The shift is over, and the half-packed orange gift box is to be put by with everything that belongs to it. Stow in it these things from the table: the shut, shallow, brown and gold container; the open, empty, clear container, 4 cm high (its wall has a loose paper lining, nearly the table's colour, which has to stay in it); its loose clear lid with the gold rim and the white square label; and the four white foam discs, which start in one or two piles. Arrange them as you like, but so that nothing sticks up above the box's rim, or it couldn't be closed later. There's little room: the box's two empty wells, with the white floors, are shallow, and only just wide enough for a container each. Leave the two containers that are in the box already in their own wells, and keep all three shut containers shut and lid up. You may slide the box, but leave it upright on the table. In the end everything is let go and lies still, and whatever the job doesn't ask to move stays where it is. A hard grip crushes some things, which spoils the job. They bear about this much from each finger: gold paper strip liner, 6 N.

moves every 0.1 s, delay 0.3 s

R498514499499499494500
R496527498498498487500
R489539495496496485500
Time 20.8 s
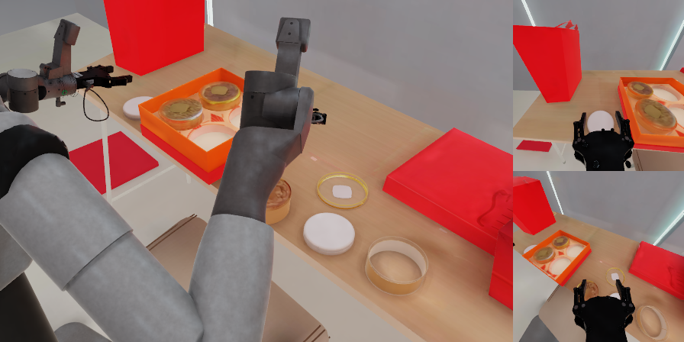C540 R521620435521558579597501474070e489614311 L414649531561525575577501436071e330647413

R487541494495496484500e495484479
R489531495496497490500e499487487
R488531495495497489500
R489532495496498484500
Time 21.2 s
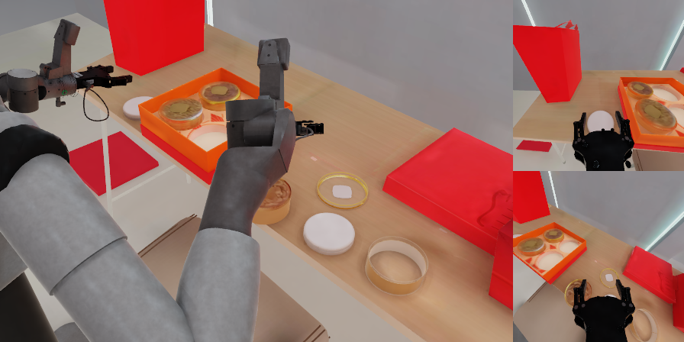C540 R521631435532553579595478476070e487612306 L414649531561525575577501436071e330647413

R487526496497498491500
R486525495497497490500
R488526494497497483500
R479535491495497483500
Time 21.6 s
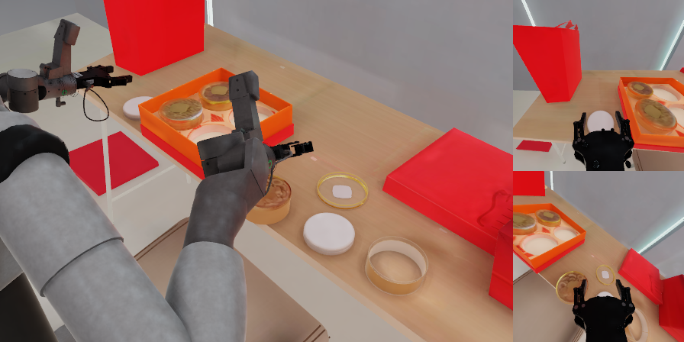C540 R517642433538551577590462480070e486608302 L414649531561525575577501436071e330647413

R478532490495497483500
R477527490495497482500
R477524490496498482500
R477523491496499483500
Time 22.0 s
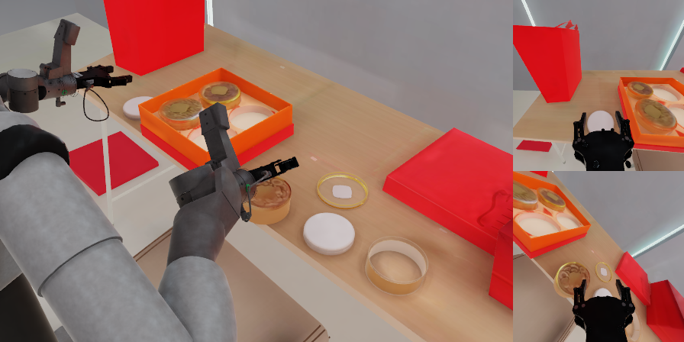C540 R512651430549542576577438485070e485608301 L414649531561525575577501436071e330647413

R477523492496499483500
R480522495497499482500
R482523496496499482500
R484524498496499482500
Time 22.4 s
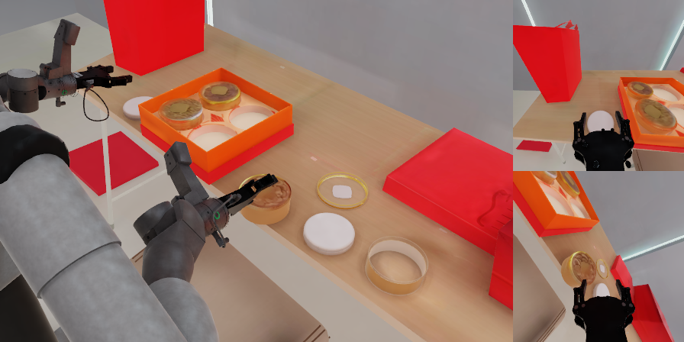C540 R504659426558531575556418490070e482613302 L414649531561525575577501436071e330647413

R486523500497499482500
R489523502497500483500
R492520503497500486500
R495516504498500489500
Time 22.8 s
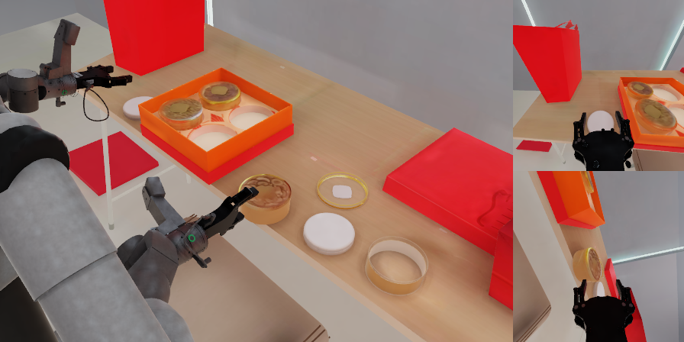C540 R498667425564517575531405495070e477622306 L414649531561525575577501436071e330647413

R498508503499500494500
R498507503499500495500
R498506503499500494500
R498508503499501494500
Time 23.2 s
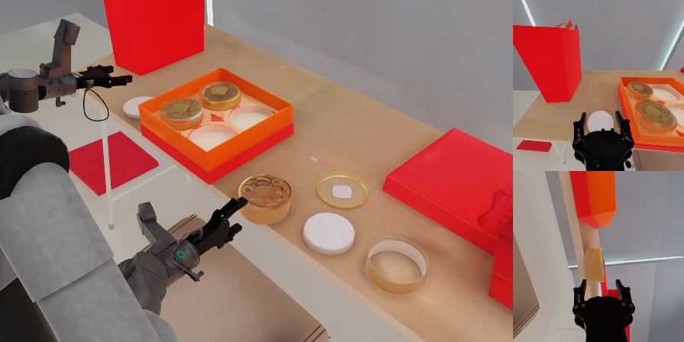C540 R495674425566509575515401498070e472628310 L414649531561525575577501436071e330647413

R499507503500501494500
R499507503499500494500
R499507503499500495500
R499505503500500496500
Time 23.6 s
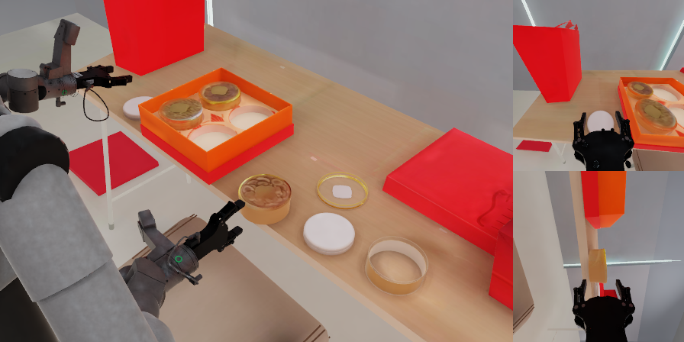C540 R495676426567503574506400499070e470631313 L414649531561525575577501436071e330647413

R499503502
hold
hold
hold
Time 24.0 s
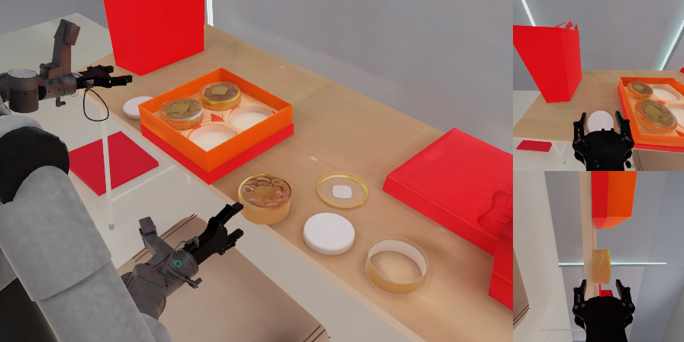C540 R495679427567500574500400500070e469633315 L414649531561525575577501436071e330647413

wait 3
R504499505
R508499509
R508498509
R507499508
R506499507
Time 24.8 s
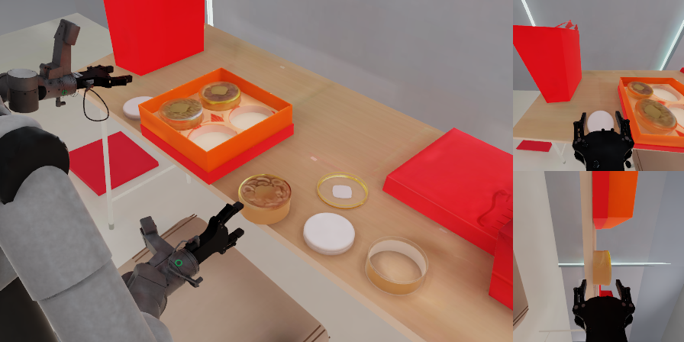C540 R496678429567500574500400500070e469634316 L414649531561525575577501436071e330647413

R506499506
R505499505
R504500504
R504500504
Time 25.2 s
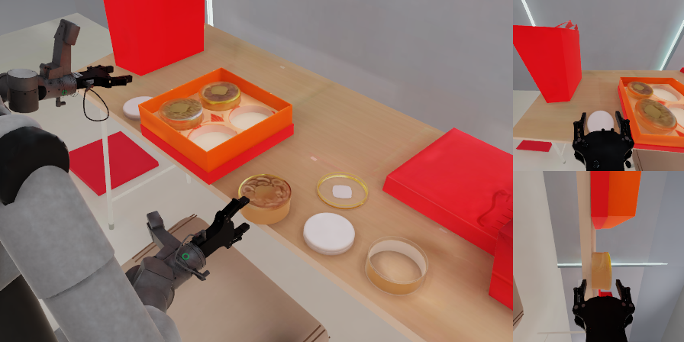C540 R498678432567500574500400500070e470634318 L414649531561525575577501436071e330647413

R504500504
R503500502500500500460
R501500501500500500460
R501501500499500500460
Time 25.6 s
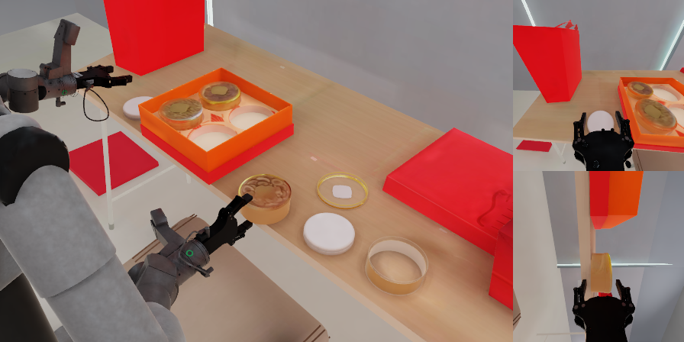C540 R500678433567500574500400500070e471634319 L414649531561525575577501436071e330647413

R501500500500500500460
R501500500500500500460
R501500499500500500460
hold
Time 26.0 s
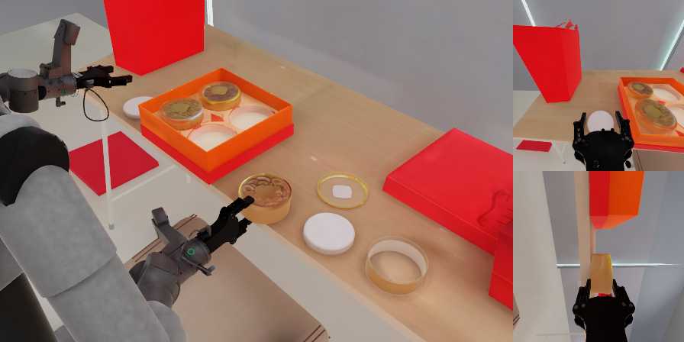C540 R500678434567500574500400500049e471634320 L414649531561525575577501436071e330647413

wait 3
R500489504
R500478509499499501490
R500465522499498502490
R501457532
R501453539501497501490
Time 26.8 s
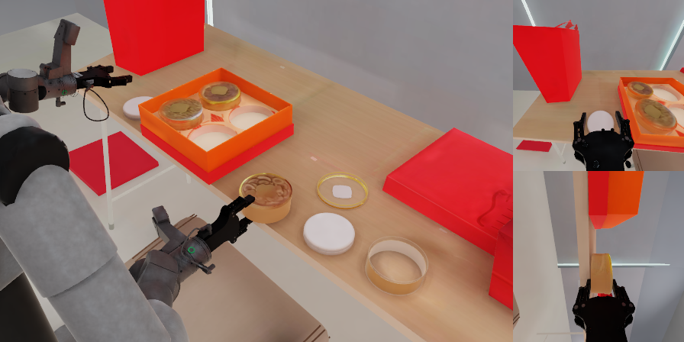C540 R500675435567502574502400501049e474633320 L414649531561525575577501436071e330647413

R500455541501497502490
R500457543500497501490
R499459546499497502490
R499465542498497502490e511497530
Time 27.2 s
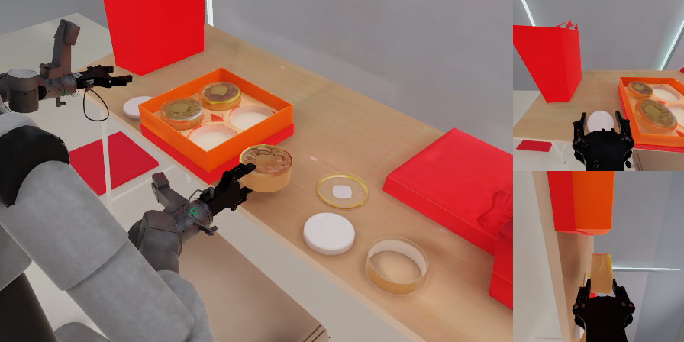C540 R501660448565507576506400504049e481630327 L414649531561525575577501436071e330647413

R498470539499496502490e506499527
R497478535498497503490
R497480536497497503490
R494483537496496503490
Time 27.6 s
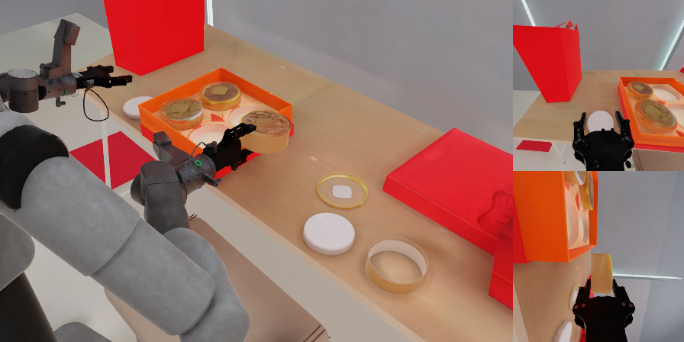C540 R500649464561514578510401510049e487628339 L414649531561525575577501436071e330647413

R494485538496496503490
R493488538495496504490e499497533
R493490538494496504490e497497533
R494490535495497504490
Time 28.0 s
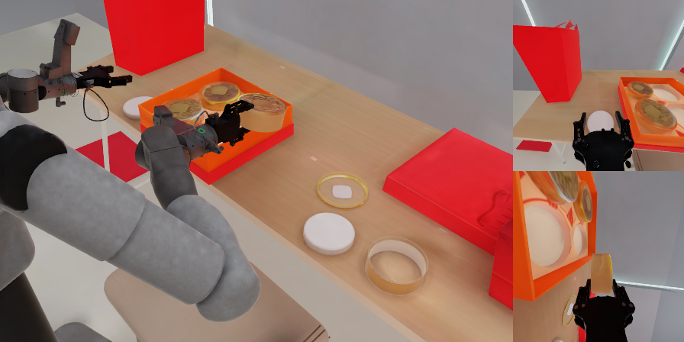C540 R498645478556523580515403518049e490626351 L414649531561525575577501436071e330647413

R497490524498498501490
R496494520498498501490
R495499518496498502490
R495497518497498501490
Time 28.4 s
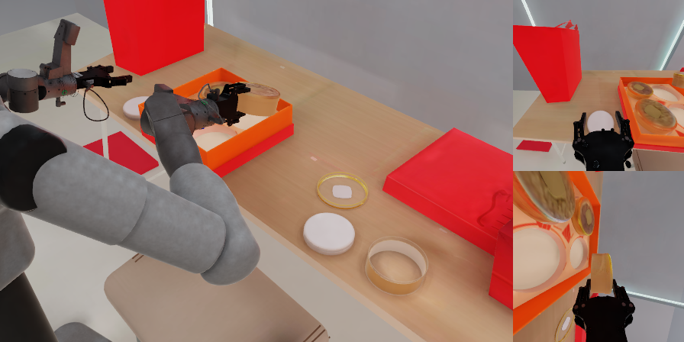C540 R496643490551532580519405526049e489624362 L414649531561525575577501436071e330647413

R496496516498499501490
R496498513498499501490e493501512
R496497511498499500490e494502509
R498498508499499501490
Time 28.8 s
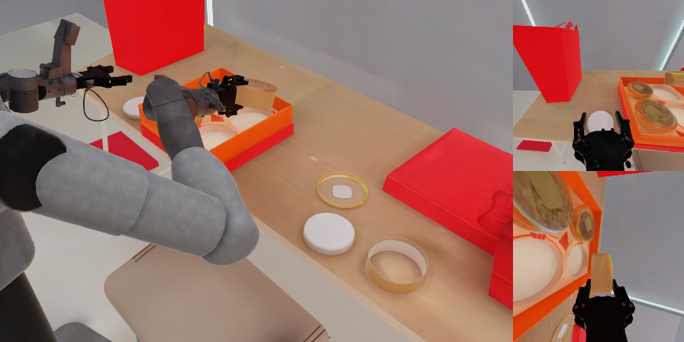C540 R495644496548538579521408532049e489622368 L414649531561525575577501436071e330647413

R498498508499499501490
R499496509
R498496509499500500490
R497498506
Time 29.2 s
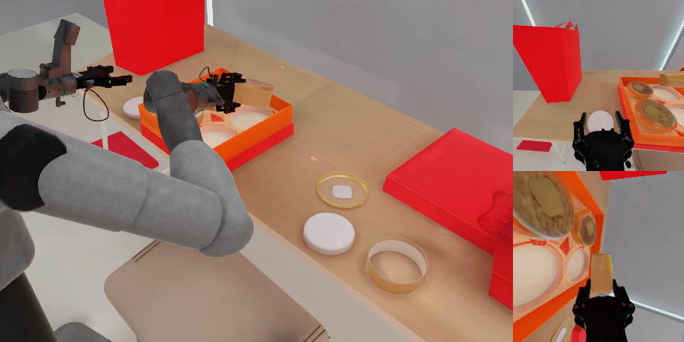C540 R493644499547541578521409536049e487622371 L414649531561525575577501436071e330647413

R498497504
R499497502
R499497501
R499498501
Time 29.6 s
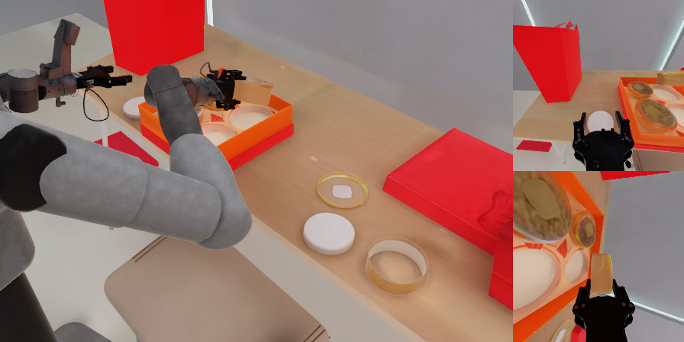C540 R493644501546543578522410537049e487621373 L414649531561525575577501436071e330647413

R499498501
R499498501
R499498501
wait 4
R502510501
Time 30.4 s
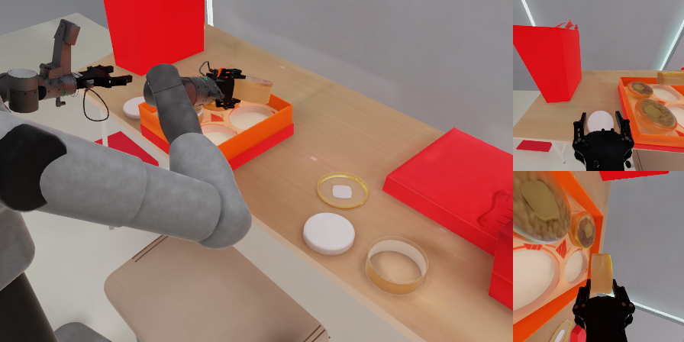C540 R493643502547542578521409536049e486622373 L414649531561525575577501436071e330647413

R504520501
R505528500
R504524499499500502490
R503518499
R503514500
R502513500
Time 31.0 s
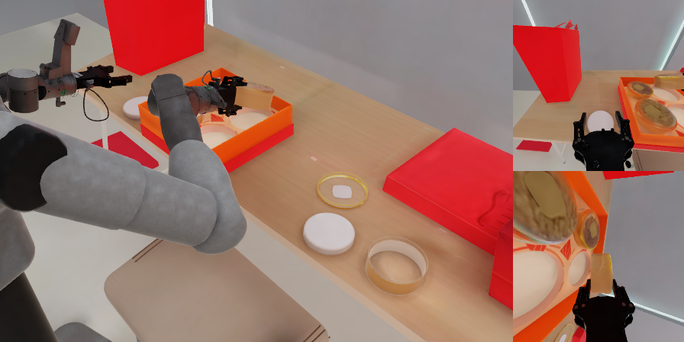C540 R494651503546542578521409536049e485623373 L414649531561525575577501436071e330647413

R501511500
R501509499
R501508500
R501509500
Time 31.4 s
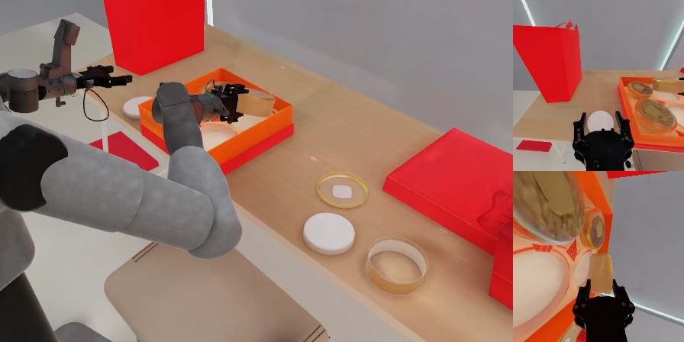C540 R495655503546542578521409536049e483625373 L414649531561525575577501436071e330647413

R501510500
R501508499
R501504499500500500514
R501502499500500500511
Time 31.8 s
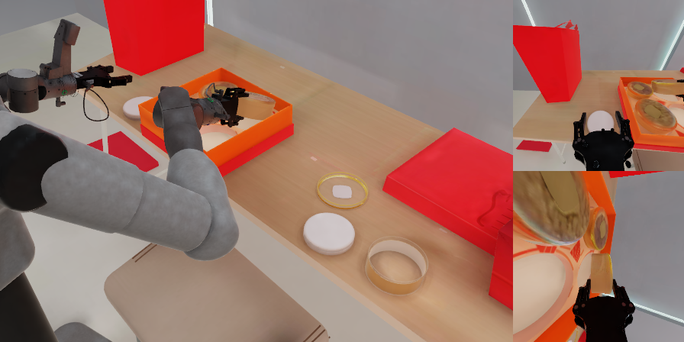C540 R495657503546542578521409536049e482626373 L414649531561525575577501436071e330647413

R501502499499500500509
R501503499
R501502499
hold
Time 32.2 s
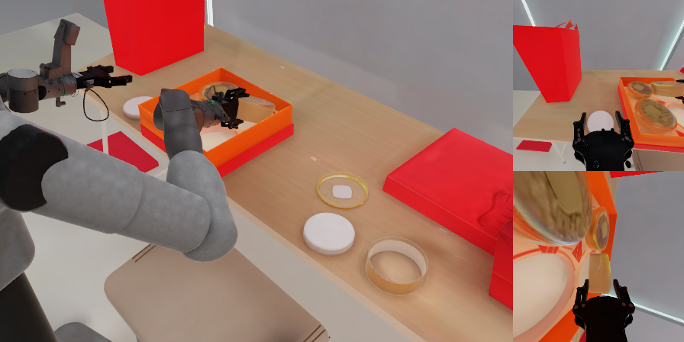C540 R495658503546542578521409536059e482626372 L414649531561525575577501436071e330647413

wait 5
R497498494500501502500
R494495489500502504500
R492492488500502505500
R493491488500502504500
R497482485499503507500
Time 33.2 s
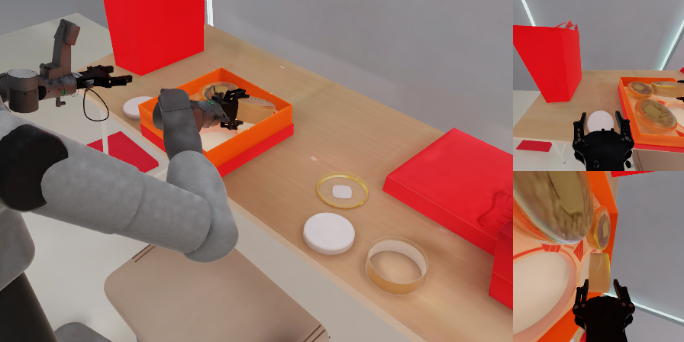C540 R494658501546544577524410537059e483626371 L414649531561525575577501436071e330647413

R501475481499504510500
R511476477500505509460
R518486473500505509460
R520493469499505509467
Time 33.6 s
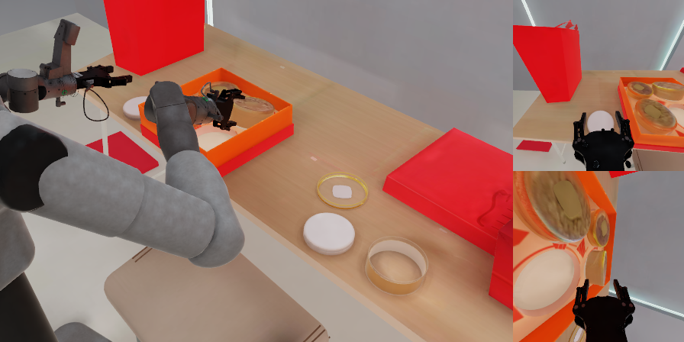C540 R492652494544550574535414537059e486625367 L414649531561525575577501436071e330647413

R514497479499503505486
R514500480499503505495
R516503473498504509500e501505477
R522502468499506509500e501504473
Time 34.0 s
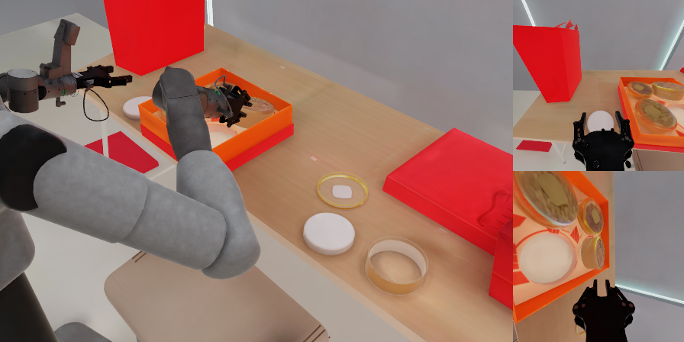C540 R499648484543555572546418535015e490623359 L414649531561525575577501436071e330647413

R514502479500504506500
R514505479498504506500
R517506474498505508500
R523505469498507508500
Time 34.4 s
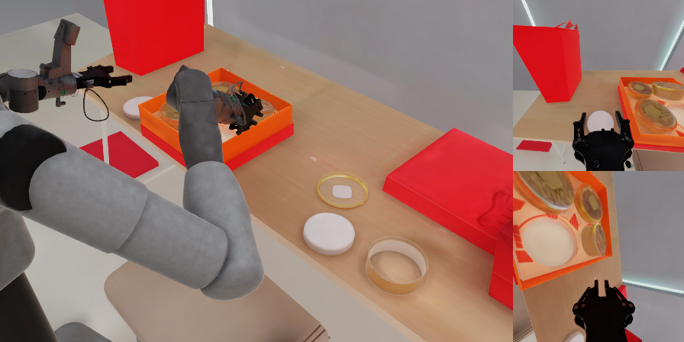C540 R505649474540561568556425534014e492624351 L414649531561525575577501436071e330647413

R515504479498505505500
R515504480498505506500
R517507474498505509500e497502482
R523507469498507509500e497501478
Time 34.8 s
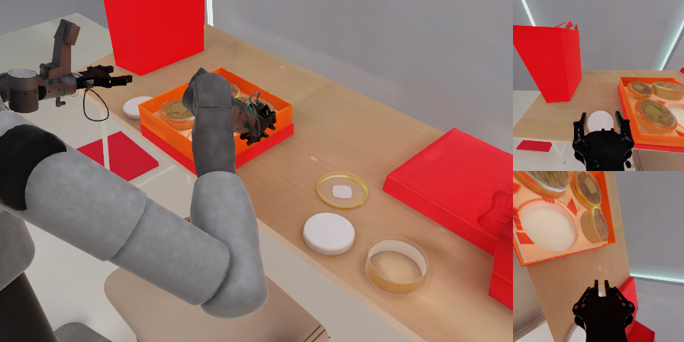C540 R512651465539567563566432532014e493623344 L414649531561525575577501436071e330647413

R514506479499505506500
R514505479498505506500
R517507474498505508500
R523507470498507508500
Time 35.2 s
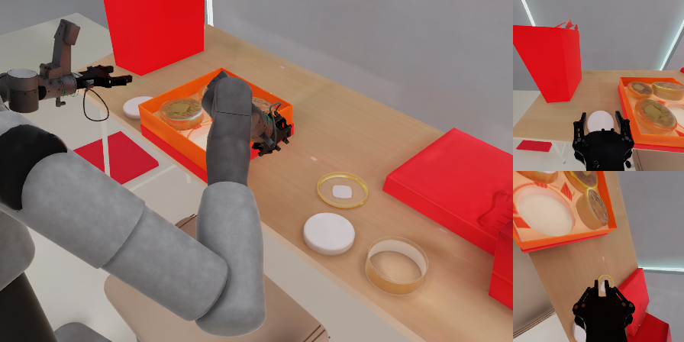C540 R518653455535572559575440528014e493622337 L414649531561525575577501436071e330647413

R515507479498505506500
R515507479497505506500
R518508474497506508500
R524508469497508509500
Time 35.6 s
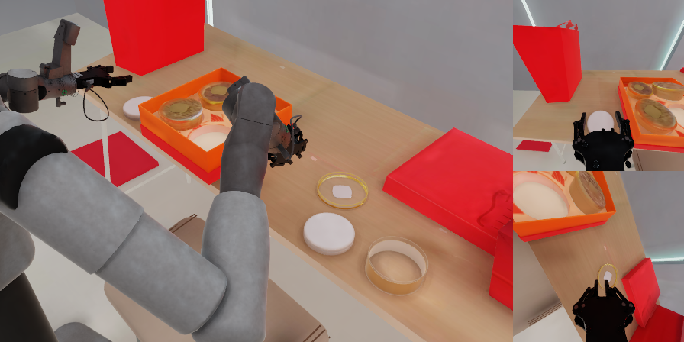C540 R524655446531577555583449524014e493621332 L414649531561525575577501436071e330647413

R515506479498505506500
R515506479498505505500
R516509474498506508500
R523510469497507509500
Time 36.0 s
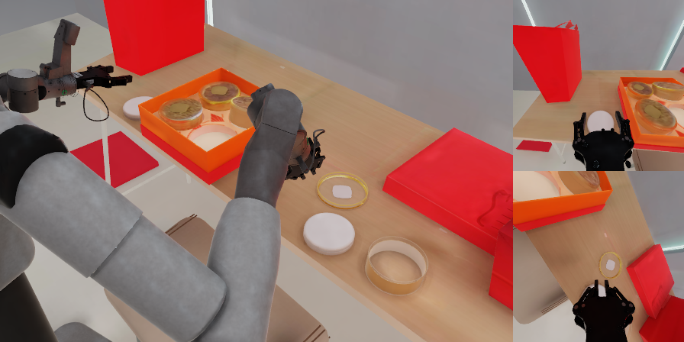C540 R531658436527582550589459519014e493619327 L414649531561525575577501436071e330647413

R515507480497505506500
R516506480497505505500
R517508475497506508500
R523509469497508509500
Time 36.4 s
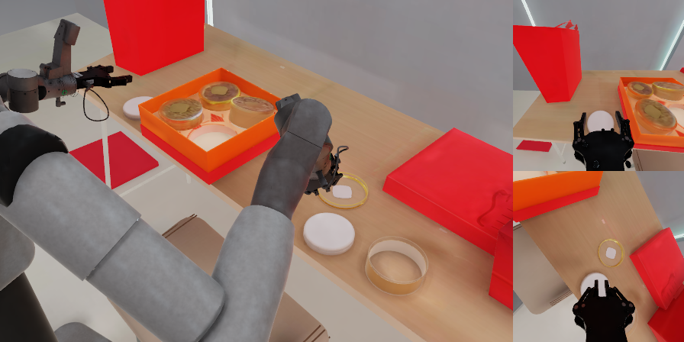C540 R537661427521587545594470513014e494616323 L414649531561525575577501436071e330647413

R515507480498505505500
R515507480498505505500
R516509475497507508500
R521510471496508508500
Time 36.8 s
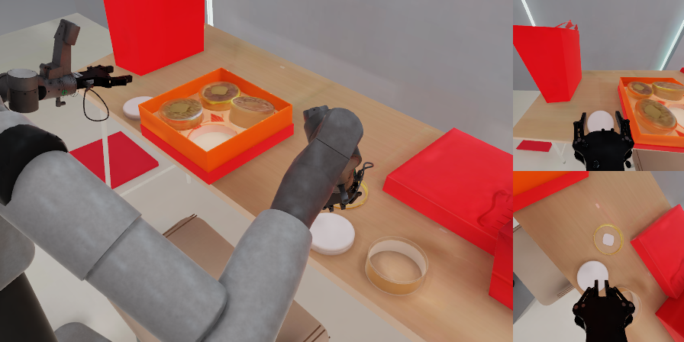C540 R544664418516590540598480507014e495614321 L414649531561525575577501436071e330647413

R515506480497505505500e508485495
R513504485498504504500e508484496
R512505484498504504500
R511505485498504504500
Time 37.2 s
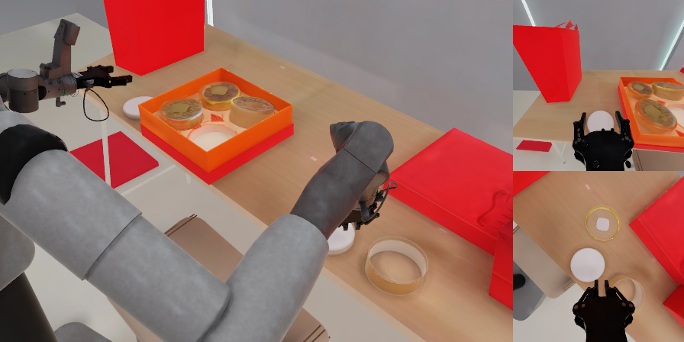C540 R550668409509593536600490499014e496611320 L414649531561525575577501436071e330647413

R508504489498503504500
R507503492499503503500
R506502493499502502500e505489498
R504502494499502502500e505488498
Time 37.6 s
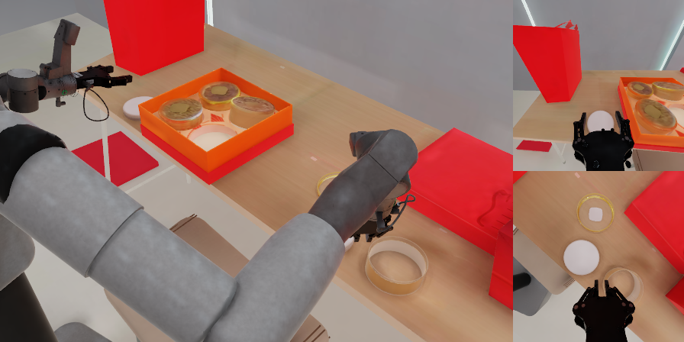C540 R554670403506594533600496495014e498607319 L414649531561525575577501436071e330647413

R506502492
R504502494499501502500
R504503494499502502500
R504501496
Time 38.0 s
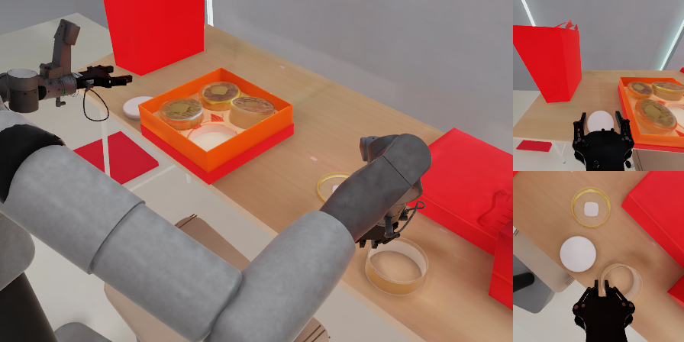C540 R556671401504595532600498492014e500604319 L414649531561525575577501436071e330647413

R502500499e502494499
Re502494499
hold
hold
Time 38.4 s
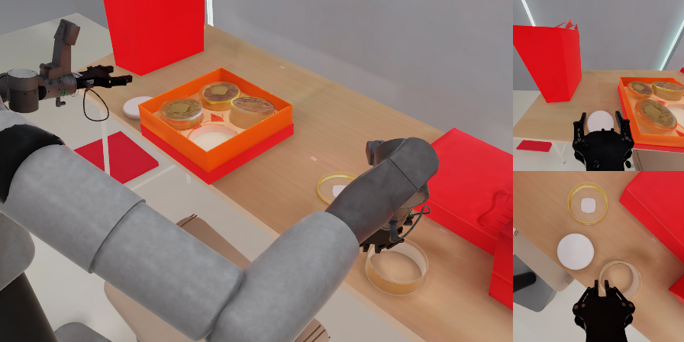C540 R557671399503595531600500490014e500603320 L414649531561525575577501436071e330647413

hold
R498504499
R497506498
R496508498
R496506499
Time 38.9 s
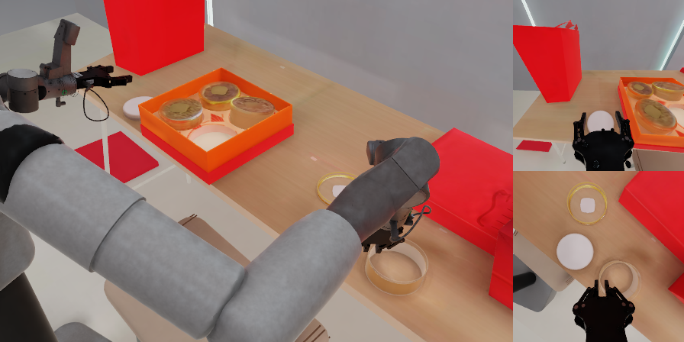C540 R557671399503595531600500490014e500602319 L414649531561525575577501436071e330647413

R497506500
R498507501
R499508501
R499506500e502497500
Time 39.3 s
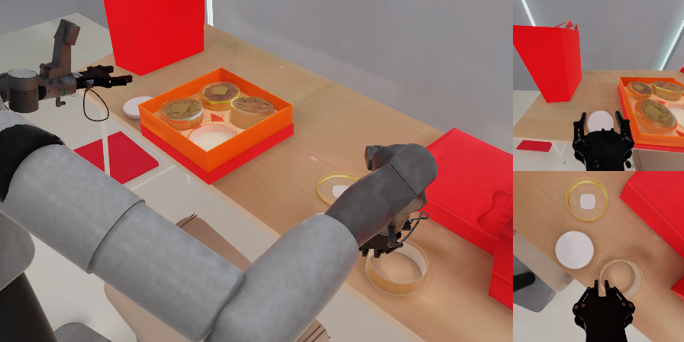C540 R556674398503595531600500490014e500603319 L414649531561525575577501436071e330647413

R499503500e502496500
hold
hold
hold
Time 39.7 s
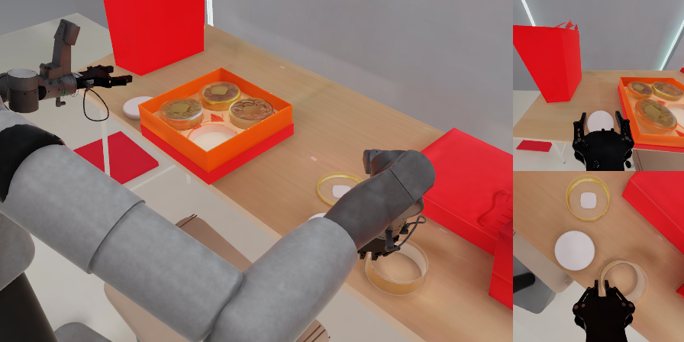C540 R556676398503595531600500490014e500603319 L414649531561525575577501436071e330647413

hold
R500500500500500500495
R500500500500500500495
R500500500500500500495
R500500500500500500495
R500500500500500500495
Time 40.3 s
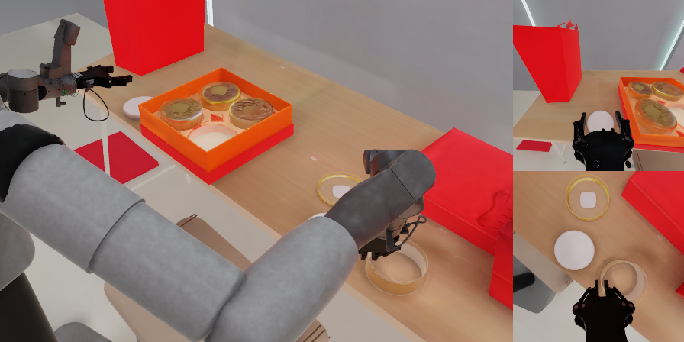C540 R556676398503595531600500490009e500603319 L414649531561525575577501436071e330647413

hold
hold
hold
hold
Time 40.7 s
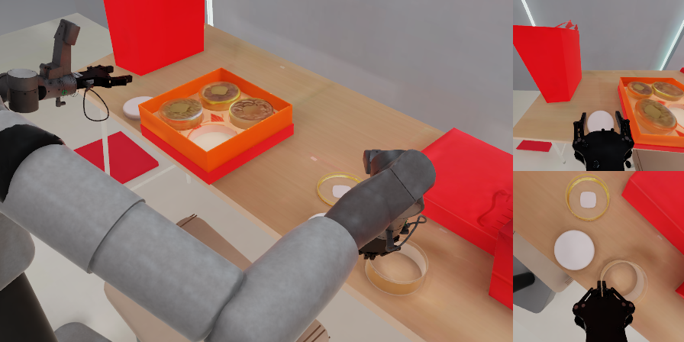C540 R556676398503595531600500490002e500603319 L414649531561525575577501436071e330647413

R495491507
R490482514
R486480524502499500500
R483484528
R480487531502500500500
R486492521
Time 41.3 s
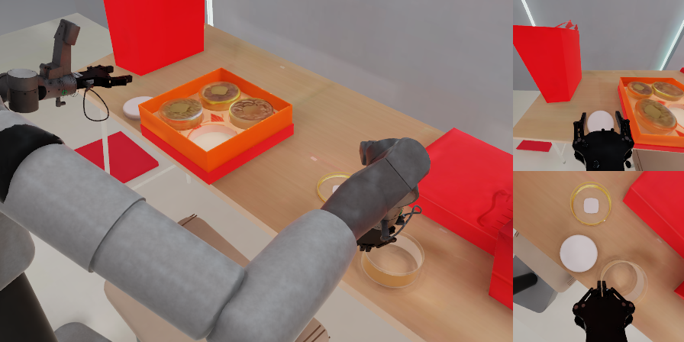C540 R553671403503595531599500490002e501603320 L414649531561525575577501436071e330647413

R487492521
R483491525501500499500
R478488533503499500500
R486493521
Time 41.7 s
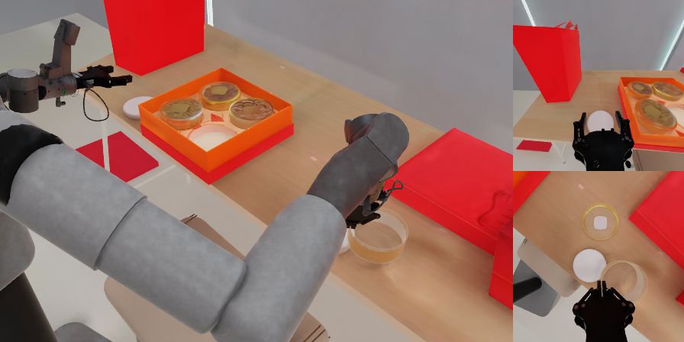C540 R547667411503595532599500489002e501605323 L414649531561525575577501436071e330647413

R487493521e502501510
R483491526501500499500e502502514
R478488533
R485492521
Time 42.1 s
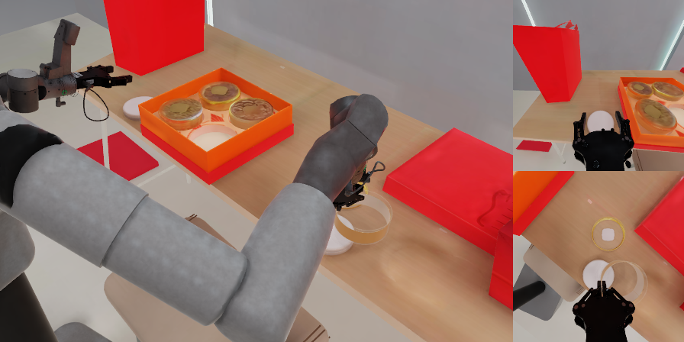C540 R541664420504594533599500489001e502606328 L414649531561525575577501436071e330647413

R488492519501500499500
R487490523
R482488529501500499500
R491490519
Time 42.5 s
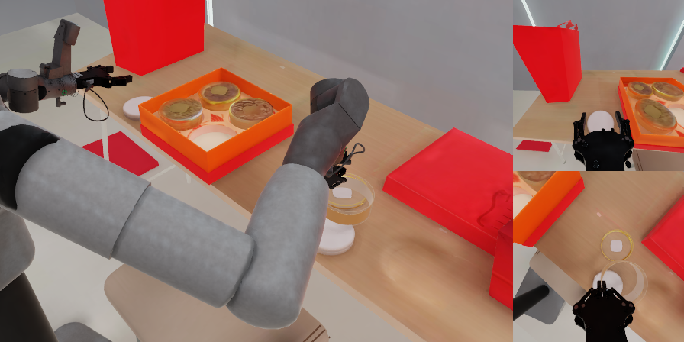C540 R534661431503593536599501489001e504602333 L414649531561525575577501436071e330647413

R488490519
R481490525501499500500
R478487531
R487490520
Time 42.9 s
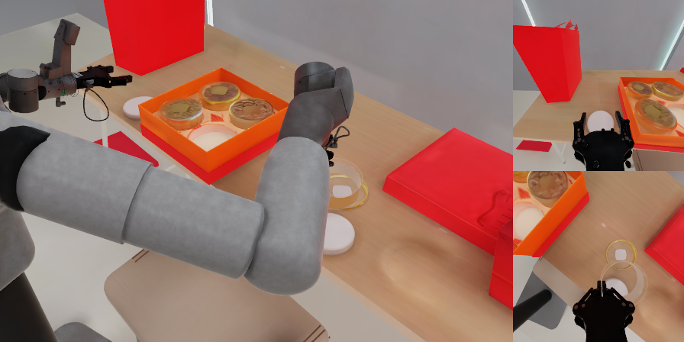C540 R528658439504593536599500488001e508595338 L414649531561525575577501436071e330647413

R486491519501500499500
R482490524
R475488530502499500500
R485491520
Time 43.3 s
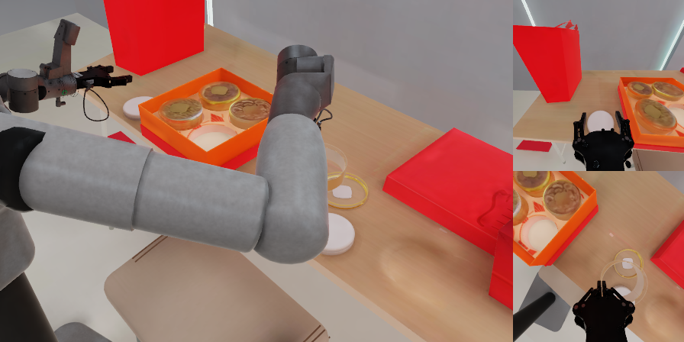C540 R522654448505593537599500488001e509592345 L414649531561525575577501436071e330647413

R483492518
R479489522e499493520
R473486528501499499500
R484490518
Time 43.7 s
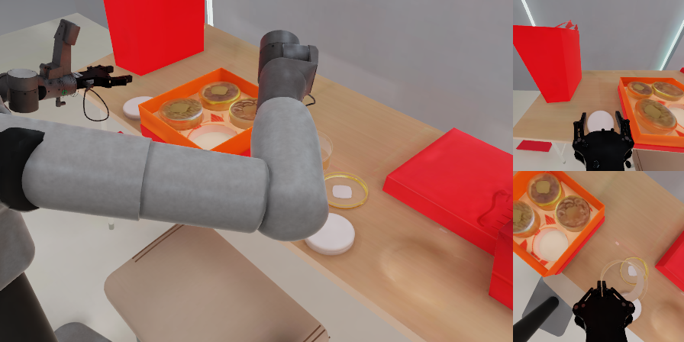C540 R515651456505592539599500487001e509591352 L414649531561525575577501436071e330647413

R481491515
R476487518e499487517
R469484523501499500500e498483522
R483488514
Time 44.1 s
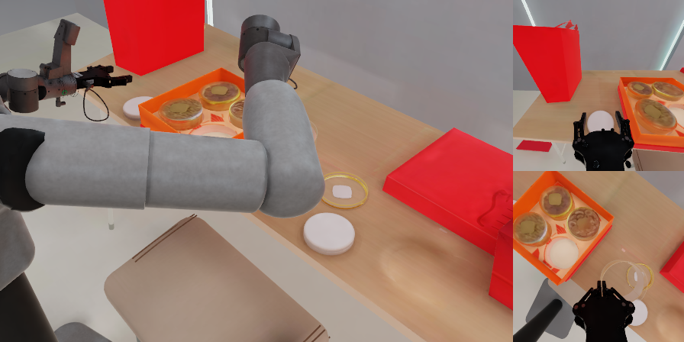C540 R508647464506592539599499487001e508589360 L414649531561525575577501436071e330647413

R481491512
R473492514
R464490519500500500500e494482525
R477493512e496480516
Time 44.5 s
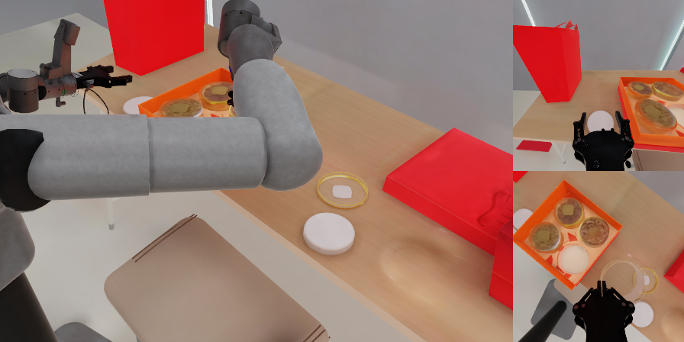C540 R499643470506592539599499486001e507584366 L414649531561525575577501436071e330647413

R480497512499499499500
R474501515498499500500
R464503519498498500500
R478502512
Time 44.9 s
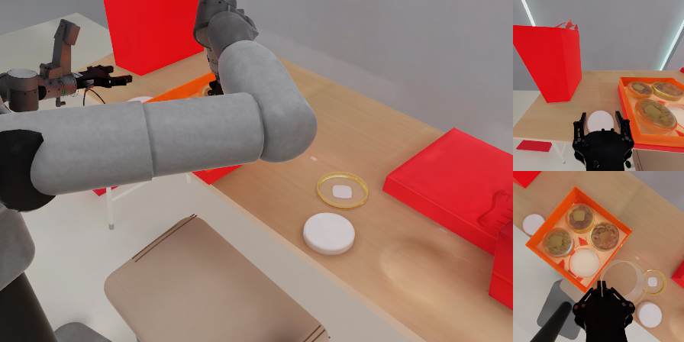C540 R489641475506592539599500485001e505580374 L414649531561525575577501436071e330647413

R479507511498499500500e490493519
R475512515497500501500e485495525
R470512516497499500500
R480509511
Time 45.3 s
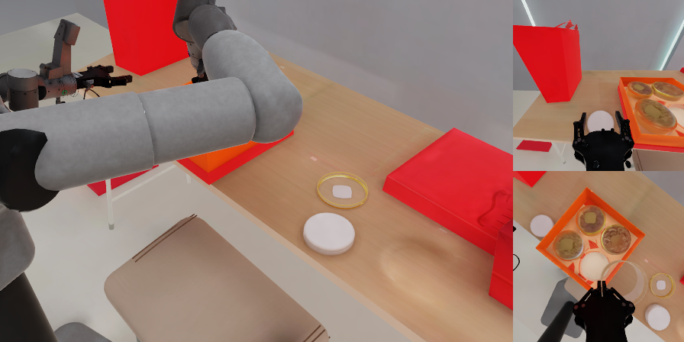C540 R479643481505593536599500486001e501579382 L414649531561525575577501436071e330647413

R484511508498499500500
R486513507
R486512506498499501500
R489511505
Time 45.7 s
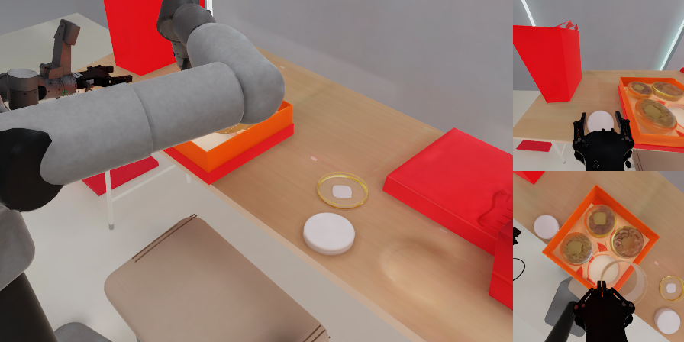C540 R471646486505594534599500486001e496578390 L414649531561525575577501436071e330647413

R491509504
R491508503
R492506502499500500500
R492506502
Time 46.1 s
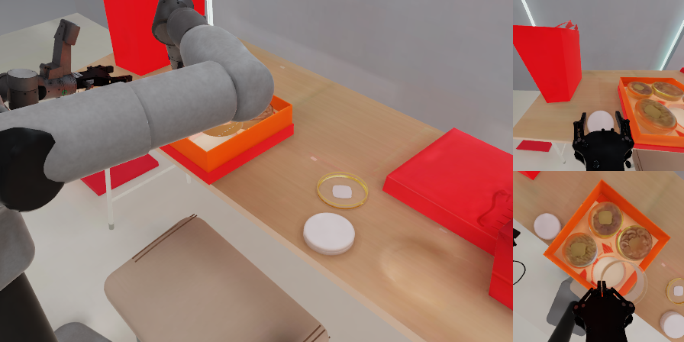C540 R467650488504595532599500487001e493580393 L414649531561525575577501436071e330647413

R492506503
R493506502499499500500
R495504501
R497503500
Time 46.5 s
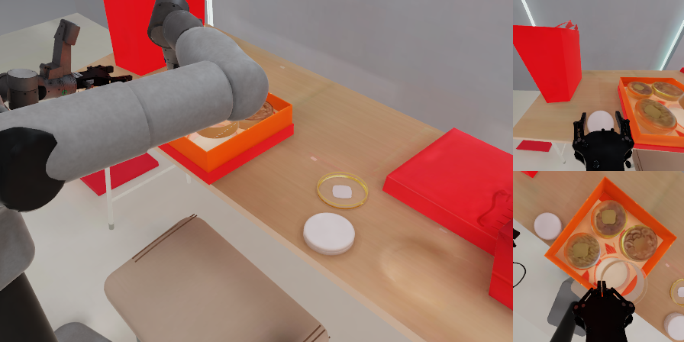C540 R465652489504595532599500486001e491581395 L414649531561525575577501436071e330647413

R497502500
R497502500
R497501500
R498501499
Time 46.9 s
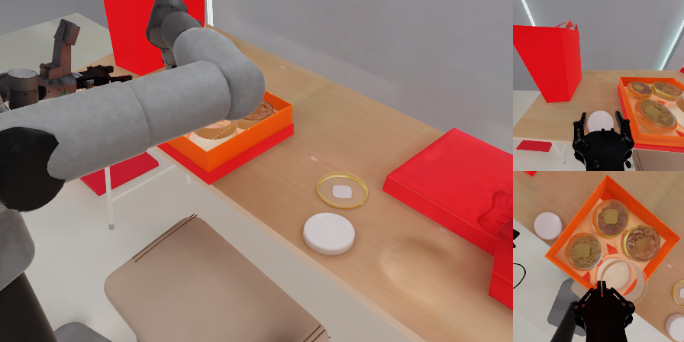C540 R464653489504595531599500487001e490582396 L414649531561525575577501436071e330647413

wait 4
R498508500
R496517501
R496521500
R499518499
R500510500
R500508500
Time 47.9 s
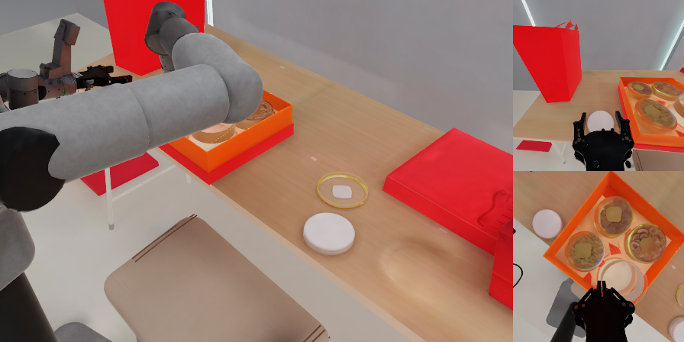C540 R463658490504595531599500488001e490584396 L414649531561525575577501436071e330647413

R500508501
R500510500
R500509500
R500505500
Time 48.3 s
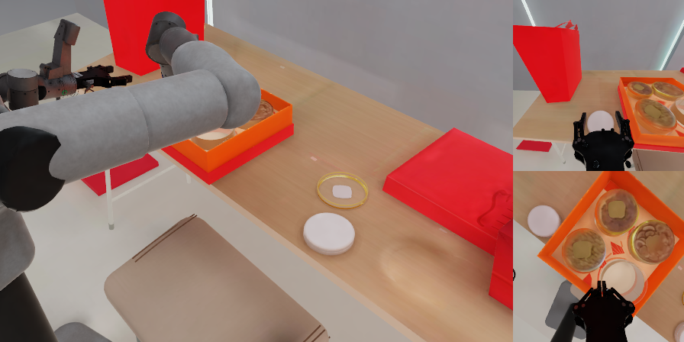C540 R463662490504595531599500488001e489586396 L414649531561525575577501436071e330647413

R501505500
R501506500
R500506500
R500503500500500500512
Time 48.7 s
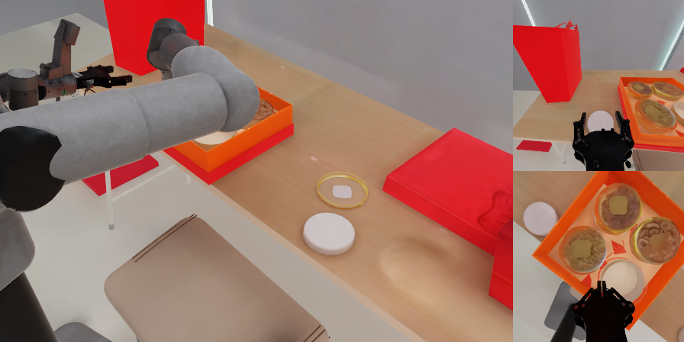C540 R463665490504595531599500488001e489587396 L414649531561525575577501436071e330647413

R500501501500500500512
R501500500500501500509
R501500500
hold
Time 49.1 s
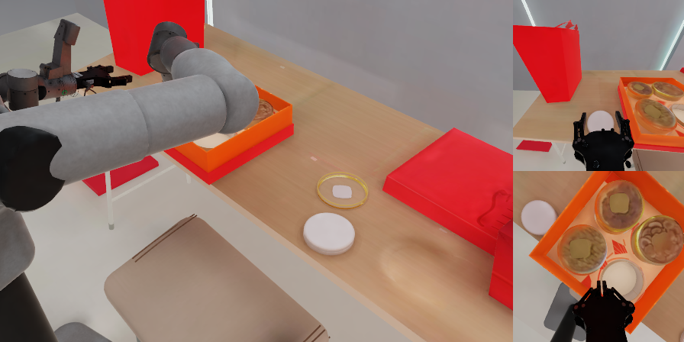C540 R462666489504595531599500488011e488588396 L414649531561525575577501436071e330647413

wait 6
R505489497
R509478495
R521477491
R529482487
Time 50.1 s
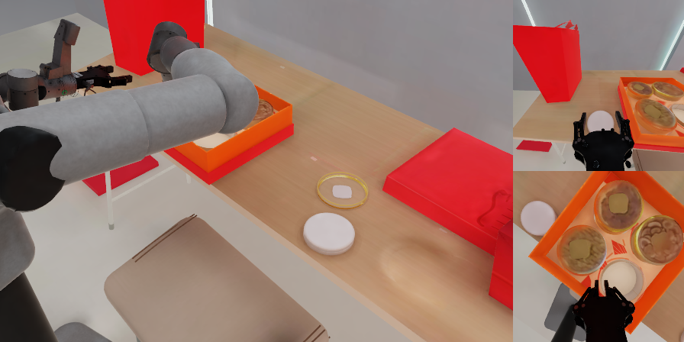C540 R463666488504595530599500487012e490587395 L414649531561525575577501436071e330647413

R534487484500500501500
R524490490
R524492490
R527493486
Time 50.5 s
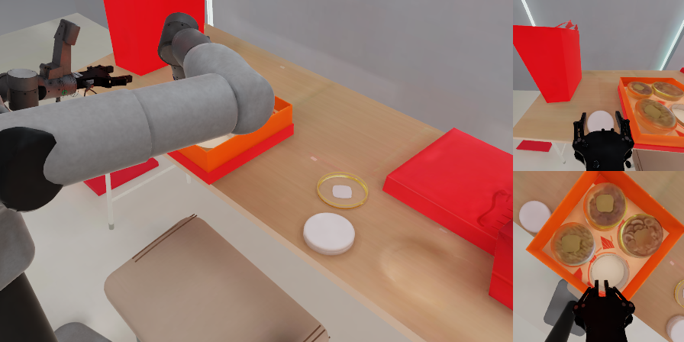C540 R472659483503595530599501488012e495584390 L414649531561525575577501436071e330647413

R535492484
R525493489e511487484
R524496490e510487485
R531499487
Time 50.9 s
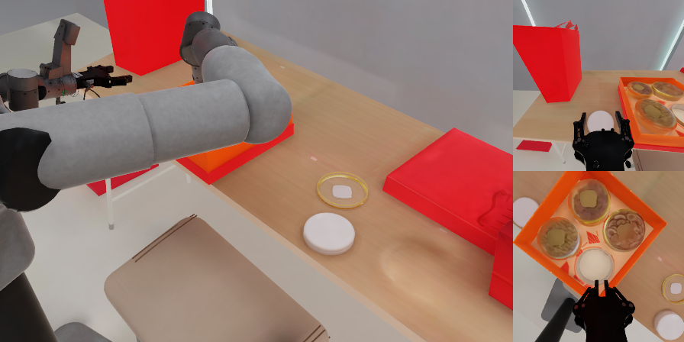C540 R483657478503595530599501487012e500582383 L414649531561525575577501436071e330647413

R538501484
R526501488
R525505489
R529508488501500500500e506491487
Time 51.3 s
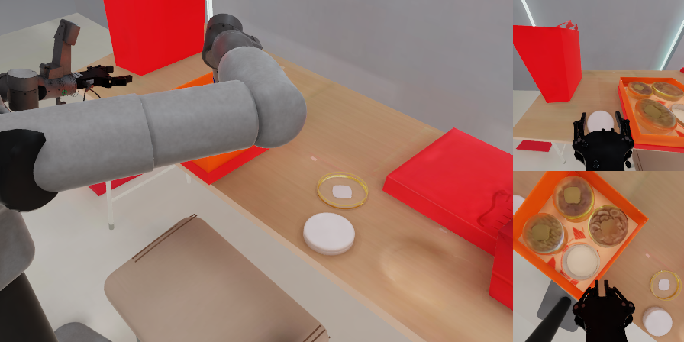C540 R494657473503595530599501488012e504579376 L414649531561525575577501436071e330647413

R536511485e506490486
R529506489
R526507491
R529512491
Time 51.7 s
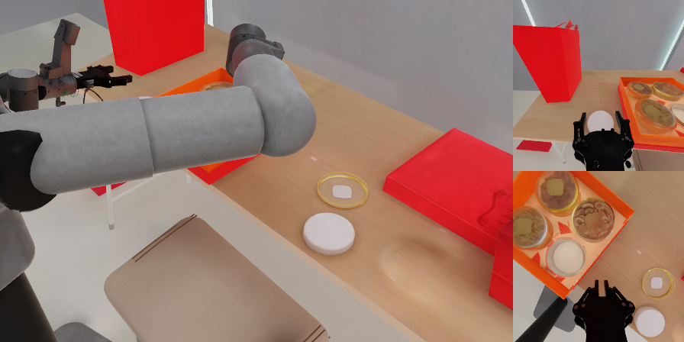C540 R504660468502595531599502488012e507578371 L414649531561525575577501436071e330647413

R535515488499500500500
R525512490
R525512491
R528515490e500497499
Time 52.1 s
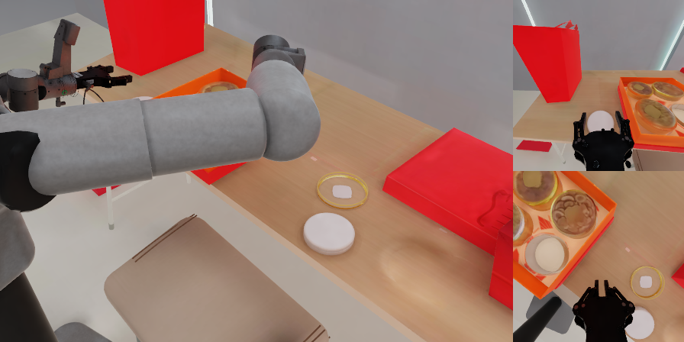C540 R515664465502595531599502489012e508578368 L414649531561525575577501436071e330647413

R532518487e500498499
R526511490
R520508494500499499500
R517509494
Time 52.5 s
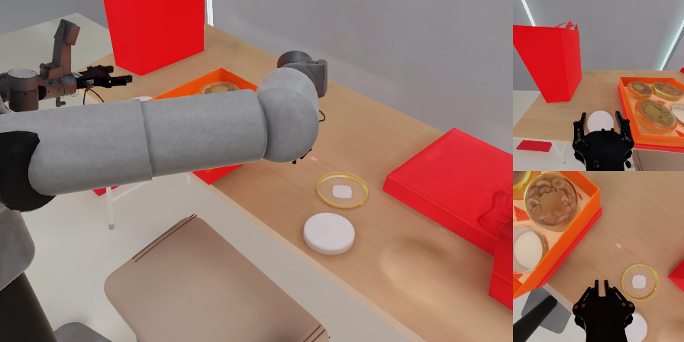C540 R525670461501595531599502489012e508578368 L414649531561525575577501436071e330647413

R516510493
R512508495
R510507496499499499500
R508505497
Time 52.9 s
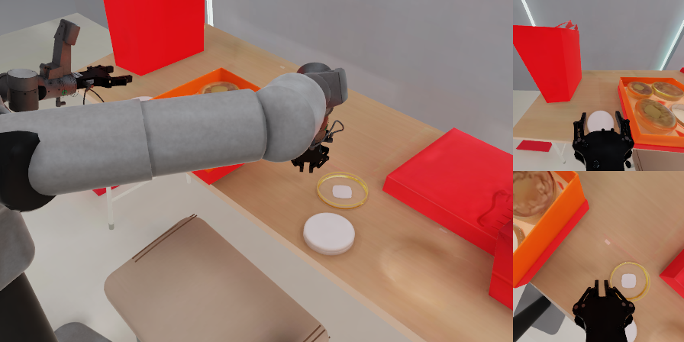C540 R532673458502595531599502489012e508578368 L414649531561525575577501436071e330647413

R506504498
R506504498
R506504497
R506504497
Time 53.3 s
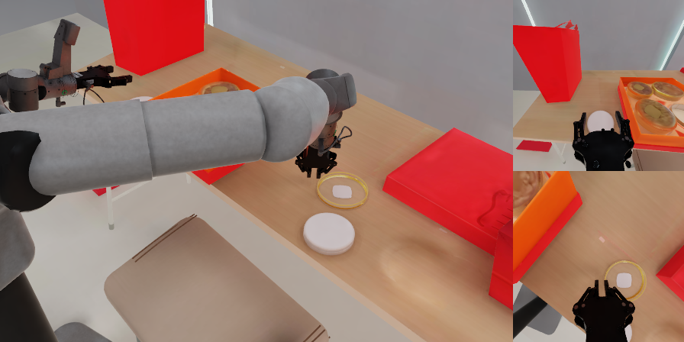C540 R536676457502595531600501490012e507579369 L414649531561525575577501436071e330647413

R505503498
R502502499
hold
hold
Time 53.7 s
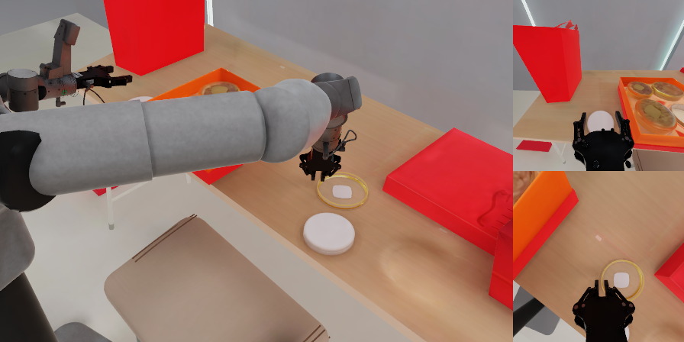C540 R538677456502595530599501490012e507580369 L414649531561525575577501436071e330647413

hold
R500504501
R499508500500500499500
R499509499
R498508500
R499507501
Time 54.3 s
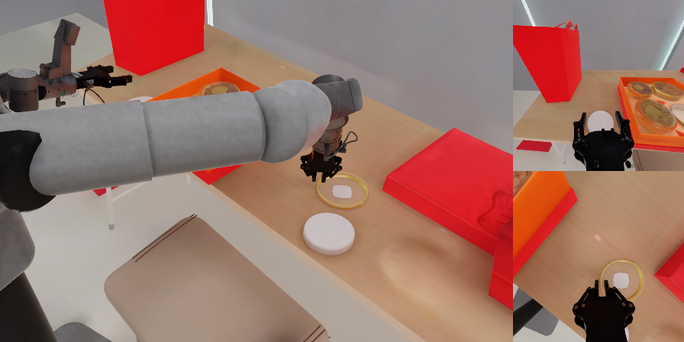C540 R539679456503595530600500490012e507580370 L414649531561525575577501436071e330647413

R499507500
R498506500
R499503500501500500487
R499501501501499500487
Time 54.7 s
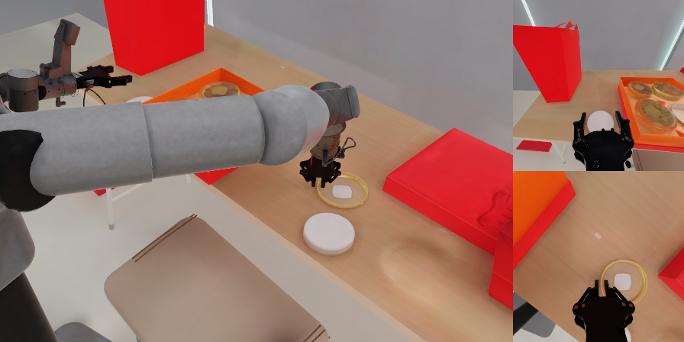C540 R538682456503595530600500490012e507582370 L414649531561525575577501436071e330647413

R500500500500500500495
hold
hold
hold
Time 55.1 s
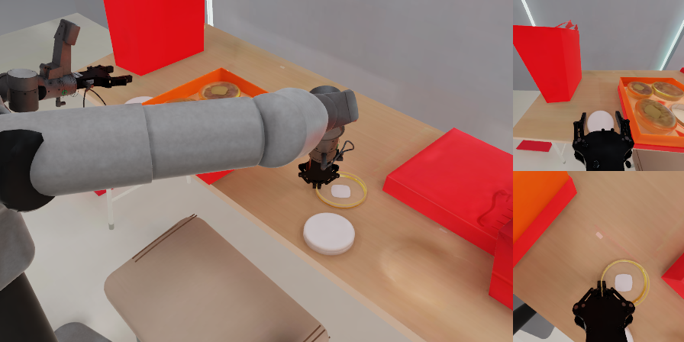C540 R537683456503595531600500491001e507582370 L414649531561525575577501436071e330647413

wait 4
R494488503
R488476505
R473466514
R462463519
R460468519
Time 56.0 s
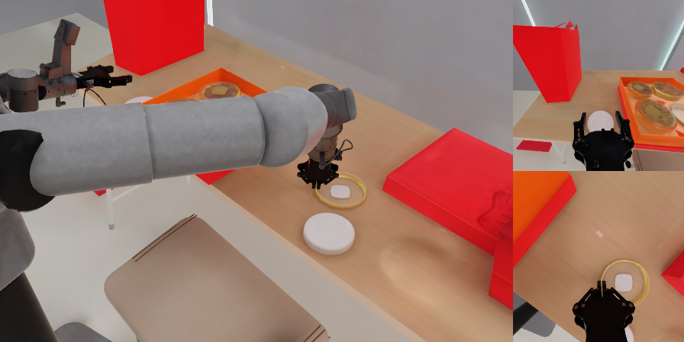C540 R535679456503596529600500490001e507581369 L414649531561525575577501436071e330647413

R467475516
R471479513
R480485510
R477486512
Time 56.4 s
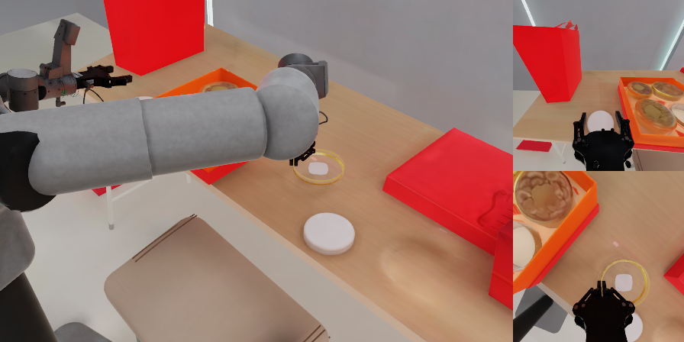C540 R521668462504595530599499490001e508577368 L414649531561525575577501436071e330647413

R473485512
R466482515
R477487511
R477489511500500500499e495489512
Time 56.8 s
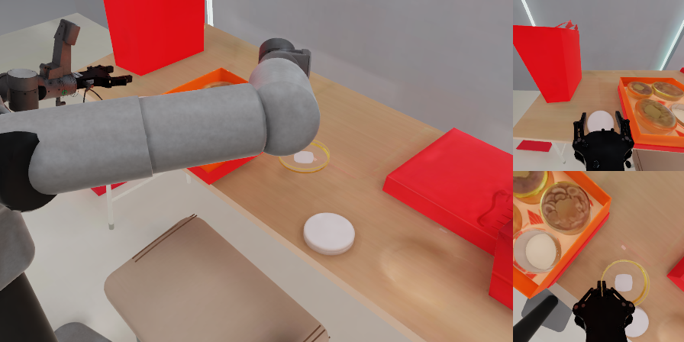C540 R512663466504595530599499489001e507576370 L414649531561525575577501436071e330647413

R472488512e494487515
R466485515
R478490510
R477492511
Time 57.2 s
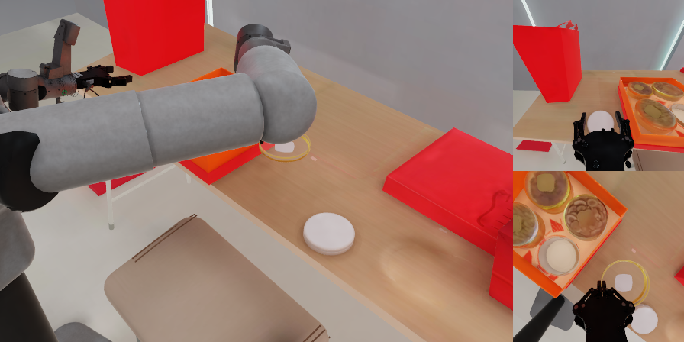C540 R501658470503596529599500488001e506574373 L414649531561525575577501436071e330647413

R472492514
R463490517
R475493512e492491514
R476495512501500500499
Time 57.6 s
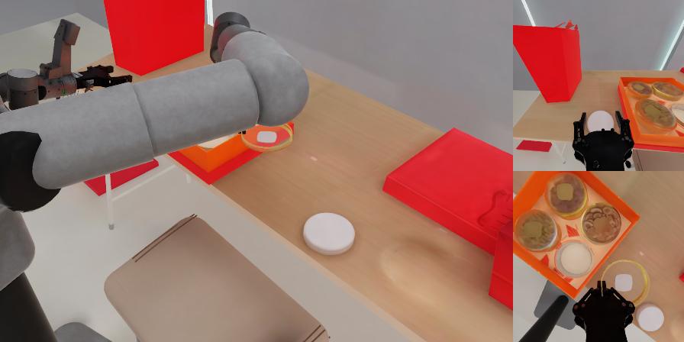C540 R491655474504596529599500488001e503571379 L414649531561525575577501436071e330647413

R474498514
R466498517
R477499511
R478503512
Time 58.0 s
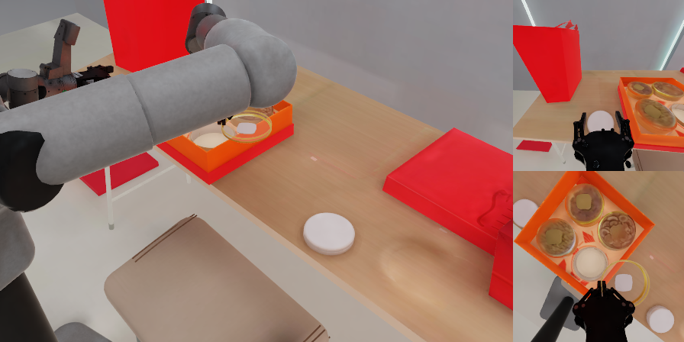C540 R480653479504595530599500488001e499569385 L414649531561525575577501436071e330647413

R475506515501501500499
R472506514e488516516
R478508511e490520512
R482511509
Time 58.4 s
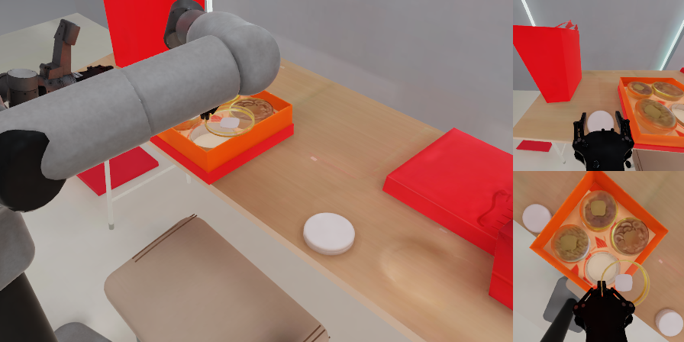C540 R470654485504595530599500487001e494571392 L414649531561525575577501436071e330647413

R484511507
R491506505
R496507502
R500508501e499514500
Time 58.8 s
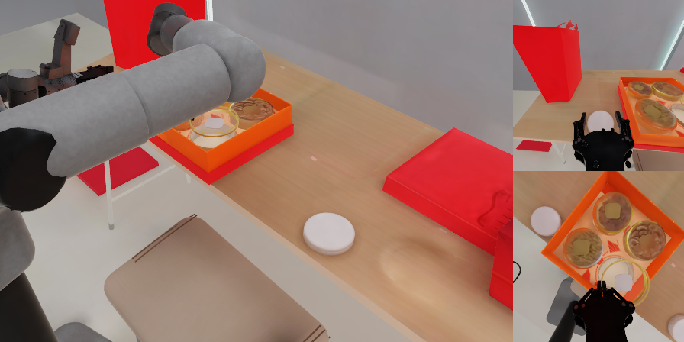C540 R462657488504595530599500488001e490576396 L414649531561525575577501436071e330647413

R499509500e499516499
R498509500
R500508500
R500508501
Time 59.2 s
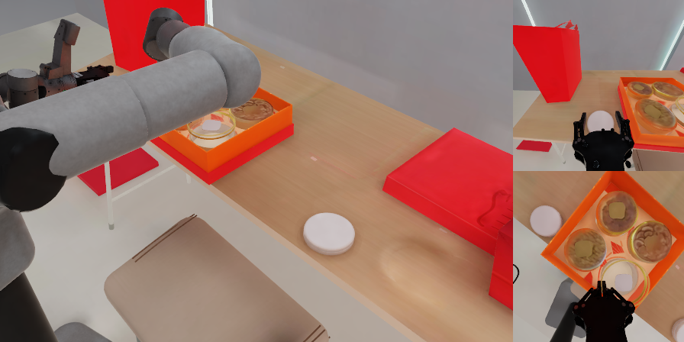C540 R461660489504595531599500488001e489579397 L414649531561525575577501436071e330647413

R500508501
R499505500
R499502500
R500501500e500505499
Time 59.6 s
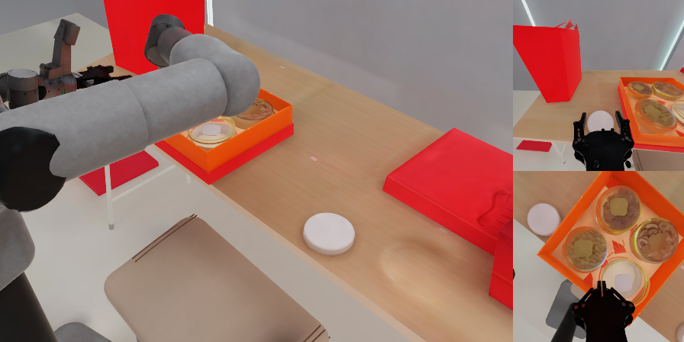C540 R462663489504595531599500488001e489582397 L414649531561525575577501436071e330647413

Re500505499
hold
hold
hold
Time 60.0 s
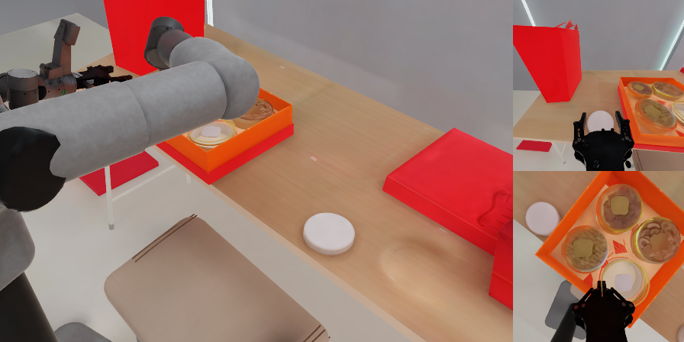C540 R461664489504595531599500488001e489583397 L414649531561525575577501436071e330647413

R503499500
R504499501
R503499501
R502499501
R501499500500500499514
R501499500500500499513
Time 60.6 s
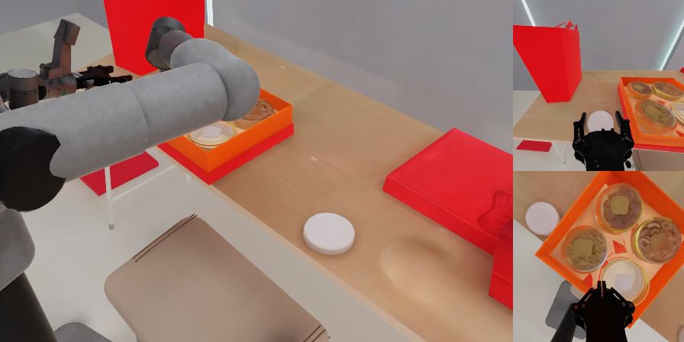C540 R462664489504595531599500488001e489583397 L414649531561525575577501436071e330647413

R500499501500500500509
hold
hold
hold
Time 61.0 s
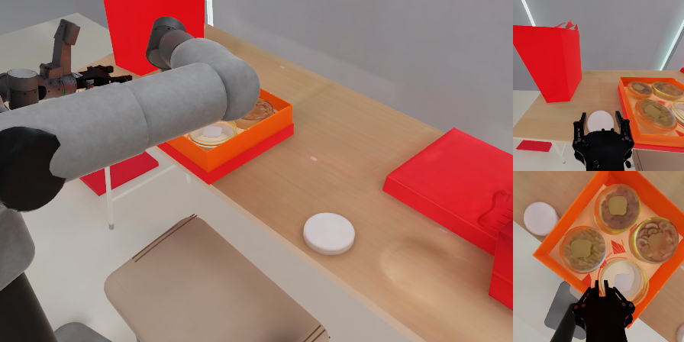C540 R462664489504595530599500487013e489583397 L414649531561525575577501436071e330647413

hold
R504489496501502500500
R510478492501504500500
R521479487501505500527
R528485483501506499527
R531489480501506499517e520505474
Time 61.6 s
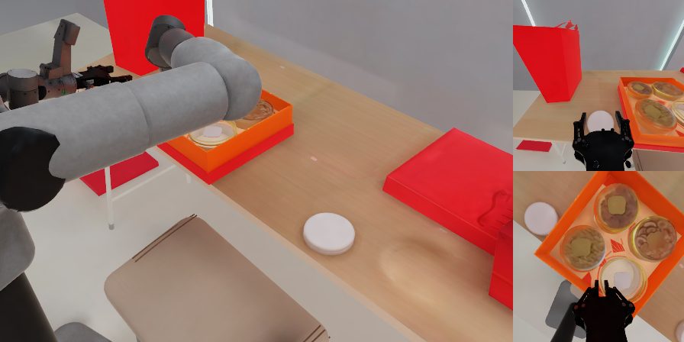C540 R464660487505595530599500485013e491582395 L414649531561525575577501436071e330647413

R519492487501503500500e513509482
R519498486500504501500
R525500482500506501500
R533499479500509500500
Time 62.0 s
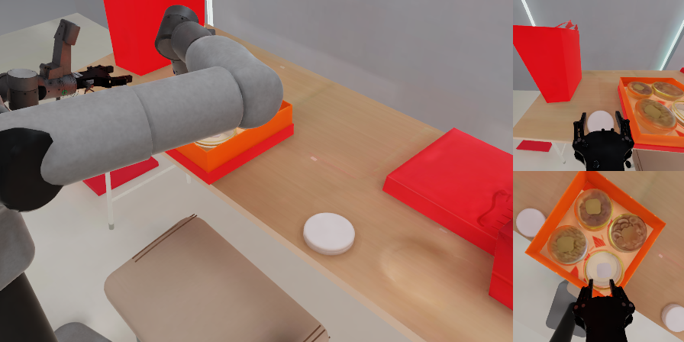C540 R474654481508595531598499478039e498581387 L414649531561525575577501436071e330647413

R522500486500506500500
R522502487500506500500e508506483
R528503484501508500500e509508480
R534505480500510501500
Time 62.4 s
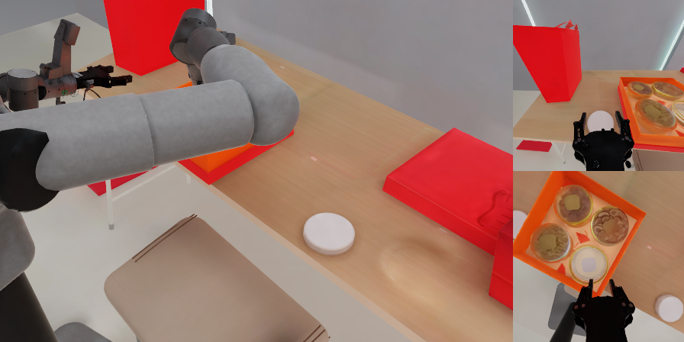C540 R484654474511595530595499470039e502582379 L414649531561525575577501436071e330647413

R522504486500506501500
R522505487500506500500
R526508483500507500500
R533509480500509500500
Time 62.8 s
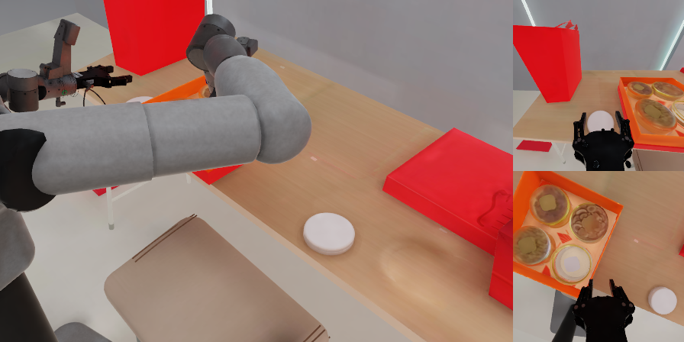C540 R494655469513595530592499460039e505583373 L414649531561525575577501436071e330647413

R522507486500506500500
R521507485500505500500
R526509482499506500500e504509482
R533511478499507500500e504511479
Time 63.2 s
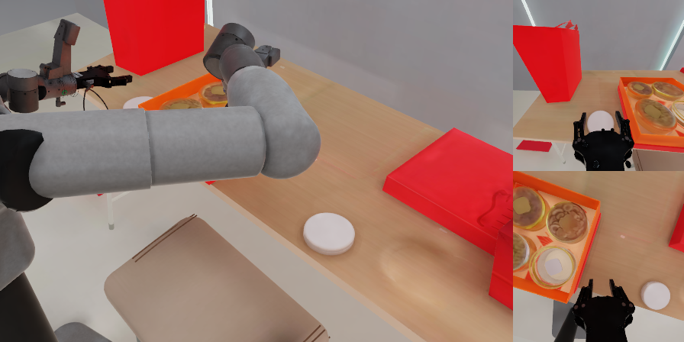C540 R504657463516594529588499452039e508584366 L414649531561525575577501436071e330647413

R521509485500505501500
R521509484500505501500
R526510482500505500500
R532511477499506500500
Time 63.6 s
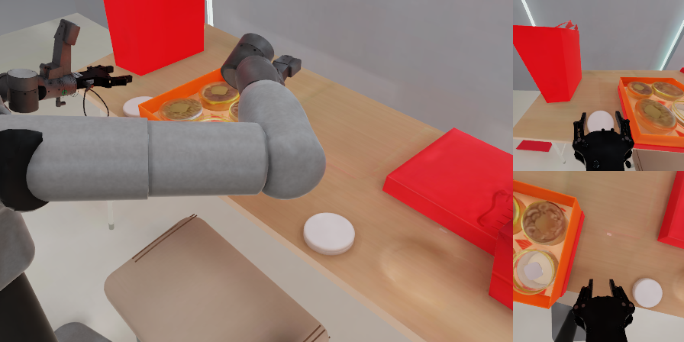C540 R514660456518595527584499446039e509586360 L414649531561525575577501436071e330647413

R521508483499504500500
R522509484499504500500
R526511481500505500500
R532513476499506500500e500507483
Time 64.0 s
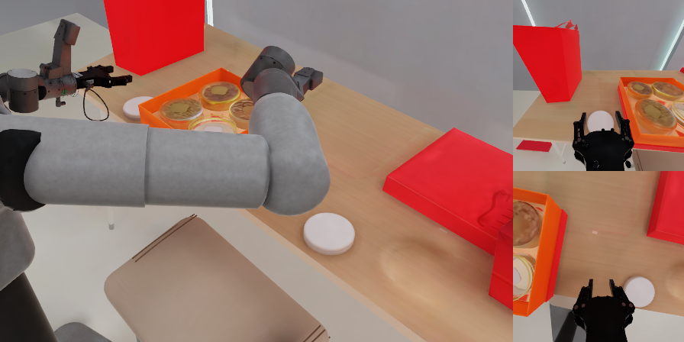C540 R523663450520595526581500441039e510587355 L414649531561525575577501436071e330647413

R521510482499504500500e500507489
R520510484500504501500
R525511481500504501500
R530511476499505500500
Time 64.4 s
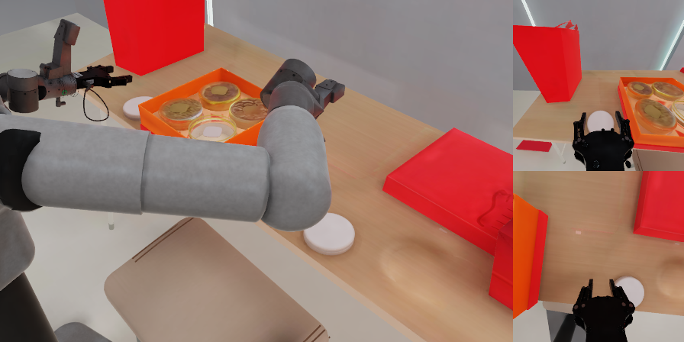C540 R533666444521595524577499436039e510588350 L414649531561525575577501436071e330647413

R521508482499504500500
R517508486499503500500
R516508487
R516508486499502500500
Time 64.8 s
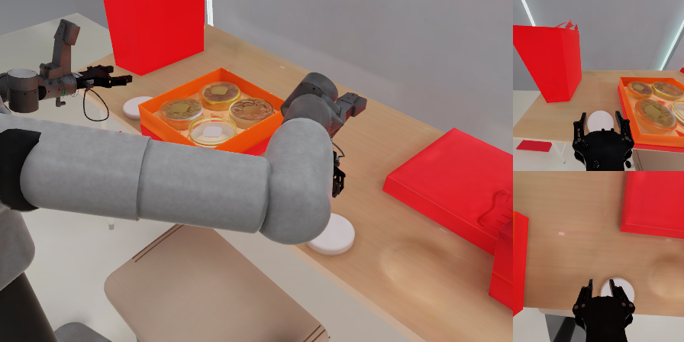C540 R542670437521595524574500433039e510588346 L414649531561525575577501436071e330647413

R513507487499503500500
R510506489
R508505491
R508505492
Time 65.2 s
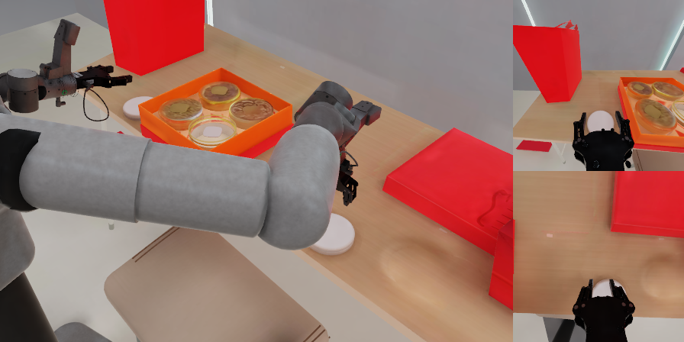C540 R547672434522595523572500431039e510588345 L414649531561525575577501436071e330647413

R507505492499502500500
R507505492
R507505493
R505504494
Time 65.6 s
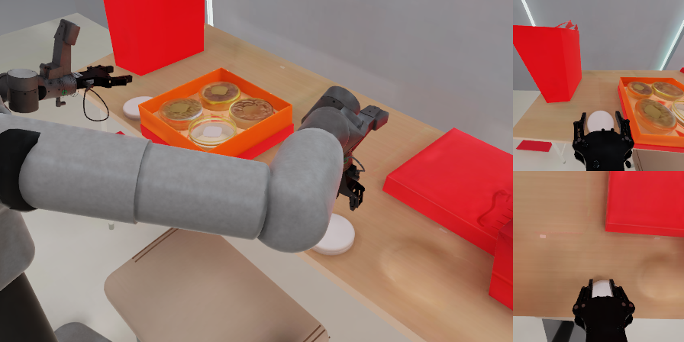C540 R550673432522595523571500430039e510588344 L414649531561525575577501436071e330647413

R502503495
R501502496
R501502496
R501502496
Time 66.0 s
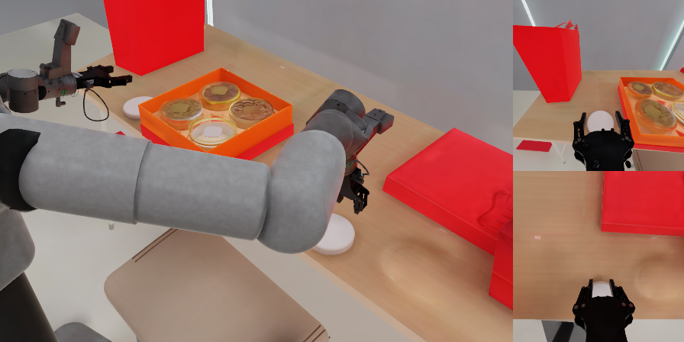C540 R551673431522595523571500429039e510588344 L414649531561525575577501436071e330647413

R501502497
R500502498
hold
hold
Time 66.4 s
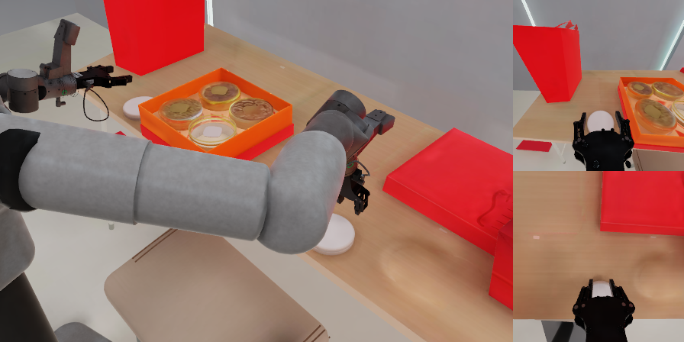C540 R552674430522595522571500429039e510588344 L414649531561525575577501436071e330647413

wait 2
R501510501
R502521503
R498524500
R494521497
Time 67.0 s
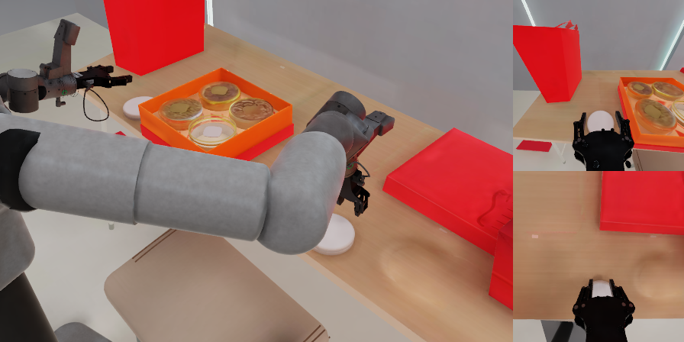C540 R552675430523595522571500429039e510589344 L414649531561525575577501436071e330647413

R491511492
R487504489
R487500488
R487500488
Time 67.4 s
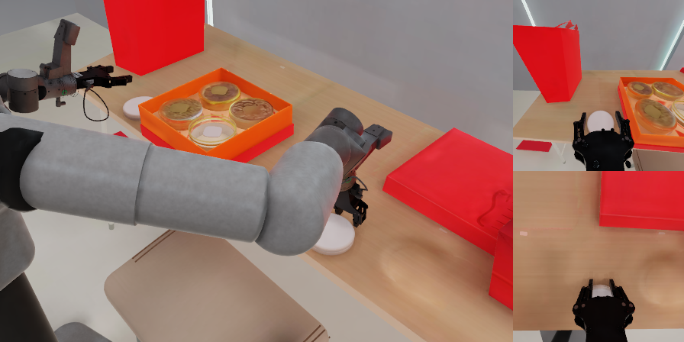C540 R551683429522595522571500429039e509591344 L414649531561525575577501436071e330647413

R489500491
R492501493
R496495497
R499490499
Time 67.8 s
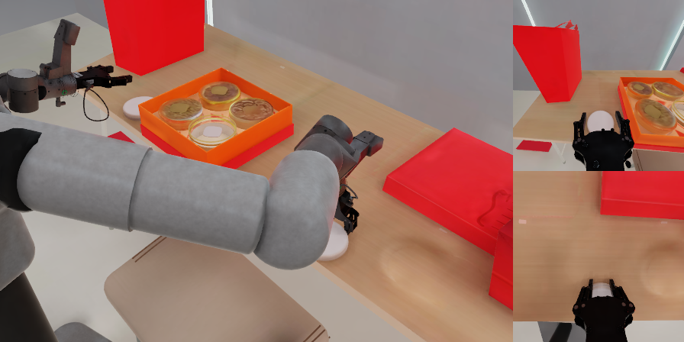C540 R546682424523595522571500429039e509590339 L414649531561525575577501436071e330647413

R495491496
R492494494
R492498494
R497489498
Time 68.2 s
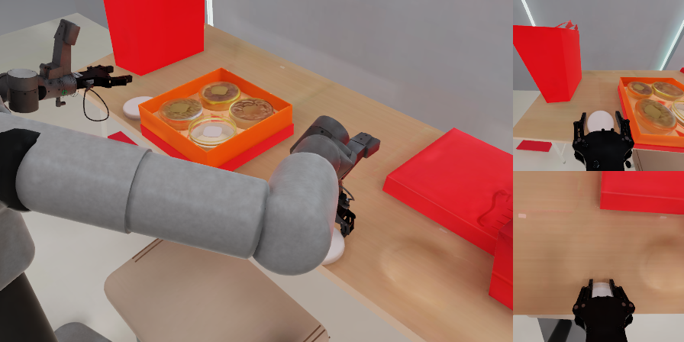C540 R544681422522595521571499429039e509589336 L414649531561525575577501436071e330647413

R501479502
R503482505
R502491505
R500498502
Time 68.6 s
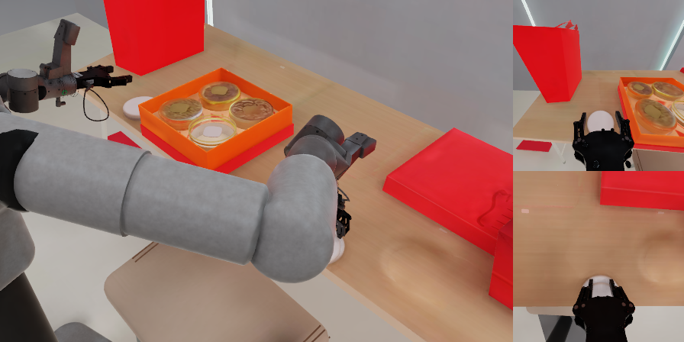C540 R542677420522595521571499429039e509587334 L414649531561525575577501436071e330647413

R500498501
R500498501
hold
hold
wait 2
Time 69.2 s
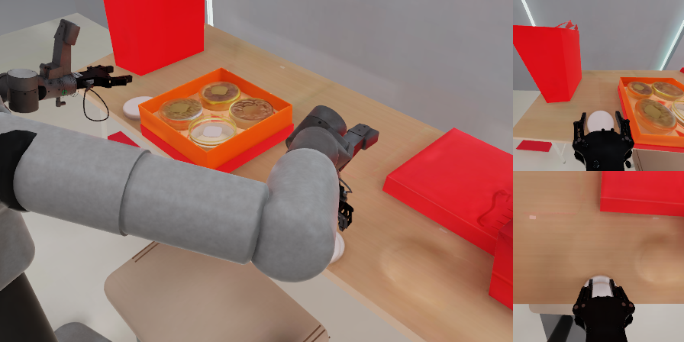C540 R543675421522595522571500429039e509587333 L414649531561525575577501436071e330647413

R497497496499497495490
R494495491499494489490
R490495488499491486494
R487497484497489486500
R487498483497489485500
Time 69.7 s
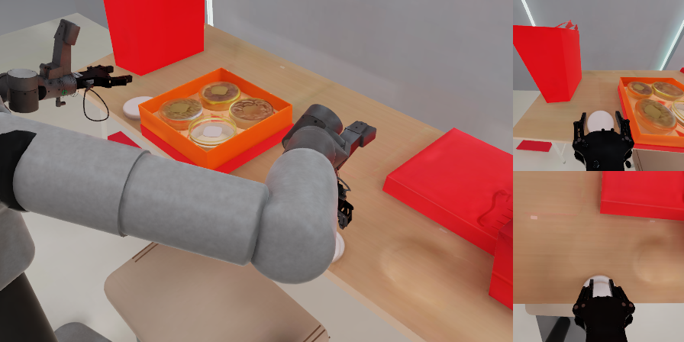C540 R542673420529593523573494432031e509586331 L414649531561525575577501436071e330647413

R487498484498490485500
R485500483497490485500
R486500483497490485500
R485502483497490485500
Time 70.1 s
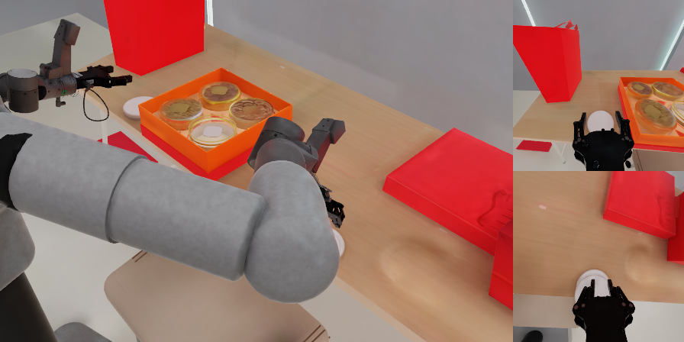C540 R539670415547584526579474444030e508584324 L414649531561525575577501436071e330647413

R485502483497490485500
R484504483496489486500
R485504483496490486500
R486505483497490486500
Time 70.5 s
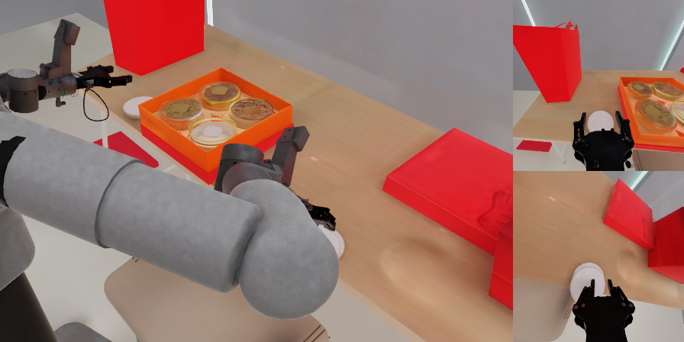C540 R535668410562572532577453456030e506583319 L414649531561525575577501436071e330647413

R485506483497490485500
R485508482496491485500
R484510484496490486500
R485510487496490486500
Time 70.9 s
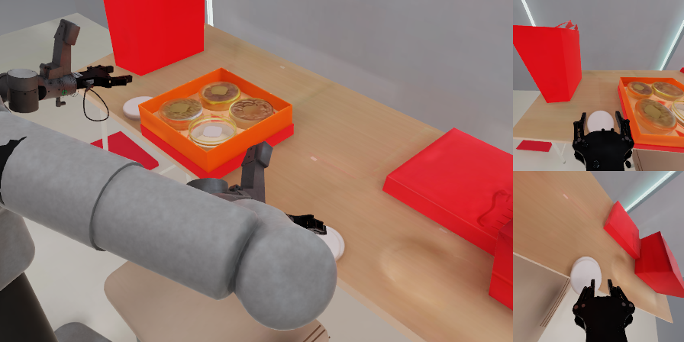C540 R531667404573556540568434469030e505584317 L414649531561525575577501436071e330647413

R487511486496490486500
R487513489496490486500
R489514489496490485500
R489514493497490485500e491525494
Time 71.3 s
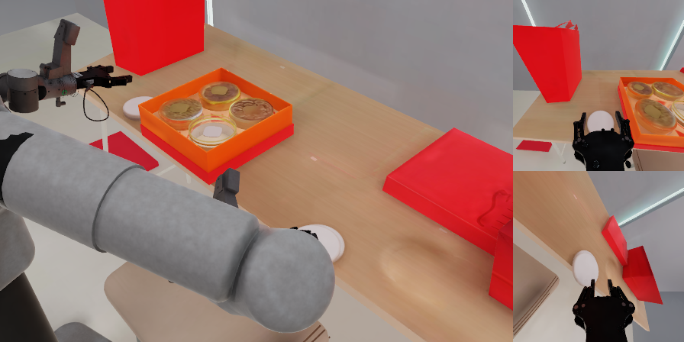C540 R526668400577540549555419480030e505587318 L414649531561525575577501436071e330647413

R490515492496491485500
R491518490496491485500
R492521489495492485500
R494519494496492486500
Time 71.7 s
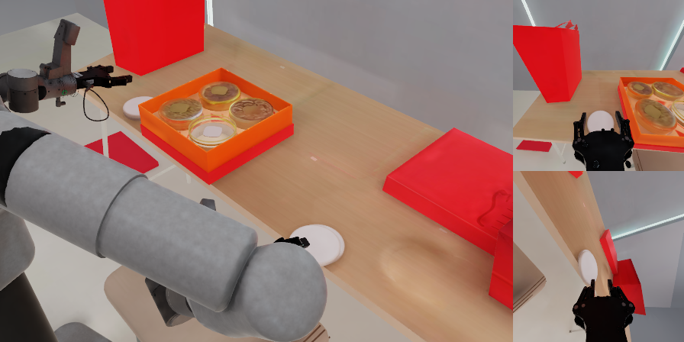C540 R523669399577522559535407489030e503595318 L414649531561525575577501436071e330647413

R495517496497493488500
R497513498498495490500
R498511499498496493500
R498510500498496493500
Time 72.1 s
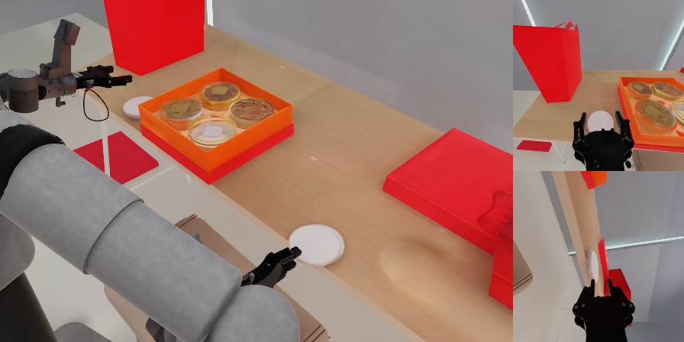C540 R521675397573509568516401496030e498604315 L414649531561525575577501436071e330647413

R498510501498496493500
R497510501499496493500e488514495
R498507501499497495500e488512492
R499507496
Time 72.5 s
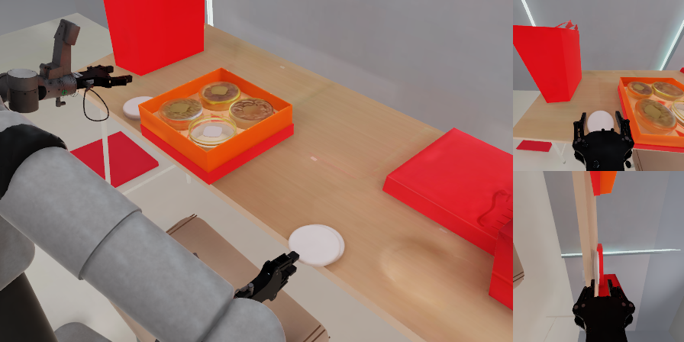C540 R521679398569502572505400499030e495609314 L414649531561525575577501436071e330647413

R499504497
R498502499
R498502500
R498502500
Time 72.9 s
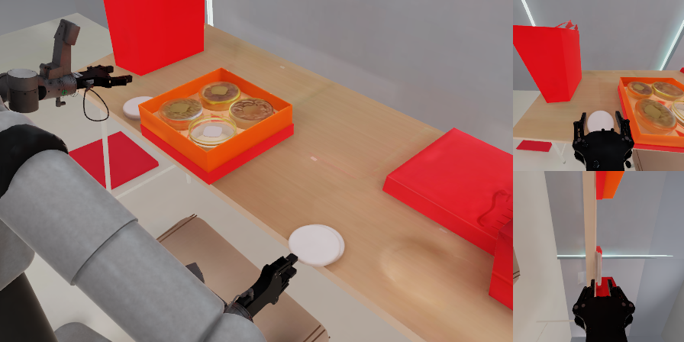C540 R521680398567500574500400500030e492612313 L414649531561525575577501436071e330647413

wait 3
R504500504
R508500507
R510498509
R508497509e495504496
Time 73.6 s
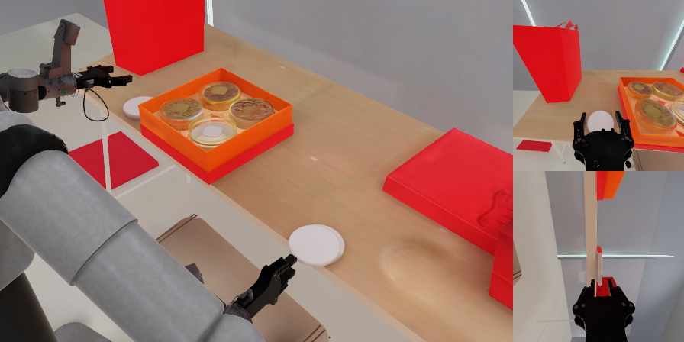C540 R521681398567501574500400501030e492612313 L414649531561525575577501436071e330647413

R506498507e493505494
R506500503
R505501504
R506499506
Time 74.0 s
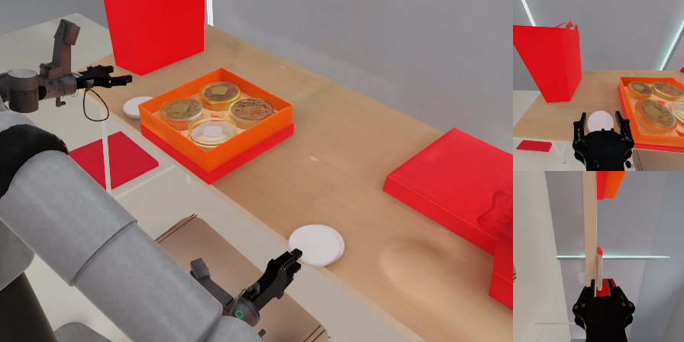C540 R524680402567500574500400500030e491613313 L414649531561525575577501436071e330647413

R505498505
R503498503501500499470e495503496
R501499501501500500470e494503495
R500501498500500501482
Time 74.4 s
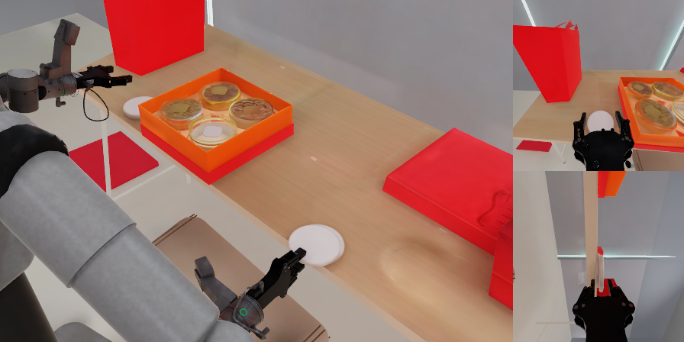C540 R526681403567501574500400501030e490613312 L414649531561525575577501436071e330647413

hold
hold
hold
hold
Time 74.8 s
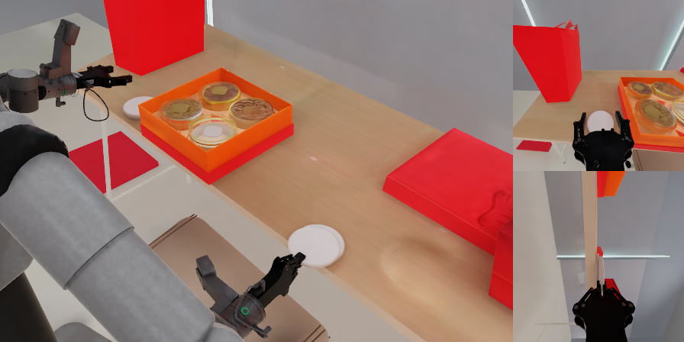C540 R526680403567500574500400500003e490614311 L414649531561525575577501436071e330647413

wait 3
R498490508
R496480516499498500497
R494477525499498501497
R493478530499498500497
R491479533499497500497
R495486522
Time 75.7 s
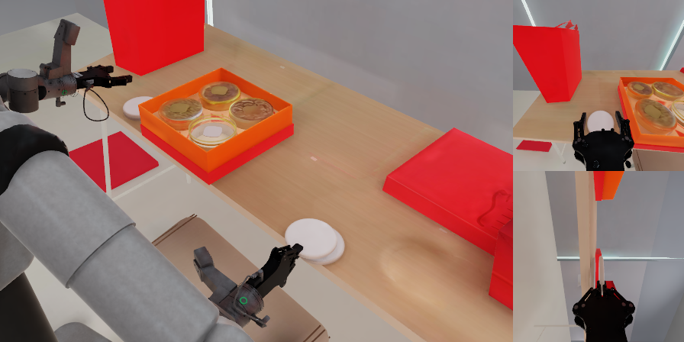C540 R524675408566502575501400502003e491611312 L414649531561525575577501436071e330647413

R494487522500498501497e500502502
R492487527498498501497e500504505
R491482532
R493487523500499501497
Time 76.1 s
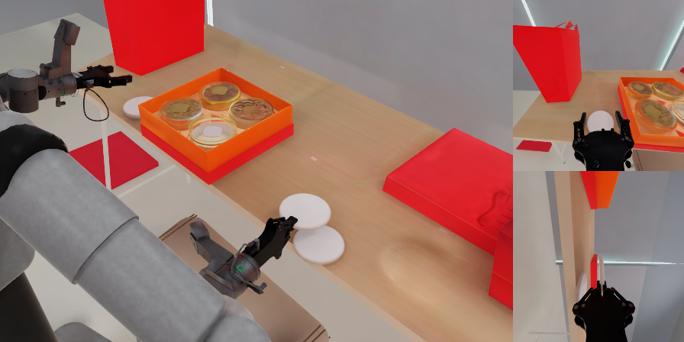C540 R522669419563504577501400505003e493610314 L414649531561525575577501436071e330647413

R492488524500498501497
R491488528498497501497
R489484534499497501497
R492488524
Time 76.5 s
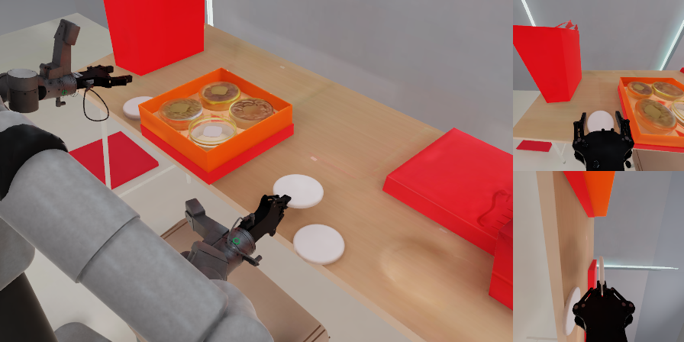C540 R519664429562507578502400507003e494612316 L414649531561525575577501436071e330647413

R492489524500498501497
R490490529498497502497
R488485535498497502497
R492488525
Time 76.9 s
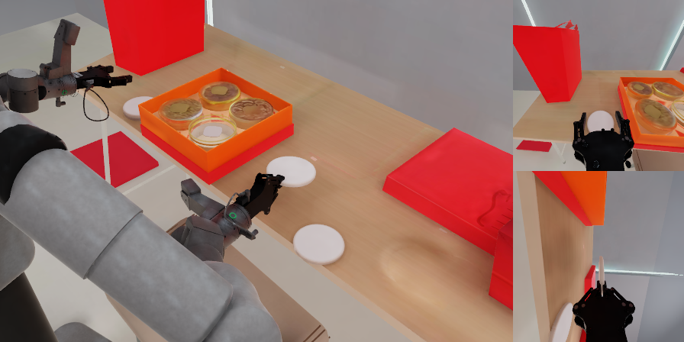C540 R516660440559510580504401509003e495613321 L414649531561525575577501436071e330647413

R492488525500497501497
R490491530498496501497
R488487536498496501497
R492490525
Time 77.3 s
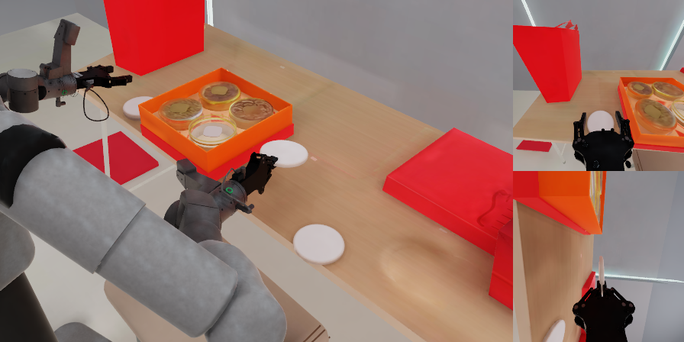C540 R512656451556514582506401513003e497614328 L414649531561525575577501436071e330647413

R492490525499498501497
R490493530497497502497
R488487536498496502497
R492490525499497501497
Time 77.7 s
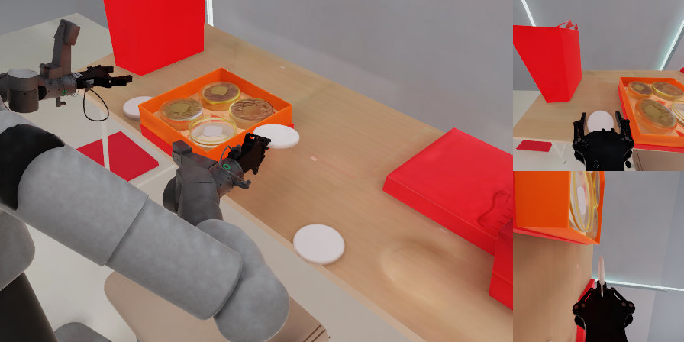C540 R509653462552518583507402517003e498615335 L414649531561525575577501436071e330647413

R492491525499497501497
R490494531497496502497
R488489537497495502497
R492491525498497501497
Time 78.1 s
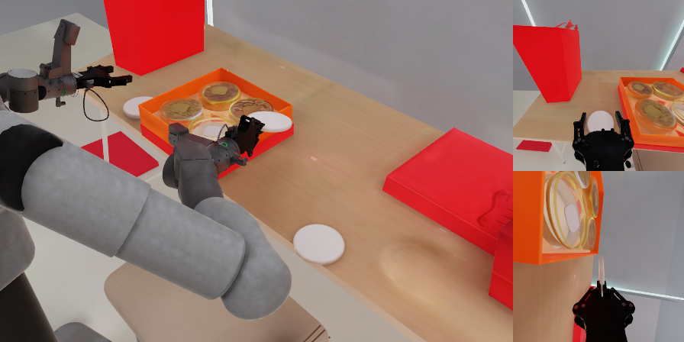C540 R505650473548522585509403520003e499615344 L414649531561525575577501436071e330647413

R492493525498497501497e497502519
R490498531496495502497e496502524
R490494534497495503497
R495493526498497502497
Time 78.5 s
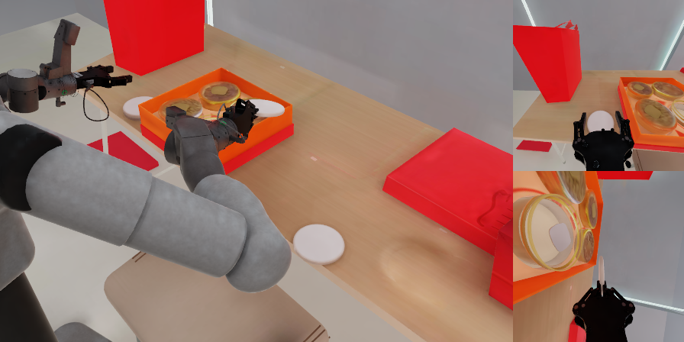C540 R502648484543528586510404526003e499615353 L414649531561525575577501436071e330647413

R496501519498498502497
R496508515498498502497
R495511513498498501497
R496509510498498501497
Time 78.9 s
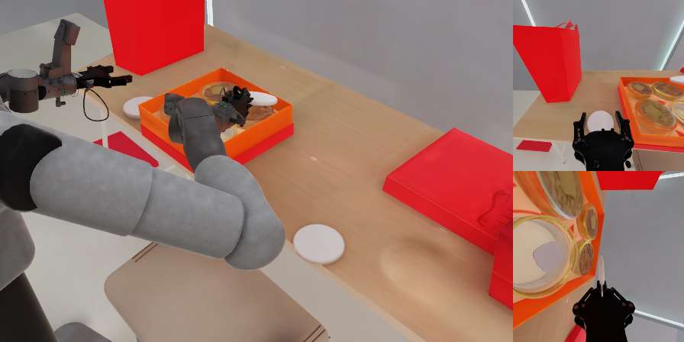C540 R499647495537532587512405530003e497615360 L414649531561525575577501436071e330647413

R496507508
R498506507499499501497
R496506507
R497505506499499501497
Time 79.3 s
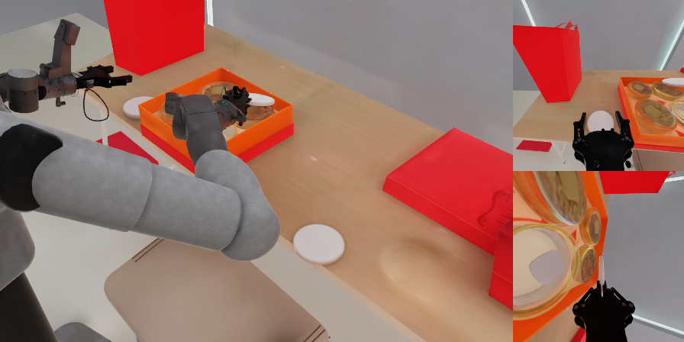C540 R498651499535535587512406533003e496615364 L414649531561525575577501436071e330647413

R496505506
R498504505499499500497
R497503503
R498501502
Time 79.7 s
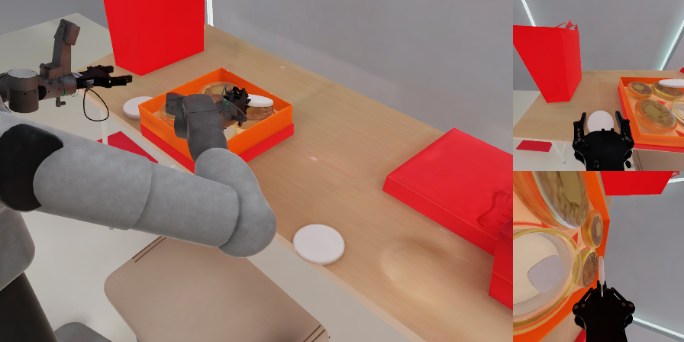C540 R498653501533536587513407534003e495616366 L414649531561525575577501436071e330647413

R498501501
hold
hold
hold
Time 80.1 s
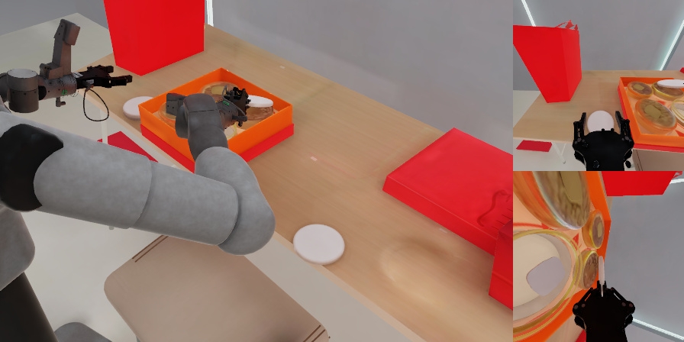C540 R497654502532537587513407535003e495616366 L414649531561525575577501436071e330647413

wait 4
R500500500500500500527
R500500500500500500527
R500500500500500500520
R500500500500500500505
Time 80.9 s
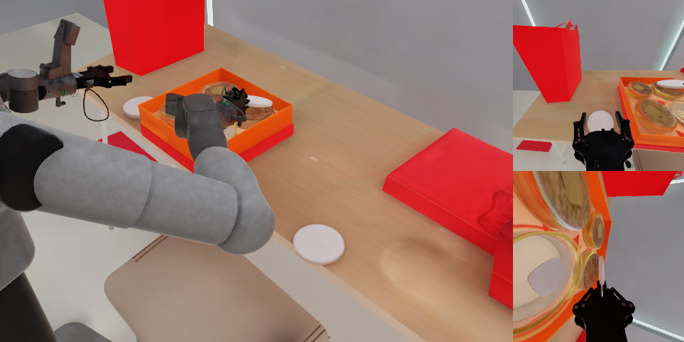C540 R497654502532537587513407535008e495616367 L414649531561525575577501436071e330647413

hold
hold
hold
R498497493
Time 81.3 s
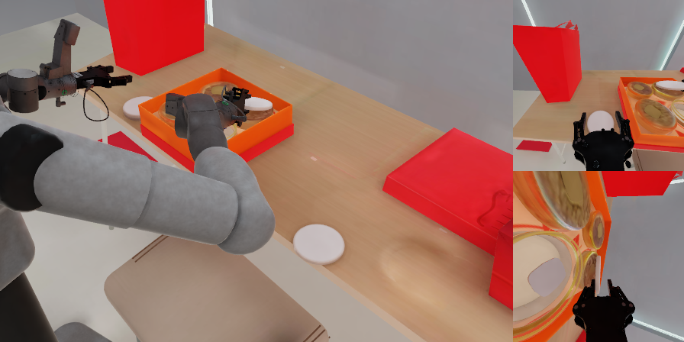C540 R497654502532537587513407535029e495615366 L414649531561525575577501436071e330647413

R495493486501500499500
R499491480501500497500
R502491478501500497500
R505492471502501497500
R506495465502502497500
R506498465501502497500
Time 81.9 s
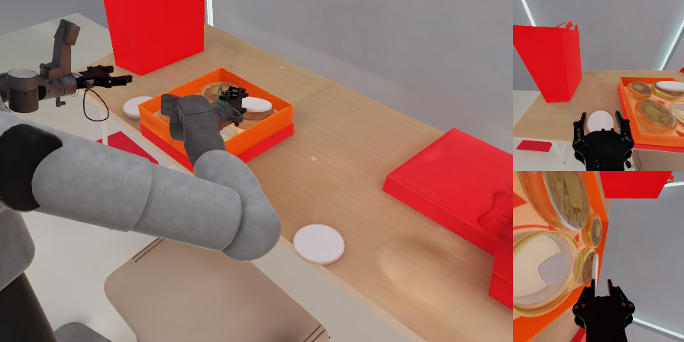C540 R496649496533534588510406533029e497614360 L414649531561525575577501436071e330647413

R506503465502502498500
R505509464502502499500
R505515461501502499500
R504510473
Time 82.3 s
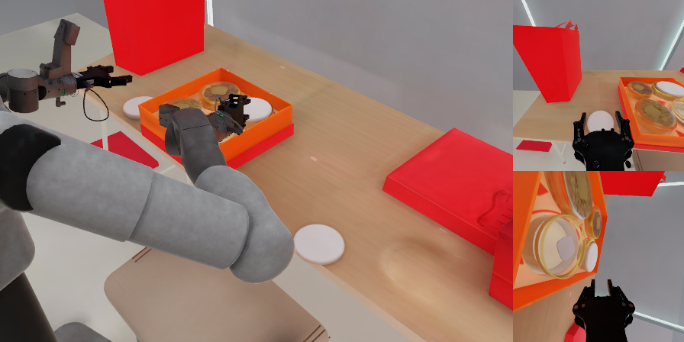C540 R498647483536529589507404529029e500613350 L414649531561525575577501436071e330647413

R504512473500502499500
R504511469502503499500
R504517463501503499500
R503513473
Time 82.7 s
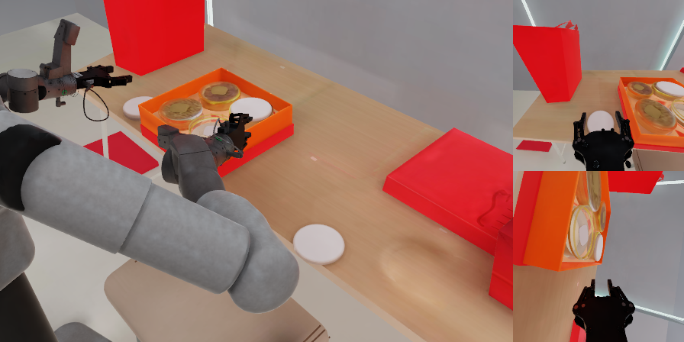C540 R499650471538526588506404526029e500612339 L414649531561525575577501436071e330647413

R503513473500502499500
R504512469502502499500
R504518463501503499500
R503514474
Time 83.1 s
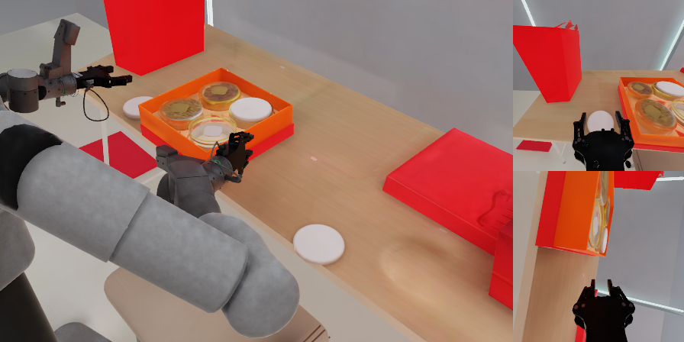C540 R500655460541523588505403524029e500611331 L414649531561525575577501436071e330647413

R503514474500502500500
R505513470502502499500
R505519464501503499500
R504515473
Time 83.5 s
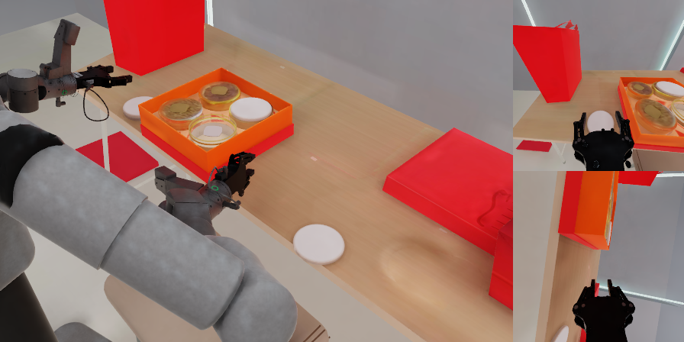C540 R501660449544520587504402521029e499610325 L414649531561525575577501436071e330647413

R505514474500502499500
R508513470502503498500
R509519464501504499500
R506514474
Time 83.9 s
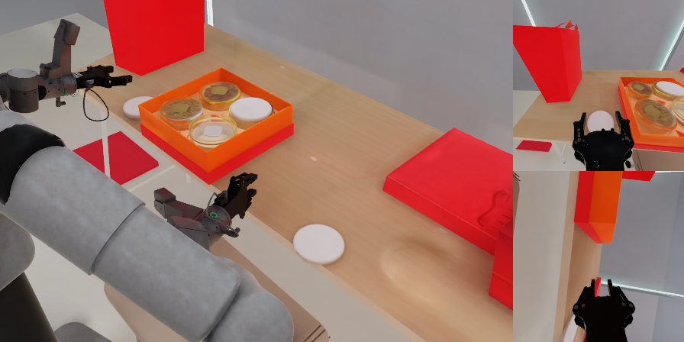C540 R502664438547517587504402518029e497609319 L414649531561525575577501436071e330647413

R508513475500503499500
R512512471503504498500
R513518466502505499500
R509514476501503499500
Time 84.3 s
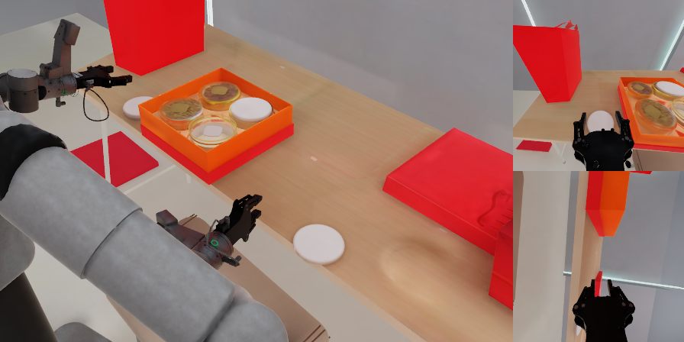C540 R505669427551514585503401515029e496608315 L414649531561525575577501436071e330647413

R511513478502504499500
R516513474504506499500
R517516471503506499500
R513512478502504499500
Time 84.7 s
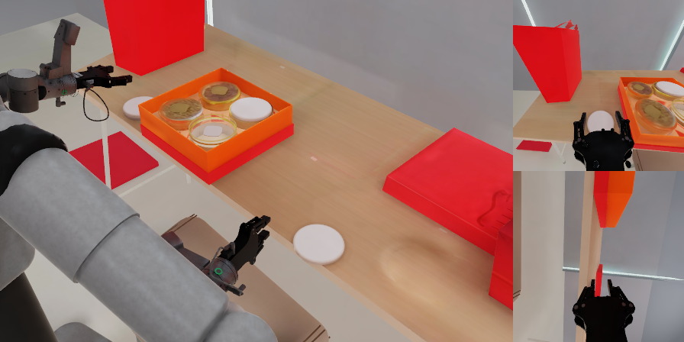C540 R509674416555510583502401510029e493609312 L414649531561525575577501436071e330647413

R513509483502504499500e489508492
R514507486503504499500e488509492
R513508486502504500500
R511506489502503500500
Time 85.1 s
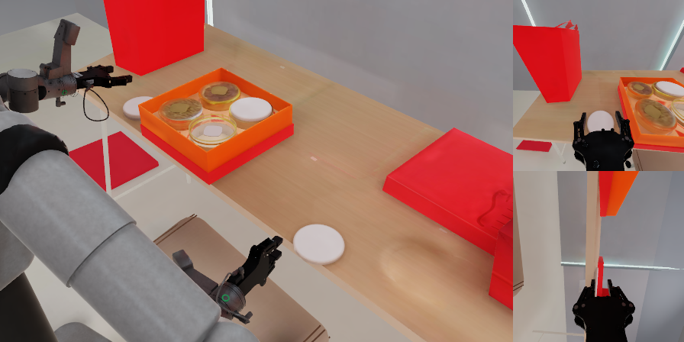C540 R515679407561505579501400505029e490612310 L414649531561525575577501436071e330647413

R510504492502503499500
R508504493
R506503494501502500500e491505494
R506502494e490506493
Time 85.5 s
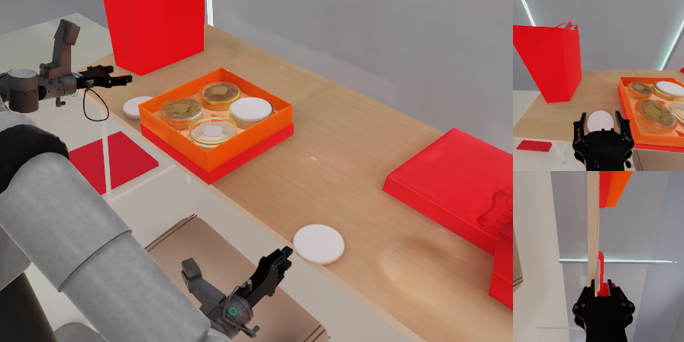C540 R520681403564502577501400502029e487614309 L414649531561525575577501436071e330647413

R506504492501503500500
R506504493
R504502496
R503500498
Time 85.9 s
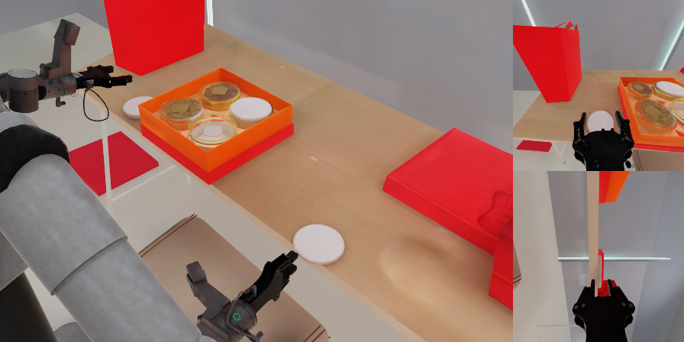C540 R522682401566501575500400501029e485616307 L414649531561525575577501436071e330647413

R502499498e496502497
R501499499e496502497
R500500498
R500500499
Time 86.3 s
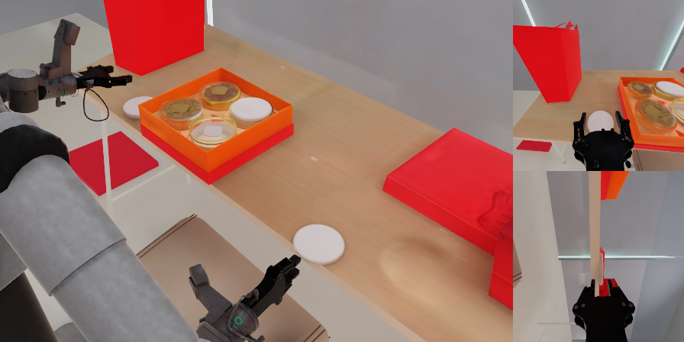C540 R523683400566500575500400500029e484617307 L414649531561525575577501436071e330647413

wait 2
R505499504
R508499508
R509497510
R508497509
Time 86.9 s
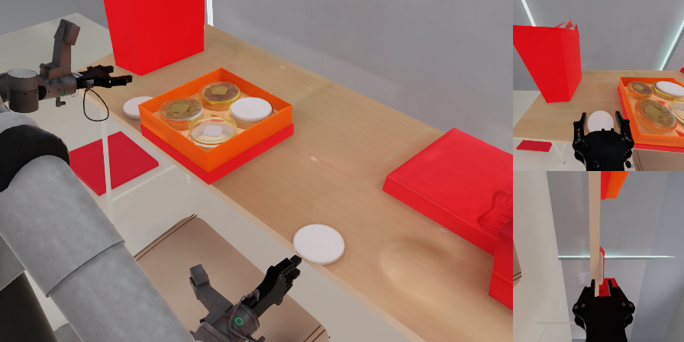C540 R523683400567501575501400501029e483617307 L414649531561525575577501436071e330647413

R506498507e496505501
R506498506e495505500
R506499504
R505500505
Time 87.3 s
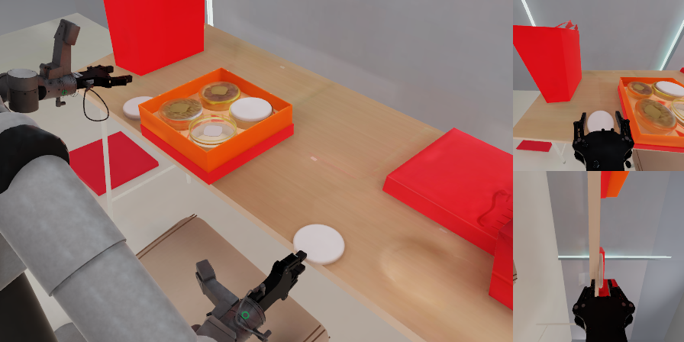C540 R526682404566500575500400500029e484617308 L414649531561525575577501436071e330647413

R504499504
R502499503501500499470
R501499501501500499470
R501500501500500500483
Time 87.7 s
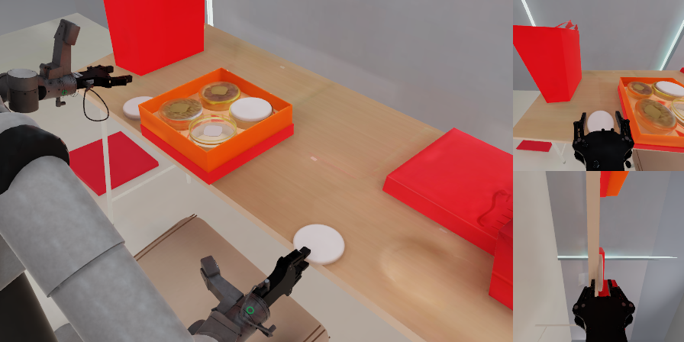C540 R528682405567501575500400501029e483618308 L414649531561525575577501436071e330647413

hold
hold
hold
hold
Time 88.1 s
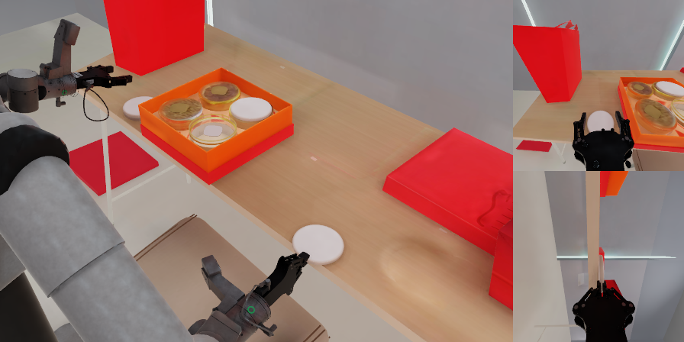C540 R528683405567500575500400500003e483618308 L414649531561525575577501436071e330647413

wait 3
R496489507500497501498
R492478513500495501498
R483471526500492501498
R476469537499489501498
R477472536499490501498
R481477530499492501498
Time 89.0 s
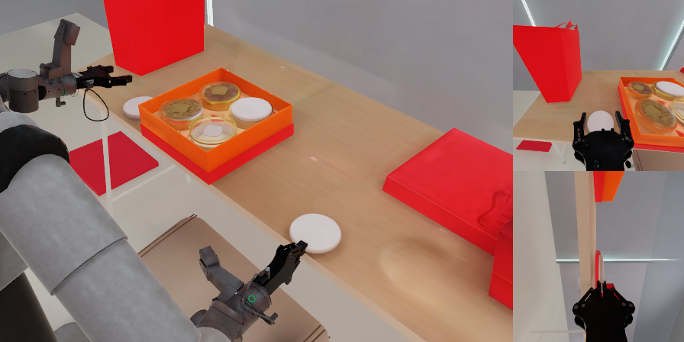C540 R525675411562502579501400501003e486614308 L414649531561525575577501436071e330647413

R481481527499493501498
R487486518500495501498
R487488518499495501498
R482487523497493501498
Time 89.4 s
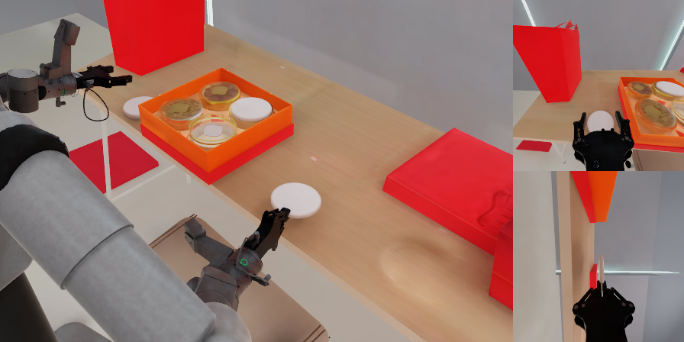C540 R517666425551504586503400503003e491610309 L414649531561525575577501436071e330647413

R479482528498492501498
R486486519499494500498
R486487518498494501498
R481488522496493502498
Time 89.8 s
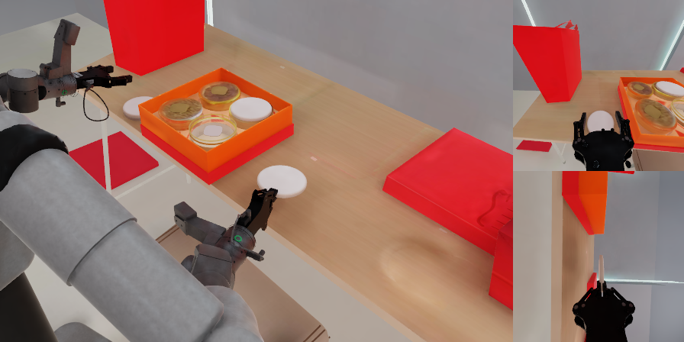C540 R510661433543508590504400507003e493608311 L414649531561525575577501436071e330647413

R477482527497491501498
R484487518499494500498
R485488518498494501498
R480490523495492502498
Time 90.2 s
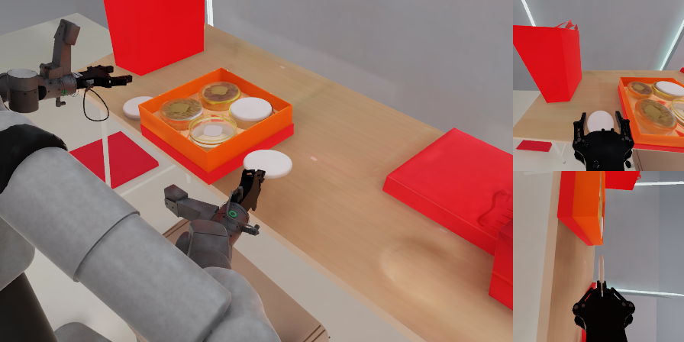C540 R503656442534513593505401512003e496606313 L414649531561525575577501436071e330647413

R477483527496491501498
R485487519498495500498
R483489520497495501498
R479492525494493502498
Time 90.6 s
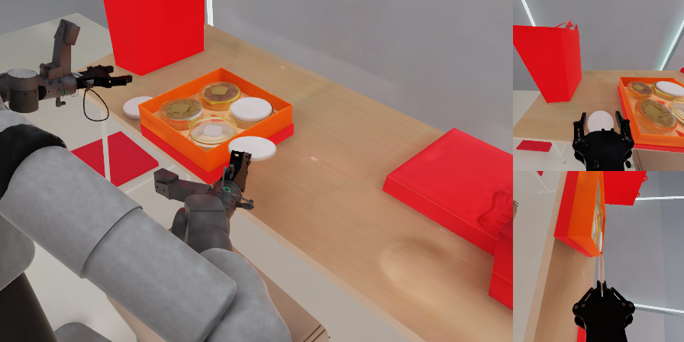C540 R496652450524519595505402519003e497606316 L414649531561525575577501436071e330647413

R476486530495491502498
R484488521498494501498
R485492522497495500498
R480499527493493501498
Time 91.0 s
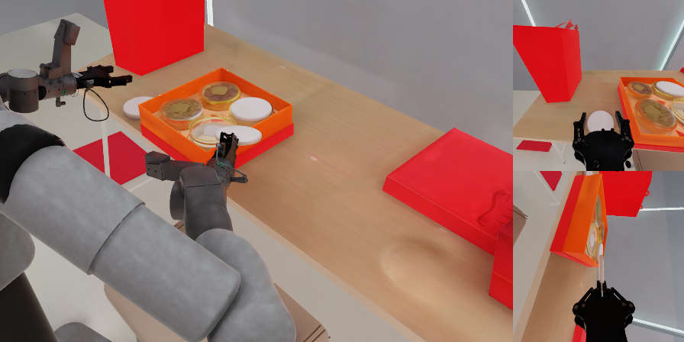C540 R489649459515528595505404527003e498608321 L414649531561525575577501436071e330647413

R480495530494493501498
R486494523496496500498
R489502517497497500498
R490509514497497500498
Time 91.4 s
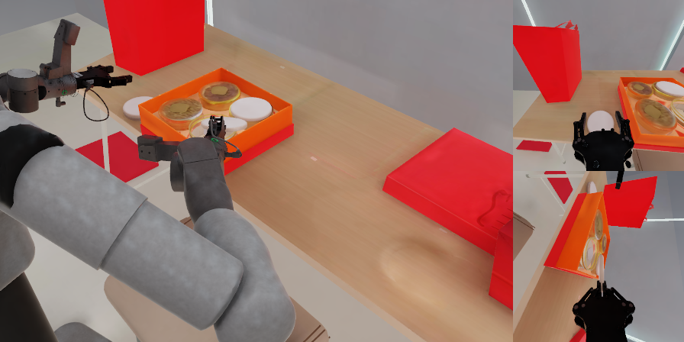C540 R482648469507535593503406535003e499612329 L414649531561525575577501436071e330647413

R492511511497498500498
R493508509497498501498
R494506508498498501498
R495505507
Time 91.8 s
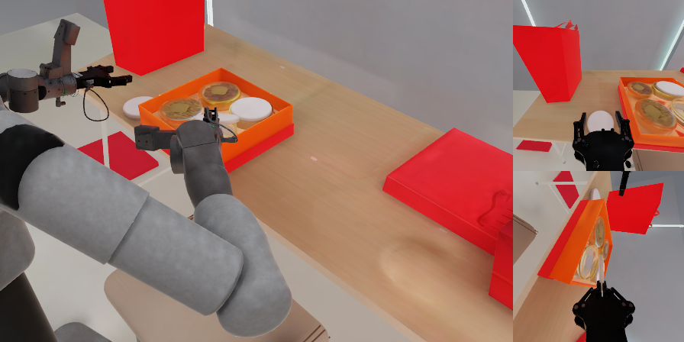C540 R479650474504540592501408540003e498615336 L414649531561525575577501436071e330647413

R495506506498499500498
R495506505
R495504506499498500498
R495505504
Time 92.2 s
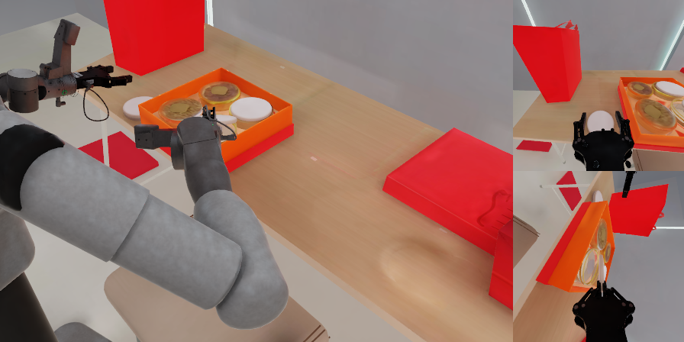C540 R478652477502543590501410543003e498616339 L414649531561525575577501436071e330647413

R497503502
R497501501
R497501501
R498501501
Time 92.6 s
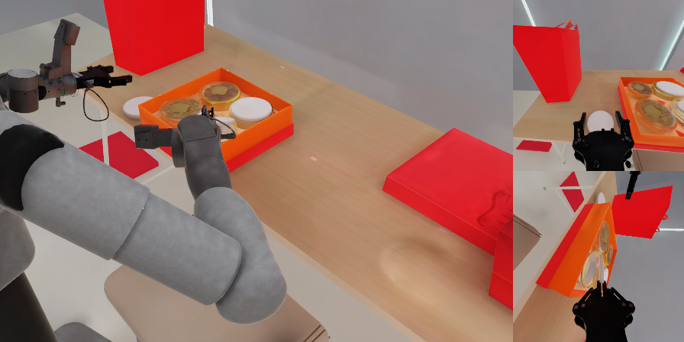C540 R477653478501543590500410543003e497617341 L414649531561525575577501436071e330647413

hold
hold
hold
hold
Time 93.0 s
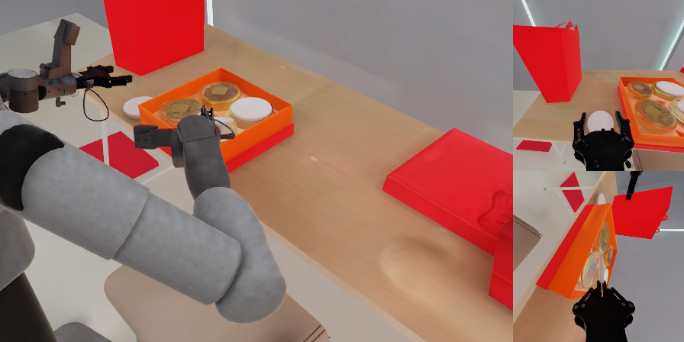C540 R477654479501543590500410543003e497617341 L414649531561525575577501436071e330647413

hold
R500500503
R501501506
R502501507
R502501507
R501500504
hold
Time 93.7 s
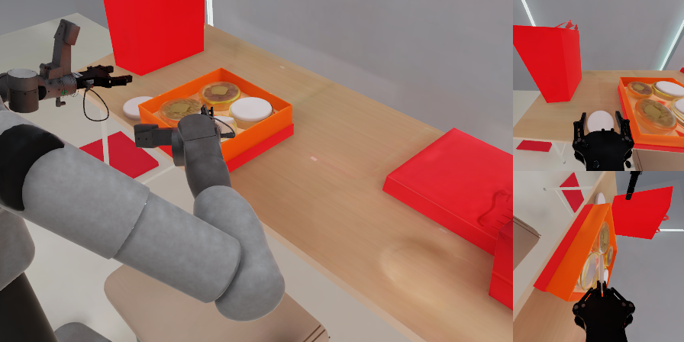C540 R477654480501543590500410543003e497618342 L414649531561525575577501436071e330647413

R500500500499500500528
R500500500499500500528
R500499501500500500520
hold
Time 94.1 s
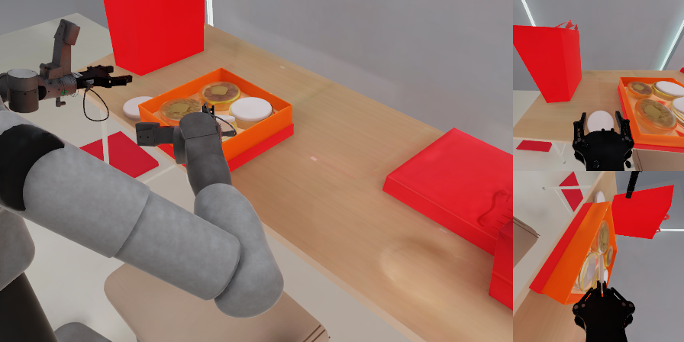C540 R477654481501544590500410544009e497618344 L414649531561525575577501436071e330647413

hold
hold
hold
R500497493
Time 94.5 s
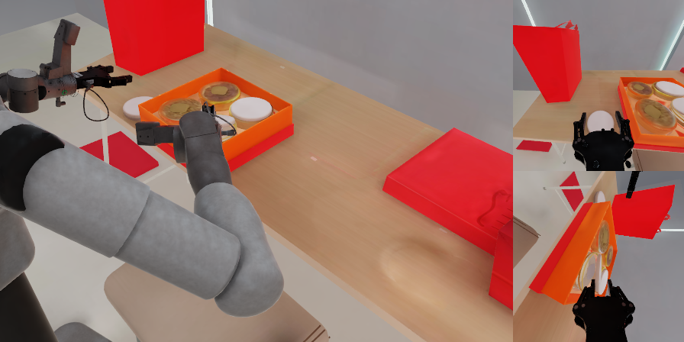C540 R477654482501544590500410544029e497617343 L414649531561525575577501436071e330647413

R500494487
R501492484
R502491485
R502490485
R502489485
R502484480
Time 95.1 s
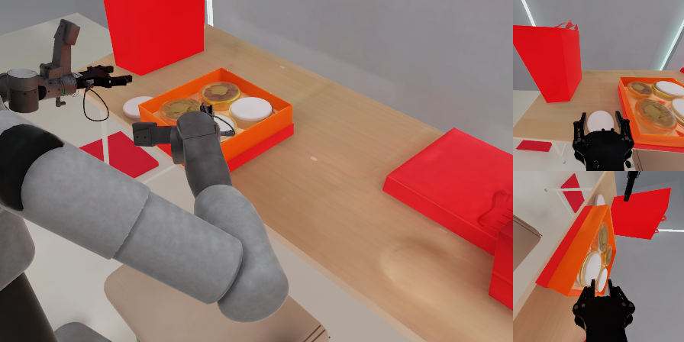C540 R476651477500544590500410544029e498615339 L414649531561525575577501436071e330647413

R502479474
R502473466
R502469461
R502480475
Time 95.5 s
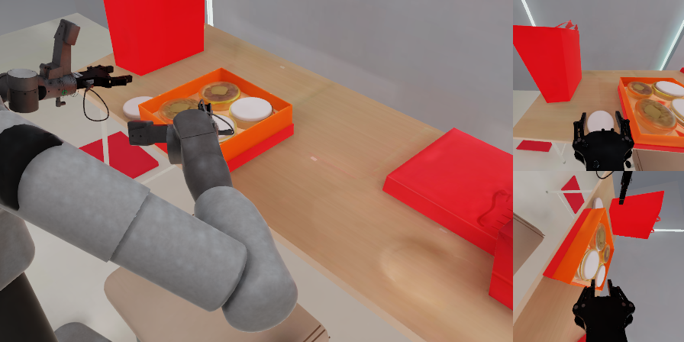C540 R476644469500544590500410544029e501609332 L414649531561525575577501436071e330647413

R502494491
hold
hold
hold
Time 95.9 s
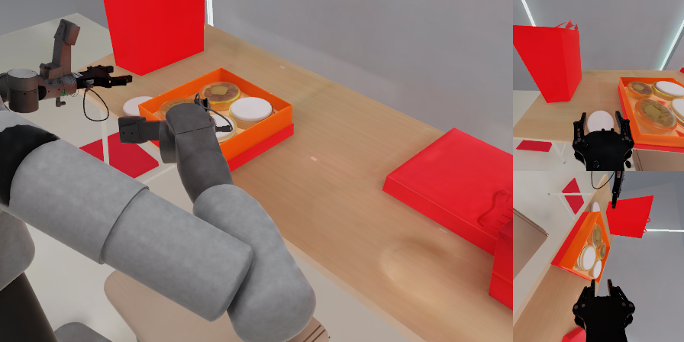C540 R476636459500544590500410544029e503601323 L414649531561525575577501436071e330647413

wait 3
L504506504496501503469
L508511509493501506469
L513513515491502509480
L516516517489502511500
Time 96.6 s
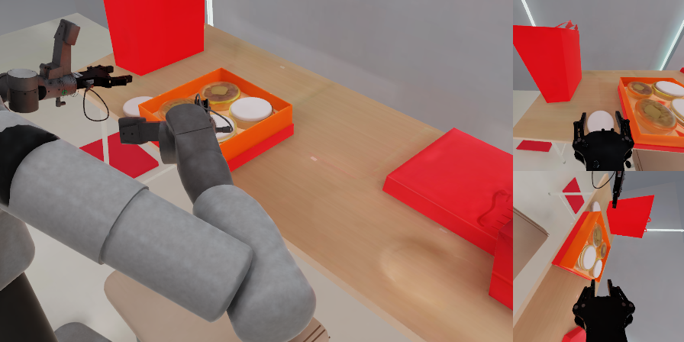C540 R477636459501544590500410544029e503600323 L414651531561529574577501436060e331646416

L517516519488502511500
L518516518488503511500
L516516519488503511500
L516516520488502511500
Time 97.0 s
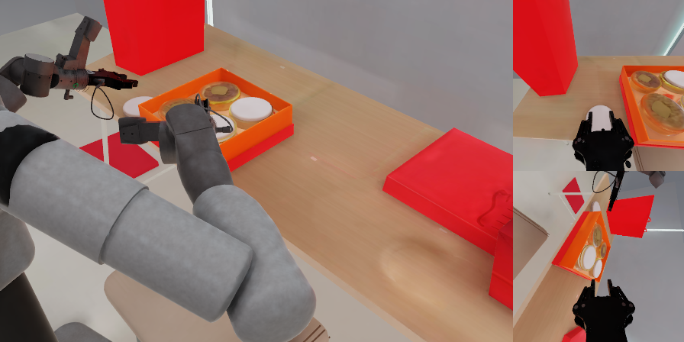C540 R477636459501544590500410544029e503600323 L419659537557549566575501434040e337643428

L515515519489502511500
L514512515491502509500
L511509512493502507500
L507505506496501504500
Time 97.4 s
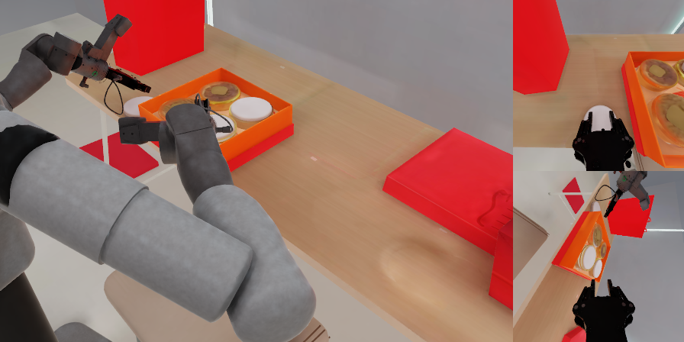C540 R477636459501544590500410544029e503600323 L425667544549569553573501431040e346636442

L505504505496500503500
L506507505496501504500
L506505506496501504500
L506504505497501503500
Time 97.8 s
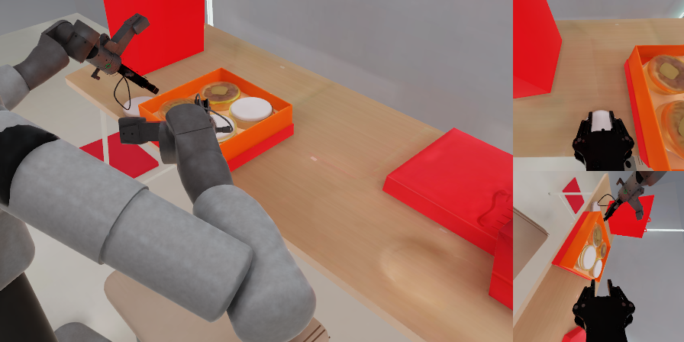C540 R477636459501544590500410544029e503600323 L428671547545576547572501430040e352629451

L505503504497501502500
L505504504497501503500
L505504504497500503500
L505502503
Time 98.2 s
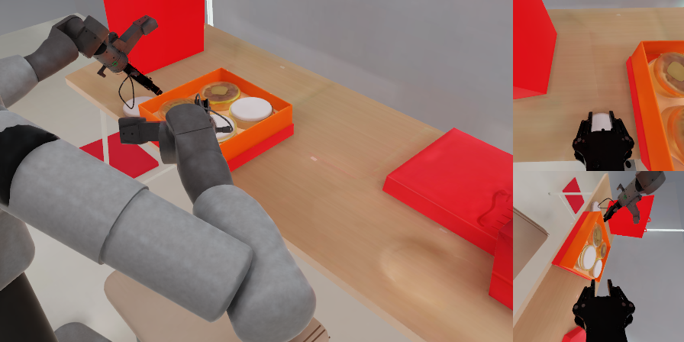C540 R477636459501544590500410544029e503600323 L430673549542580542571500429040e356624455

L502500501e500493506
Le497496504
L498499503
L500499502
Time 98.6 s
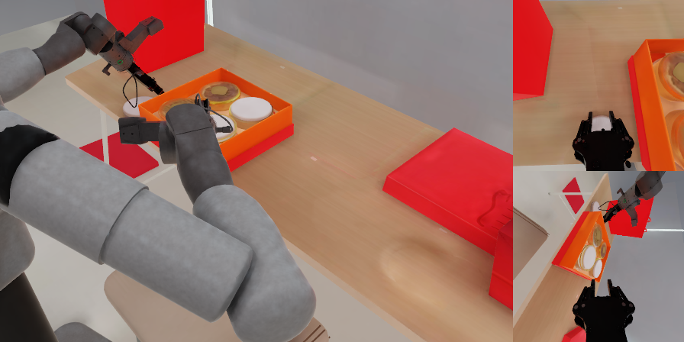C540 R477636459501544590500410544029e503600323 L432674550541583539571499429040e358620458

hold
hold
hold
hold
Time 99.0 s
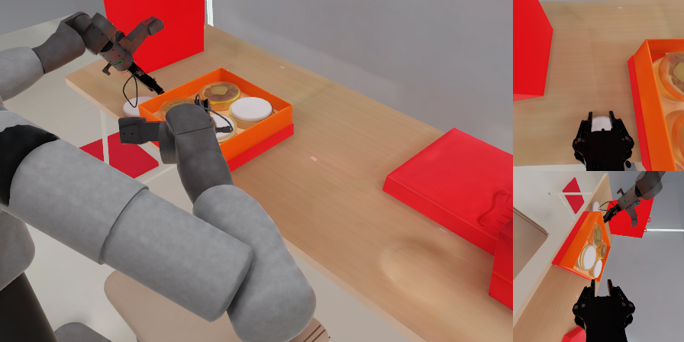C540 R477636459501544590500410544029e503600323 L431674550540583540571500429040e358620458

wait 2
L502510502
L505520505499500500500
L501523500
L497519496
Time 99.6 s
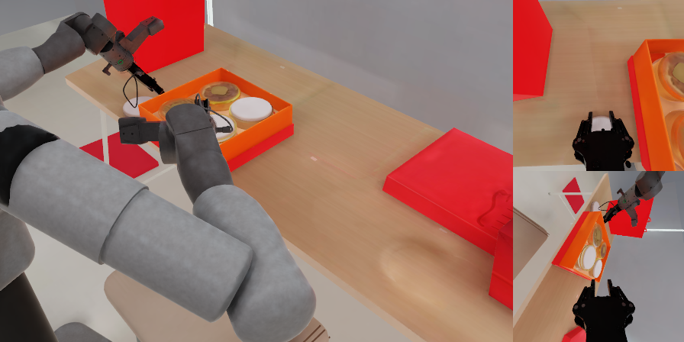C540 R477636459501544590500410544029e503600323 L432675551540582540571500429040e358619458

L491511491
L486507486
L485502487
L485501487
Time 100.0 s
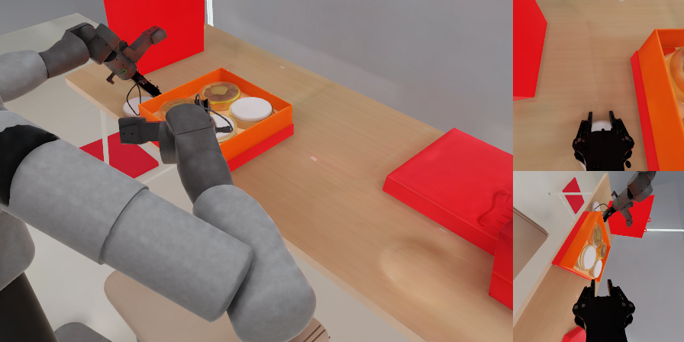C540 R477636459501544590500410544029e503600323 L431682550540583539570499429040e358620457

L488502490
L491502493
L495496496
L496491499
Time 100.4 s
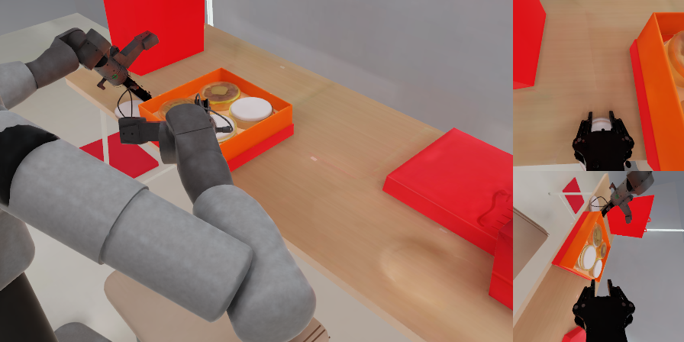C540 R477636459501544590500410544029e503600323 L426682545540583539570500429040e353626454

L493492496
L490496492
L490501491
L495492497e491499503
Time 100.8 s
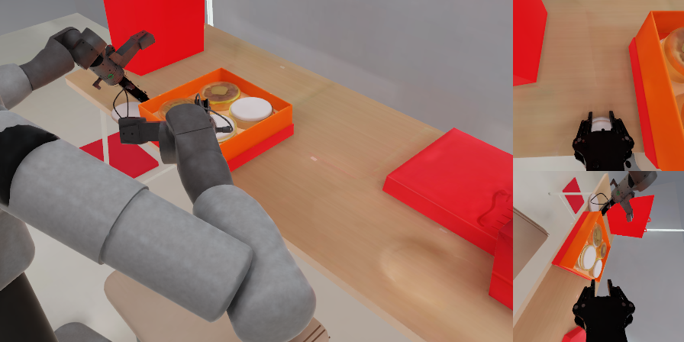C540 R477636459501544590500410544029e503600323 L425680543540583539570500429040e350628453

L500481502e496493508
L500483505
L501492503
hold
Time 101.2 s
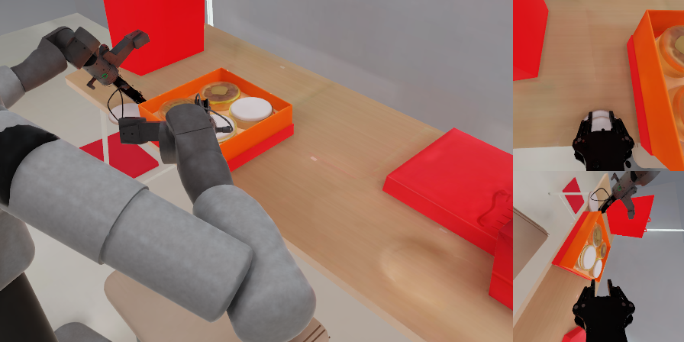C540 R477636459501544590500410544029e503600323 L422677541540583539571499429040e347629452

hold
L496498496499497495490
L493495491497495490490
L489495487496492486493
L489495487496491484500
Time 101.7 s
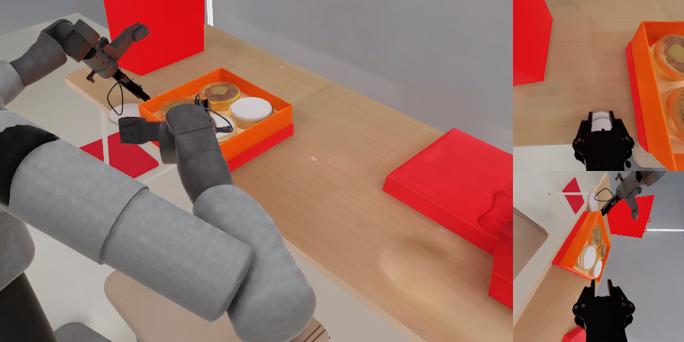C540 R477636459501544590500410544029e503600323 L423674542542582540571497430037e346630451

L488496486495491483500
L487496486495491483500
L487496486495490483500
L487498485495490483500
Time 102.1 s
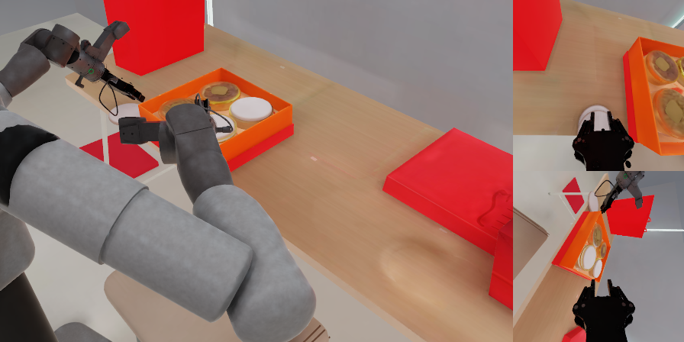C540 R477636459501544590500410544029e503600323 L419672536554574540576477439030e343637442

L487498485495491483500e488513469
L486499485495491483500e486511470
L483501487496491485500
L484502485495491484500
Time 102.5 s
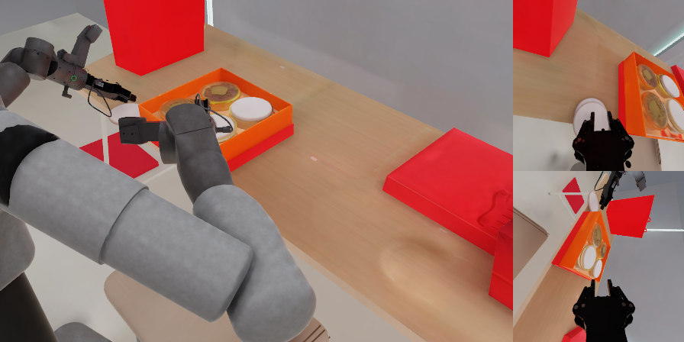C540 R477636459501544590500410544029e503600323 L416669530567561543574453452030e341643429

L485502484495491483500
L484503485495491484500e488505468
L485504486495491484500e485503471
L484507487495491485500
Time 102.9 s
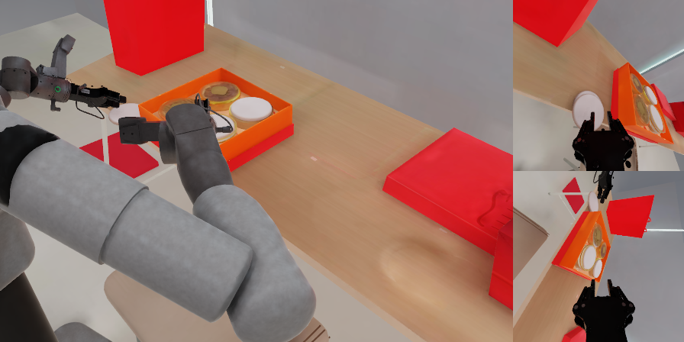C540 R477636459501544590500410544029e503600323 L410669525574547549566434464030e338646416

L487508487495491484500
L489508489495491484500e493500475
L490510491494491484500e489499481
L490514491494492485500
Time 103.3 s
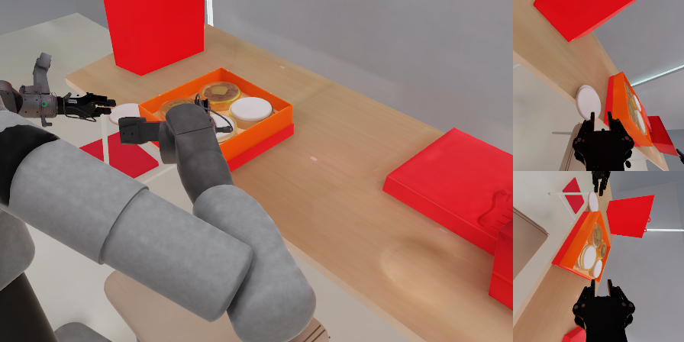C540 R477636459501544590500410544029e503600323 L405669520577532556551418476030e335647405

L493514493495493484500
L494514496494492484500
L494516499494492485500e494499495
L496514500495493486500e488499499
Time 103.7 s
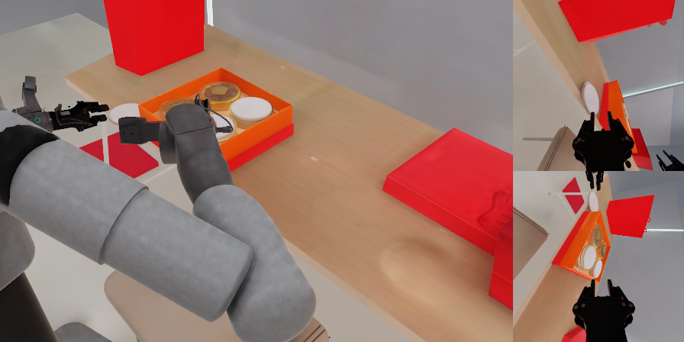C540 R477636459501544590500410544029e503600323 L402672518576517563531406487030e334647398

L498515497497496491500
L500511498498497493500
L500509500497497493500e493500503
L500507502498496493500e490500506
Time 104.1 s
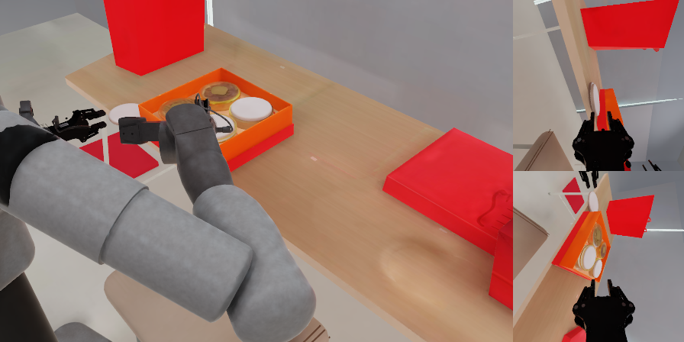C540 R477636459501544590500410544029e503600323 L400677518571506570513401495030e333647396

L501508500498497495500
L501509499498498494500
L501504501499499496500
L500502501e495500504
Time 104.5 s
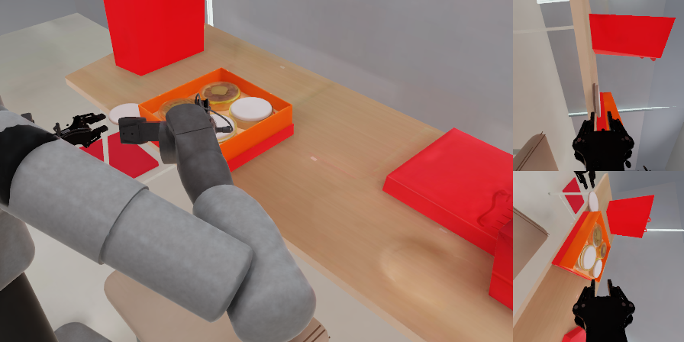C540 R477636459501544590500410544029e503600323 L400680518568502573504400499030e332647397

Le494500502
hold
hold
hold
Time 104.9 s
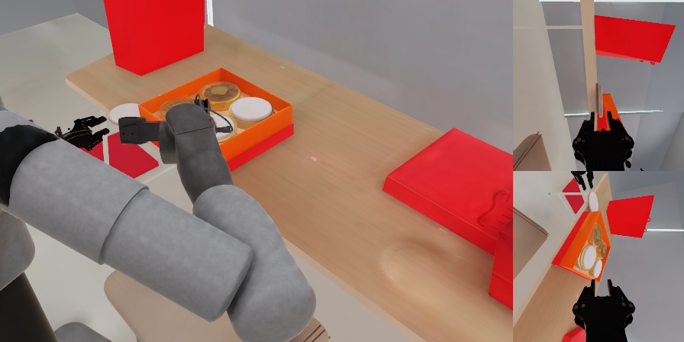C540 R477636459501544590500410544029e503600323 L400681518567500574500400500030e332647398

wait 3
L505499504
L509499507
L511497508
L510498506e495500511
L509498505e491500511
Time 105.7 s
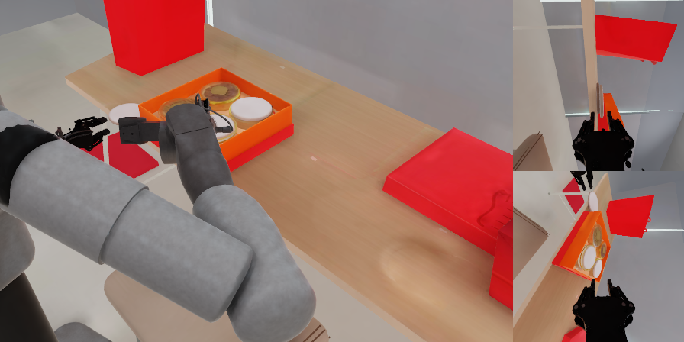C540 R477636459501544590500410544029e503600323 L401681519567500574500400500030e331647399

L509500503
L508499504
L507499505
L505498504
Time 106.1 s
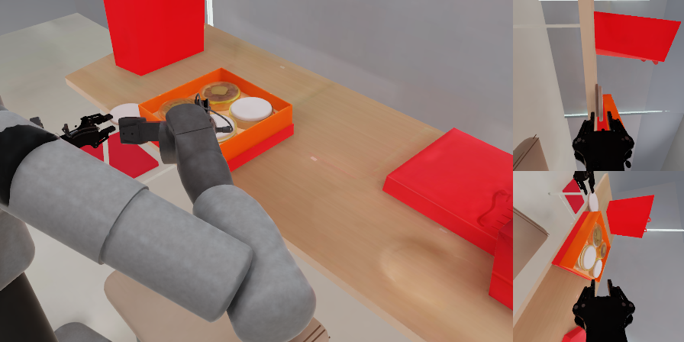C540 R477636459501544590500410544029e503600323 L405680521567500574500400500030e331647403

L504499502500500500470e494499506
L502500500500500500470e493499505
L502500499501500500482
hold
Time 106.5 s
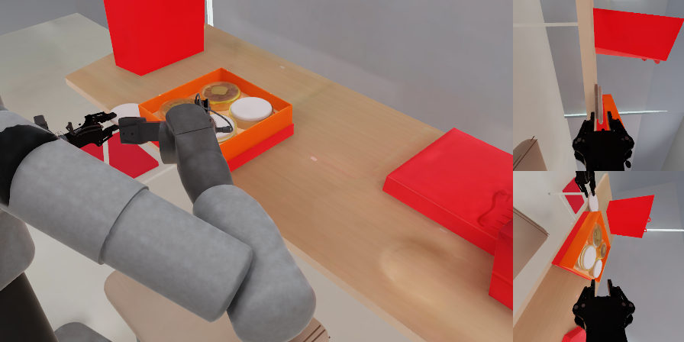C540 R477636459501544590500410544029e503600323 L406680523567500574500400500018e331647404

hold
hold
hold
hold
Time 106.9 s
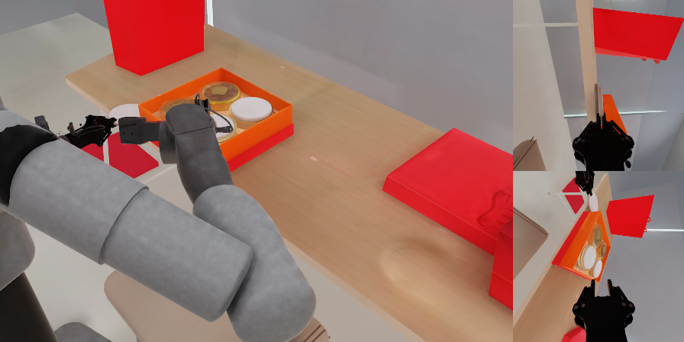C540 R477636459501544590500410544029e503600323 L407680523567500574500400500003e330647405

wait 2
L504489503499501501498
L509477505
L518463511500501501498
L526459516500501502498
L533453518500501501498e510500521
L535453518500501501498e510499525
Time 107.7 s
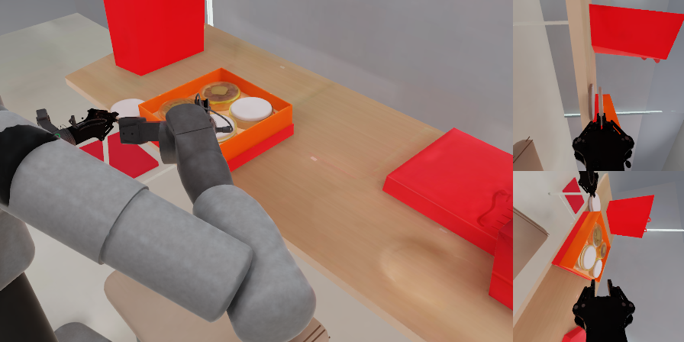C540 R477636459501544590500410544029e503600323 L410674525568503574502400502003e331647407

L540458514499503503498
L543460513498503503498
L542469507498503503498
L538478502497504504498e513494525
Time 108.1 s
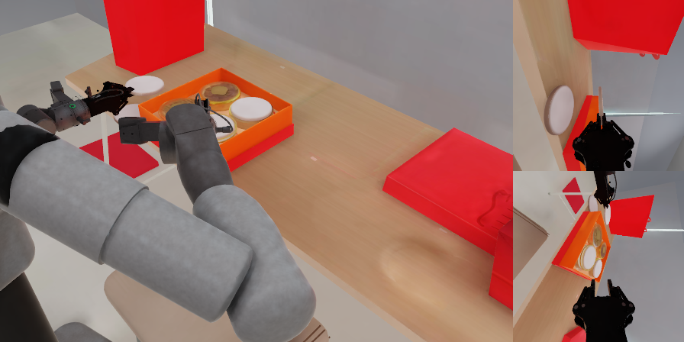C540 R477636459501544590500410544029e503600323 L424658532569508572506400504003e336647414

L536485499496504504498e510493526
L536489498497505505498
L537492495496505506498
L538494494495505506498
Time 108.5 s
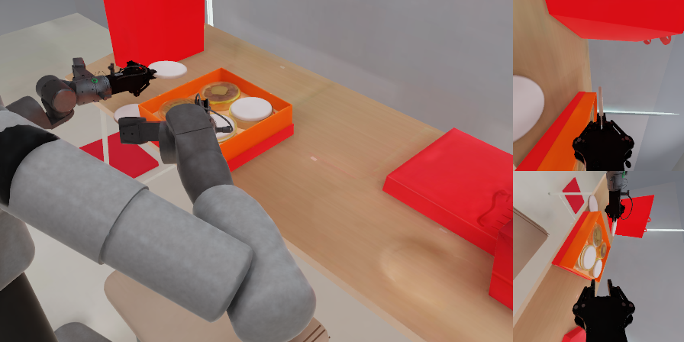C540 R477636459501544590500410544029e503600323 L439649533571515568512401509003e344645423

L524494496498503502498e506492517
L523497496498503503498e504491519
L527504495496504506498
L532498494496505505498
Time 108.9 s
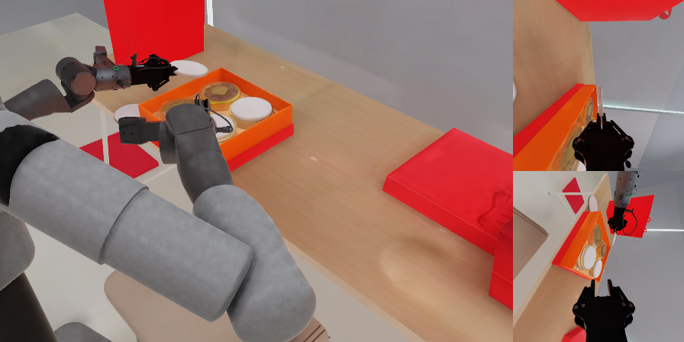C540 R477636459501544590500410544029e503600323 L453646531574523563518403514003e351641431

L524498495497504503498
L517504496497503502498e504491514
L513510497498502502498e500492514
L509511499499502503498
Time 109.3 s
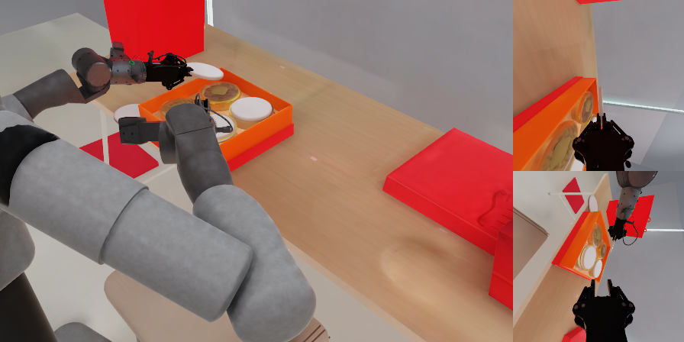C540 R477636459501544590500410544029e503600323 L463647530576531557526405518003e354638437

L508509498499501502498
L507507498499501502498
L507506497e499495508
L506505499499501501498e498495510
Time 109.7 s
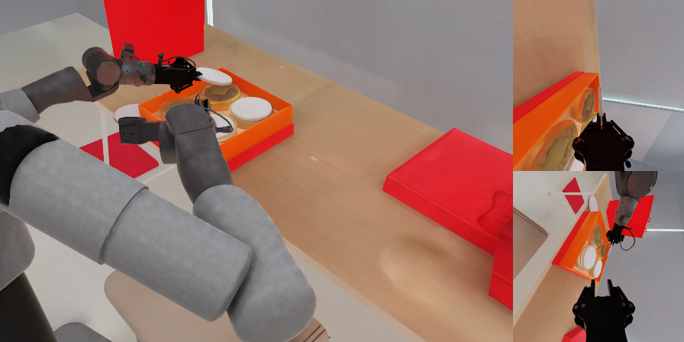C540 R477636459501544590500410544029e503600323 L467651529576535555529406520003e356635441

L504506500
L505505499499501501498
L504504499
L503501499
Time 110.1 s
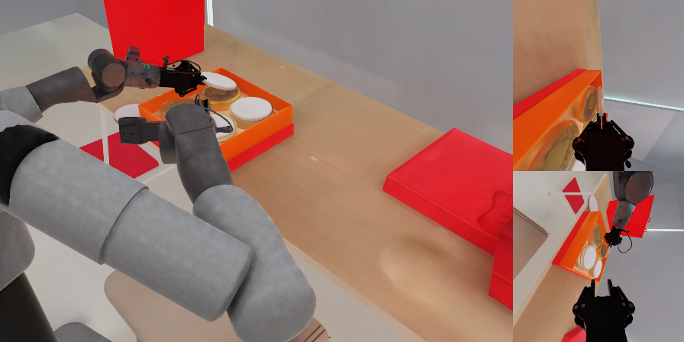C540 R477636459501544590500410544029e503600323 L469653528576537553530407521003e356634443

Le497498504
Le496498504
hold
hold
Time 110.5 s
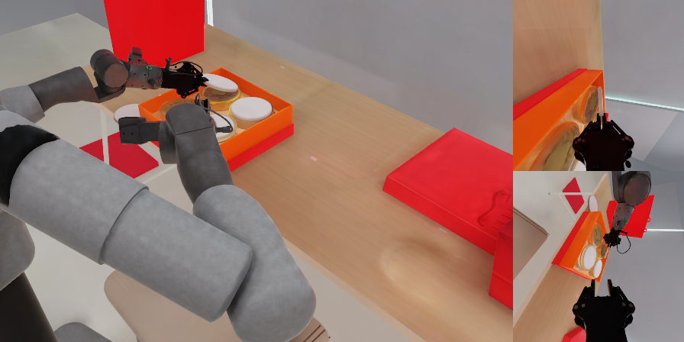C540 R477636459501544590500410544029e503600323 L471654527577537552530407522003e357633444

hold
hold
L500500500500500500528
L499500500500500500528
L500499500500500500520
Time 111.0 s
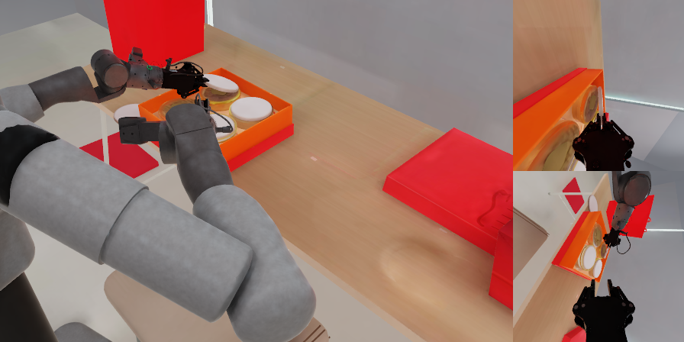C540 R477636459501544590500410544029e503600323 L471654527577538552531407521003e356633444

hold
hold
hold
hold
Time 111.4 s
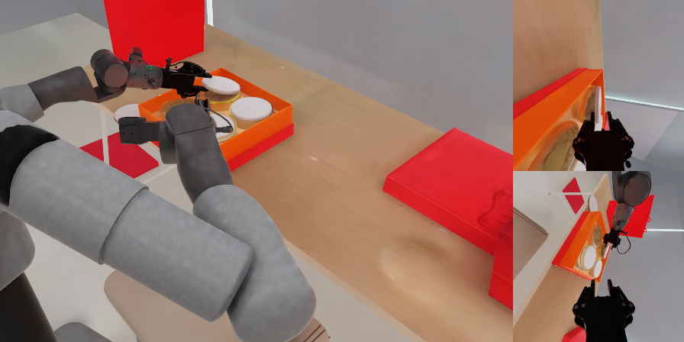C540 R477636459501544590500410544029e503600323 L471654528577537552531407521029e356633444

L494497496502500499500
L489495492503499498500
L485495490503499498500
L484493489504499497500
L477489488505498496500
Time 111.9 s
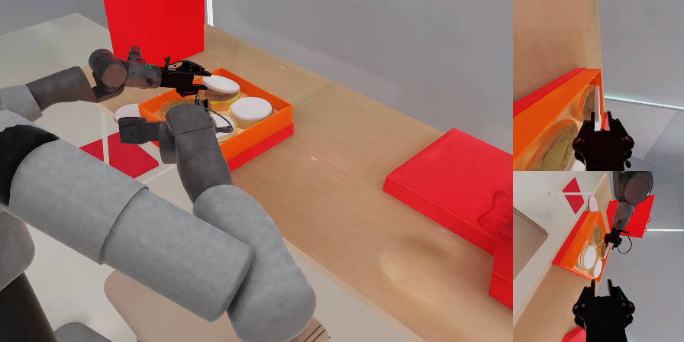C540 R477636459501544590500410544029e503600323 L469652526577535554529406519029e353634443

L471489485505498496500
L475492488504498497500
L473497489504498497500
L468499488504498497500
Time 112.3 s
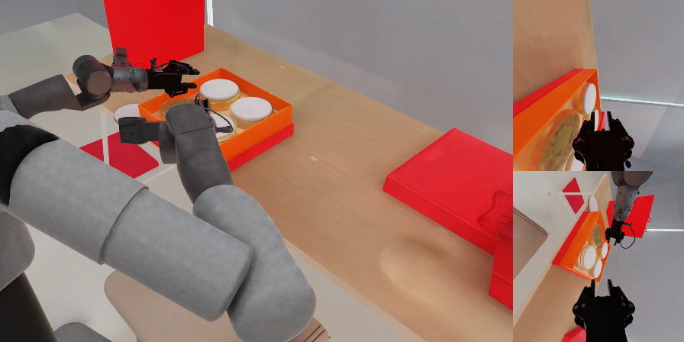C540 R477636459501544590500410544029e503600323 L461647521577527557524404513029e344639438

L463503488503498497500
L463503488502498497500
L463505489502497497500
L463505489502497497500
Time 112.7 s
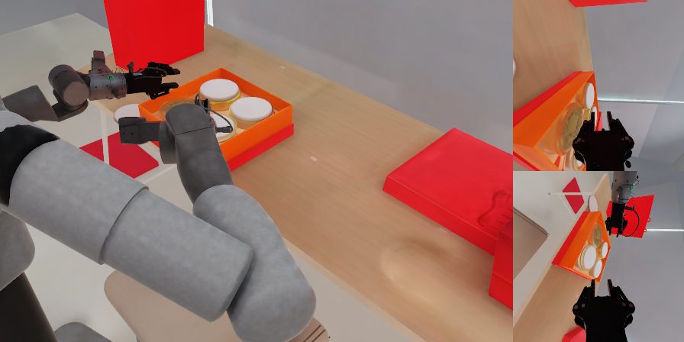C540 R477636459501544590500410544029e503600323 L449645517577520561519402508029e333642431

L463508489502497498500
L463509490502497498500
L463510490502498498500
L464515494502498498500
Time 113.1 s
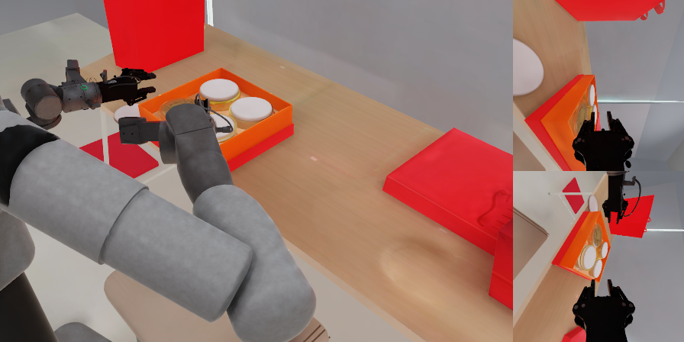C540 R477636459501544590500410544029e503600323 L435646512576514564514401505029e320642423

L466520497502497498500
L467524498501497498500e485496477
L470529502500497498500
L473532506500496498500
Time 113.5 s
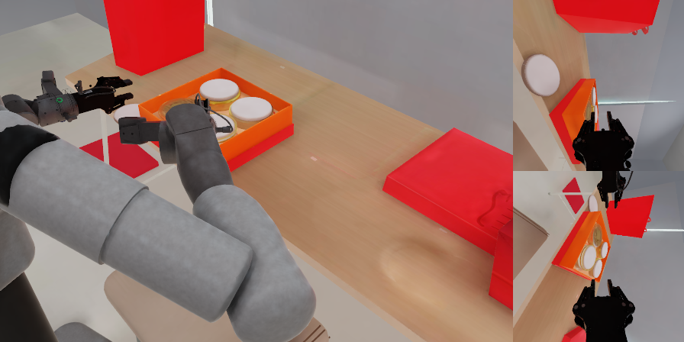C540 R477636459501544590500410544029e503600323 L421650510574508567509400502029e310641415

L476533507500496498500
L481535509500497498500
L484536511500497498500
L486533512500497499500
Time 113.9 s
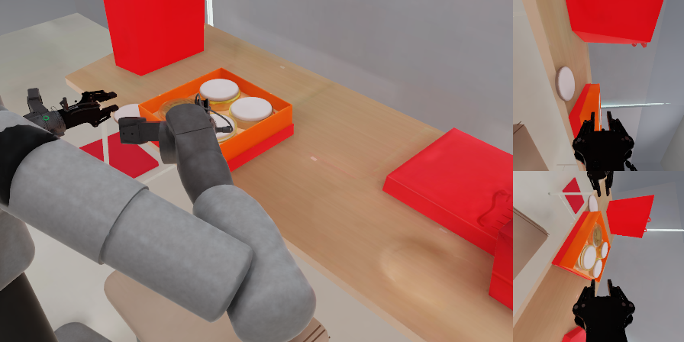C540 R477636459501544590500410544029e503600323 L411660511571504570505400500029e307640410

L492521508
L495517507500499499500
L497516506
L497518506
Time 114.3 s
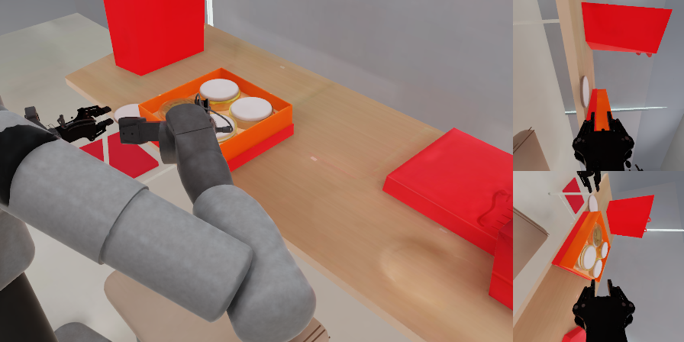C540 R477636459501544590500410544029e503600323 L405672515569502573503400500029e309641410

L498513505500499499500
L498510505e509504500
L499510503
L497507504
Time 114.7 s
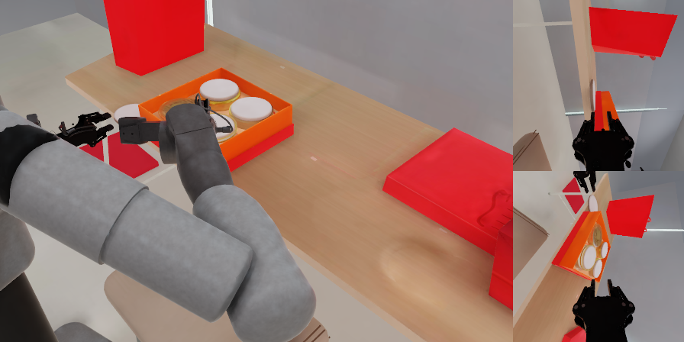C540 R477636459501544590500410544029e503600323 L404678518568500573501400499029e312642411

L498506504
L498507504500499499500
L499507503
L500505501
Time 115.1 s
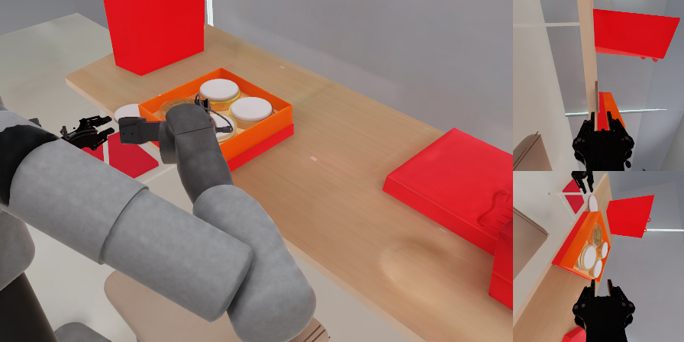C540 R477636459501544590500410544029e503600323 L403681519568500573501400500029e314643412

hold
hold
hold
hold
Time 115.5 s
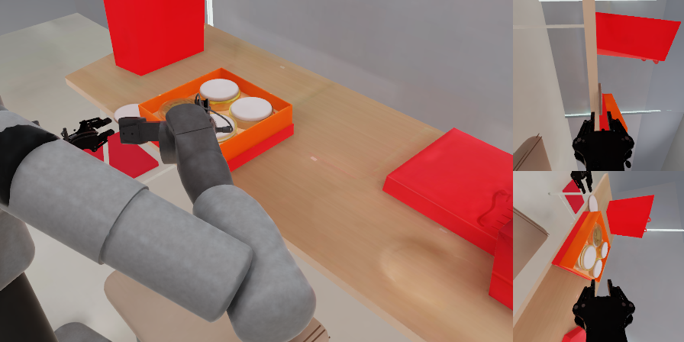C540 R477636459501544590500410544029e503600323 L403683520567500574500400500029e316643413

hold
L504499505
L508499508
L508498509
L507499507
L506500506
L506500505
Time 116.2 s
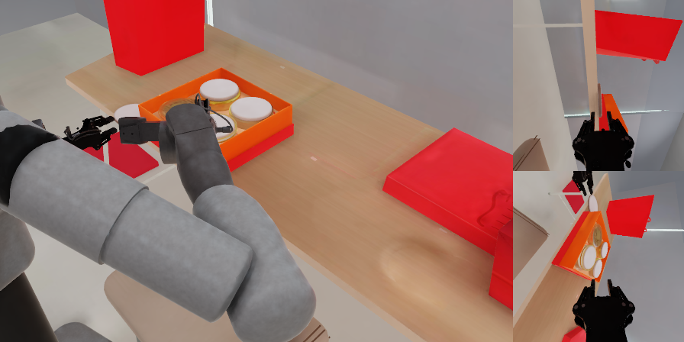C540 R477636459501544590500410544029e503600323 L405682522567499574500400499029e317644414

L505500505
L503500504
L503501503
L504501504
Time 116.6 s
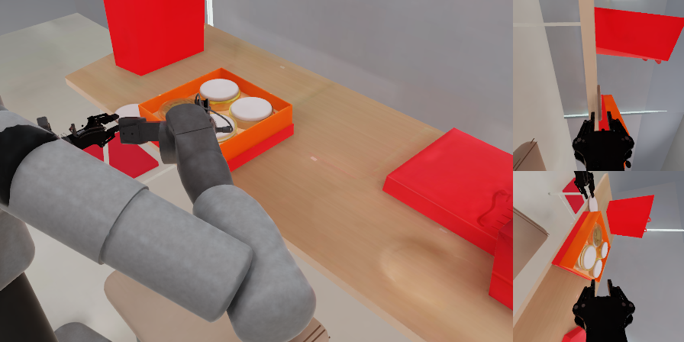C540 R477636459501544590500410544029e503600323 L408682524567499574500400499029e320644416

L503500502500500501470
L501500501500500501470
L499501500500500500483
hold
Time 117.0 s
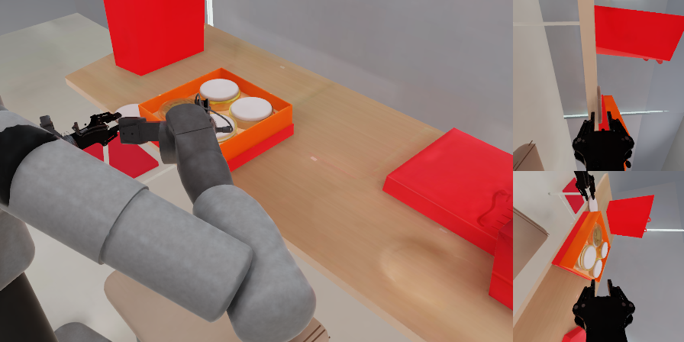C540 R477636459501544590500410544029e503600323 L409682526567500574500400499017e321644417

hold
hold
hold
hold
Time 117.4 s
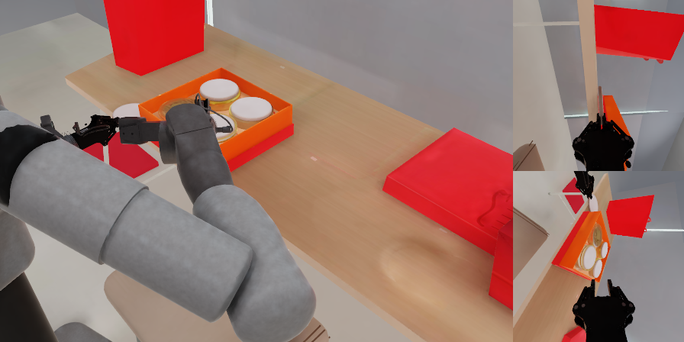C540 R477636459501544590500410544029e503600323 L409682526567500574500400499003e320644418

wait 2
L502487501499501500498
L503475501498503501498
L507458503499506500498
L510450504498507500498
L516446503498509502498
L520446500498510503498
L528453494497512505498e502496517
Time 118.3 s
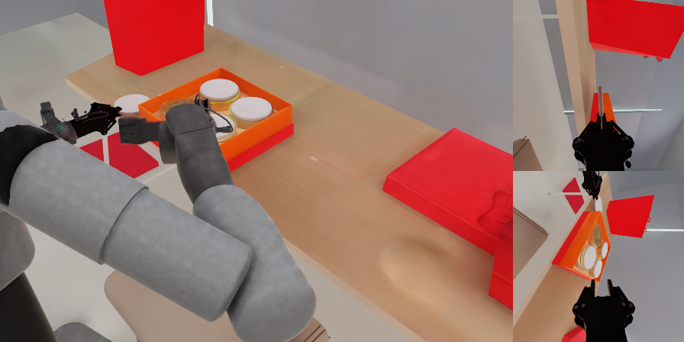C540 R477636459501544590500410544029e503600323 L412669526572504569501400504003e316642420

L535462488496514507498e509497521
L535474485496513507498
L533483484497511507498
L527491485498509506498
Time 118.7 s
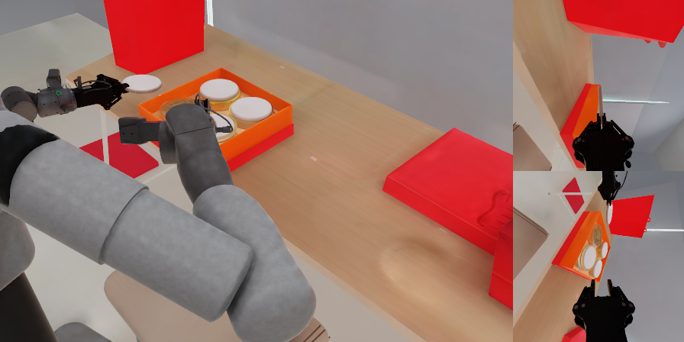C540 R477636459501544590500410544029e503600323 L423653523583515554511401511003e315640426

L527491483498508507498
L527493481497507508498
L526491482498507506498
L518494488499505504498
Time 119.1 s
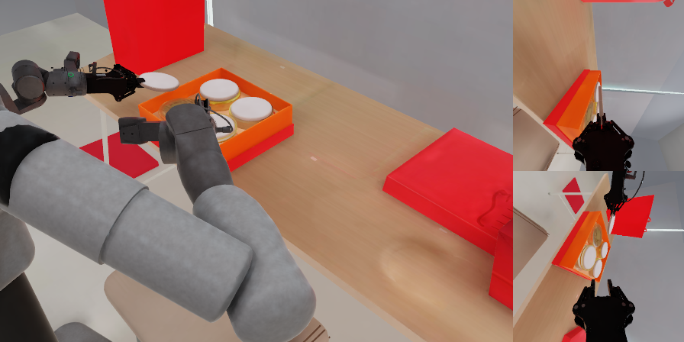C540 R477636459501544590500410544029e503600323 L434649517587527542524404513003e319639433

L513501491499503503498
L511506491499502503498
L509508492499502503498
L507507494500502503498
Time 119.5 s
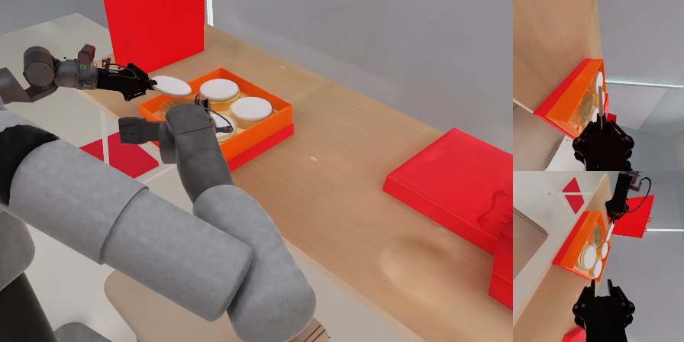C540 R477636459501544590500410544029e503600323 L442648511587534535532406513003e324638437

L506506496
L506505495499501502498
L506504495
L505503496500501502498
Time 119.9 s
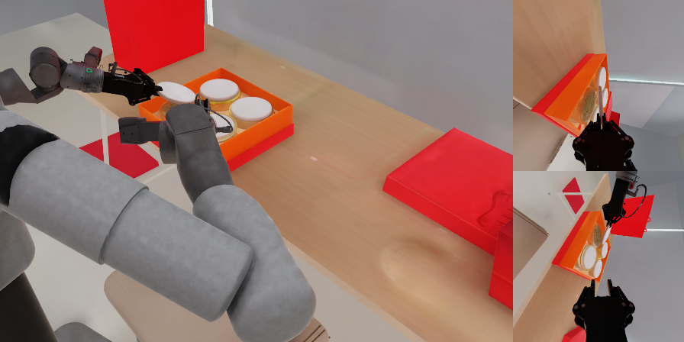C540 R477636459501544590500410544029e503600323 L445651509587538533536407513003e326638438

L505505496
L503503498
L502501499
hold
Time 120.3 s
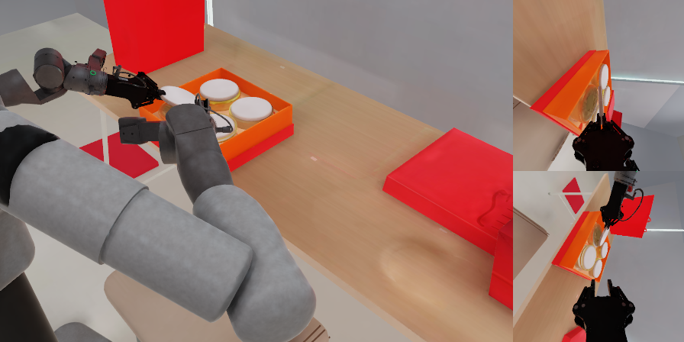C540 R477636459501544590500410544029e503600323 L446652507586540531538409513003e327638438

hold
L501500500499500500527
L501500500499500500527
L500500500500500500520
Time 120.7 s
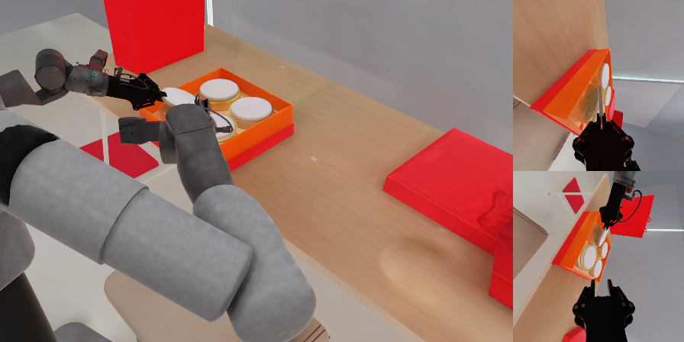C540 R477636459501544590500410544029e503600323 L447653506586541531538409513003e327638438

hold
hold
hold
hold
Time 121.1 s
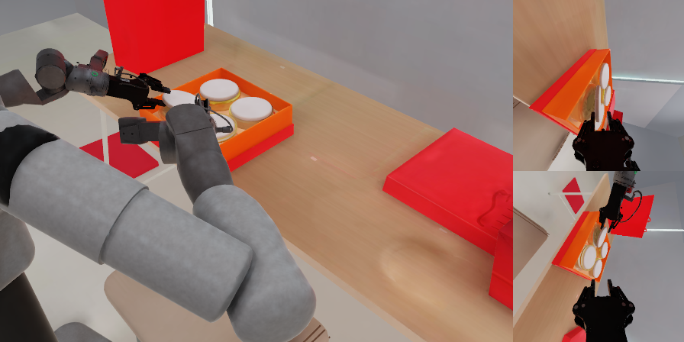C540 R477636459501544590500410544029e503600323 L447653507586541531538409513029e327638438

L493496498
L486493495
L484490496
L485488496
L483483496
L481480495
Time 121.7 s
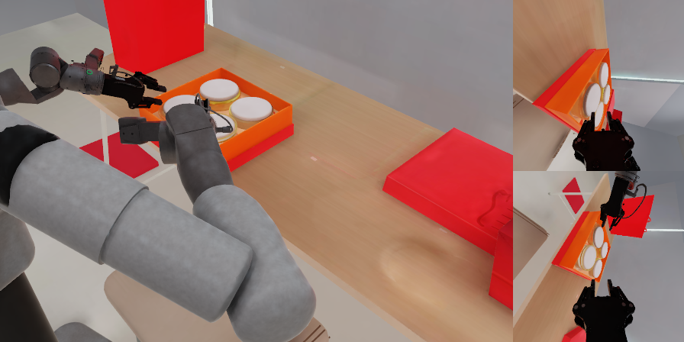C540 R477636459501544590500410544029e503600323 L443650505586541530538409513029e324638437

L473470492
L466461489
L477474495
L492492500e500502495
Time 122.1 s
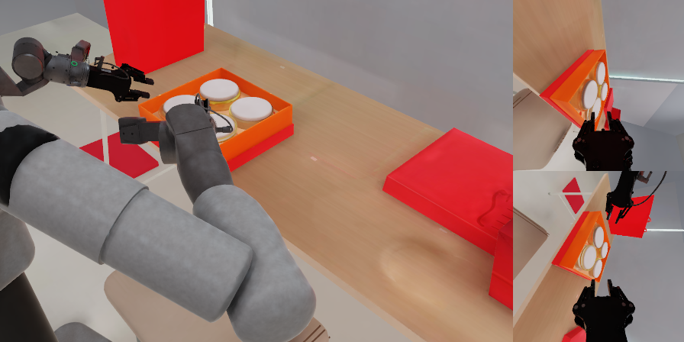C540 R477636459501544590500410544029e503600323 L435642502586541530538409514029e319637436

L498502500e505504496
hold
hold
hold
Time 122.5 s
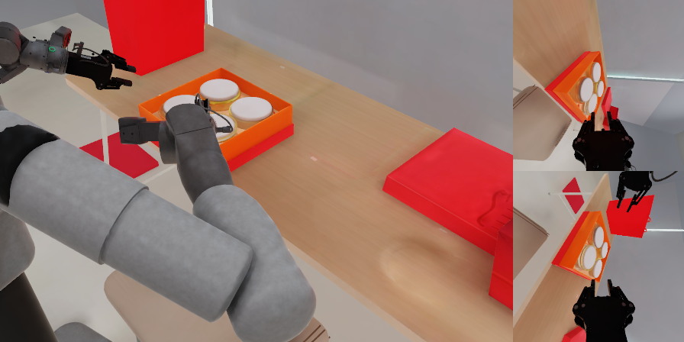C540 R477636459501544590500410544029e503600323 L430635500586540531538409513029e314636435

hold
hold
hold
hold
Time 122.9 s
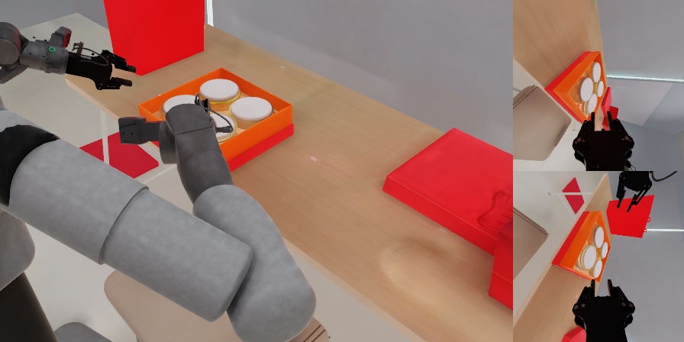C540 R477636459501544590500410544029e503600323 L430635500586540531538409513029e315636434

hold
hold
hold
hold
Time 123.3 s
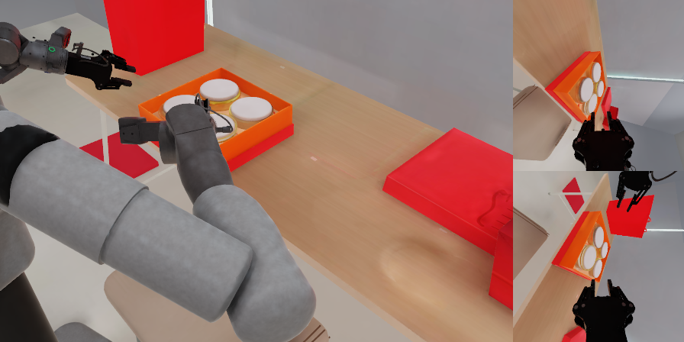C540 R477636459501544590500410544029e503600323 L430635500586541531538409513029e315636434

hold
hold
hold
hold
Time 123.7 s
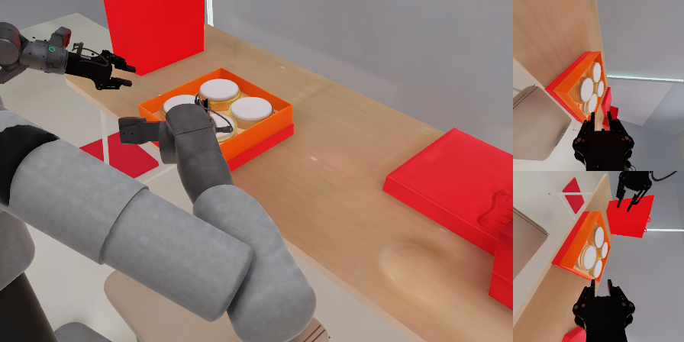C540 R477636459501544590500410544029e503600323 L430635500586541531538409513029e315636434

done
